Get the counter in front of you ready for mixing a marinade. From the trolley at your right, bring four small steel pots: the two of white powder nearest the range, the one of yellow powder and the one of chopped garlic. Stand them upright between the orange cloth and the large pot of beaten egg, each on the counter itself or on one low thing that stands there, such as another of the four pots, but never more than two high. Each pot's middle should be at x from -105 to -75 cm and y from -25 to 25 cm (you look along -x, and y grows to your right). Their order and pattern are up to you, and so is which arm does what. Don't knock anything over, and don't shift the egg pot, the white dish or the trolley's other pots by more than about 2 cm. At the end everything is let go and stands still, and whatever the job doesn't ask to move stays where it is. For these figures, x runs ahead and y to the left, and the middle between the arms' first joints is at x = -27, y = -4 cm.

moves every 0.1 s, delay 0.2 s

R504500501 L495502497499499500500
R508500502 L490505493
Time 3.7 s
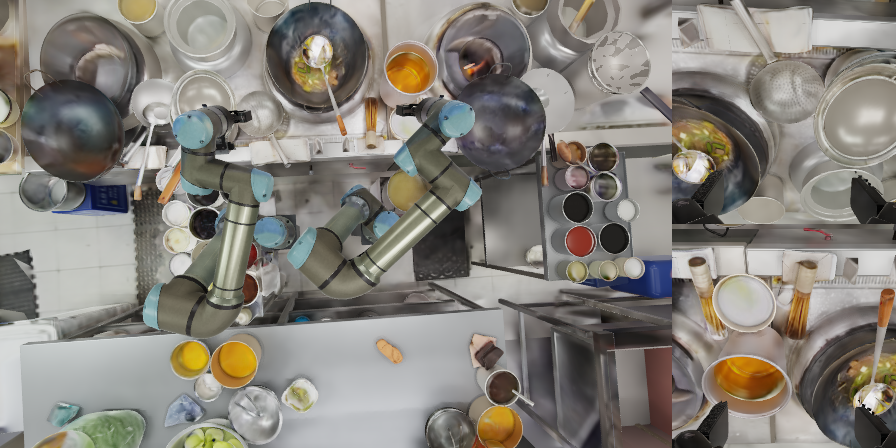C588 R571721348498587549400501496088 L424722341497587550400501493088

R520500504500501500500 L475512484497496500494
R528499505500502500500 L465517477496494500494
R541499507500503500500 L451523468495490499486
R547499509500503500500 L445527463494490499492
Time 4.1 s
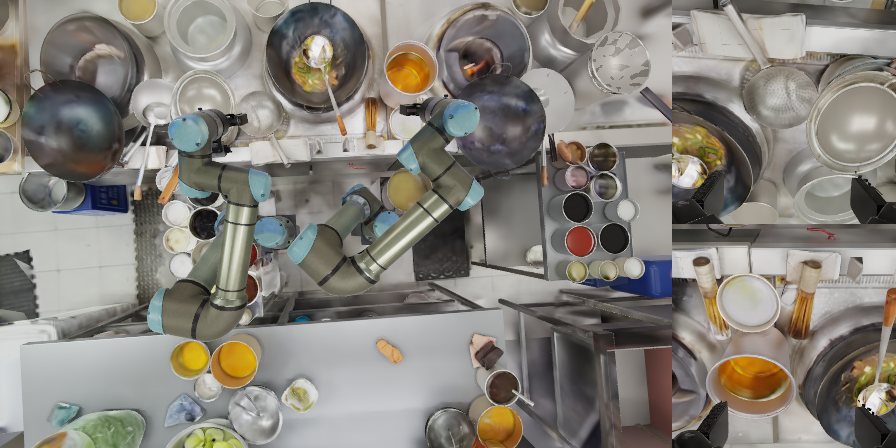C588 R574722348499587549400501496088 L421724338496587548400500492088

R553499510500504500500 L440529459494489498486
R554499511500504500500 L440529459493489498493
R555499510500504500500 L441530458494489498487
R555499510500503500500 L442531458493489498492
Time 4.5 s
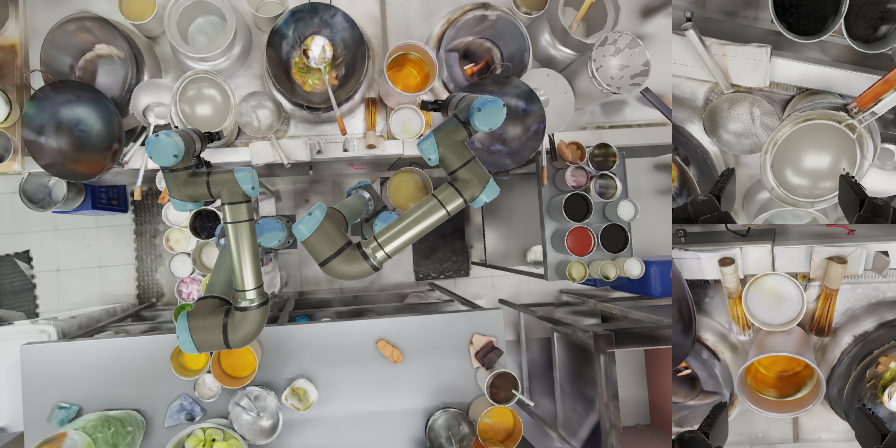C588 R590722351500587549400500500088 L401733326492591541402500479074

R555499510501503500500 L444531456494489498487
R555499511501503500500 L445531455493489498494
R555499510500504500500 L447532453494489497489
R555499510500504499500 L448533452494489497495
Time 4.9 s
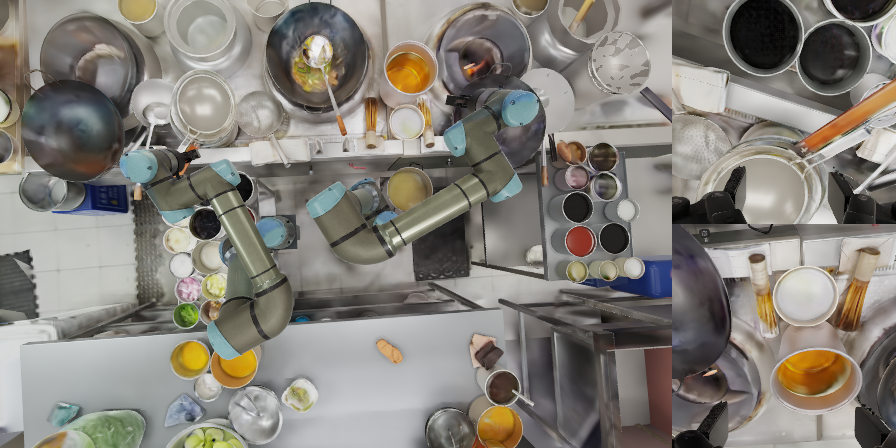C588 R613722355503587549400500505088 L377745309488594531407500464057

R554500510500504499500 L450533450494489496491
R554500510500503500500 L452533449494489497500
R546499509500503500500 L454533448494488496492
R539499507 L455533447494488497500
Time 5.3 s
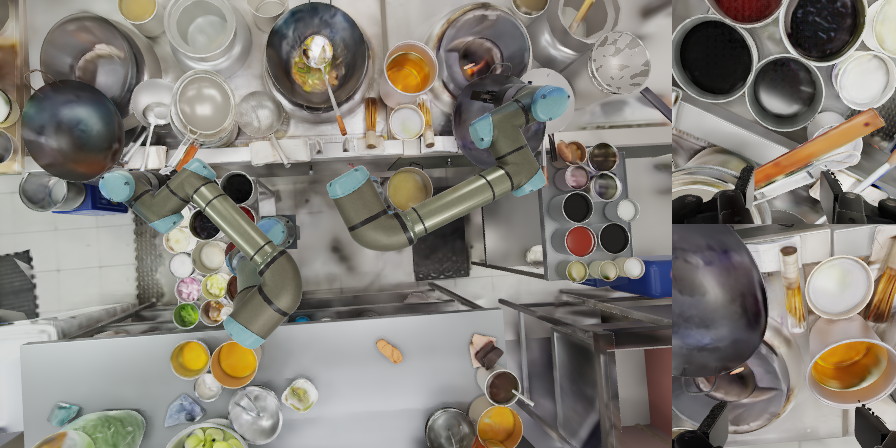C588 R633722358505587549401501510088 L357757291488597521413500451047

R525499505 L457534445494489496494
R518499503500501500500 L459534444495489496500
R507499502 L462534442495489495500
R504499501 L464535441495488495500
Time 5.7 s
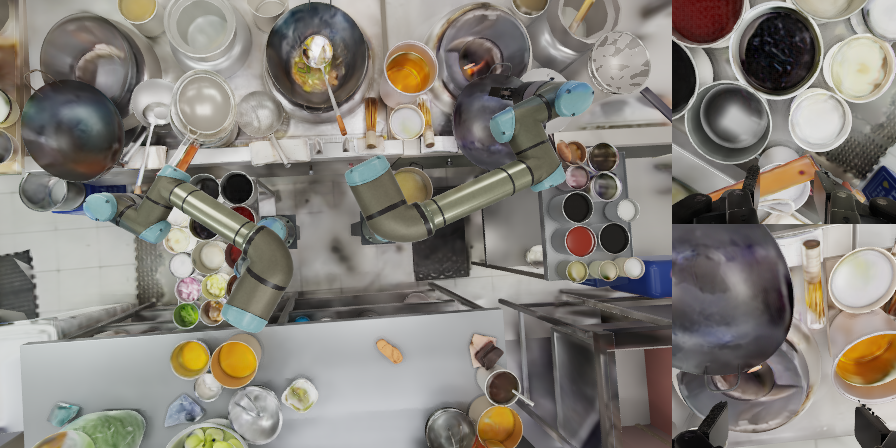C588 R646722360506587549401501512088 L341770271491599512421500439040

R501500500 L466535439495489495500
L468535438495489496500
L472540440496490496500
L475545444496491496500
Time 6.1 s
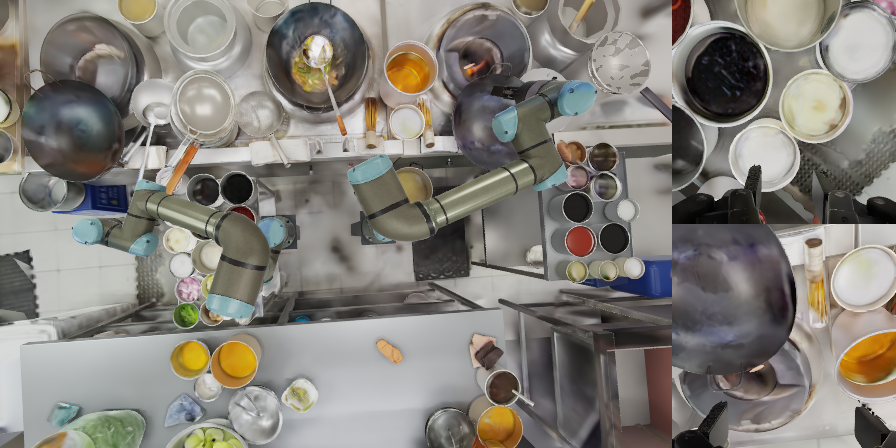C588 R647722361507587549401500513088 L328783250496600505431501428039

L481549457498494497500
L485549469498496498500
L491537483
L495527490
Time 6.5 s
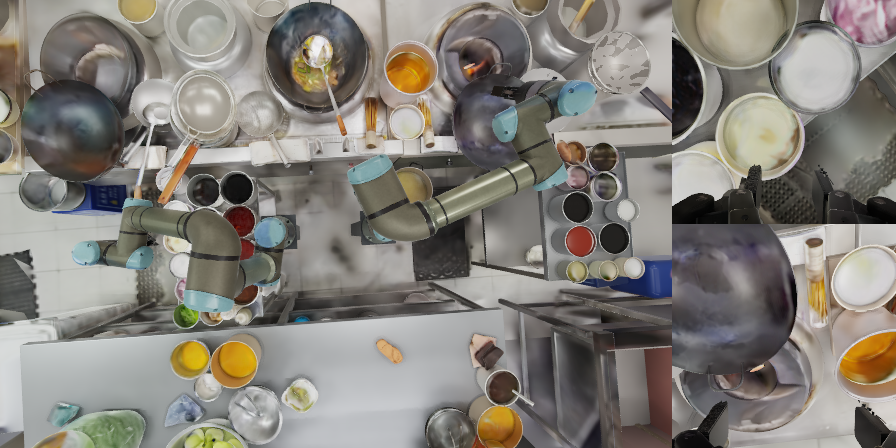C588 R647721361507587549401501513088 L319799231500600500439500421039

L499511496
L500506498
hold
hold
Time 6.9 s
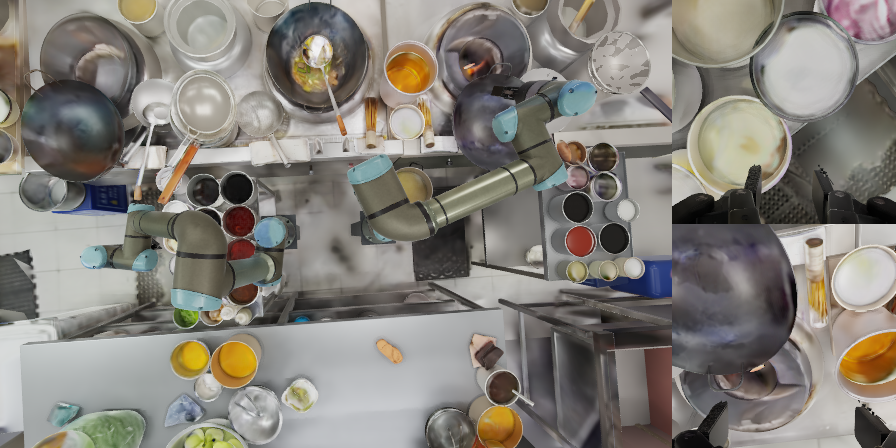C588 R647722361507587549401501513088 L317808228500600500440500420039

hold
hold
hold
hold
hold
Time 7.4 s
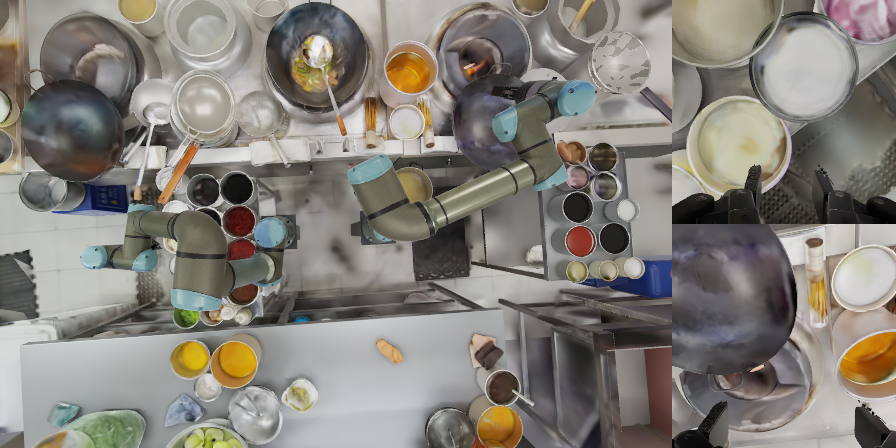C588 R647722361507587549401501513088 L317808228500600500440500420039

hold
hold
hold
hold
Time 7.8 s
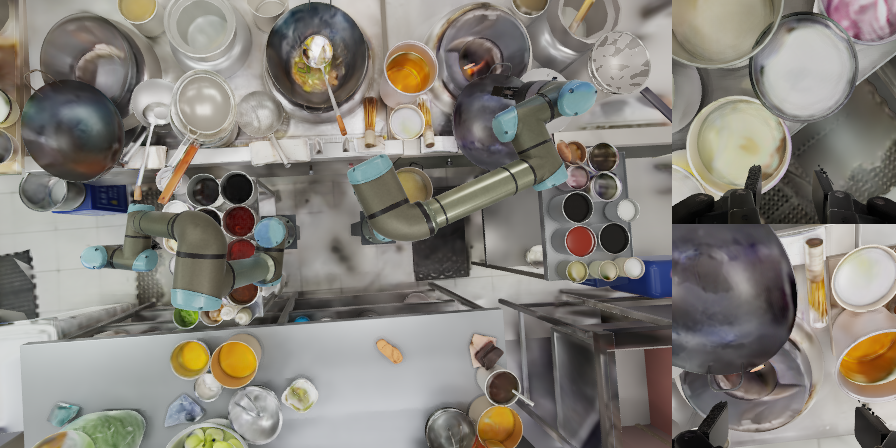C588 R647722361507587549401501513088 L317808228500600500440500420039

hold
hold
hold
L500505500500501500500
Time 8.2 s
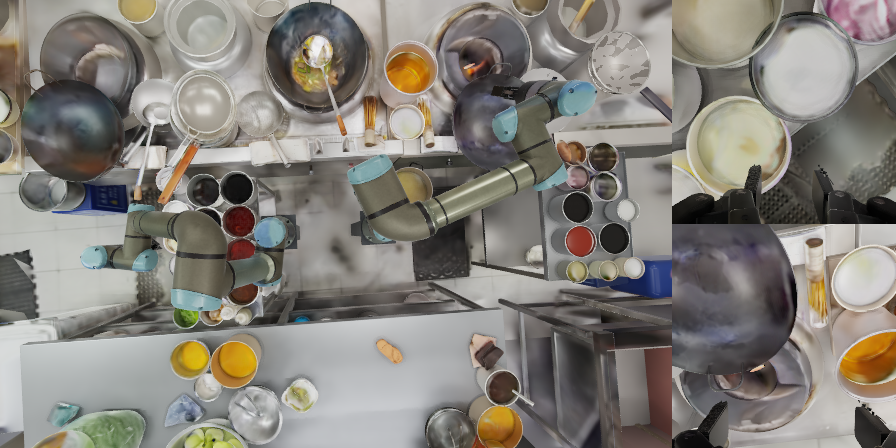C588 R647722361507587549401501513088 L317808228500600500440500420039

L499510500500502500500
L499526500500504500500
L498537499500506500500
L499549499500506500500
L499551499500505500500
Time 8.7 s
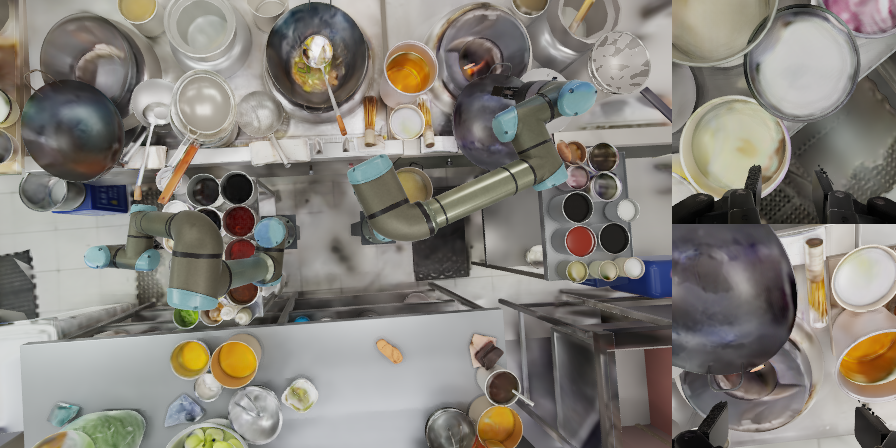C588 R647722361507587549401501513088 L316814228500600500437500422039

L500545500
L500536500
L500523500
L500517500
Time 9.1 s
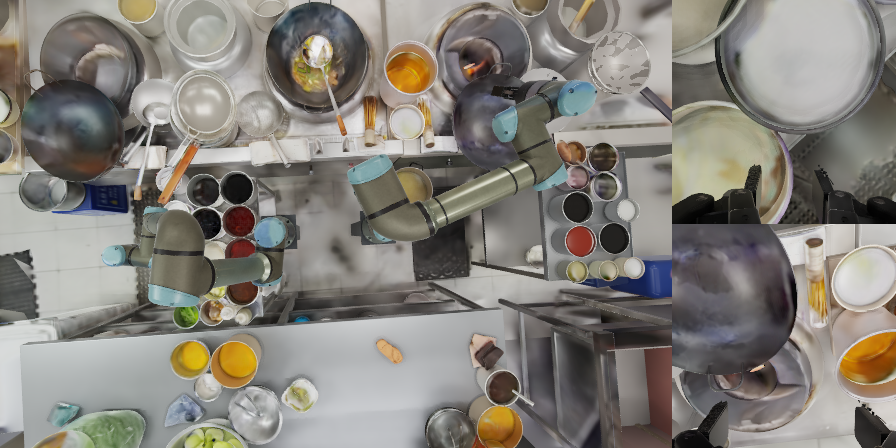C588 R647722361507587549401501513088 L316831227500600500433500426039

L500507500500500500461
L501503500500500500461
L501499500500500500462
L500499500500500500479
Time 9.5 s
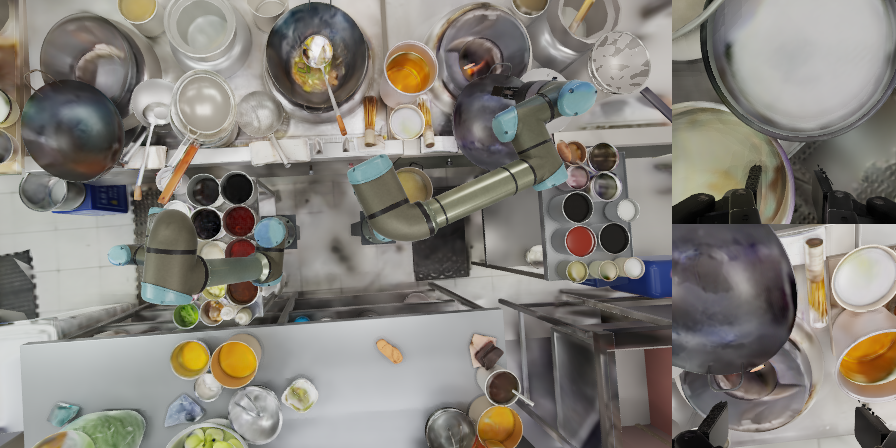C588 R647722361507587549401501513088 L316837227500600500433500426038

L500499500500500500493
L500499500500500500493
L500492500502500499493
L500485501504500498493
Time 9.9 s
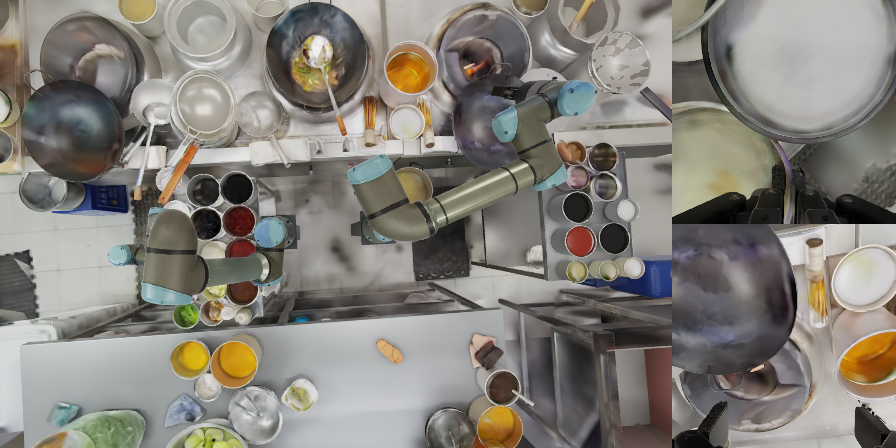C588 R647722361507587549401501513088 L316837227500600500433500426008

L499467501505500497493
L499455501504500497494
L499441500503500498495
L499437501502500498495
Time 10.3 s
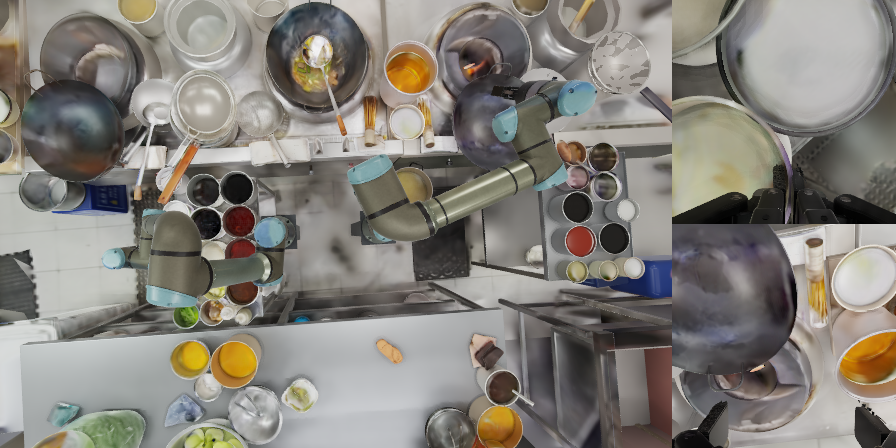C588 R647722361507587549401501513088 L316830227503600504433505426006

L500428500
L500424499
L510429488501497501495
L517437478501494501495
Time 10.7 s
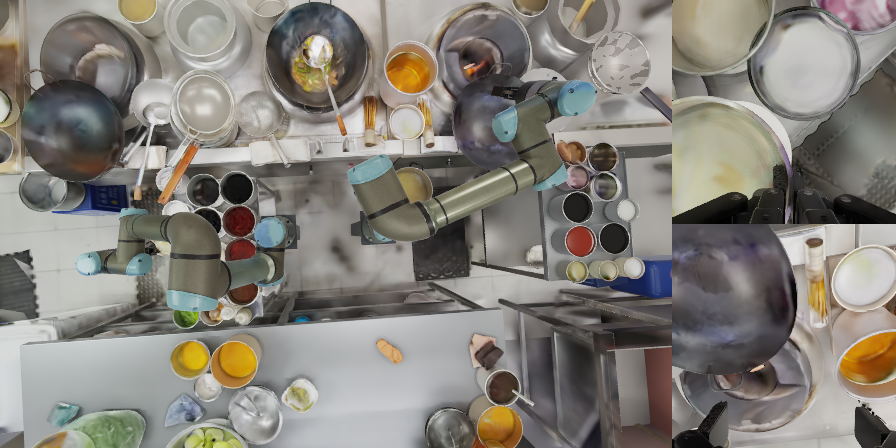C588 R647722361507587549401501513088 L316809227506600506433509426006

L532453461501489500495
L538462452500487500495
L546477443500485500495
L548485442500485500495
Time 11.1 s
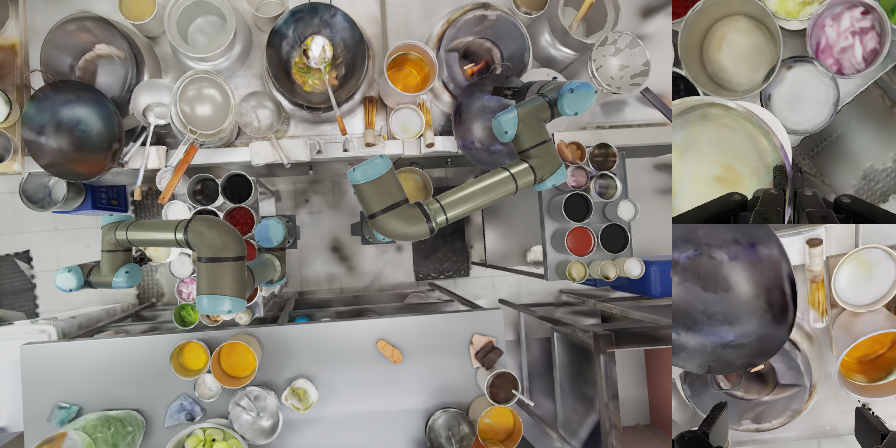C588 R647722361507587549401501513088 L324784217505600507440509421006

L551493441500485500495
L551494442500485500495
L553495443500485500495
L553495443500484500495
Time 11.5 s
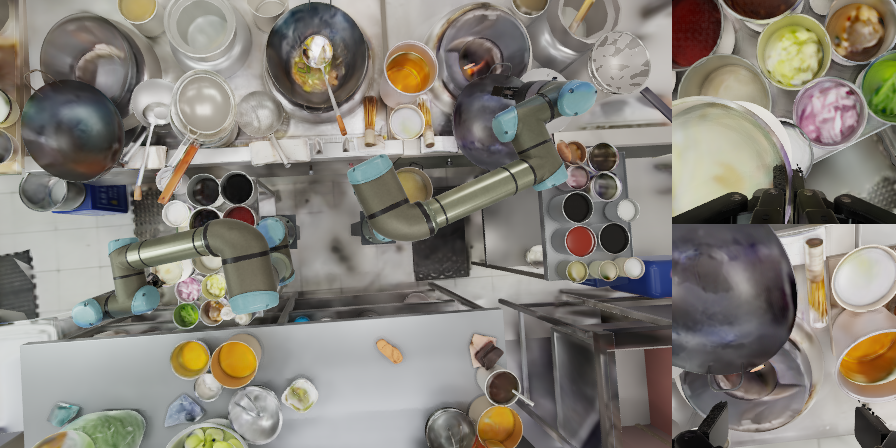C588 R647722361507587549401501513088 L342779196504600508456509411006

L555497445500484500495
L556497446500484500495
L558498448500485500495
L559498449500485500495
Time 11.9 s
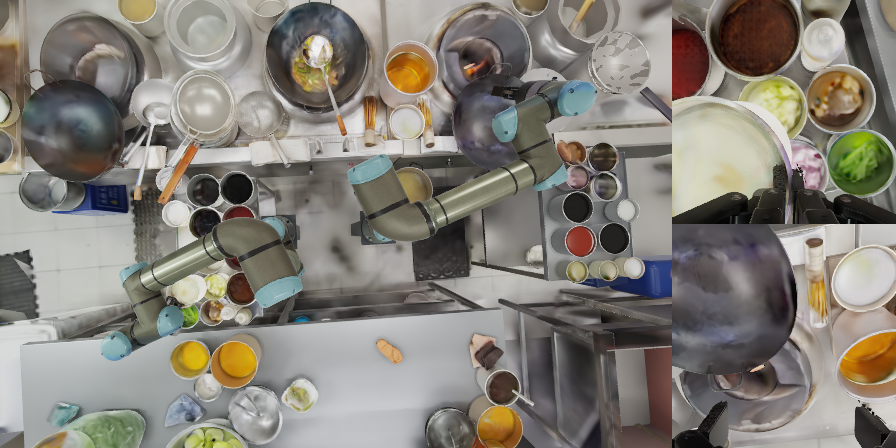C588 R647722361507587549401501513088 L361777174502600509475509404006

L560498451500485500495
L560498451500484500495
L561498452500484500495
L562499453500484500495
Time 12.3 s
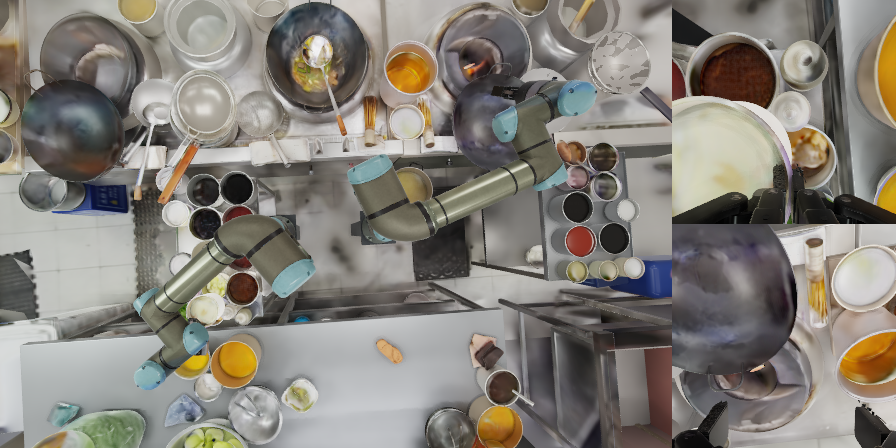C588 R647722361507587549401501513088 L380777158501600509492509401006

L563499455500485500495
L564500456500485500495
L565501457500485500495
L566501458500484500495
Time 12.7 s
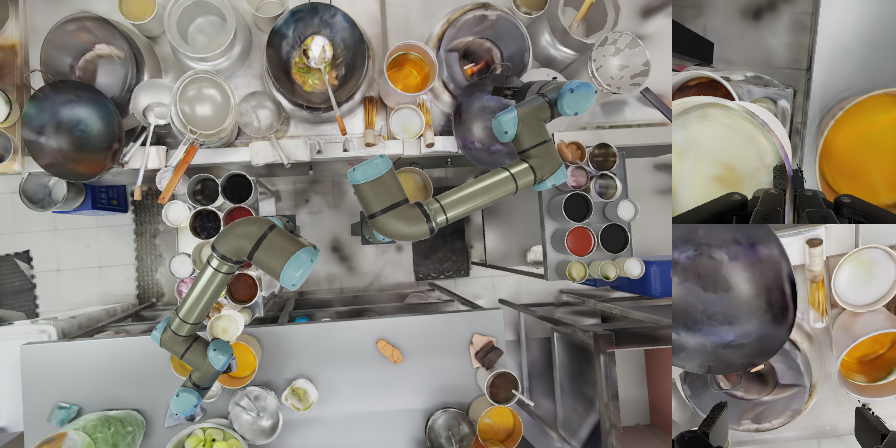C588 R647722361507587549401501513088 L405776138499600509514509401006

L566501459500484500495
L566501459500484500495
L566504460500485500495
L565506460500485500495
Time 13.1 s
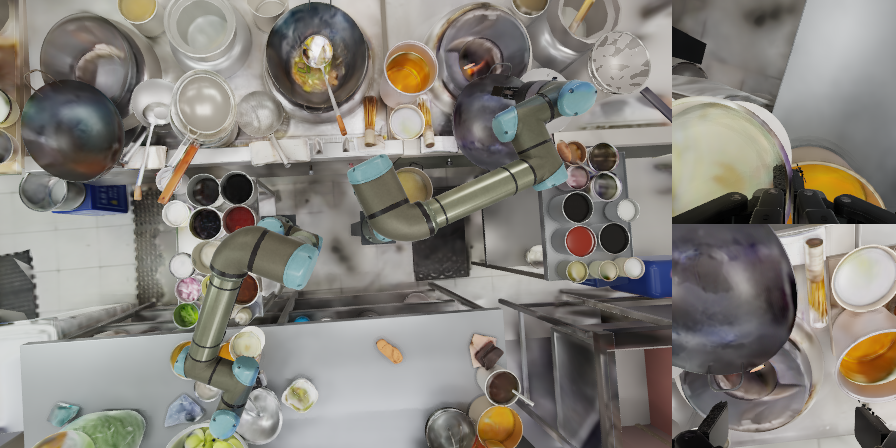C588 R647722361507587549401501513088 L429777122497600508534509406006

L555520466500488500495
L544531472500490500495
L527553483500494500495
L516564490500496500495
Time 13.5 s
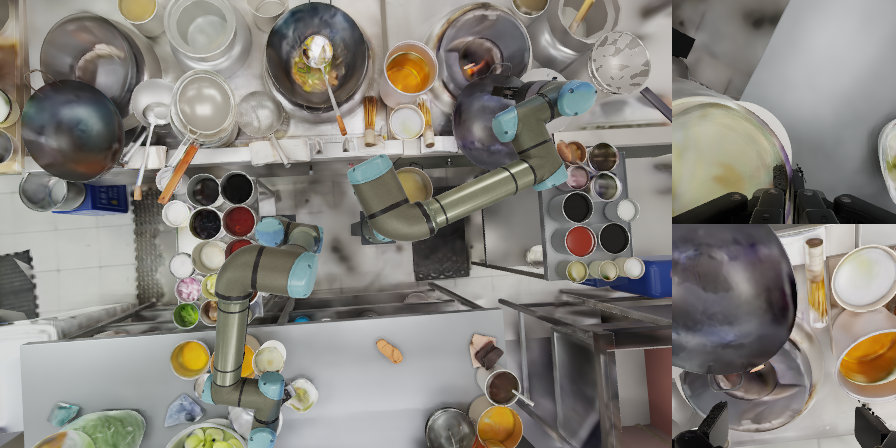C588 R647722361507587549401501513088 L451781108496600508550509414006

L505570497
L502566499
L500550500
L500536500
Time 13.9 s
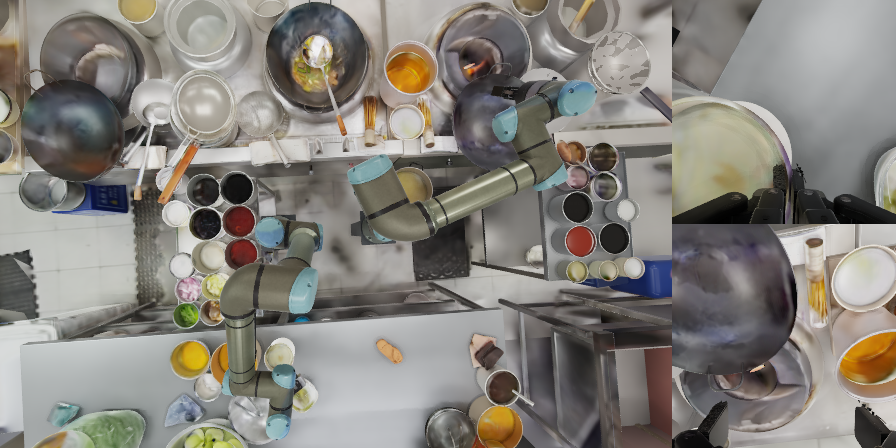C588 R647722361507587549401501513088 L457804105495600507554509416006

L500521500
L500516501
L500508501
L500504501
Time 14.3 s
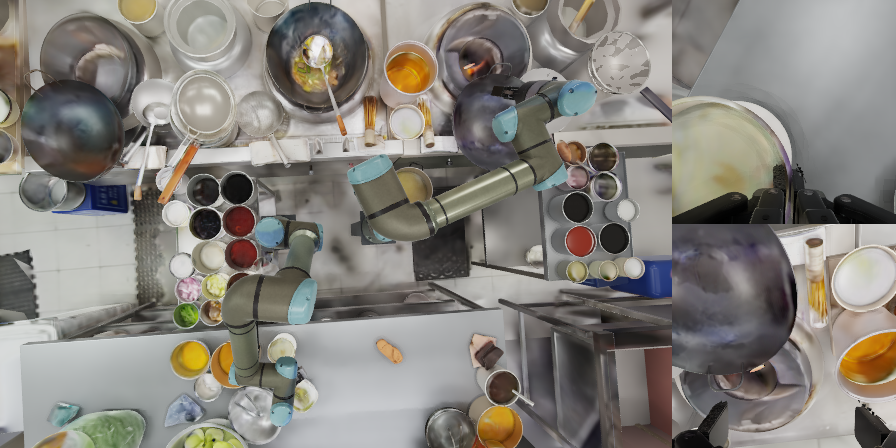C588 R647722361507587549401501513088 L457816105495600507554509416006

hold
hold
hold
hold
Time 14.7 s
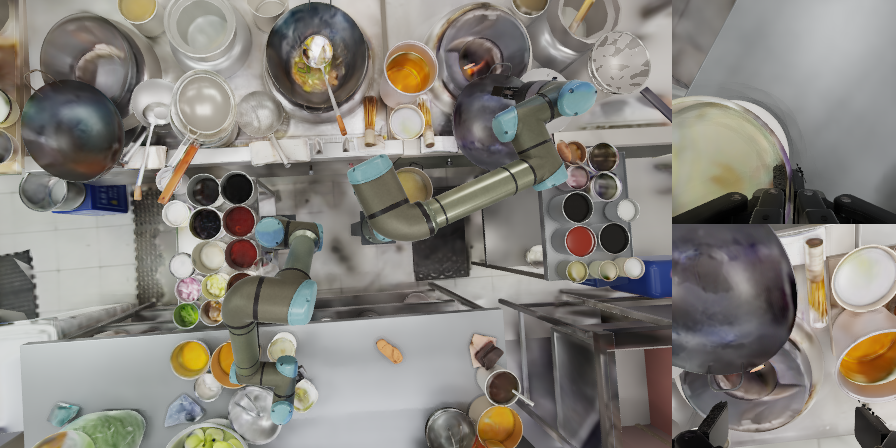C588 R647722361507587549401501513088 L457817105495600507554509416006

hold
L500500500500500500529
L500499500500500500529
L500499500500500500529
L500498500500500500516
L500491499
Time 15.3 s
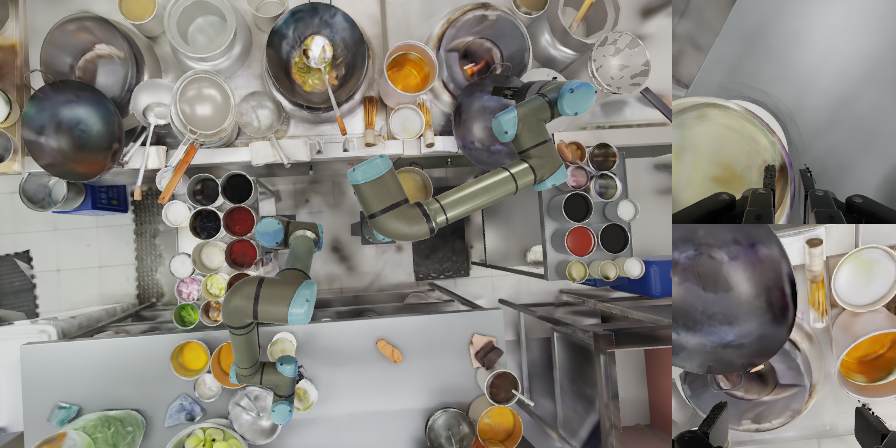C588 R647722361507587549401501513088 L457818105495600508554509416025

L500484499
L498465500498500499500
L496451501
L484443508497502498500
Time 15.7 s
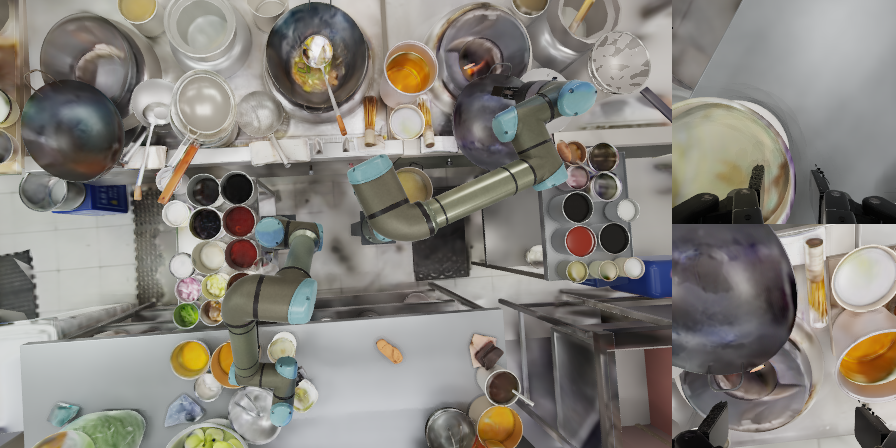C588 R647722361507587549401501513088 L457814105495600508554509416035

L474446514497504499500
L455461527497506499500
L445475534498507499500
L435489540499509499500
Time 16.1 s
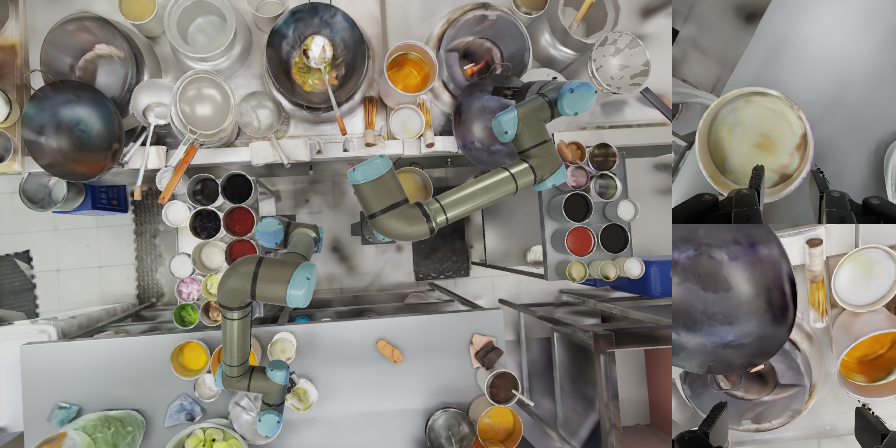C588 R647722361507587549401501513088 L451796109497600505552506414035

L434493541499509499500
L433496542499509500500
L433496542498509500500
L434497544498509500500
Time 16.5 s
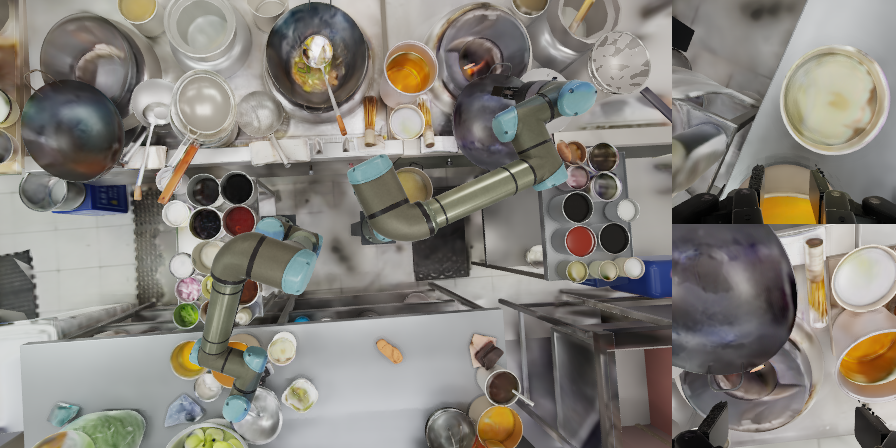C588 R647722361507587549401501513088 L431791122498600504543504410035

L434498546499509499500
L436499547499509499500
L437499548499509500500
L439500551499509500500
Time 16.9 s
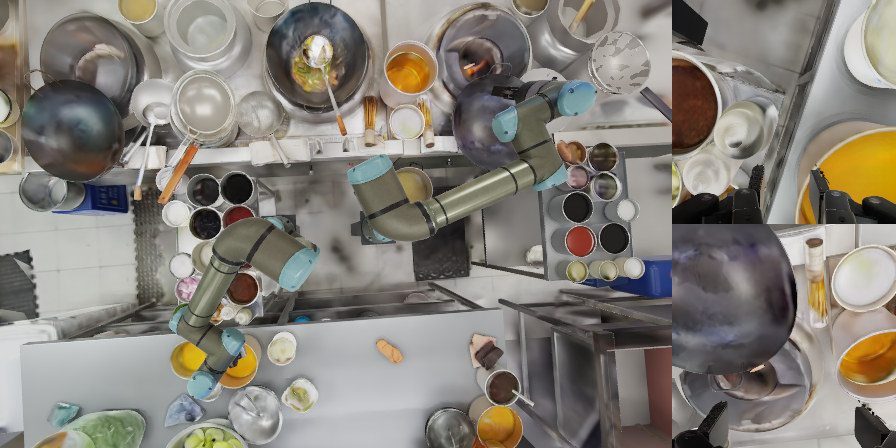C588 R647722361507587549401501513088 L404791141499600502532502405035

L439500552499509500500
L441501554499510500500
L443501555499510500500
L445502557499510500500
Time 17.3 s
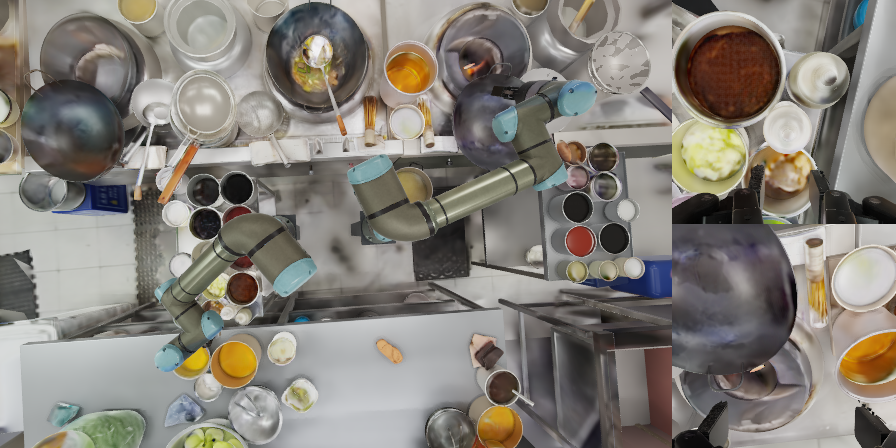C588 R647722361507587549401501513088 L381791160500600502521502402035

L446502559500509500500
L448503560500509500500
L450504562500509500500
L451505564499509500500
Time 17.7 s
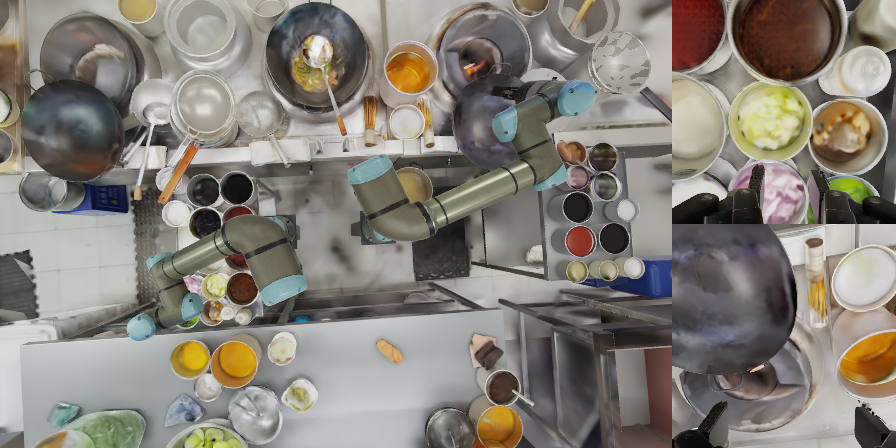C588 R647722361507587549401501513088 L362792181500600501508501400035

L453505565499509501500
L455505566499509501500
L457506567500510501500
L459507568500509500500
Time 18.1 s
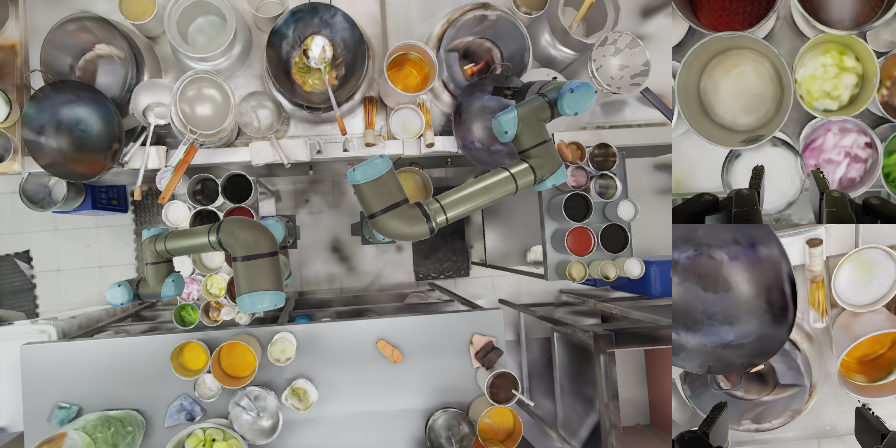C588 R647722361507587549401501513088 L347794202500600500498501400035

L461508570500509500500
L464514570500508500500
L466521569500507500500
L473528558500505500500
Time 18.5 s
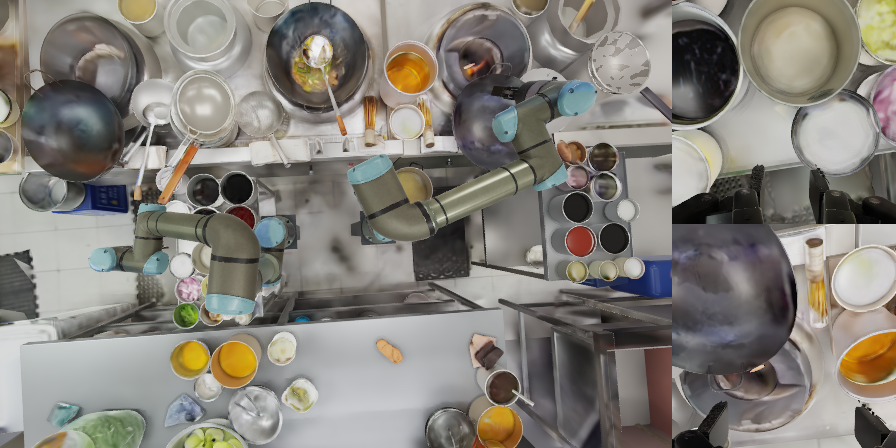C588 R647722361507587549401501513088 L331797231500600500485500401035

L479531549500503500500
L488526531
L493520520
L497508508
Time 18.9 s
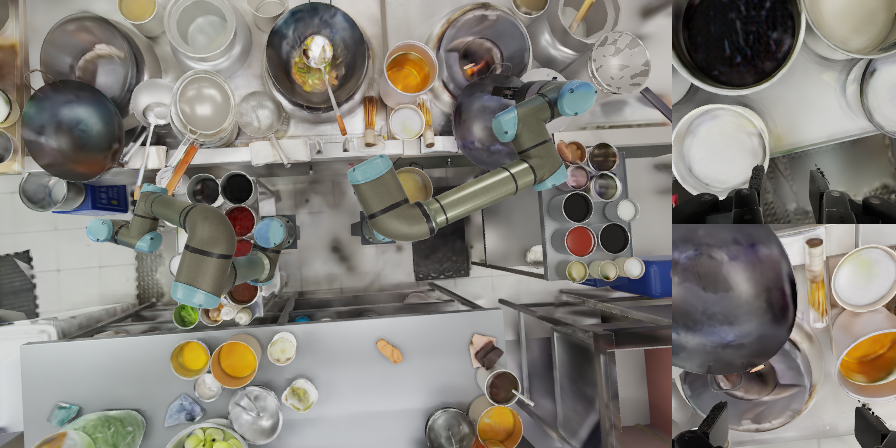C588 R647722361507587549401501513088 L322807251500600500480500402035

L499503504
hold
hold
L499507502
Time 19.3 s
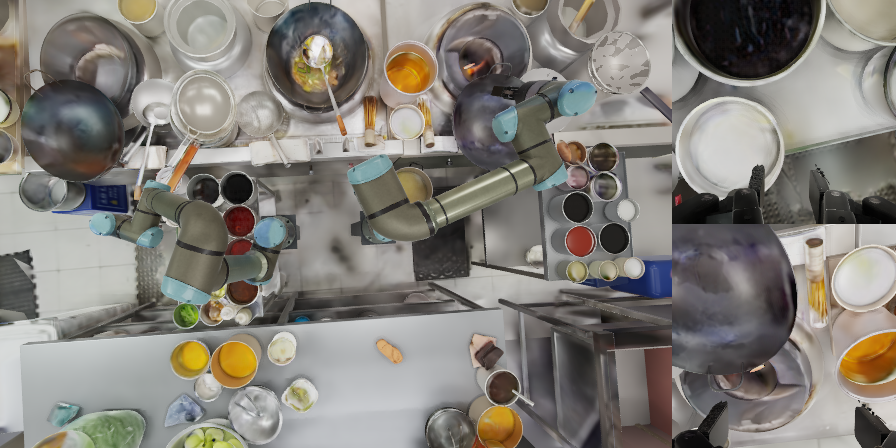C588 R647722361507587549401501513088 L320811255501600500480500402035

L499515503
L499535504500501501500
L499549504
L499554503
L499549501
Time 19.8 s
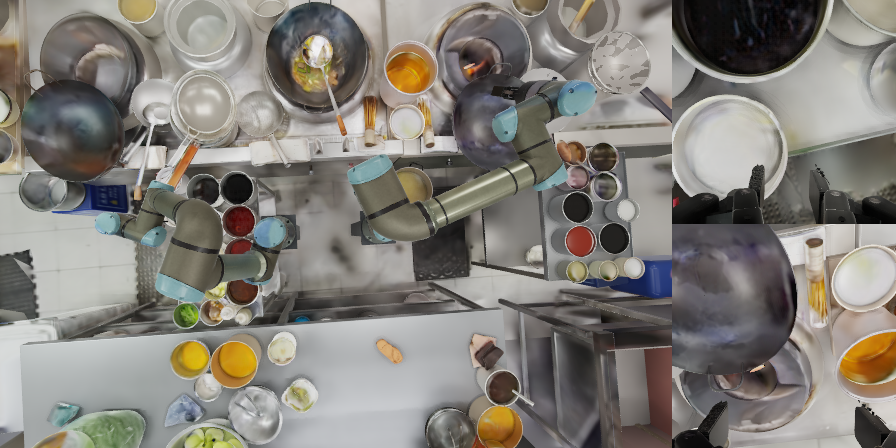C588 R647722361507587549401501513088 L320819256500600501479500402035

L500534500
L500523500
L500509500499500500466
L500503500499500500466
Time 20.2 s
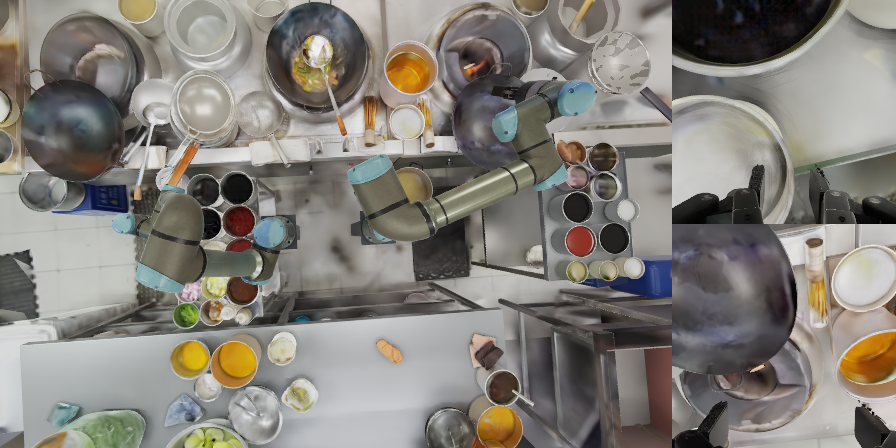C588 R647722361507587549401501513088 L320835256500600501479500402035

L500499500499500500467
L500499500500500500483
hold
hold
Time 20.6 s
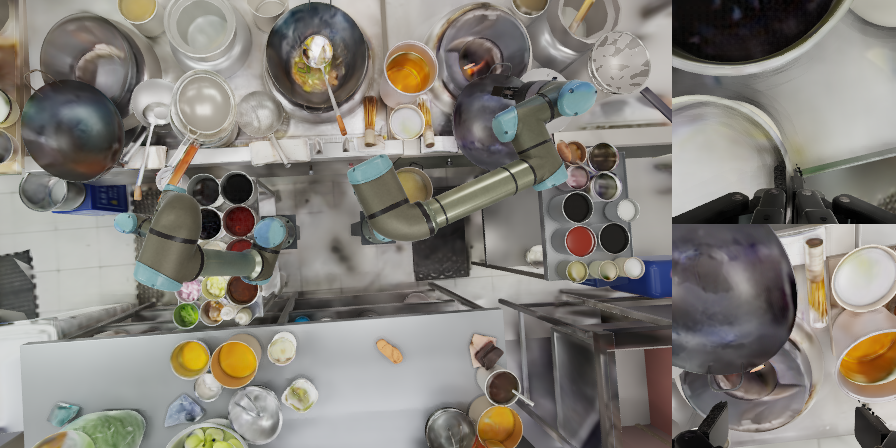C588 R647722361507587549401501513088 L320837256500600500479500402005

L500494497502500500500
L499488494504500499496
L496478481506500499496
L492472472506500499496
L492466458504500500496
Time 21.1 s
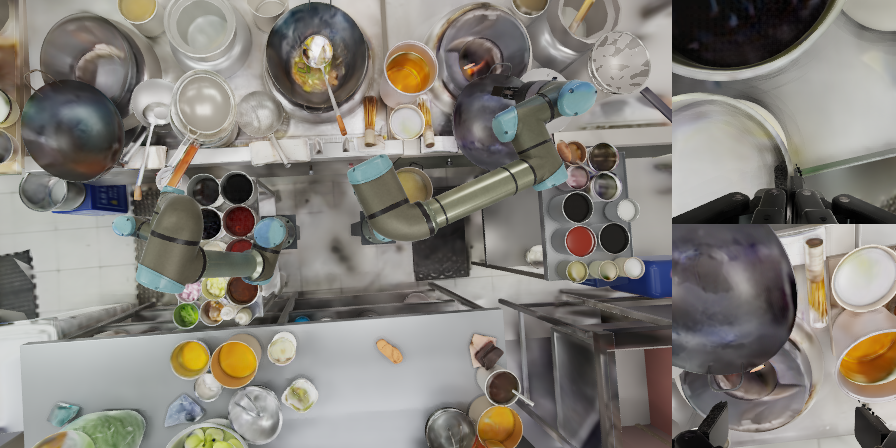C588 R647722361507587549401501513088 L320834254501600503479503402004

L492464454503500500497
L500453454502499500497
L506444459502498500497
L518434467501496500497
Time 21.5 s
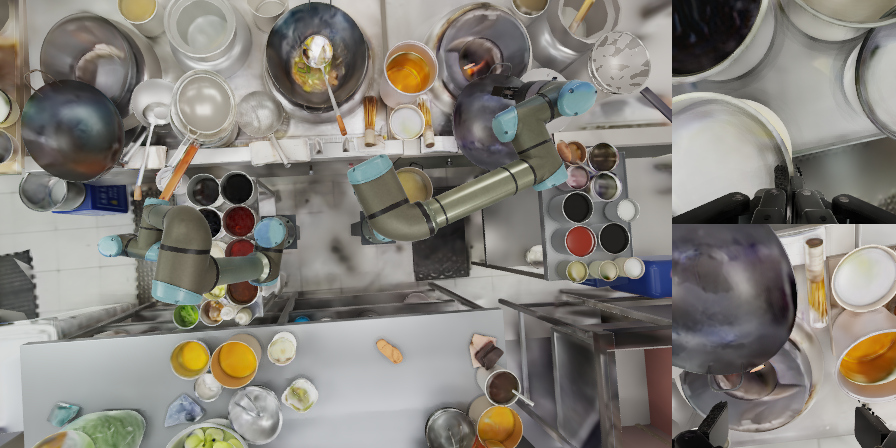C588 R647722361507587549401501513088 L318822240502600508479508403004

L525431471500495501497
L534434468500494501497
L537441460500493501497
L541454450500492500497
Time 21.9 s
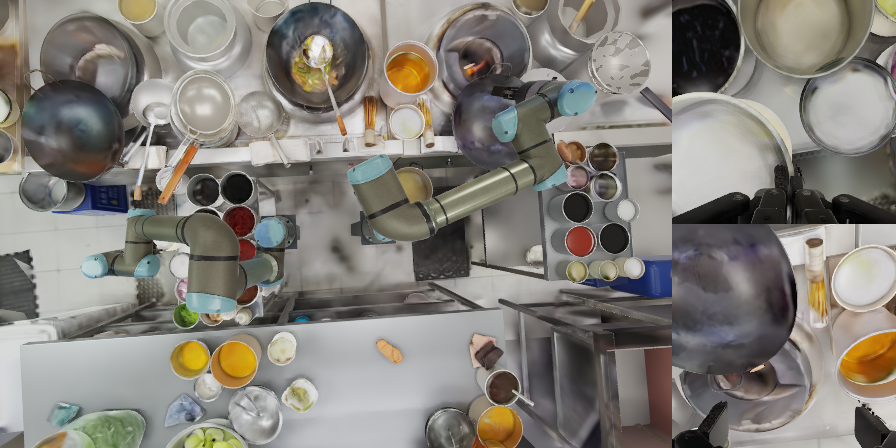C588 R647722361507587549401501513088 L325799227502600509484509402004

L543462446500492500497
L545475440500491500497
L545482437500491501497
L546490436500490501497
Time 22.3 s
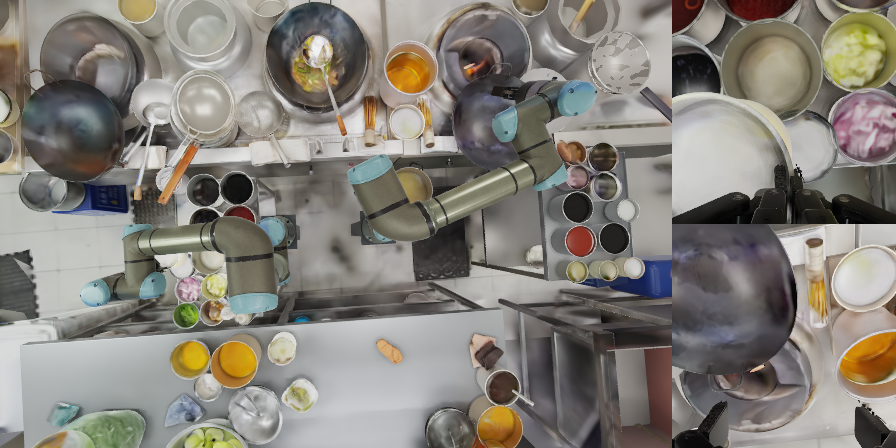C588 R647722361507587549401501513088 L340783209501600509494509401004

L549494437500490500497
L552496439500490500497
L554496441500490500497
L556495444500490500497
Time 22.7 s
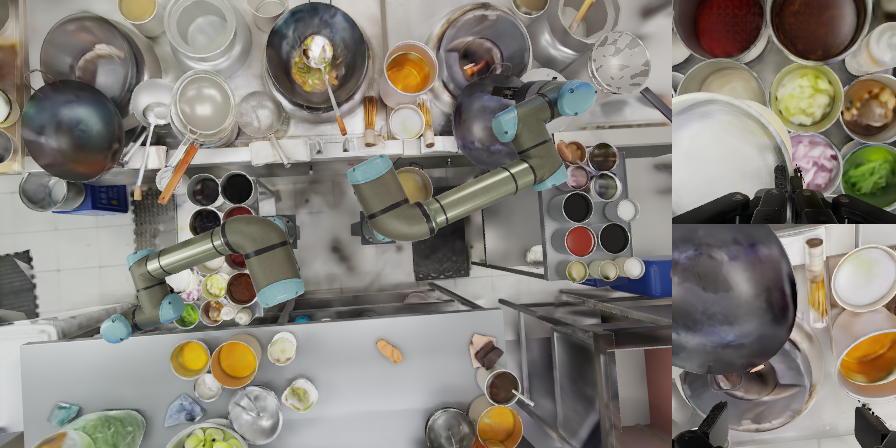C588 R647722361507587549401501513088 L357779185500600509506509401004

L558495446500490500497
L561496448499490500497
L562497450499490500497
L565498453500490500497
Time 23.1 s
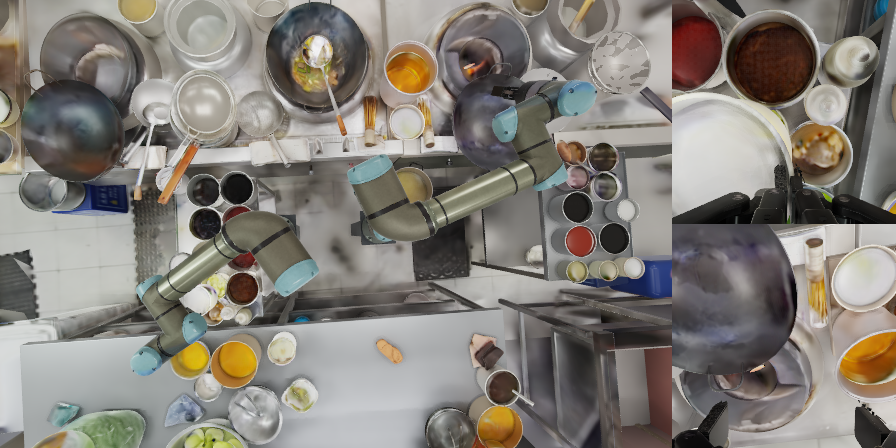C588 R647722361507587549401501513088 L378778164499600509519509402004

L566498455500490500497
L569498459500490500497
L569499461500490500497
L571499464500490500497
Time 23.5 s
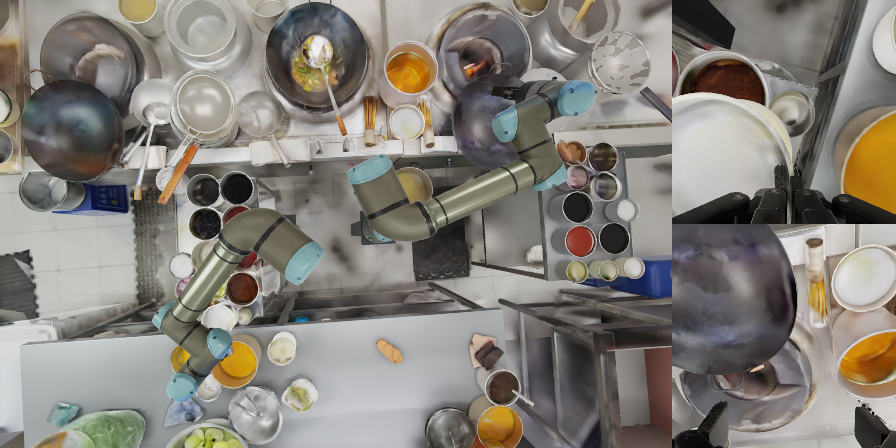C588 R647722361507587549401501513088 L402777147498600509531509405004

L572500465500490500497
L574500468500490500497
L575500469500490500497
L575500471500490500497
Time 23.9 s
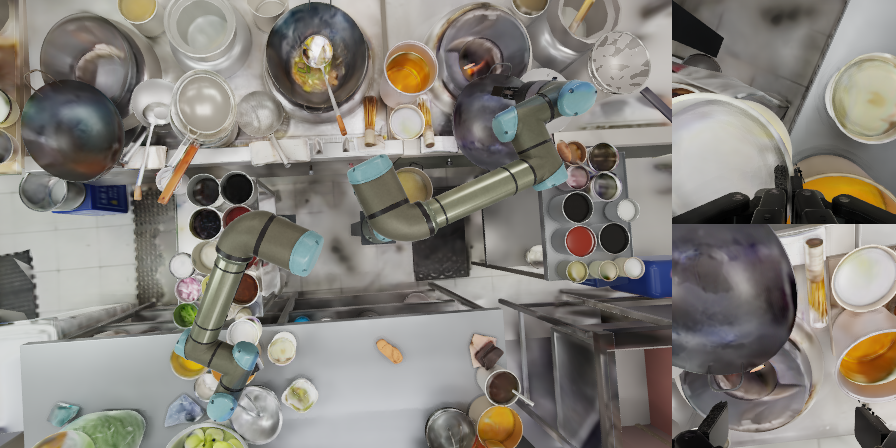C588 R647722361507587549401501513088 L428777134496600508543509410004

L575501471499491500497
L575501472500491500497
L575501471500491500497
L575503472500490500497
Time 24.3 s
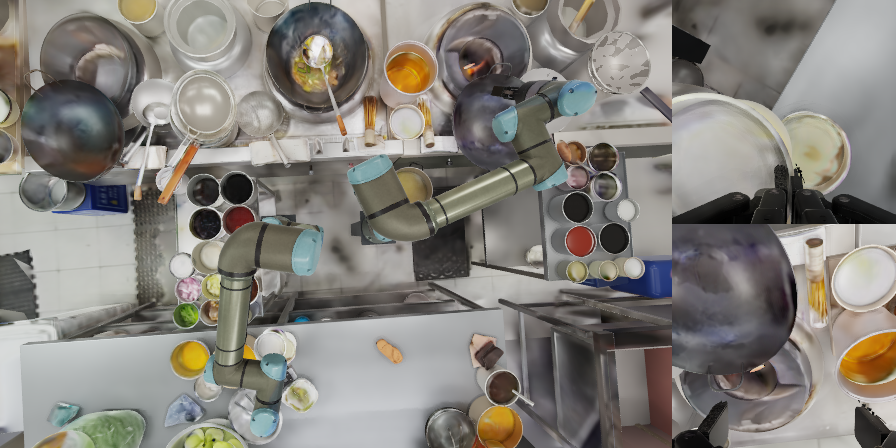C588 R647722361507587549401501513088 L452777124495600508553509415004

L574506472500490500497
L563519476500492500497
L551531480500494500497
L531552488500496500497
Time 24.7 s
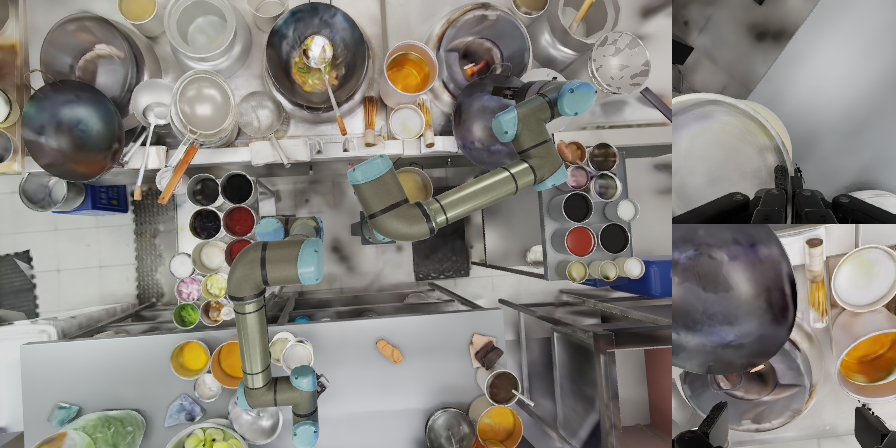C588 R647722361507587549401501513088 L482779112494600507564509423004

L519564492
L506570498
L503566500
L501549500
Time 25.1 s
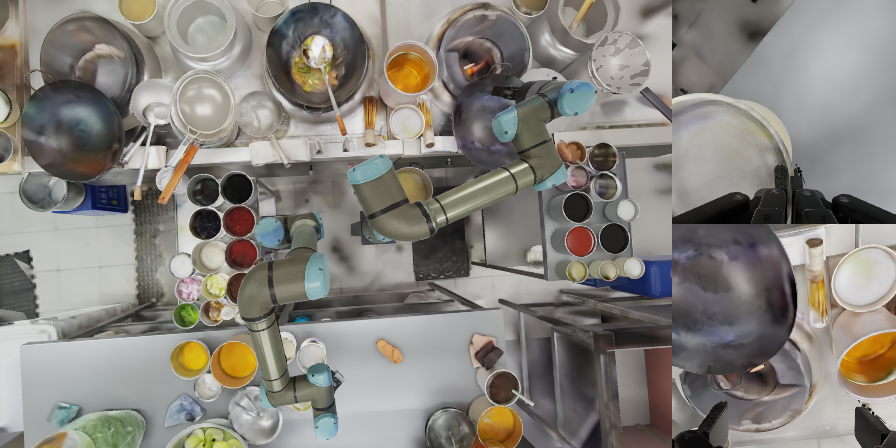C588 R647722361507587549401501513088 L493798107494600507567509426004

L501536500
L501521500
L500516501
L500507500
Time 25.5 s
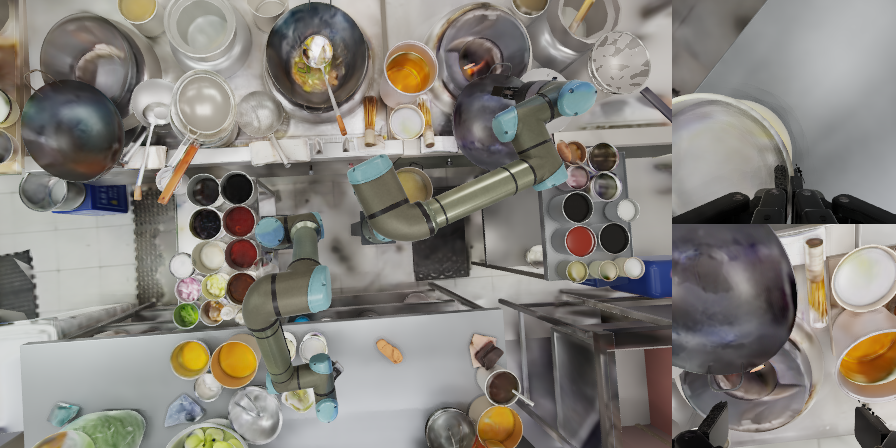C588 R647722361507587549401501513088 L493815107494600507567509426004

L500503500
hold
hold
L500501500500500500531
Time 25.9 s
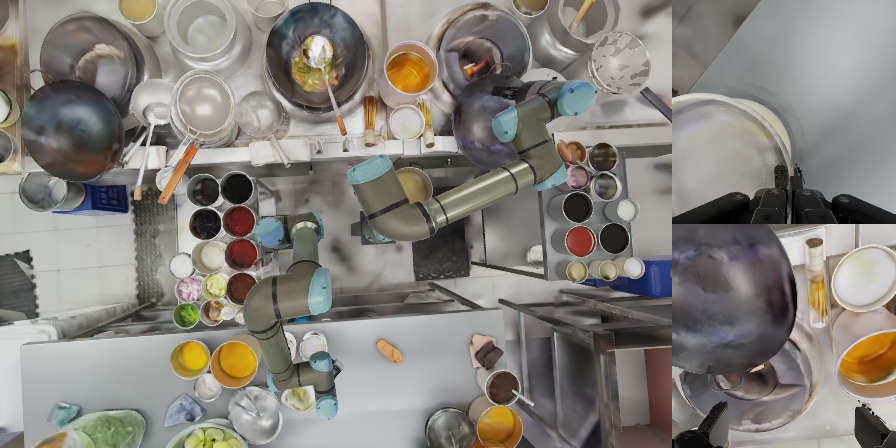C588 R647722361507587549401501513088 L493817107494600507567509426004

L500500500500500500531
L500499500500500500531
L500499500500500500517
L500492500
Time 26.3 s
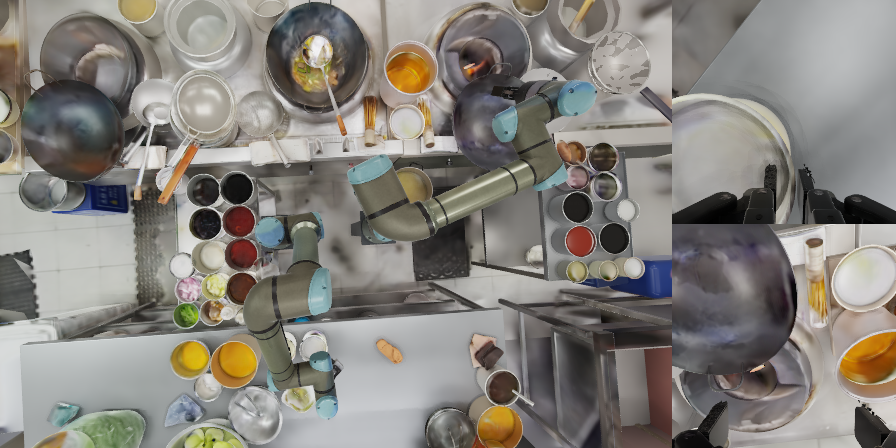C588 R647722361507587549401501513088 L493817107494600507567509426017

L500485499499500499500
L498465500498500498500
L496451500497500498500
L484444505498502497500
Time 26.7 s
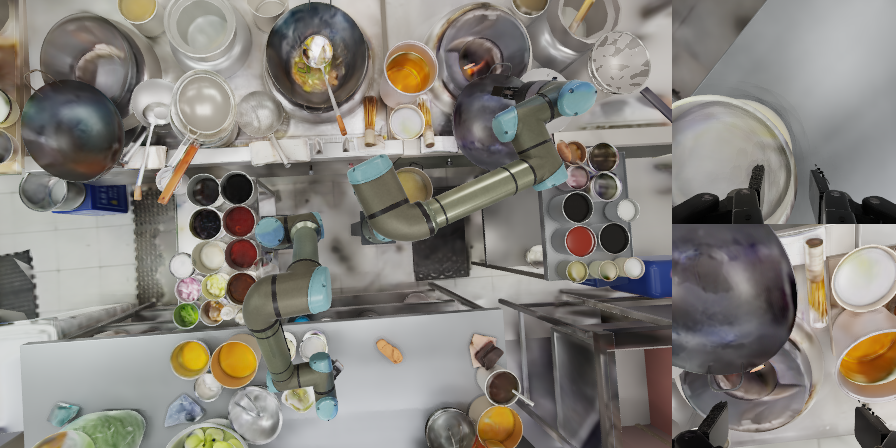C588 R647722361507587549401501513088 L493814108494600507567509427034

L473447509499504497500
L452462518500508495500
L441475524501509496500
L430489528502511495500
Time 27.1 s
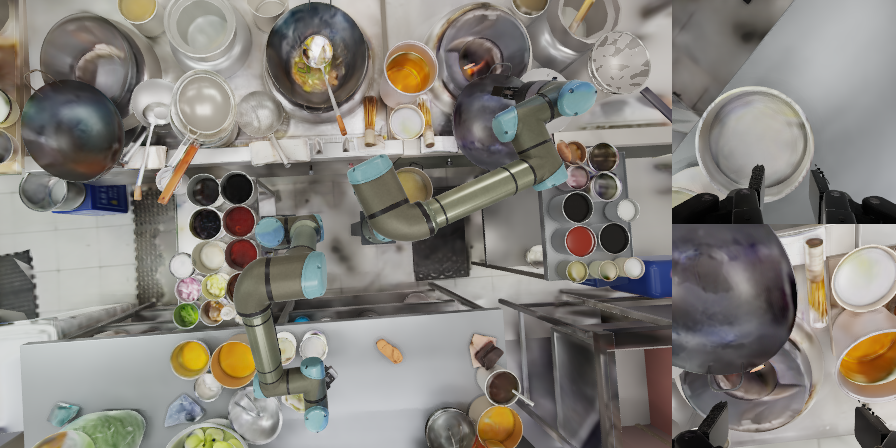C588 R647722361507587549401501513088 L486796110498600505565505424035

L429493528502511495500
L427498529502511495500
L428498529502511495500
L428498529502511495500
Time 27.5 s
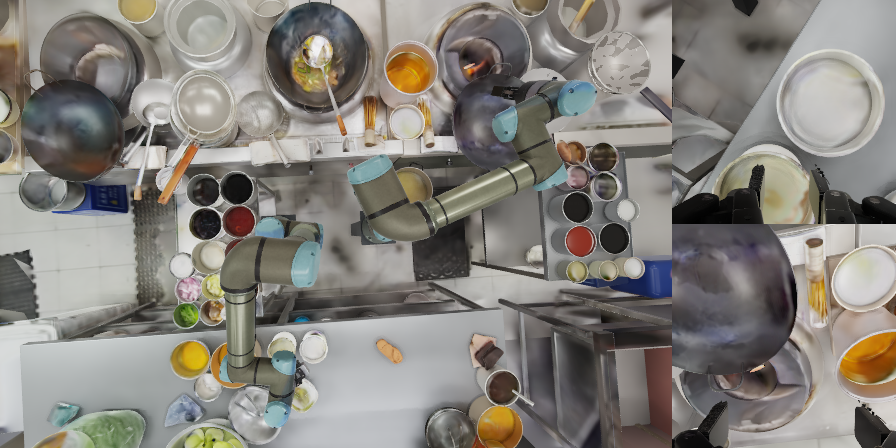C588 R647722361507587549401501513088 L462792121505600507554503416034

L428497529501511495500
L428498530501511495500
L429498532501511495500
L430499534501512495500
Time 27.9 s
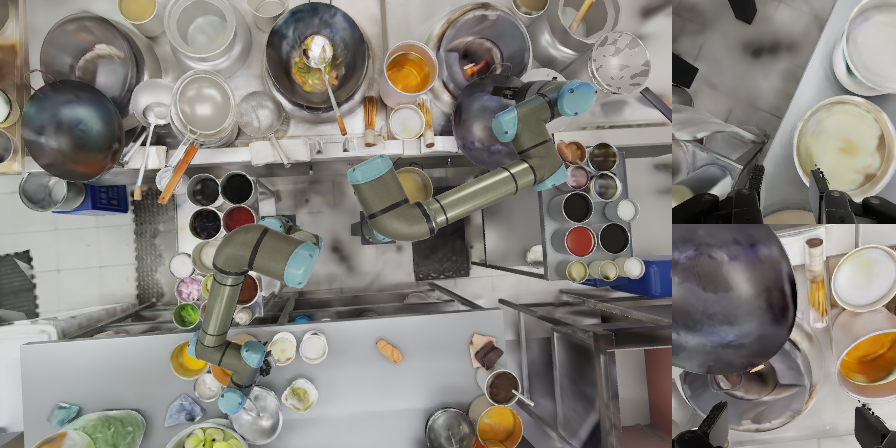C588 R647722361507587549401501513088 L435791132513599508542502409035

L431499535501511495500
L432500538501511495500
L433500539501511495500
L434500542500512495500
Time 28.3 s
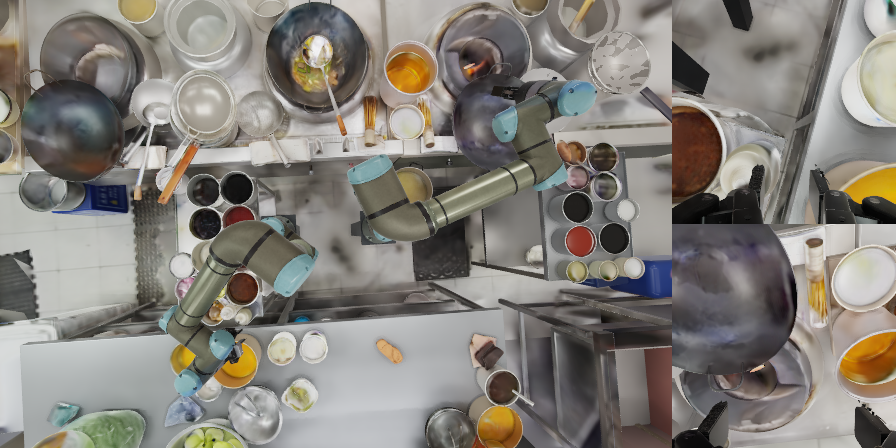C588 R647722361507587549401501513088 L409791145520598507529501404035

L436501543500512495500
L436502545500512495500
L438502546500511495500
L439502549500511495500
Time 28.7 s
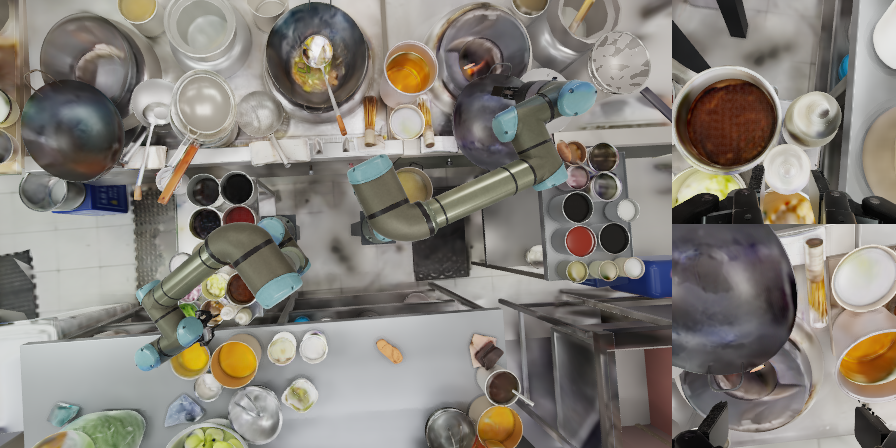C588 R647722361507587549401501513088 L386792161528596504514500401035

L441503551500511495500
L442504554500511495500
L444504555500511495500
L446504557500511495500
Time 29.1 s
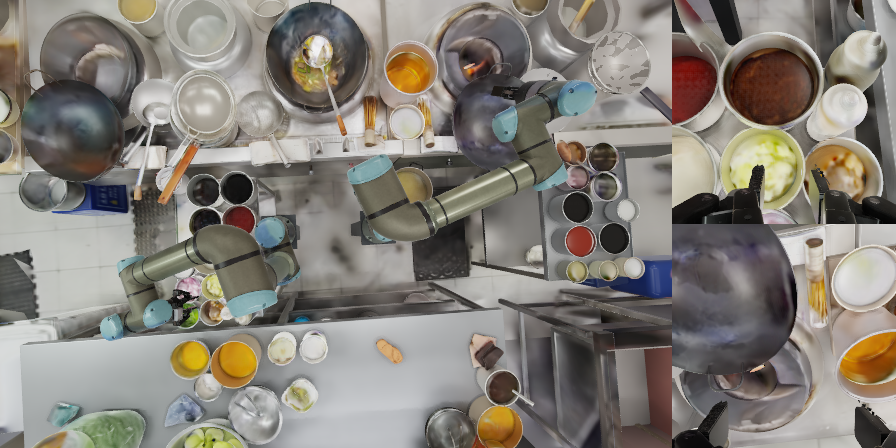C588 R647722361507587549401501513088 L367793177534594500502500400035

L447504558500512495500
L449505560499511495500
L451506561499511495500
L453507562499511495500
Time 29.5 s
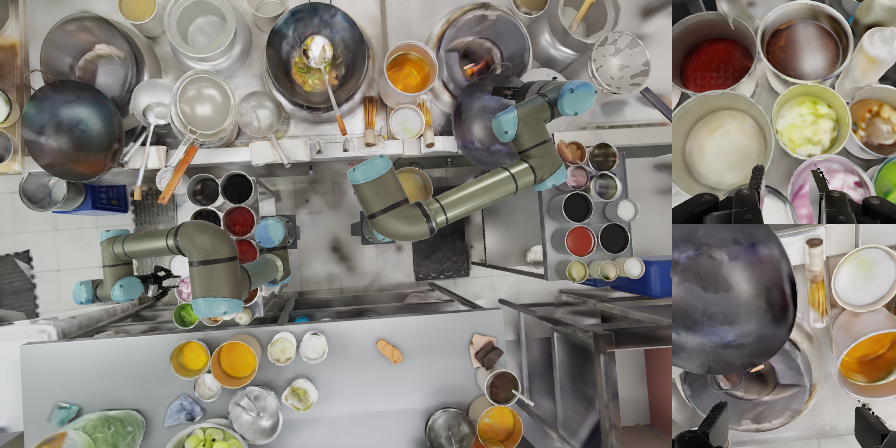C588 R647722361507587549401501513088 L345795201540591494485500401034

L454507564499511495500
L455506564499511495500
L455506564499511495500
L455507564498511495500
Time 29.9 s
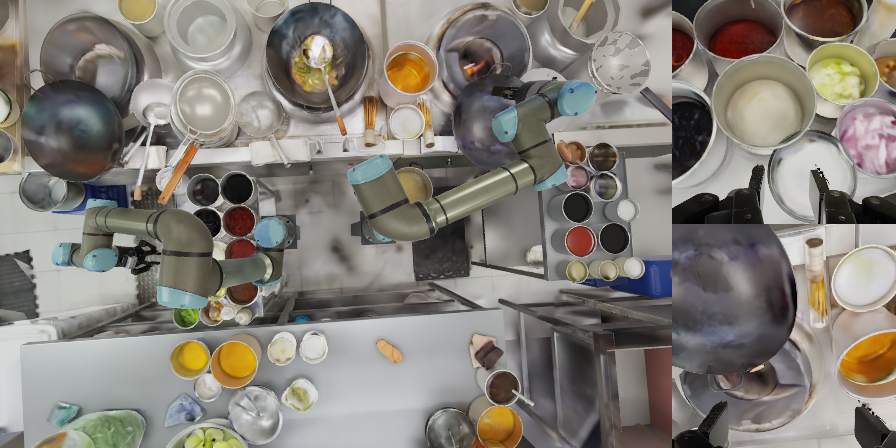C588 R647722361507587549401501513088 L330797221544589487473500404035

L455507565498511495500
L456508565498510496500
L457508565498510496500
L465511569498509496500
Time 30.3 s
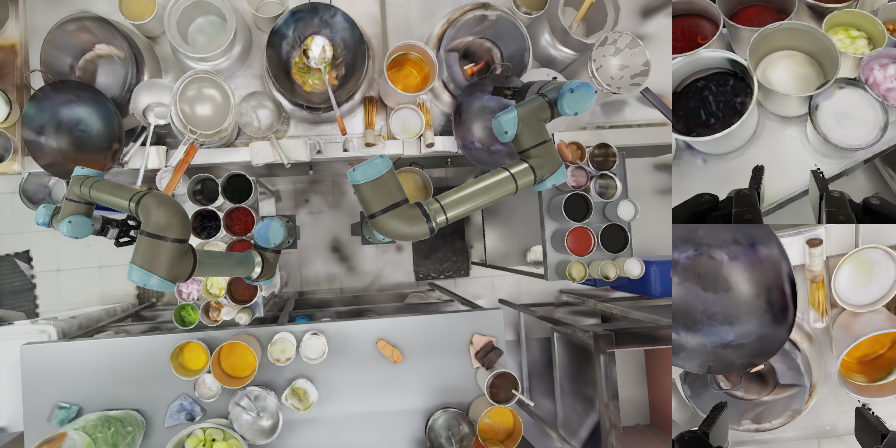C588 R647722361507587549401501513088 L312800248548585478458500409035

L471513573498508496500
L484517575499505498500
L491520577499503499500
L501520569
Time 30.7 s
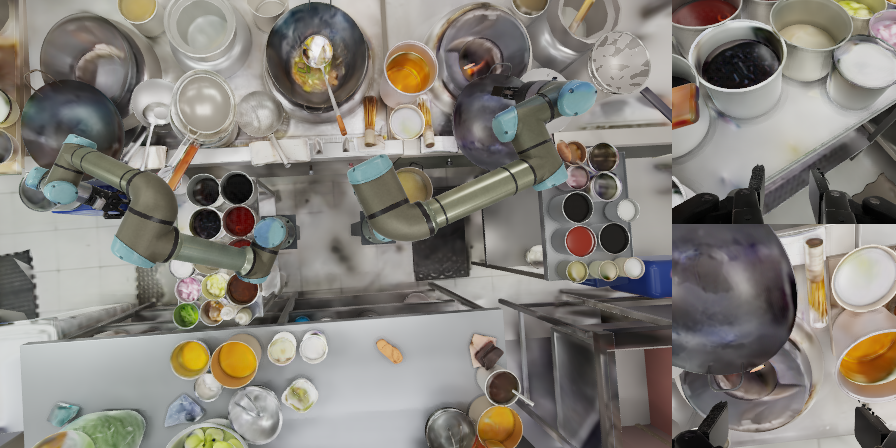C588 R647722361507587549401501513088 L300804273549582470449500414035

L502518561
L504512541
L501508528
L501503512
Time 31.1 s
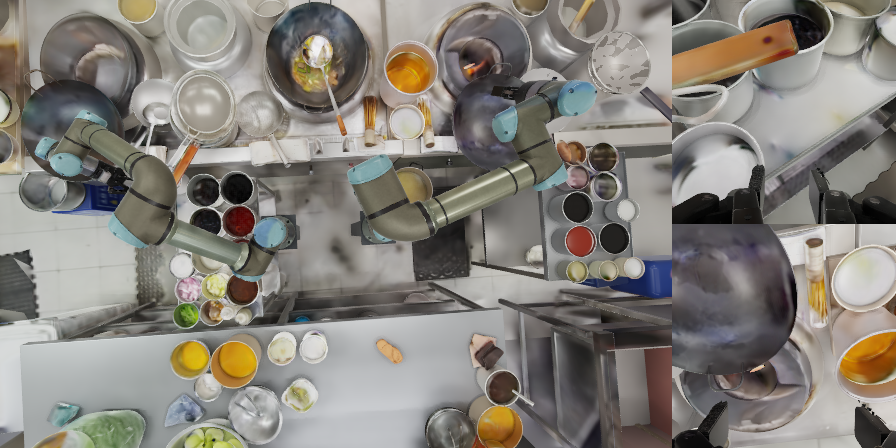C588 R647722361507587549401501513088 L300811297549581469447500415035

L500501506
hold
hold
L502505499
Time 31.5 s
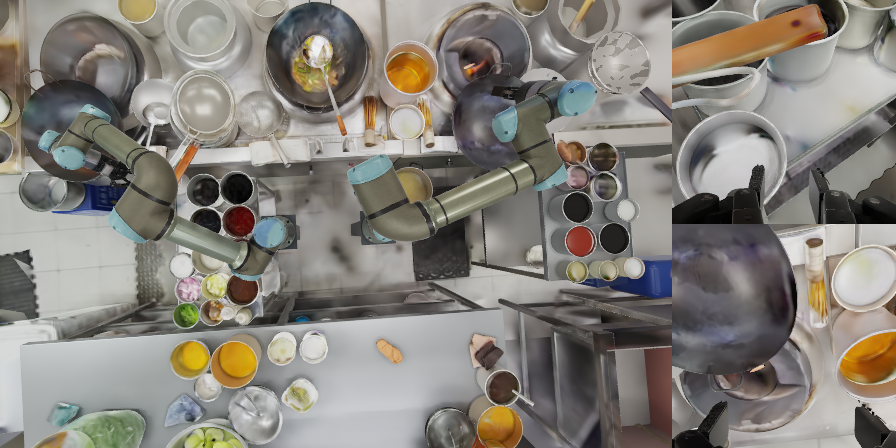C588 R647722361507587549401501513088 L300812302549581469447500415035

L505510498
L512522494501500500500
L517530492
L521536489
L521535489
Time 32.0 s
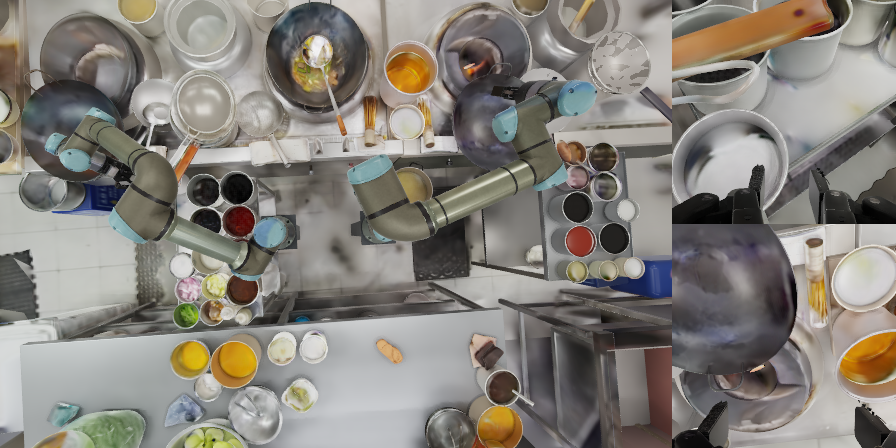C588 R647722361507587549401501513088 L303818301549581469447500415035

L516527491
L510520494
L505513497
L505512497
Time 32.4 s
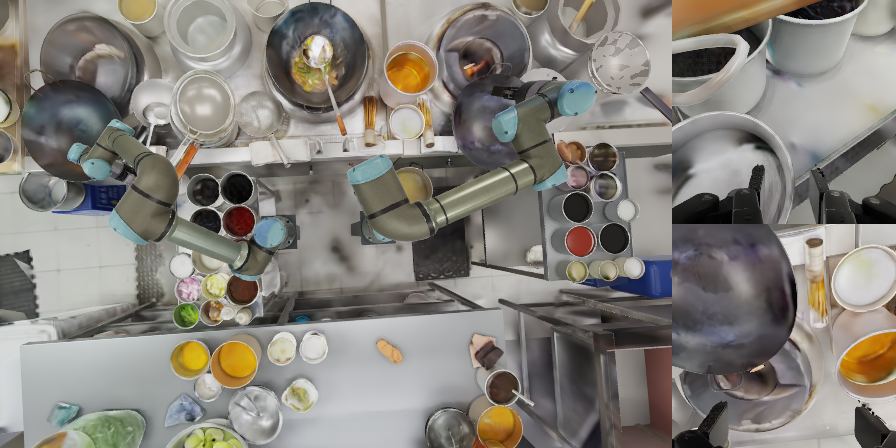C588 R647722361507587549401501513088 L310830297549582469447500415035

L503507498500500501466
L502503499500500501466
L500499500500500500467
L500499500500500500483
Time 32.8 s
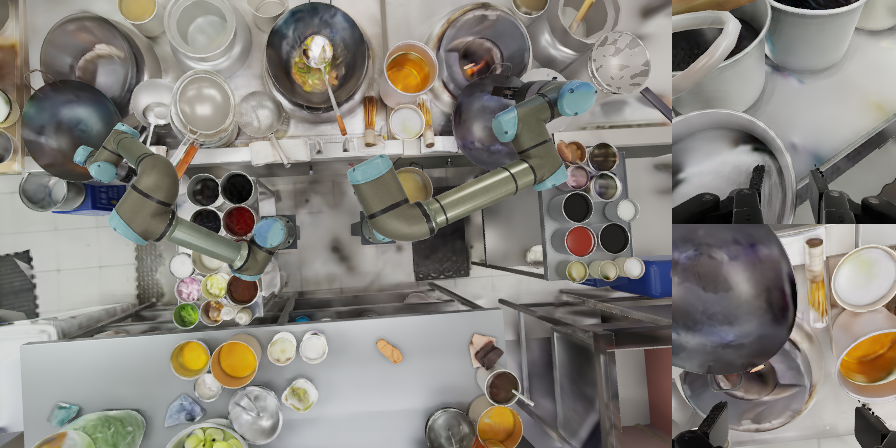C588 R647722361507587549401501513088 L311833296549582470447500415026

L500499500500500500495
L500500500500500500495
L500499500500500500495
L497493498502501499495
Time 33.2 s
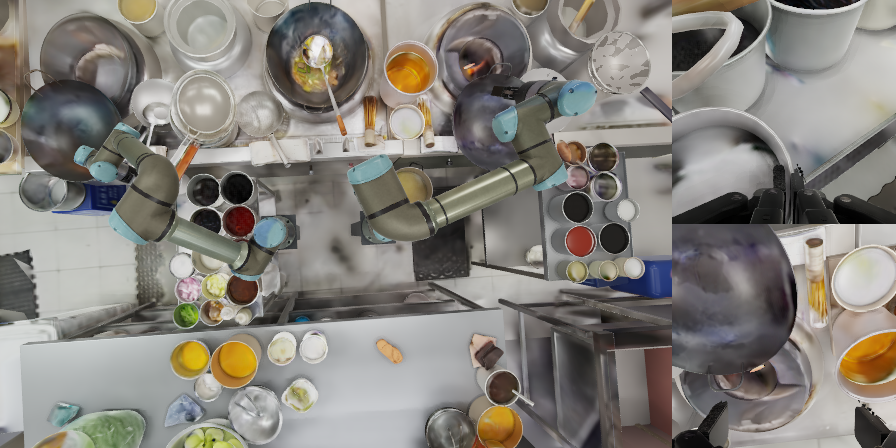C588 R647722361507587549401501513088 L311833296549582470447500415006

L493487496503501498495
L492481487505500497495
L493479480505500497495
L499481461504500498495
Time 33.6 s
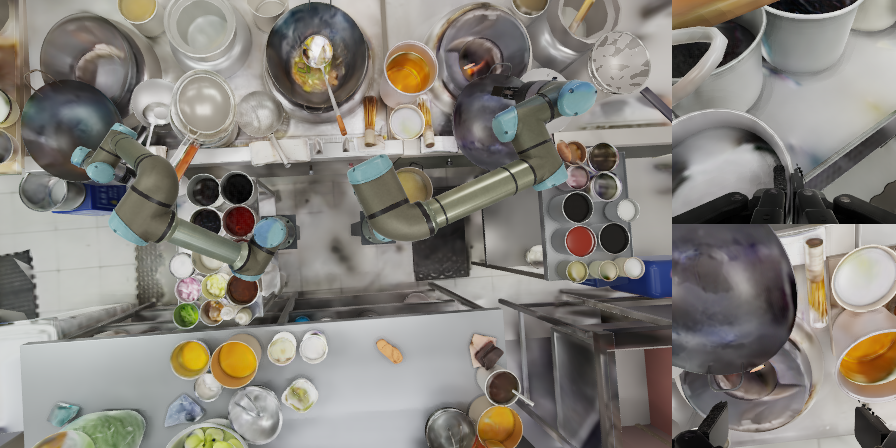C588 R647722361507587549401501513088 L310831295550582471446503416006

L504483447
L508485432
L509485427501500500495
L509483426
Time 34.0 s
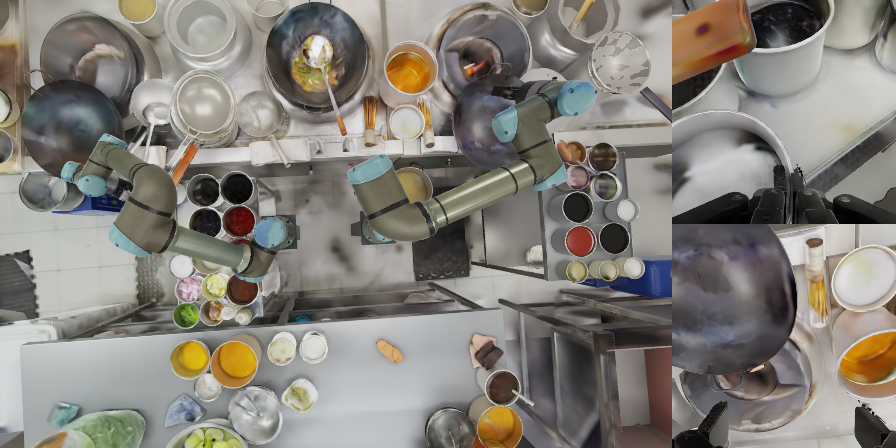C588 R647722361507587549401501513088 L310825280552582474447508416005

L509481427501500499495
L507473437
L507465445
L506450464501499500495
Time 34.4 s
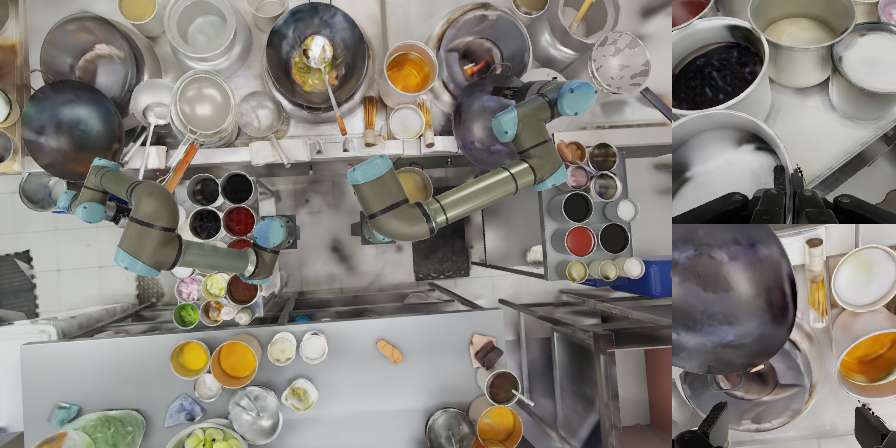C588 R647722361507587549401501513088 L312818254552581475447509416005

L506440476
L511432480501497500495
L518431476500495500495
L530442463500491500495
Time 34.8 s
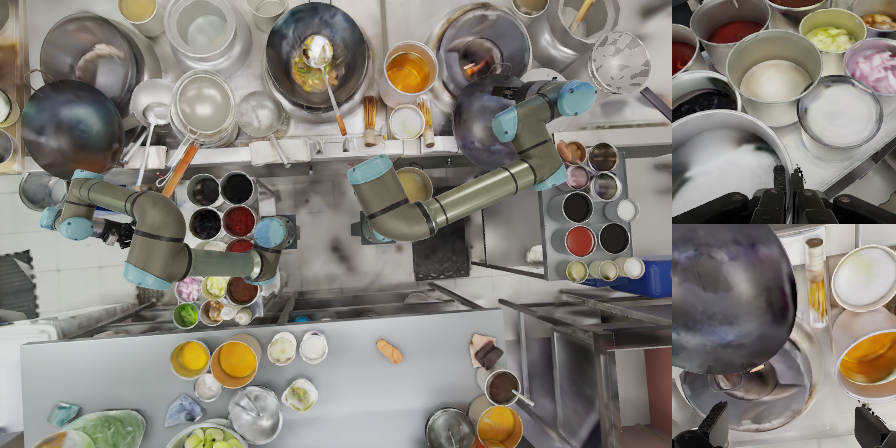C588 R647722361507587549401501513088 L315800240553581477448510415005

L537453455500488501495
L545470445500485500495
L548479442500485500495
L550489440500485500495
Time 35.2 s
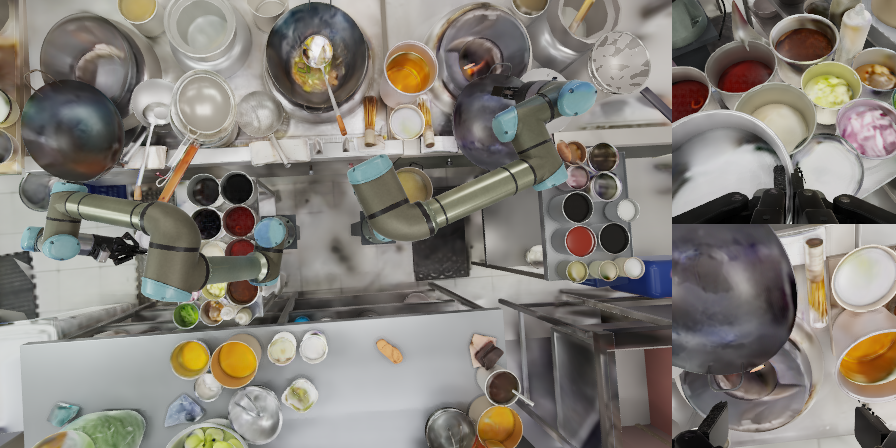C588 R647722361507587549401501513088 L324782229555581482456510411005

L551493440500485500495
L550495439500484500495
L551495439500484500495
L552495440500485501495
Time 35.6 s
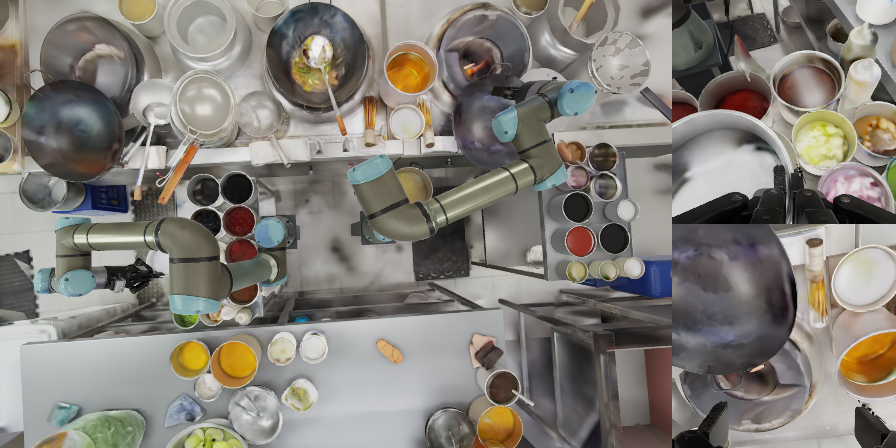C588 R647722361507587549401501513088 L341776207558581493474510404005

L554496442500485500495
L556496444500484500495
L557496446500484500495
L560497450500484500495
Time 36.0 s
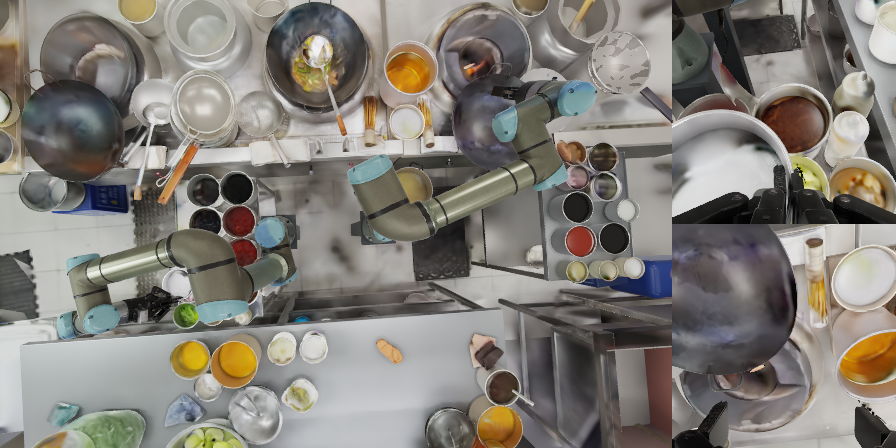C588 R647722361507587549401501513088 L362775182558581506496510401006

L562497452500484500495
L565497455500484500495
L566497457500484500495
L568498461500484500495
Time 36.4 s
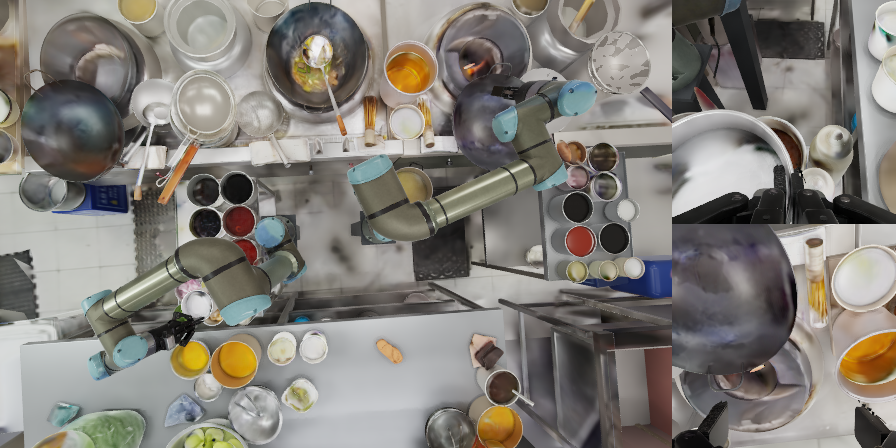C588 R647722361507587549401501513088 L384774163555581518517510402006

L570498464500483500495
L571498467500484500495
L572499470500484500495
L574499474500484500495
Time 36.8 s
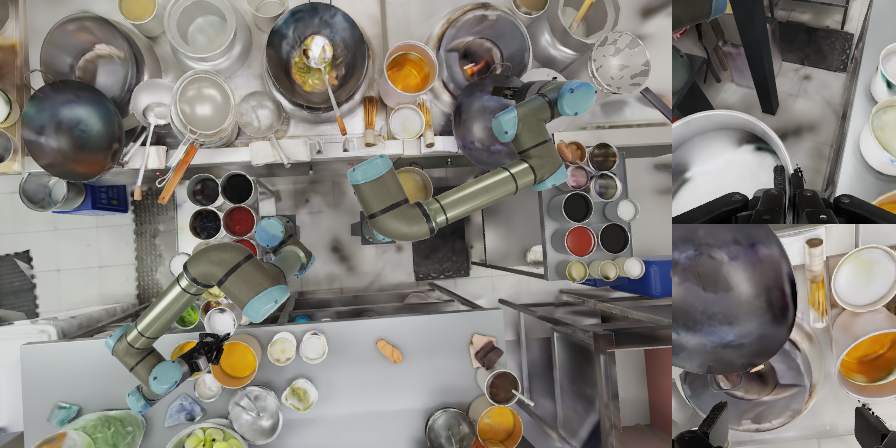C588 R647722361507587549401501513088 L409773148550581529537510408006

L575500476500484500495
L576500479500484500495
L576500481500485500495
L577500484500485500495
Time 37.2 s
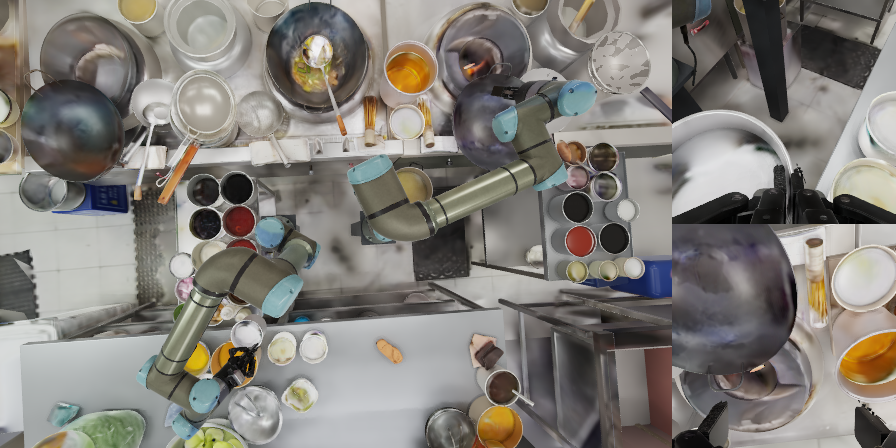C588 R647722361507587549401501513088 L436773138543581539555510417006

L577500484500485500495
L578501485500484500495
L578500485500484500495
L578501486500485500495
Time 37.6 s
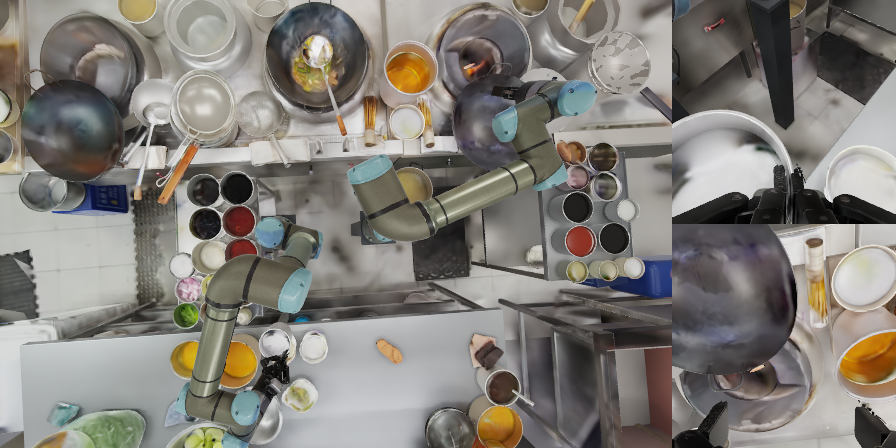C588 R647722361507587549401501513088 L464773132535581546571510430006

L578500485500485500495
L578501485500485500495
L578501485500484500495
L576504486500485500495
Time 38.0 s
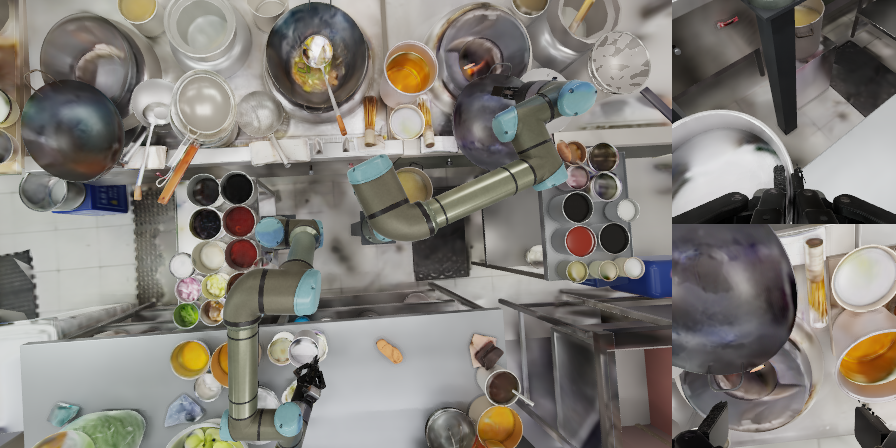C588 R647722361507587549401501513088 L493773126525582552583510445006

L575506486501485500495
L563520488501488500495
L553532490500489500495
L533552494500493500495
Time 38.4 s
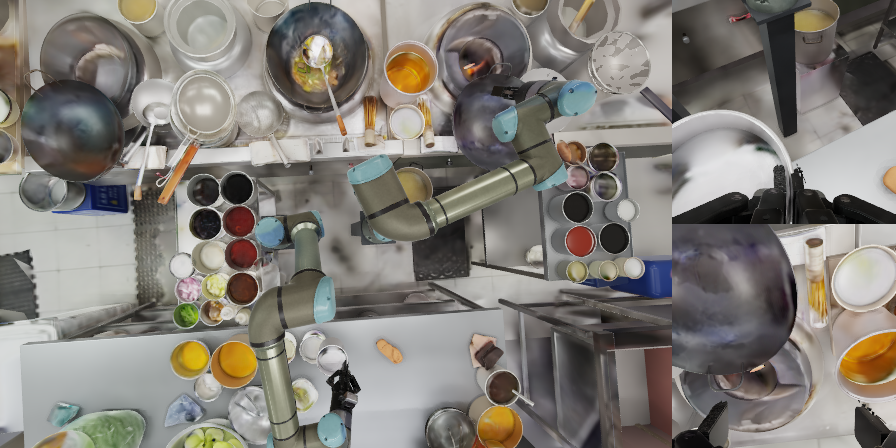C588 R647722361507587549401501513088 L520775120514581556592510462006

L521563496500496500495
L507569499
L504566501
L501551501
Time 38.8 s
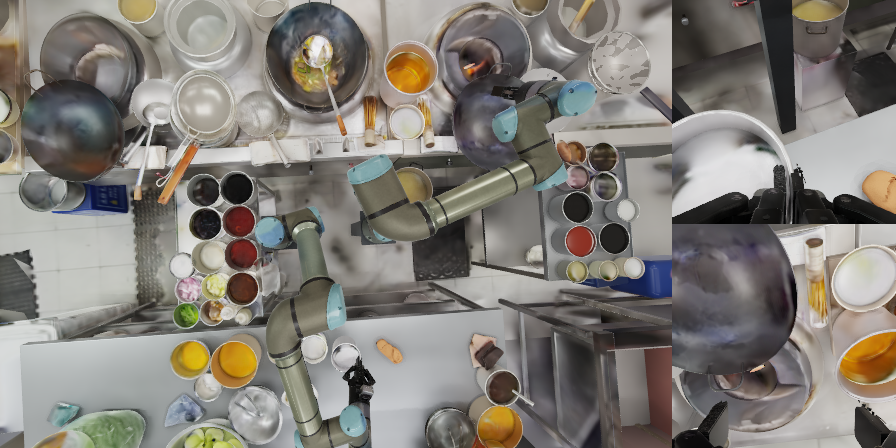C588 R647722361507587549401501513088 L532794117510581557595510470006

L501538501
L500522501
L500516501
L500507501
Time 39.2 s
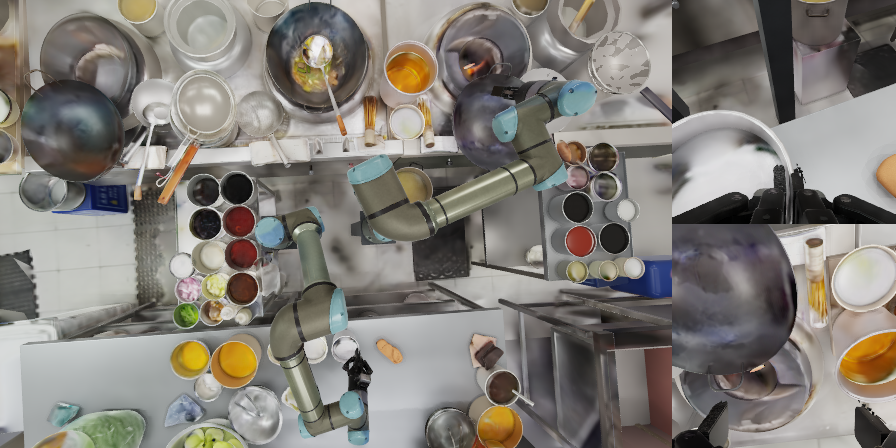C588 R647722361507587549401501513088 L533812117510581557595510470006

L501504500
hold
hold
hold
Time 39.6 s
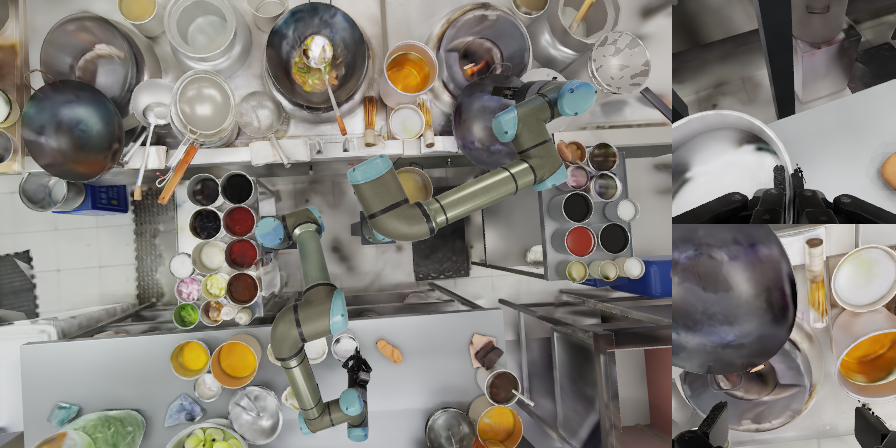C588 R647722361507587549401501513088 L533814117510581557595510470006

hold
L500500500500499500529
L500499500500499500529
L500499500500500500529
L500499500500500500517
L499492499
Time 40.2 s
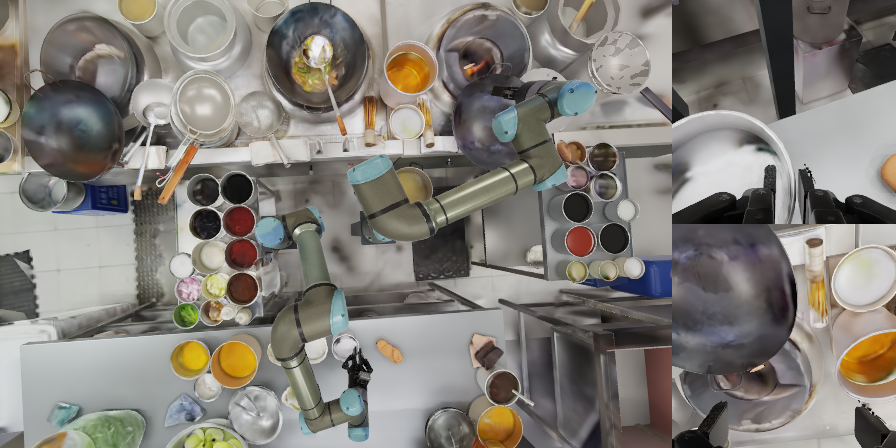C588 R647722361507587549401501513088 L533814117509581558595510471024

L499486498500500499500
L495468495499501498500
L492455493498502497500
L479448494496506497500
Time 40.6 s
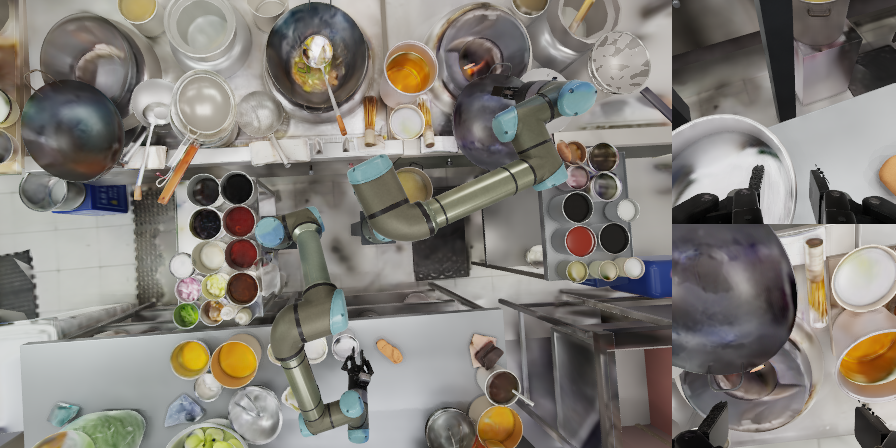C588 R647722361507587549401501513088 L532811117510581558595510470035

L468452497495509498500
L450466503494515499500
L441479506494519500500
L433491510494522502500
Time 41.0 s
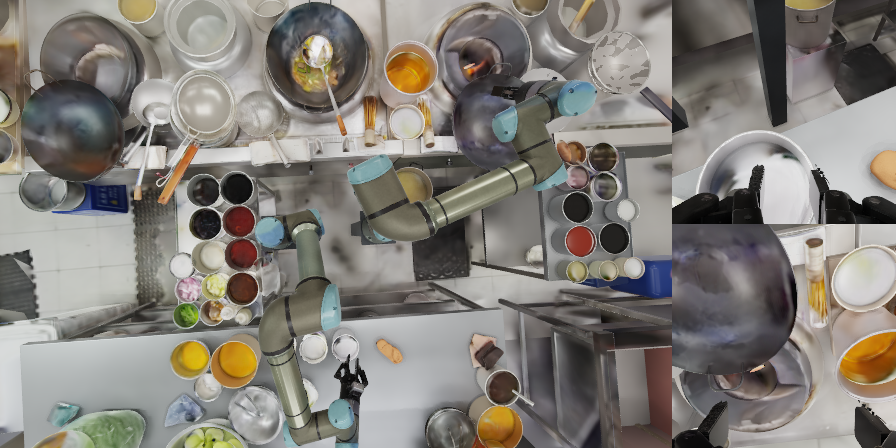C588 R647722361507587549401501513088 L524795116517583553592505462035

L433495511493522503500
L432497512493522504500
L431497512493522504500
L431497514495522504500
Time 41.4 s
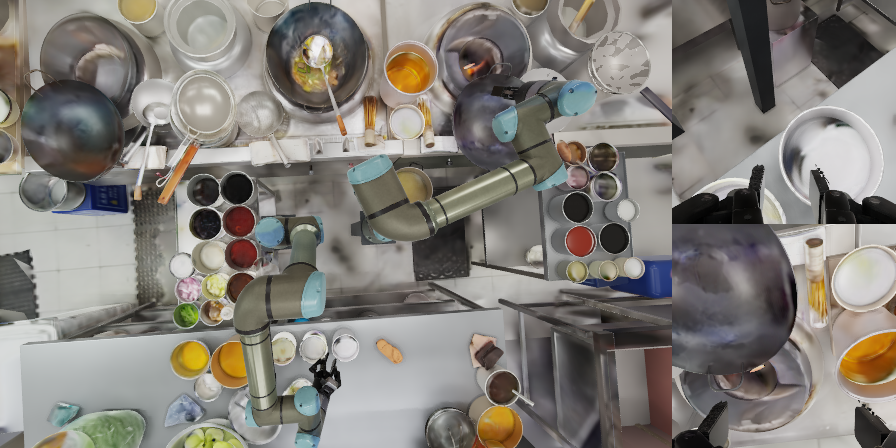C588 R647722361507587549401501513088 L503791119526587542581504442035

L431498516495522505500
L432498518495522505500
L433499519495522506500
L433499521496523506500
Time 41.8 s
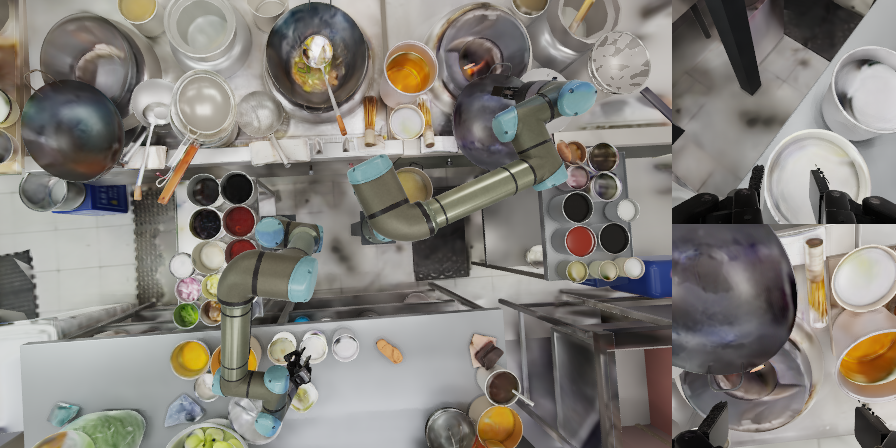C588 R647722361507587549401501513088 L478791124531591527561503421035

L434499523496523507500
L435499526497523507500
L436499528497522507500
L436500530498523507500
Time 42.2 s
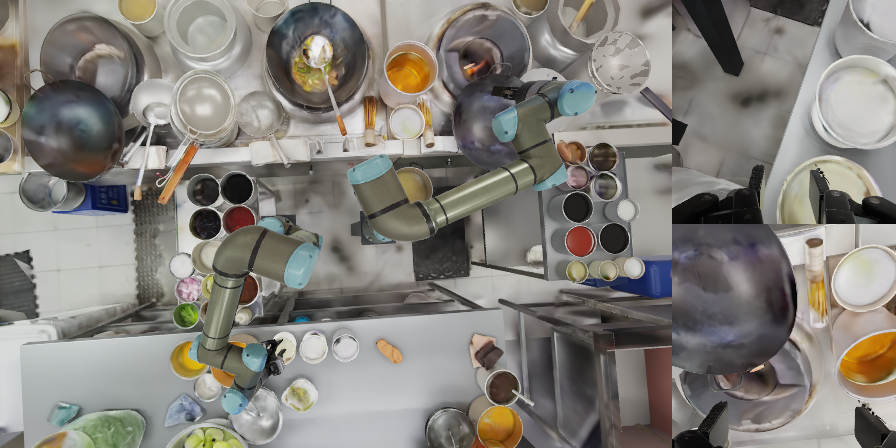C588 R647722361507587549401501513088 L451790134529595511533501405035

L437500532498523507500
L439500534499523508500
L440500536500523508500
L442501539500523508500
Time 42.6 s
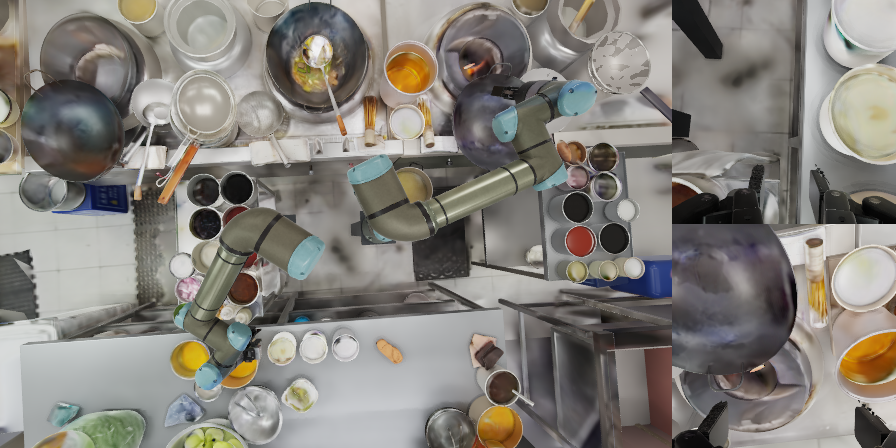C588 R647722361507587549401501513088 L430791143523597503507501400035

L443501542501523507500
L445501544501522507500
L445501546502522507500
L448504548502522507500
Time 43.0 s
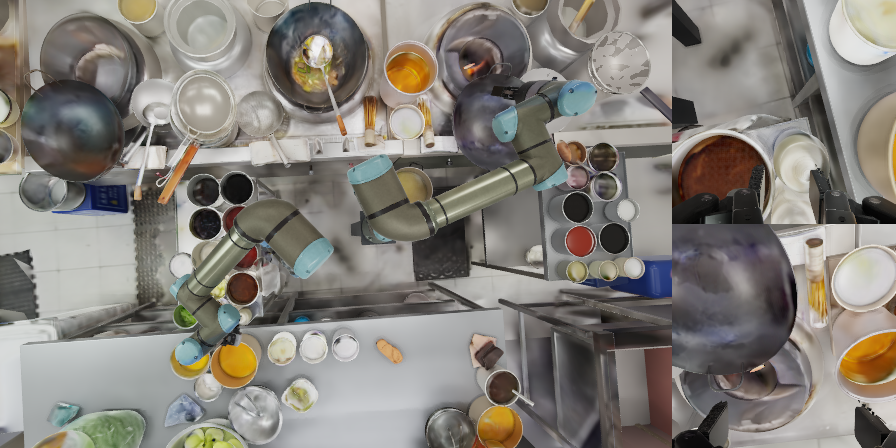C588 R647722361507587549401501513088 L406791160513599497475500403035

L450506550503522506500
L457521550503518505500
L462534550503515504500
L475544541502508503500
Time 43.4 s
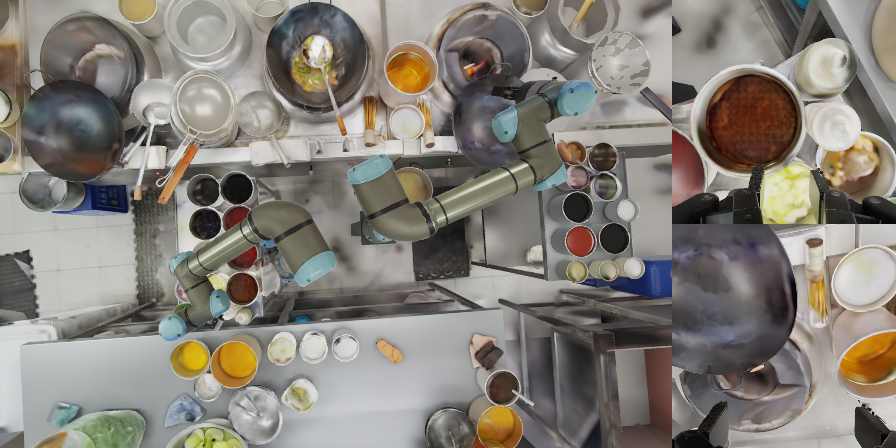C588 R647722361507587549401501513088 L388793178504600498449500414035

L483544533501505501500
L492534520
L495524514
L499510505
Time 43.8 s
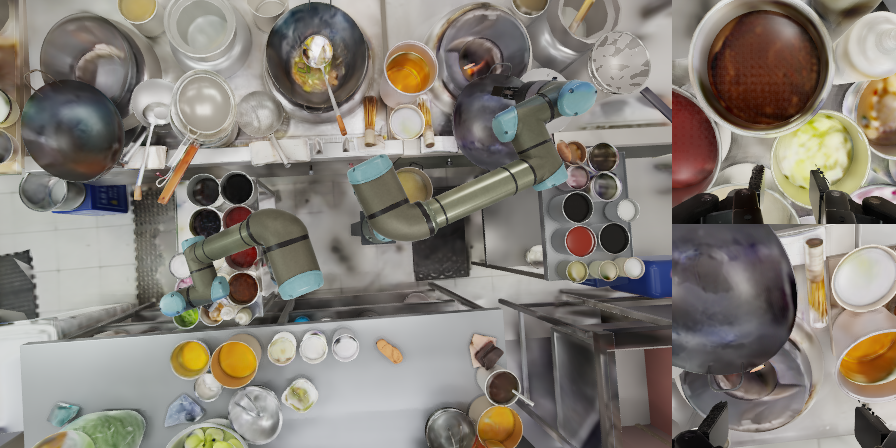C588 R647722361507587549401501513088 L379808192500600500440500420035

L500505503
hold
hold
L500507500
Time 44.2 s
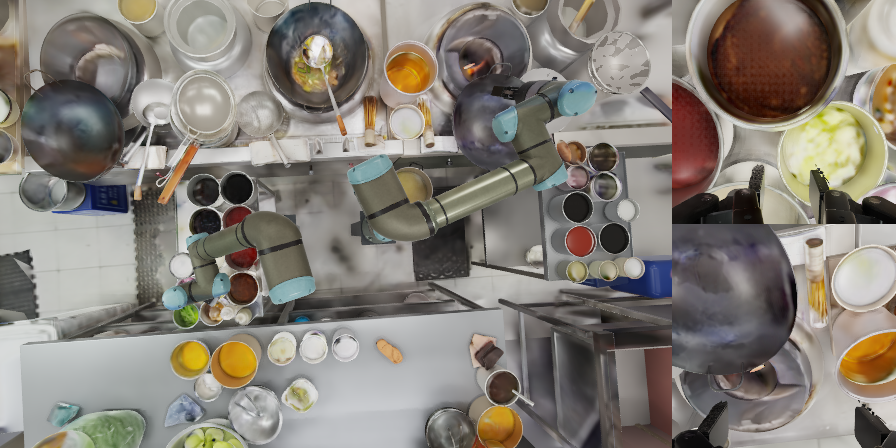C588 R647722361507587549401501513088 L378812194501600500440500420035

L500515501
L500534502500502500500
L499548503500503501500
L500552503500503500500
L500547503500502500500
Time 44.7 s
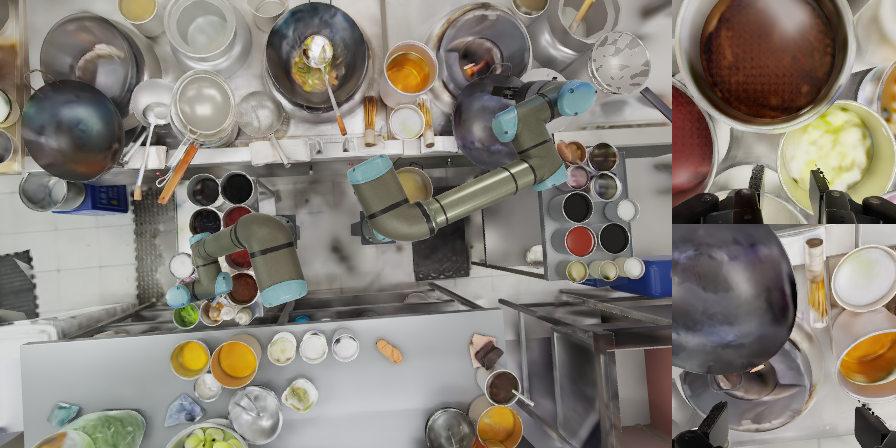C588 R647722361507587549401501513088 L378820195500600500439500421035

L500533502
L500523501
L500509500500500500466
L501503500500500500466
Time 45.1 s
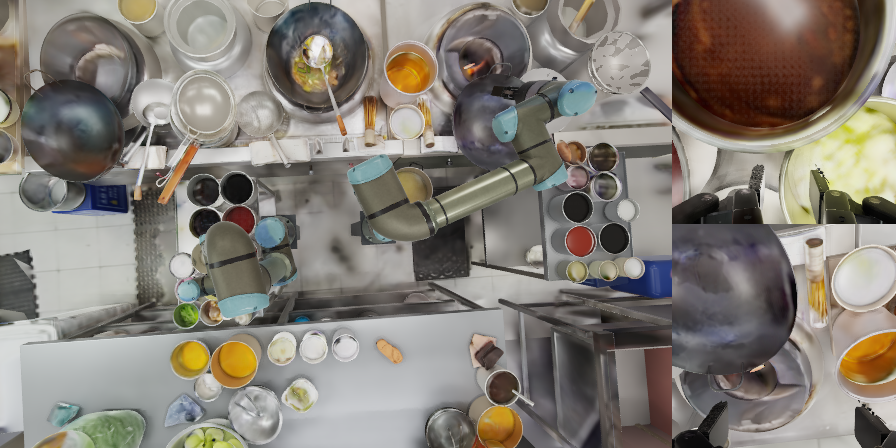C588 R647722361507587549401501513088 L378835196500600500437500422035

L500499500500500500466
L500499500500500500483
L500500500500500500495
L500500500500500500495
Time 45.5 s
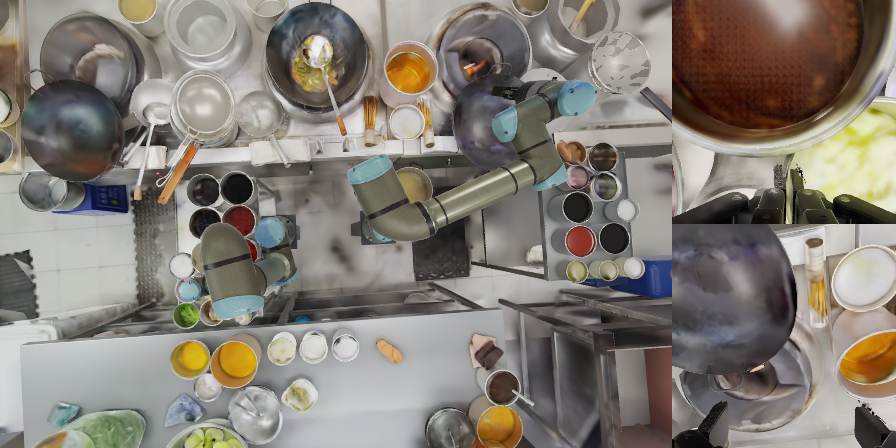C588 R647722361507587549401501513088 L378837196500600500437500422005

L500493500499500501495
L500487500497501503495
L500471500496501504495
L500459499495500504496
L499444499496499503496
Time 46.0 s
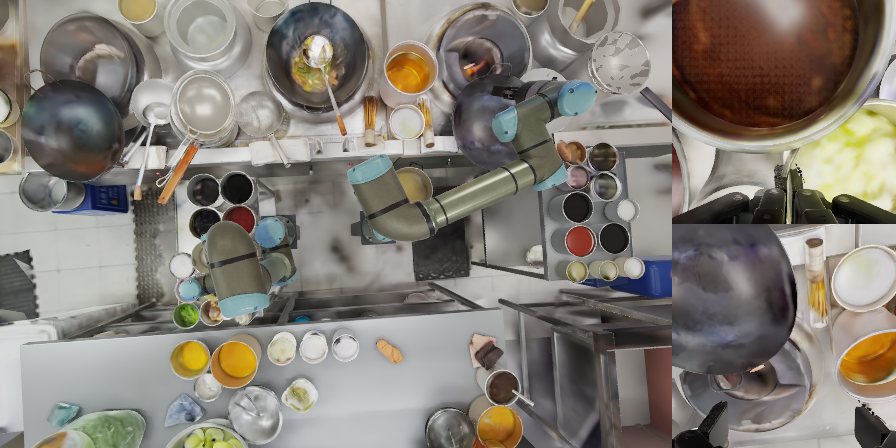C588 R647722361507587549401501513088 L378833196498600498437497423005

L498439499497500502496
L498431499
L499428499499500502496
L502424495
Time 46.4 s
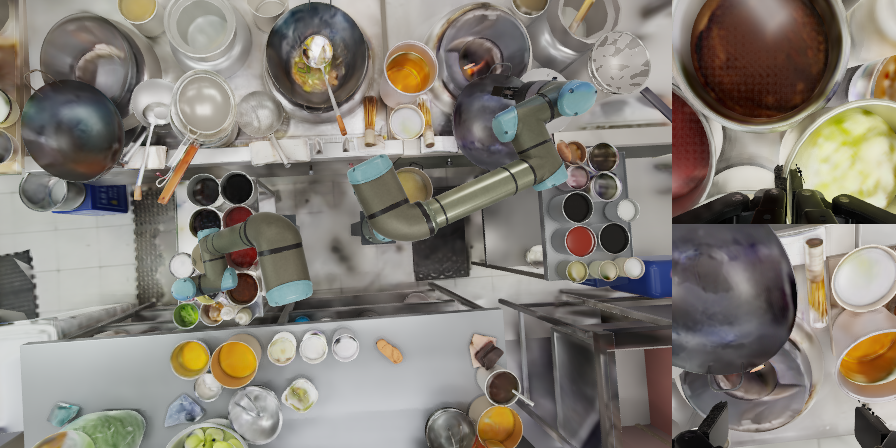C588 R647722361507587549401501513088 L378814195495600494437492423002

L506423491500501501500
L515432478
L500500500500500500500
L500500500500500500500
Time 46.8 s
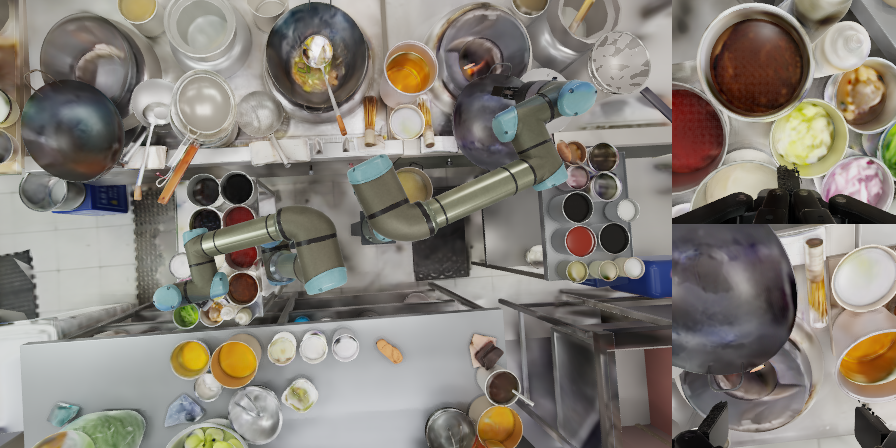C588 R647722361507587549401501513088 L379787193494600493437491423001

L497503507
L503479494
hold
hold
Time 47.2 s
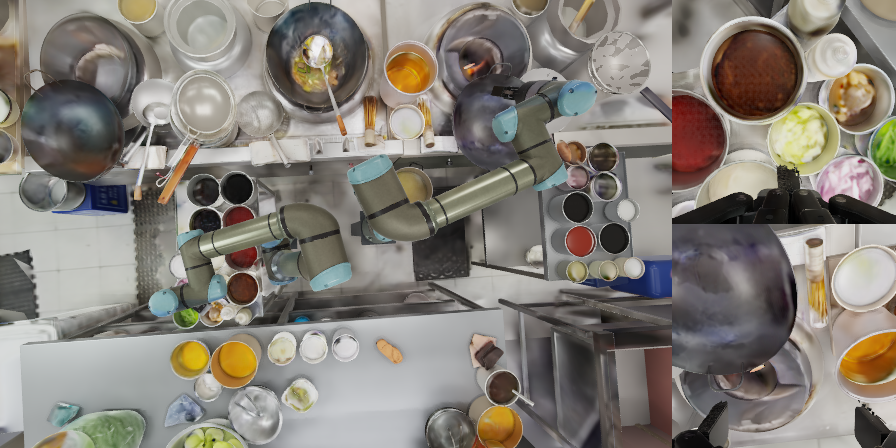C588 R647722361507587549401501513088 L380783192494600493436491424001

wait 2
L500506501500500500531
L499512501501500500531
L498528502502499499530
L497540503502499498517
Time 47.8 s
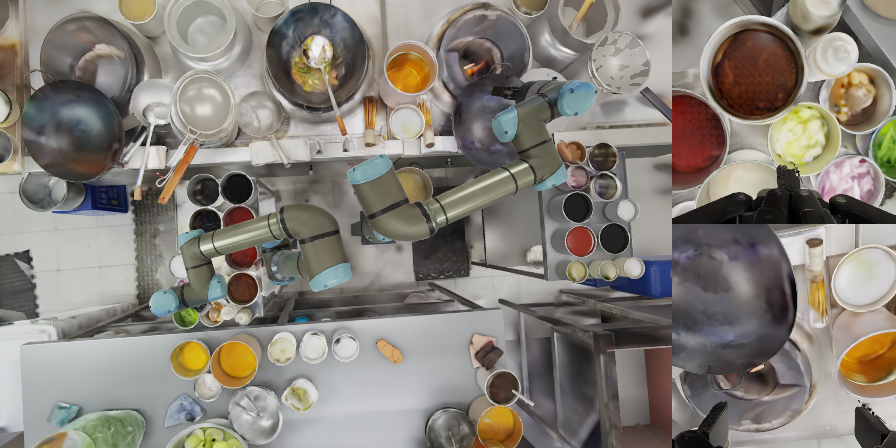C588 R647722361507587549401501513088 L380785192494600493436491424008

L497554504502499497500
L496558505503499497500
L496562505503499497500
L496561505503499497500
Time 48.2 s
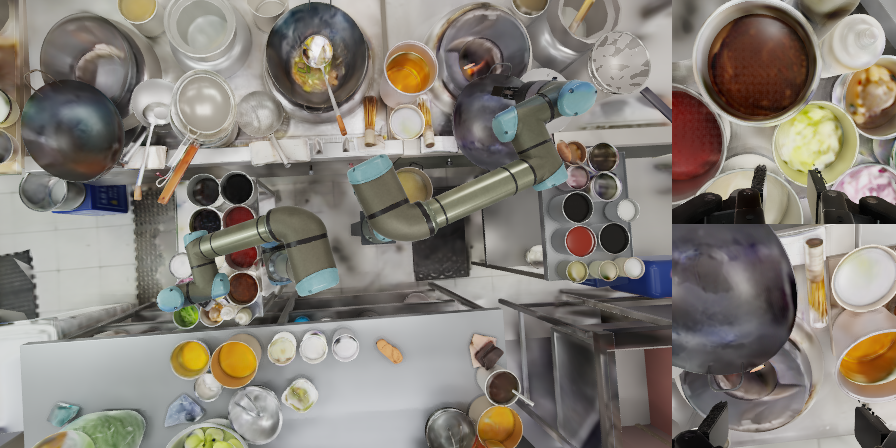C588 R647722361507587549401501513088 L378800193496600496437494423032

L497560504502499498500
L498558504502499498500
L499548502
L500539501
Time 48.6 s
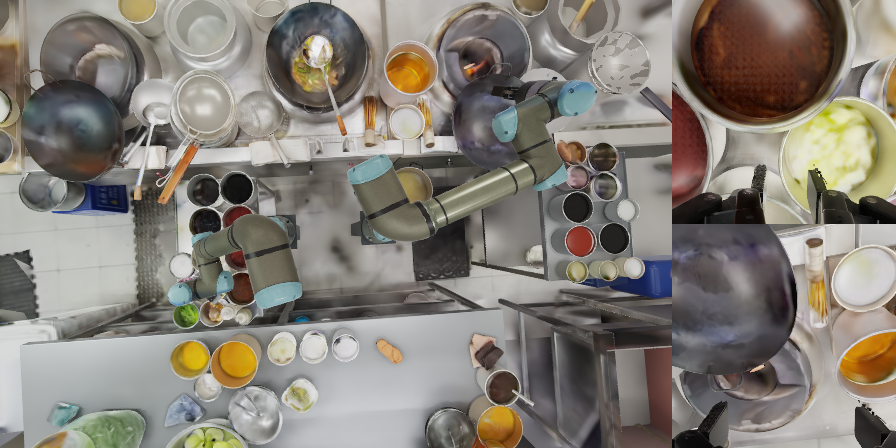C588 R647722361507587549401501513088 L377822195499600499438499422032

L500525500
L501518500
L500507500500500500469
L500503500500500500469
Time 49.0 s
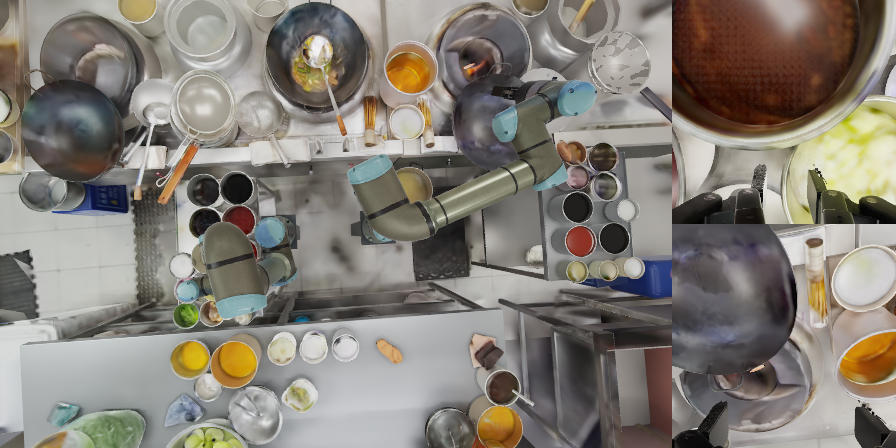C588 R647722361507587549401501513088 L377836195500600500438500422032

L500499500500500500470
L500499500500500500486
L501497500
hold
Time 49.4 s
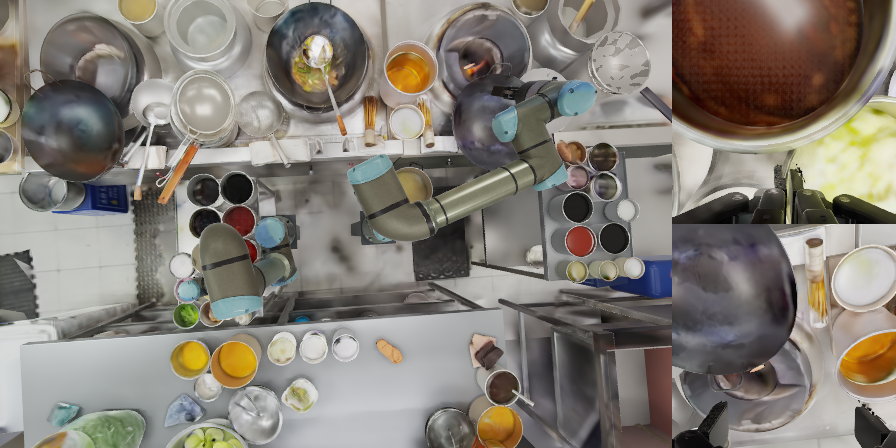C588 R647722361507587549401501513088 L377837195500600500438500422005

hold
hold
L499494499499500502496
L498488498497500503496
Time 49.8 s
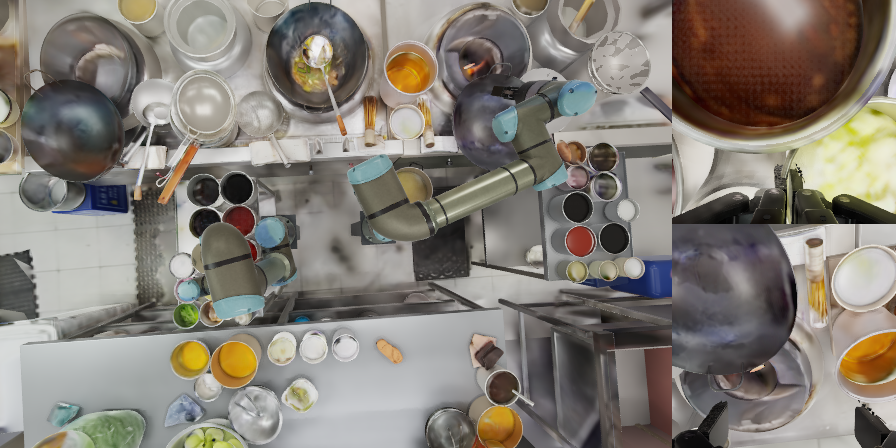C588 R647722361507587549401501513088 L377836196500600500438500422005

L499472498496500504496
L499460499495500504496
L499445499496500504496
L498439499497500503496
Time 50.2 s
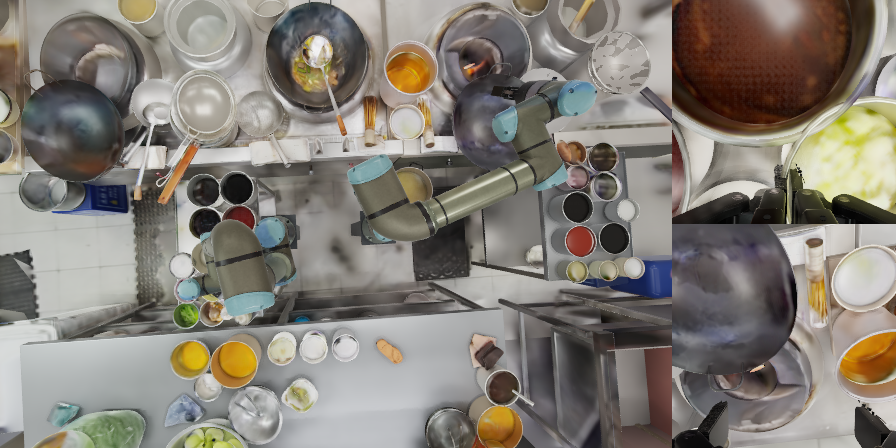C588 R647722361507587549401501513088 L377830195497600497438496422005

L498431498
L499428499
L502423494
L506422490
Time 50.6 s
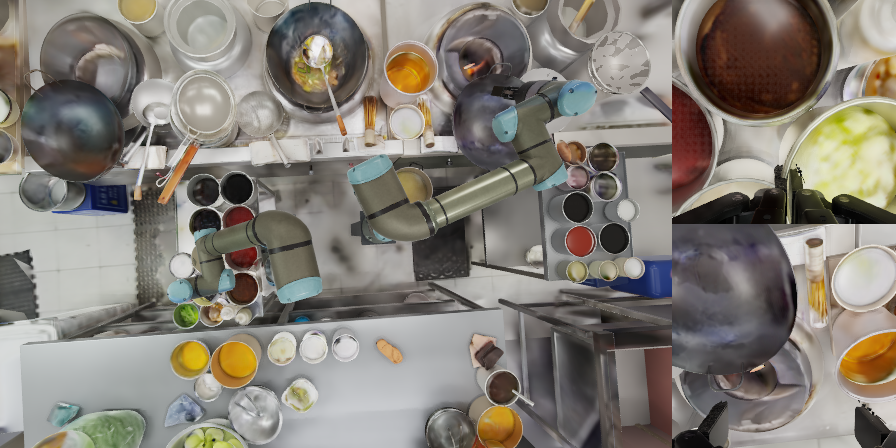C588 R647722361507587549401501513088 L377808195494600494438492422004

L515432478499501501496
L522442469499503501496
L534463454499504501496
L539475445500505500496
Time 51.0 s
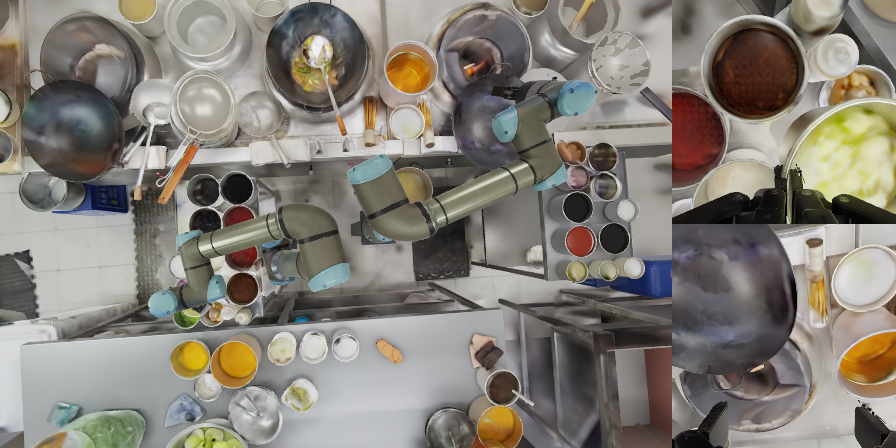C588 R647722361507587549401501513088 L381781190494600493438491422004

L546492439500505500496
L547498438500505500496
L551503440500505501496
L553503442500505500496
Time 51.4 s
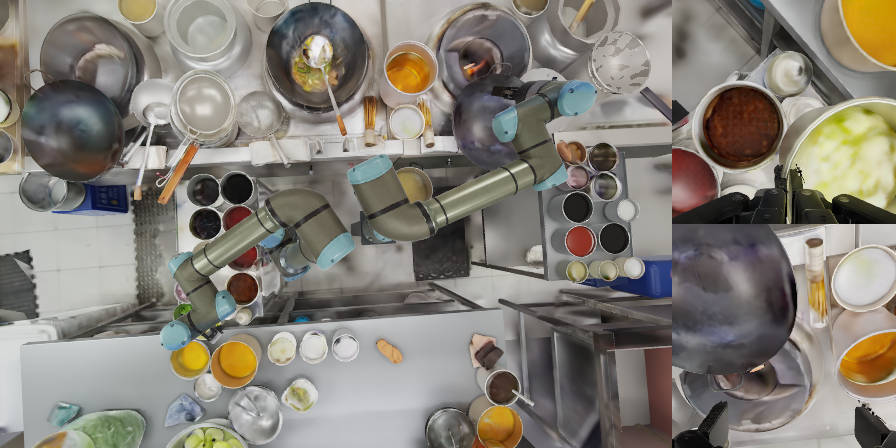C588 R647722361507587549401501513088 L395774170494600494433491426004

L556502445500505500496
L557502447499505500496
L560502450499506501496
L562502452500506501496
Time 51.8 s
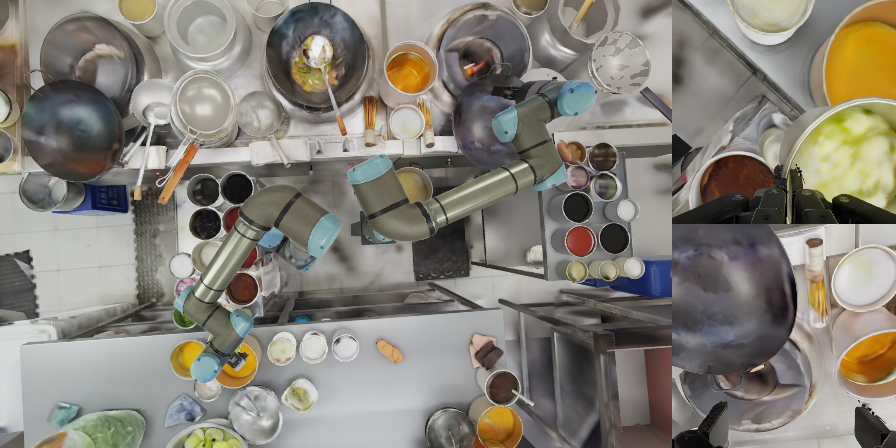C588 R647722361507587549401501513088 L412775151493600494429491430004

L564502454500505500496
L565502456500505500496
L567502460499505500496
L569501461499506501496
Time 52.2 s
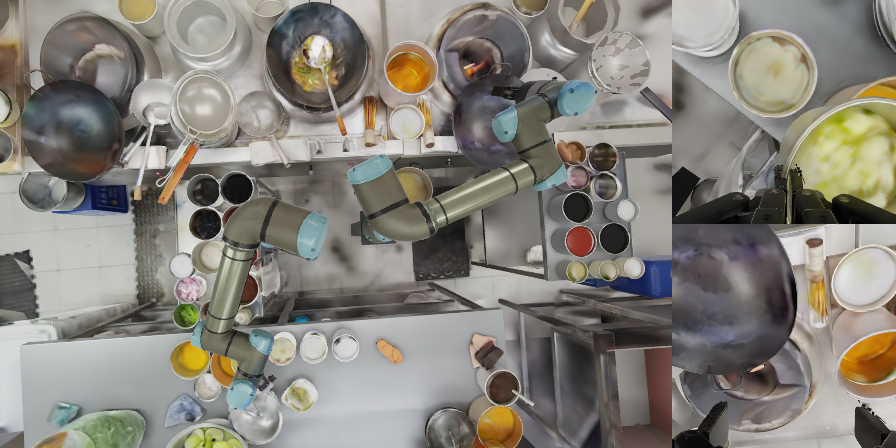C588 R647722361507587549401501513088 L438776131492600495424491436004

L570501463500505500496
L571501464500505500496
L571501467500505500496
L572501469499506500496
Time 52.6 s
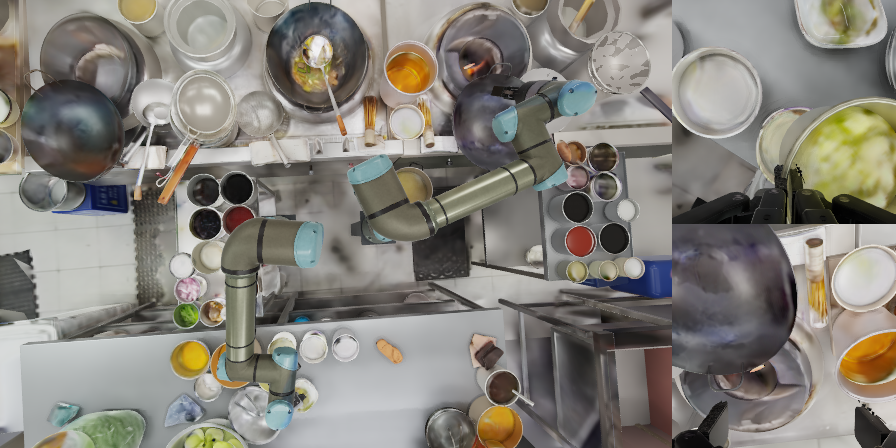C588 R647722361507587549401501513088 L460777119492600495420490441004

L573501470500506500496
L573501470500505500496
L571505471500505500496
L568510472500505500496
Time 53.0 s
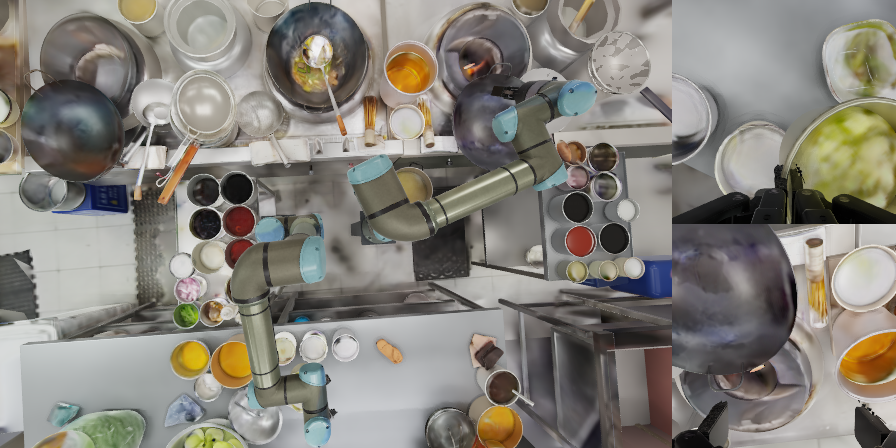C588 R647722361507587549401501513088 L489777105492600496415491448004

L555525477500504500496
L544538482
L524556490500501500496
L514565494
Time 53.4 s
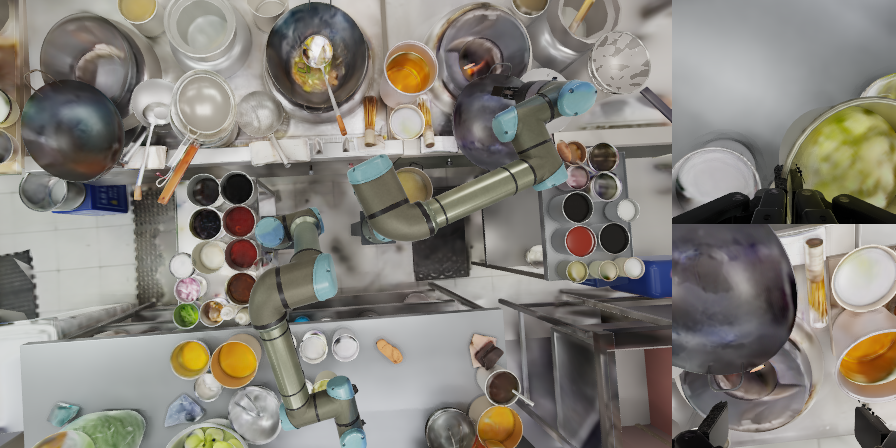C588 R647722361507587549401501513088 L511781096491600496413491452004

L503567499
L502563500
L500546500
L500533500
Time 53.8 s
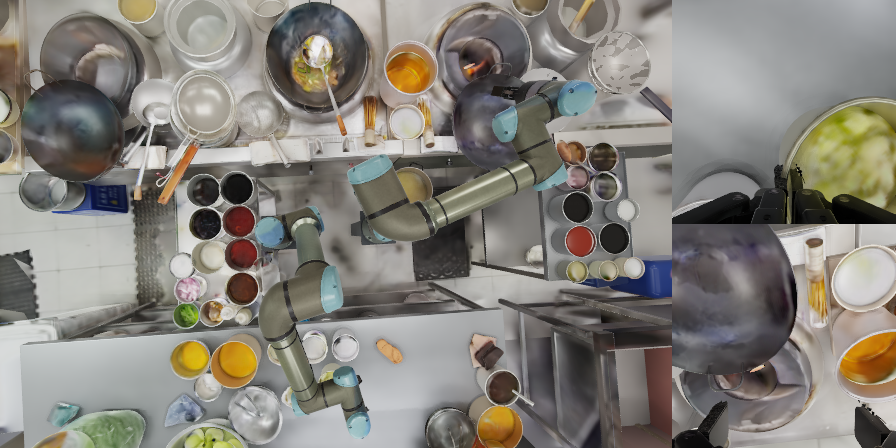C588 R647722361507587549401501513088 L517806093491600496412491453004

L500519500
L501515500
L501507499
L500503500
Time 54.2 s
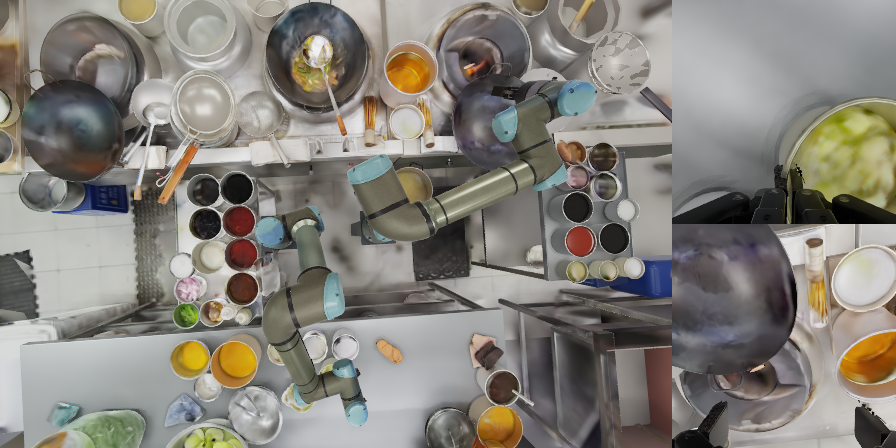C588 R647722361507587549401501513088 L517818093491600497412491453004

hold
hold
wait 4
L500501500500501500530
L500501500500501500530
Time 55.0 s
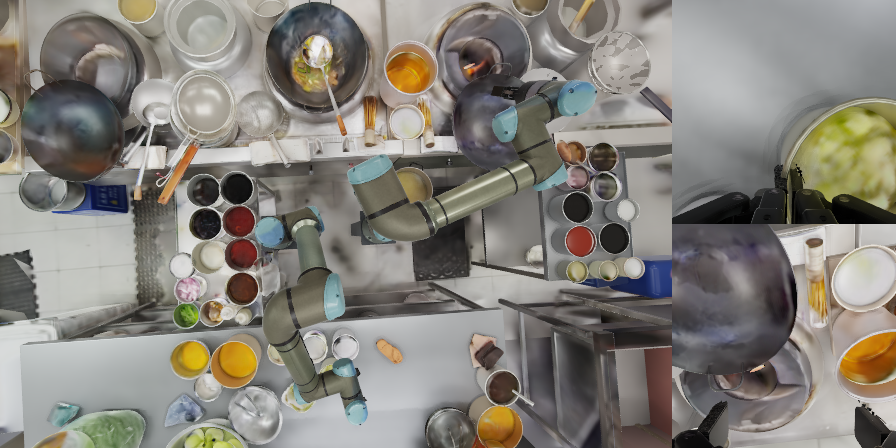C588 R647722361507587549401501513088 L517818093491600496412491453004

L500500500500500500530
L500500500500500500517
L500493500
L500487501
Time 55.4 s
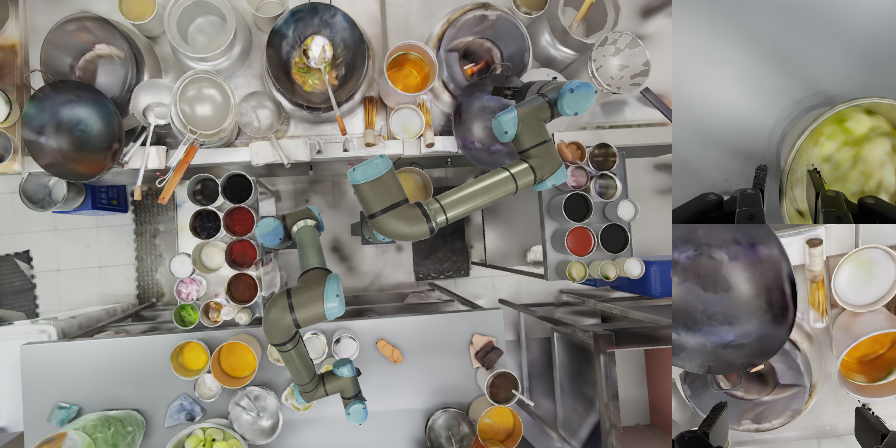C588 R647722361507587549401501513088 L517818093491600496412491453032

L500468500500500500506
L501454499500500499506
L501435498501500497531
L501427499502500495525
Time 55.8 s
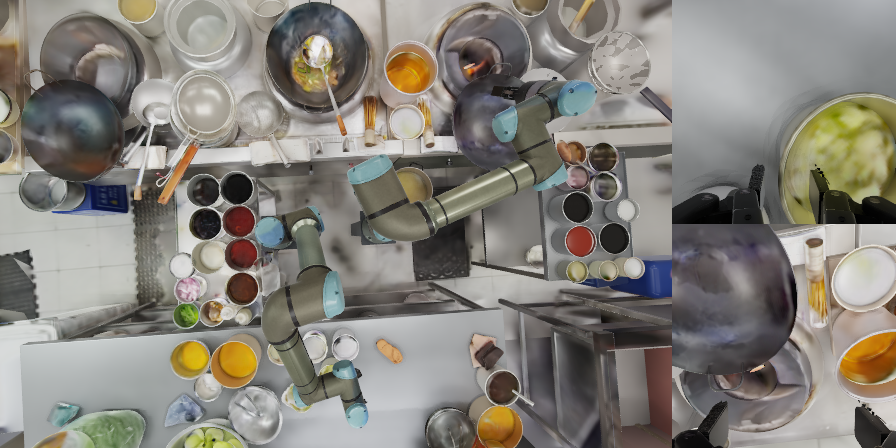C588 R647722361507587549401501513088 L517812094491600497412491453037

L501430499502500494540
L501439500502500495528
L501459499501500497522
L501471499501500498510
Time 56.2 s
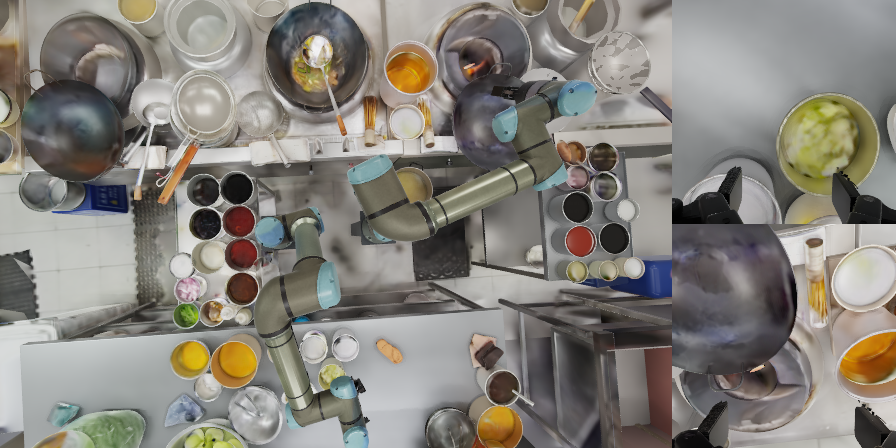C588 R647722361507587549401501513088 L517788094497600500412497453072

L501488499500500499506
L500493499
L500498499
hold
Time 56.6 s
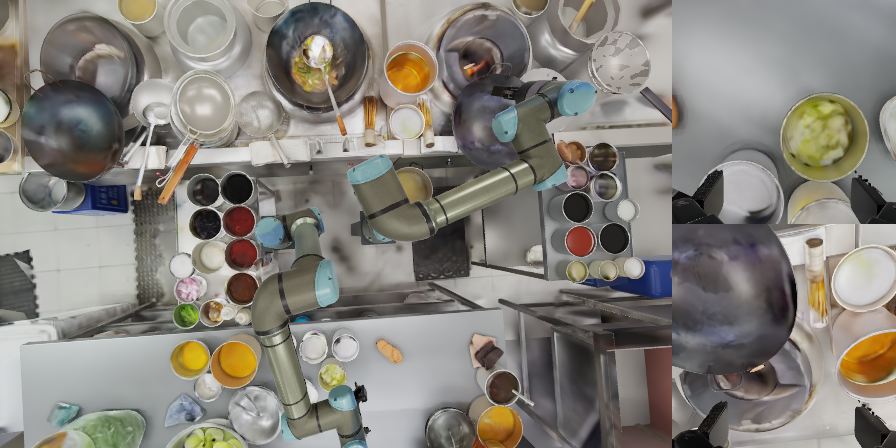C588 R647722361507587549401501513088 L517779094499600501412499453088

hold
hold
hold
hold
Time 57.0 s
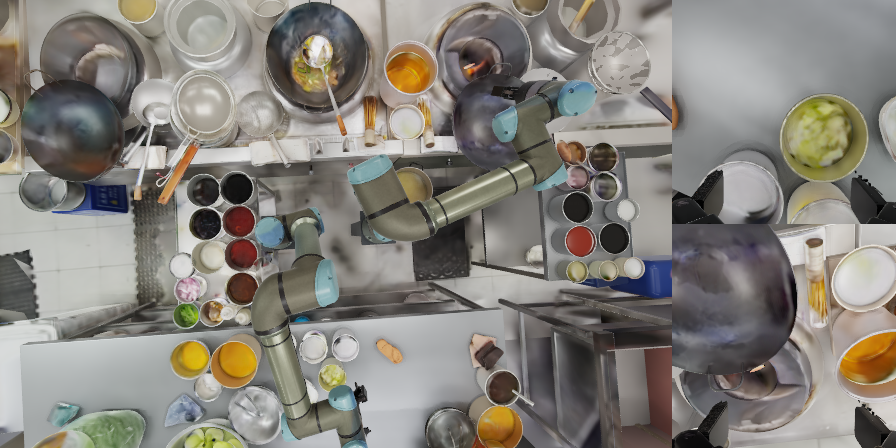C588 R647722361507587549401501513088 L517779093499600501412499453088

hold
hold
hold
hold
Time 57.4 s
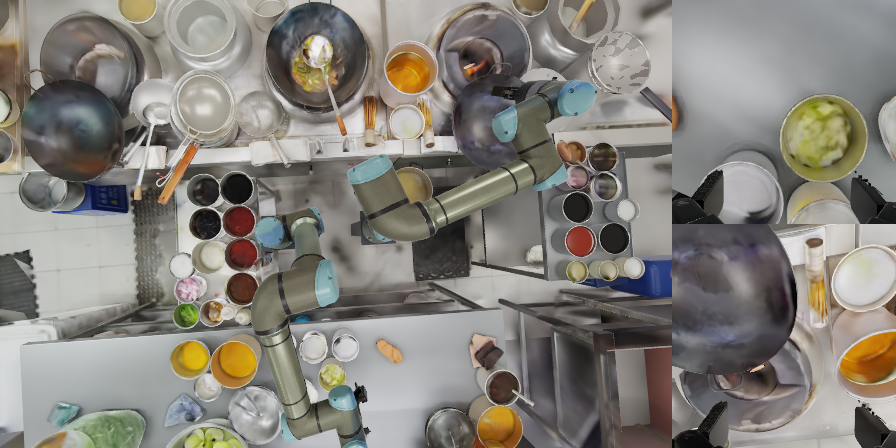C588 R647722361507587549401501513088 L517778093499600500412499453088

hold
hold
hold
hold
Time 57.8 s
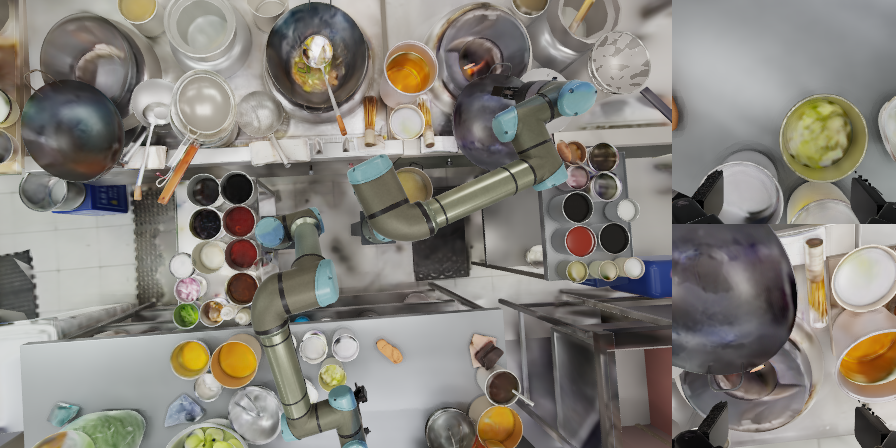C588 R647722361507587549401501513088 L517778093499600500412499453088

done
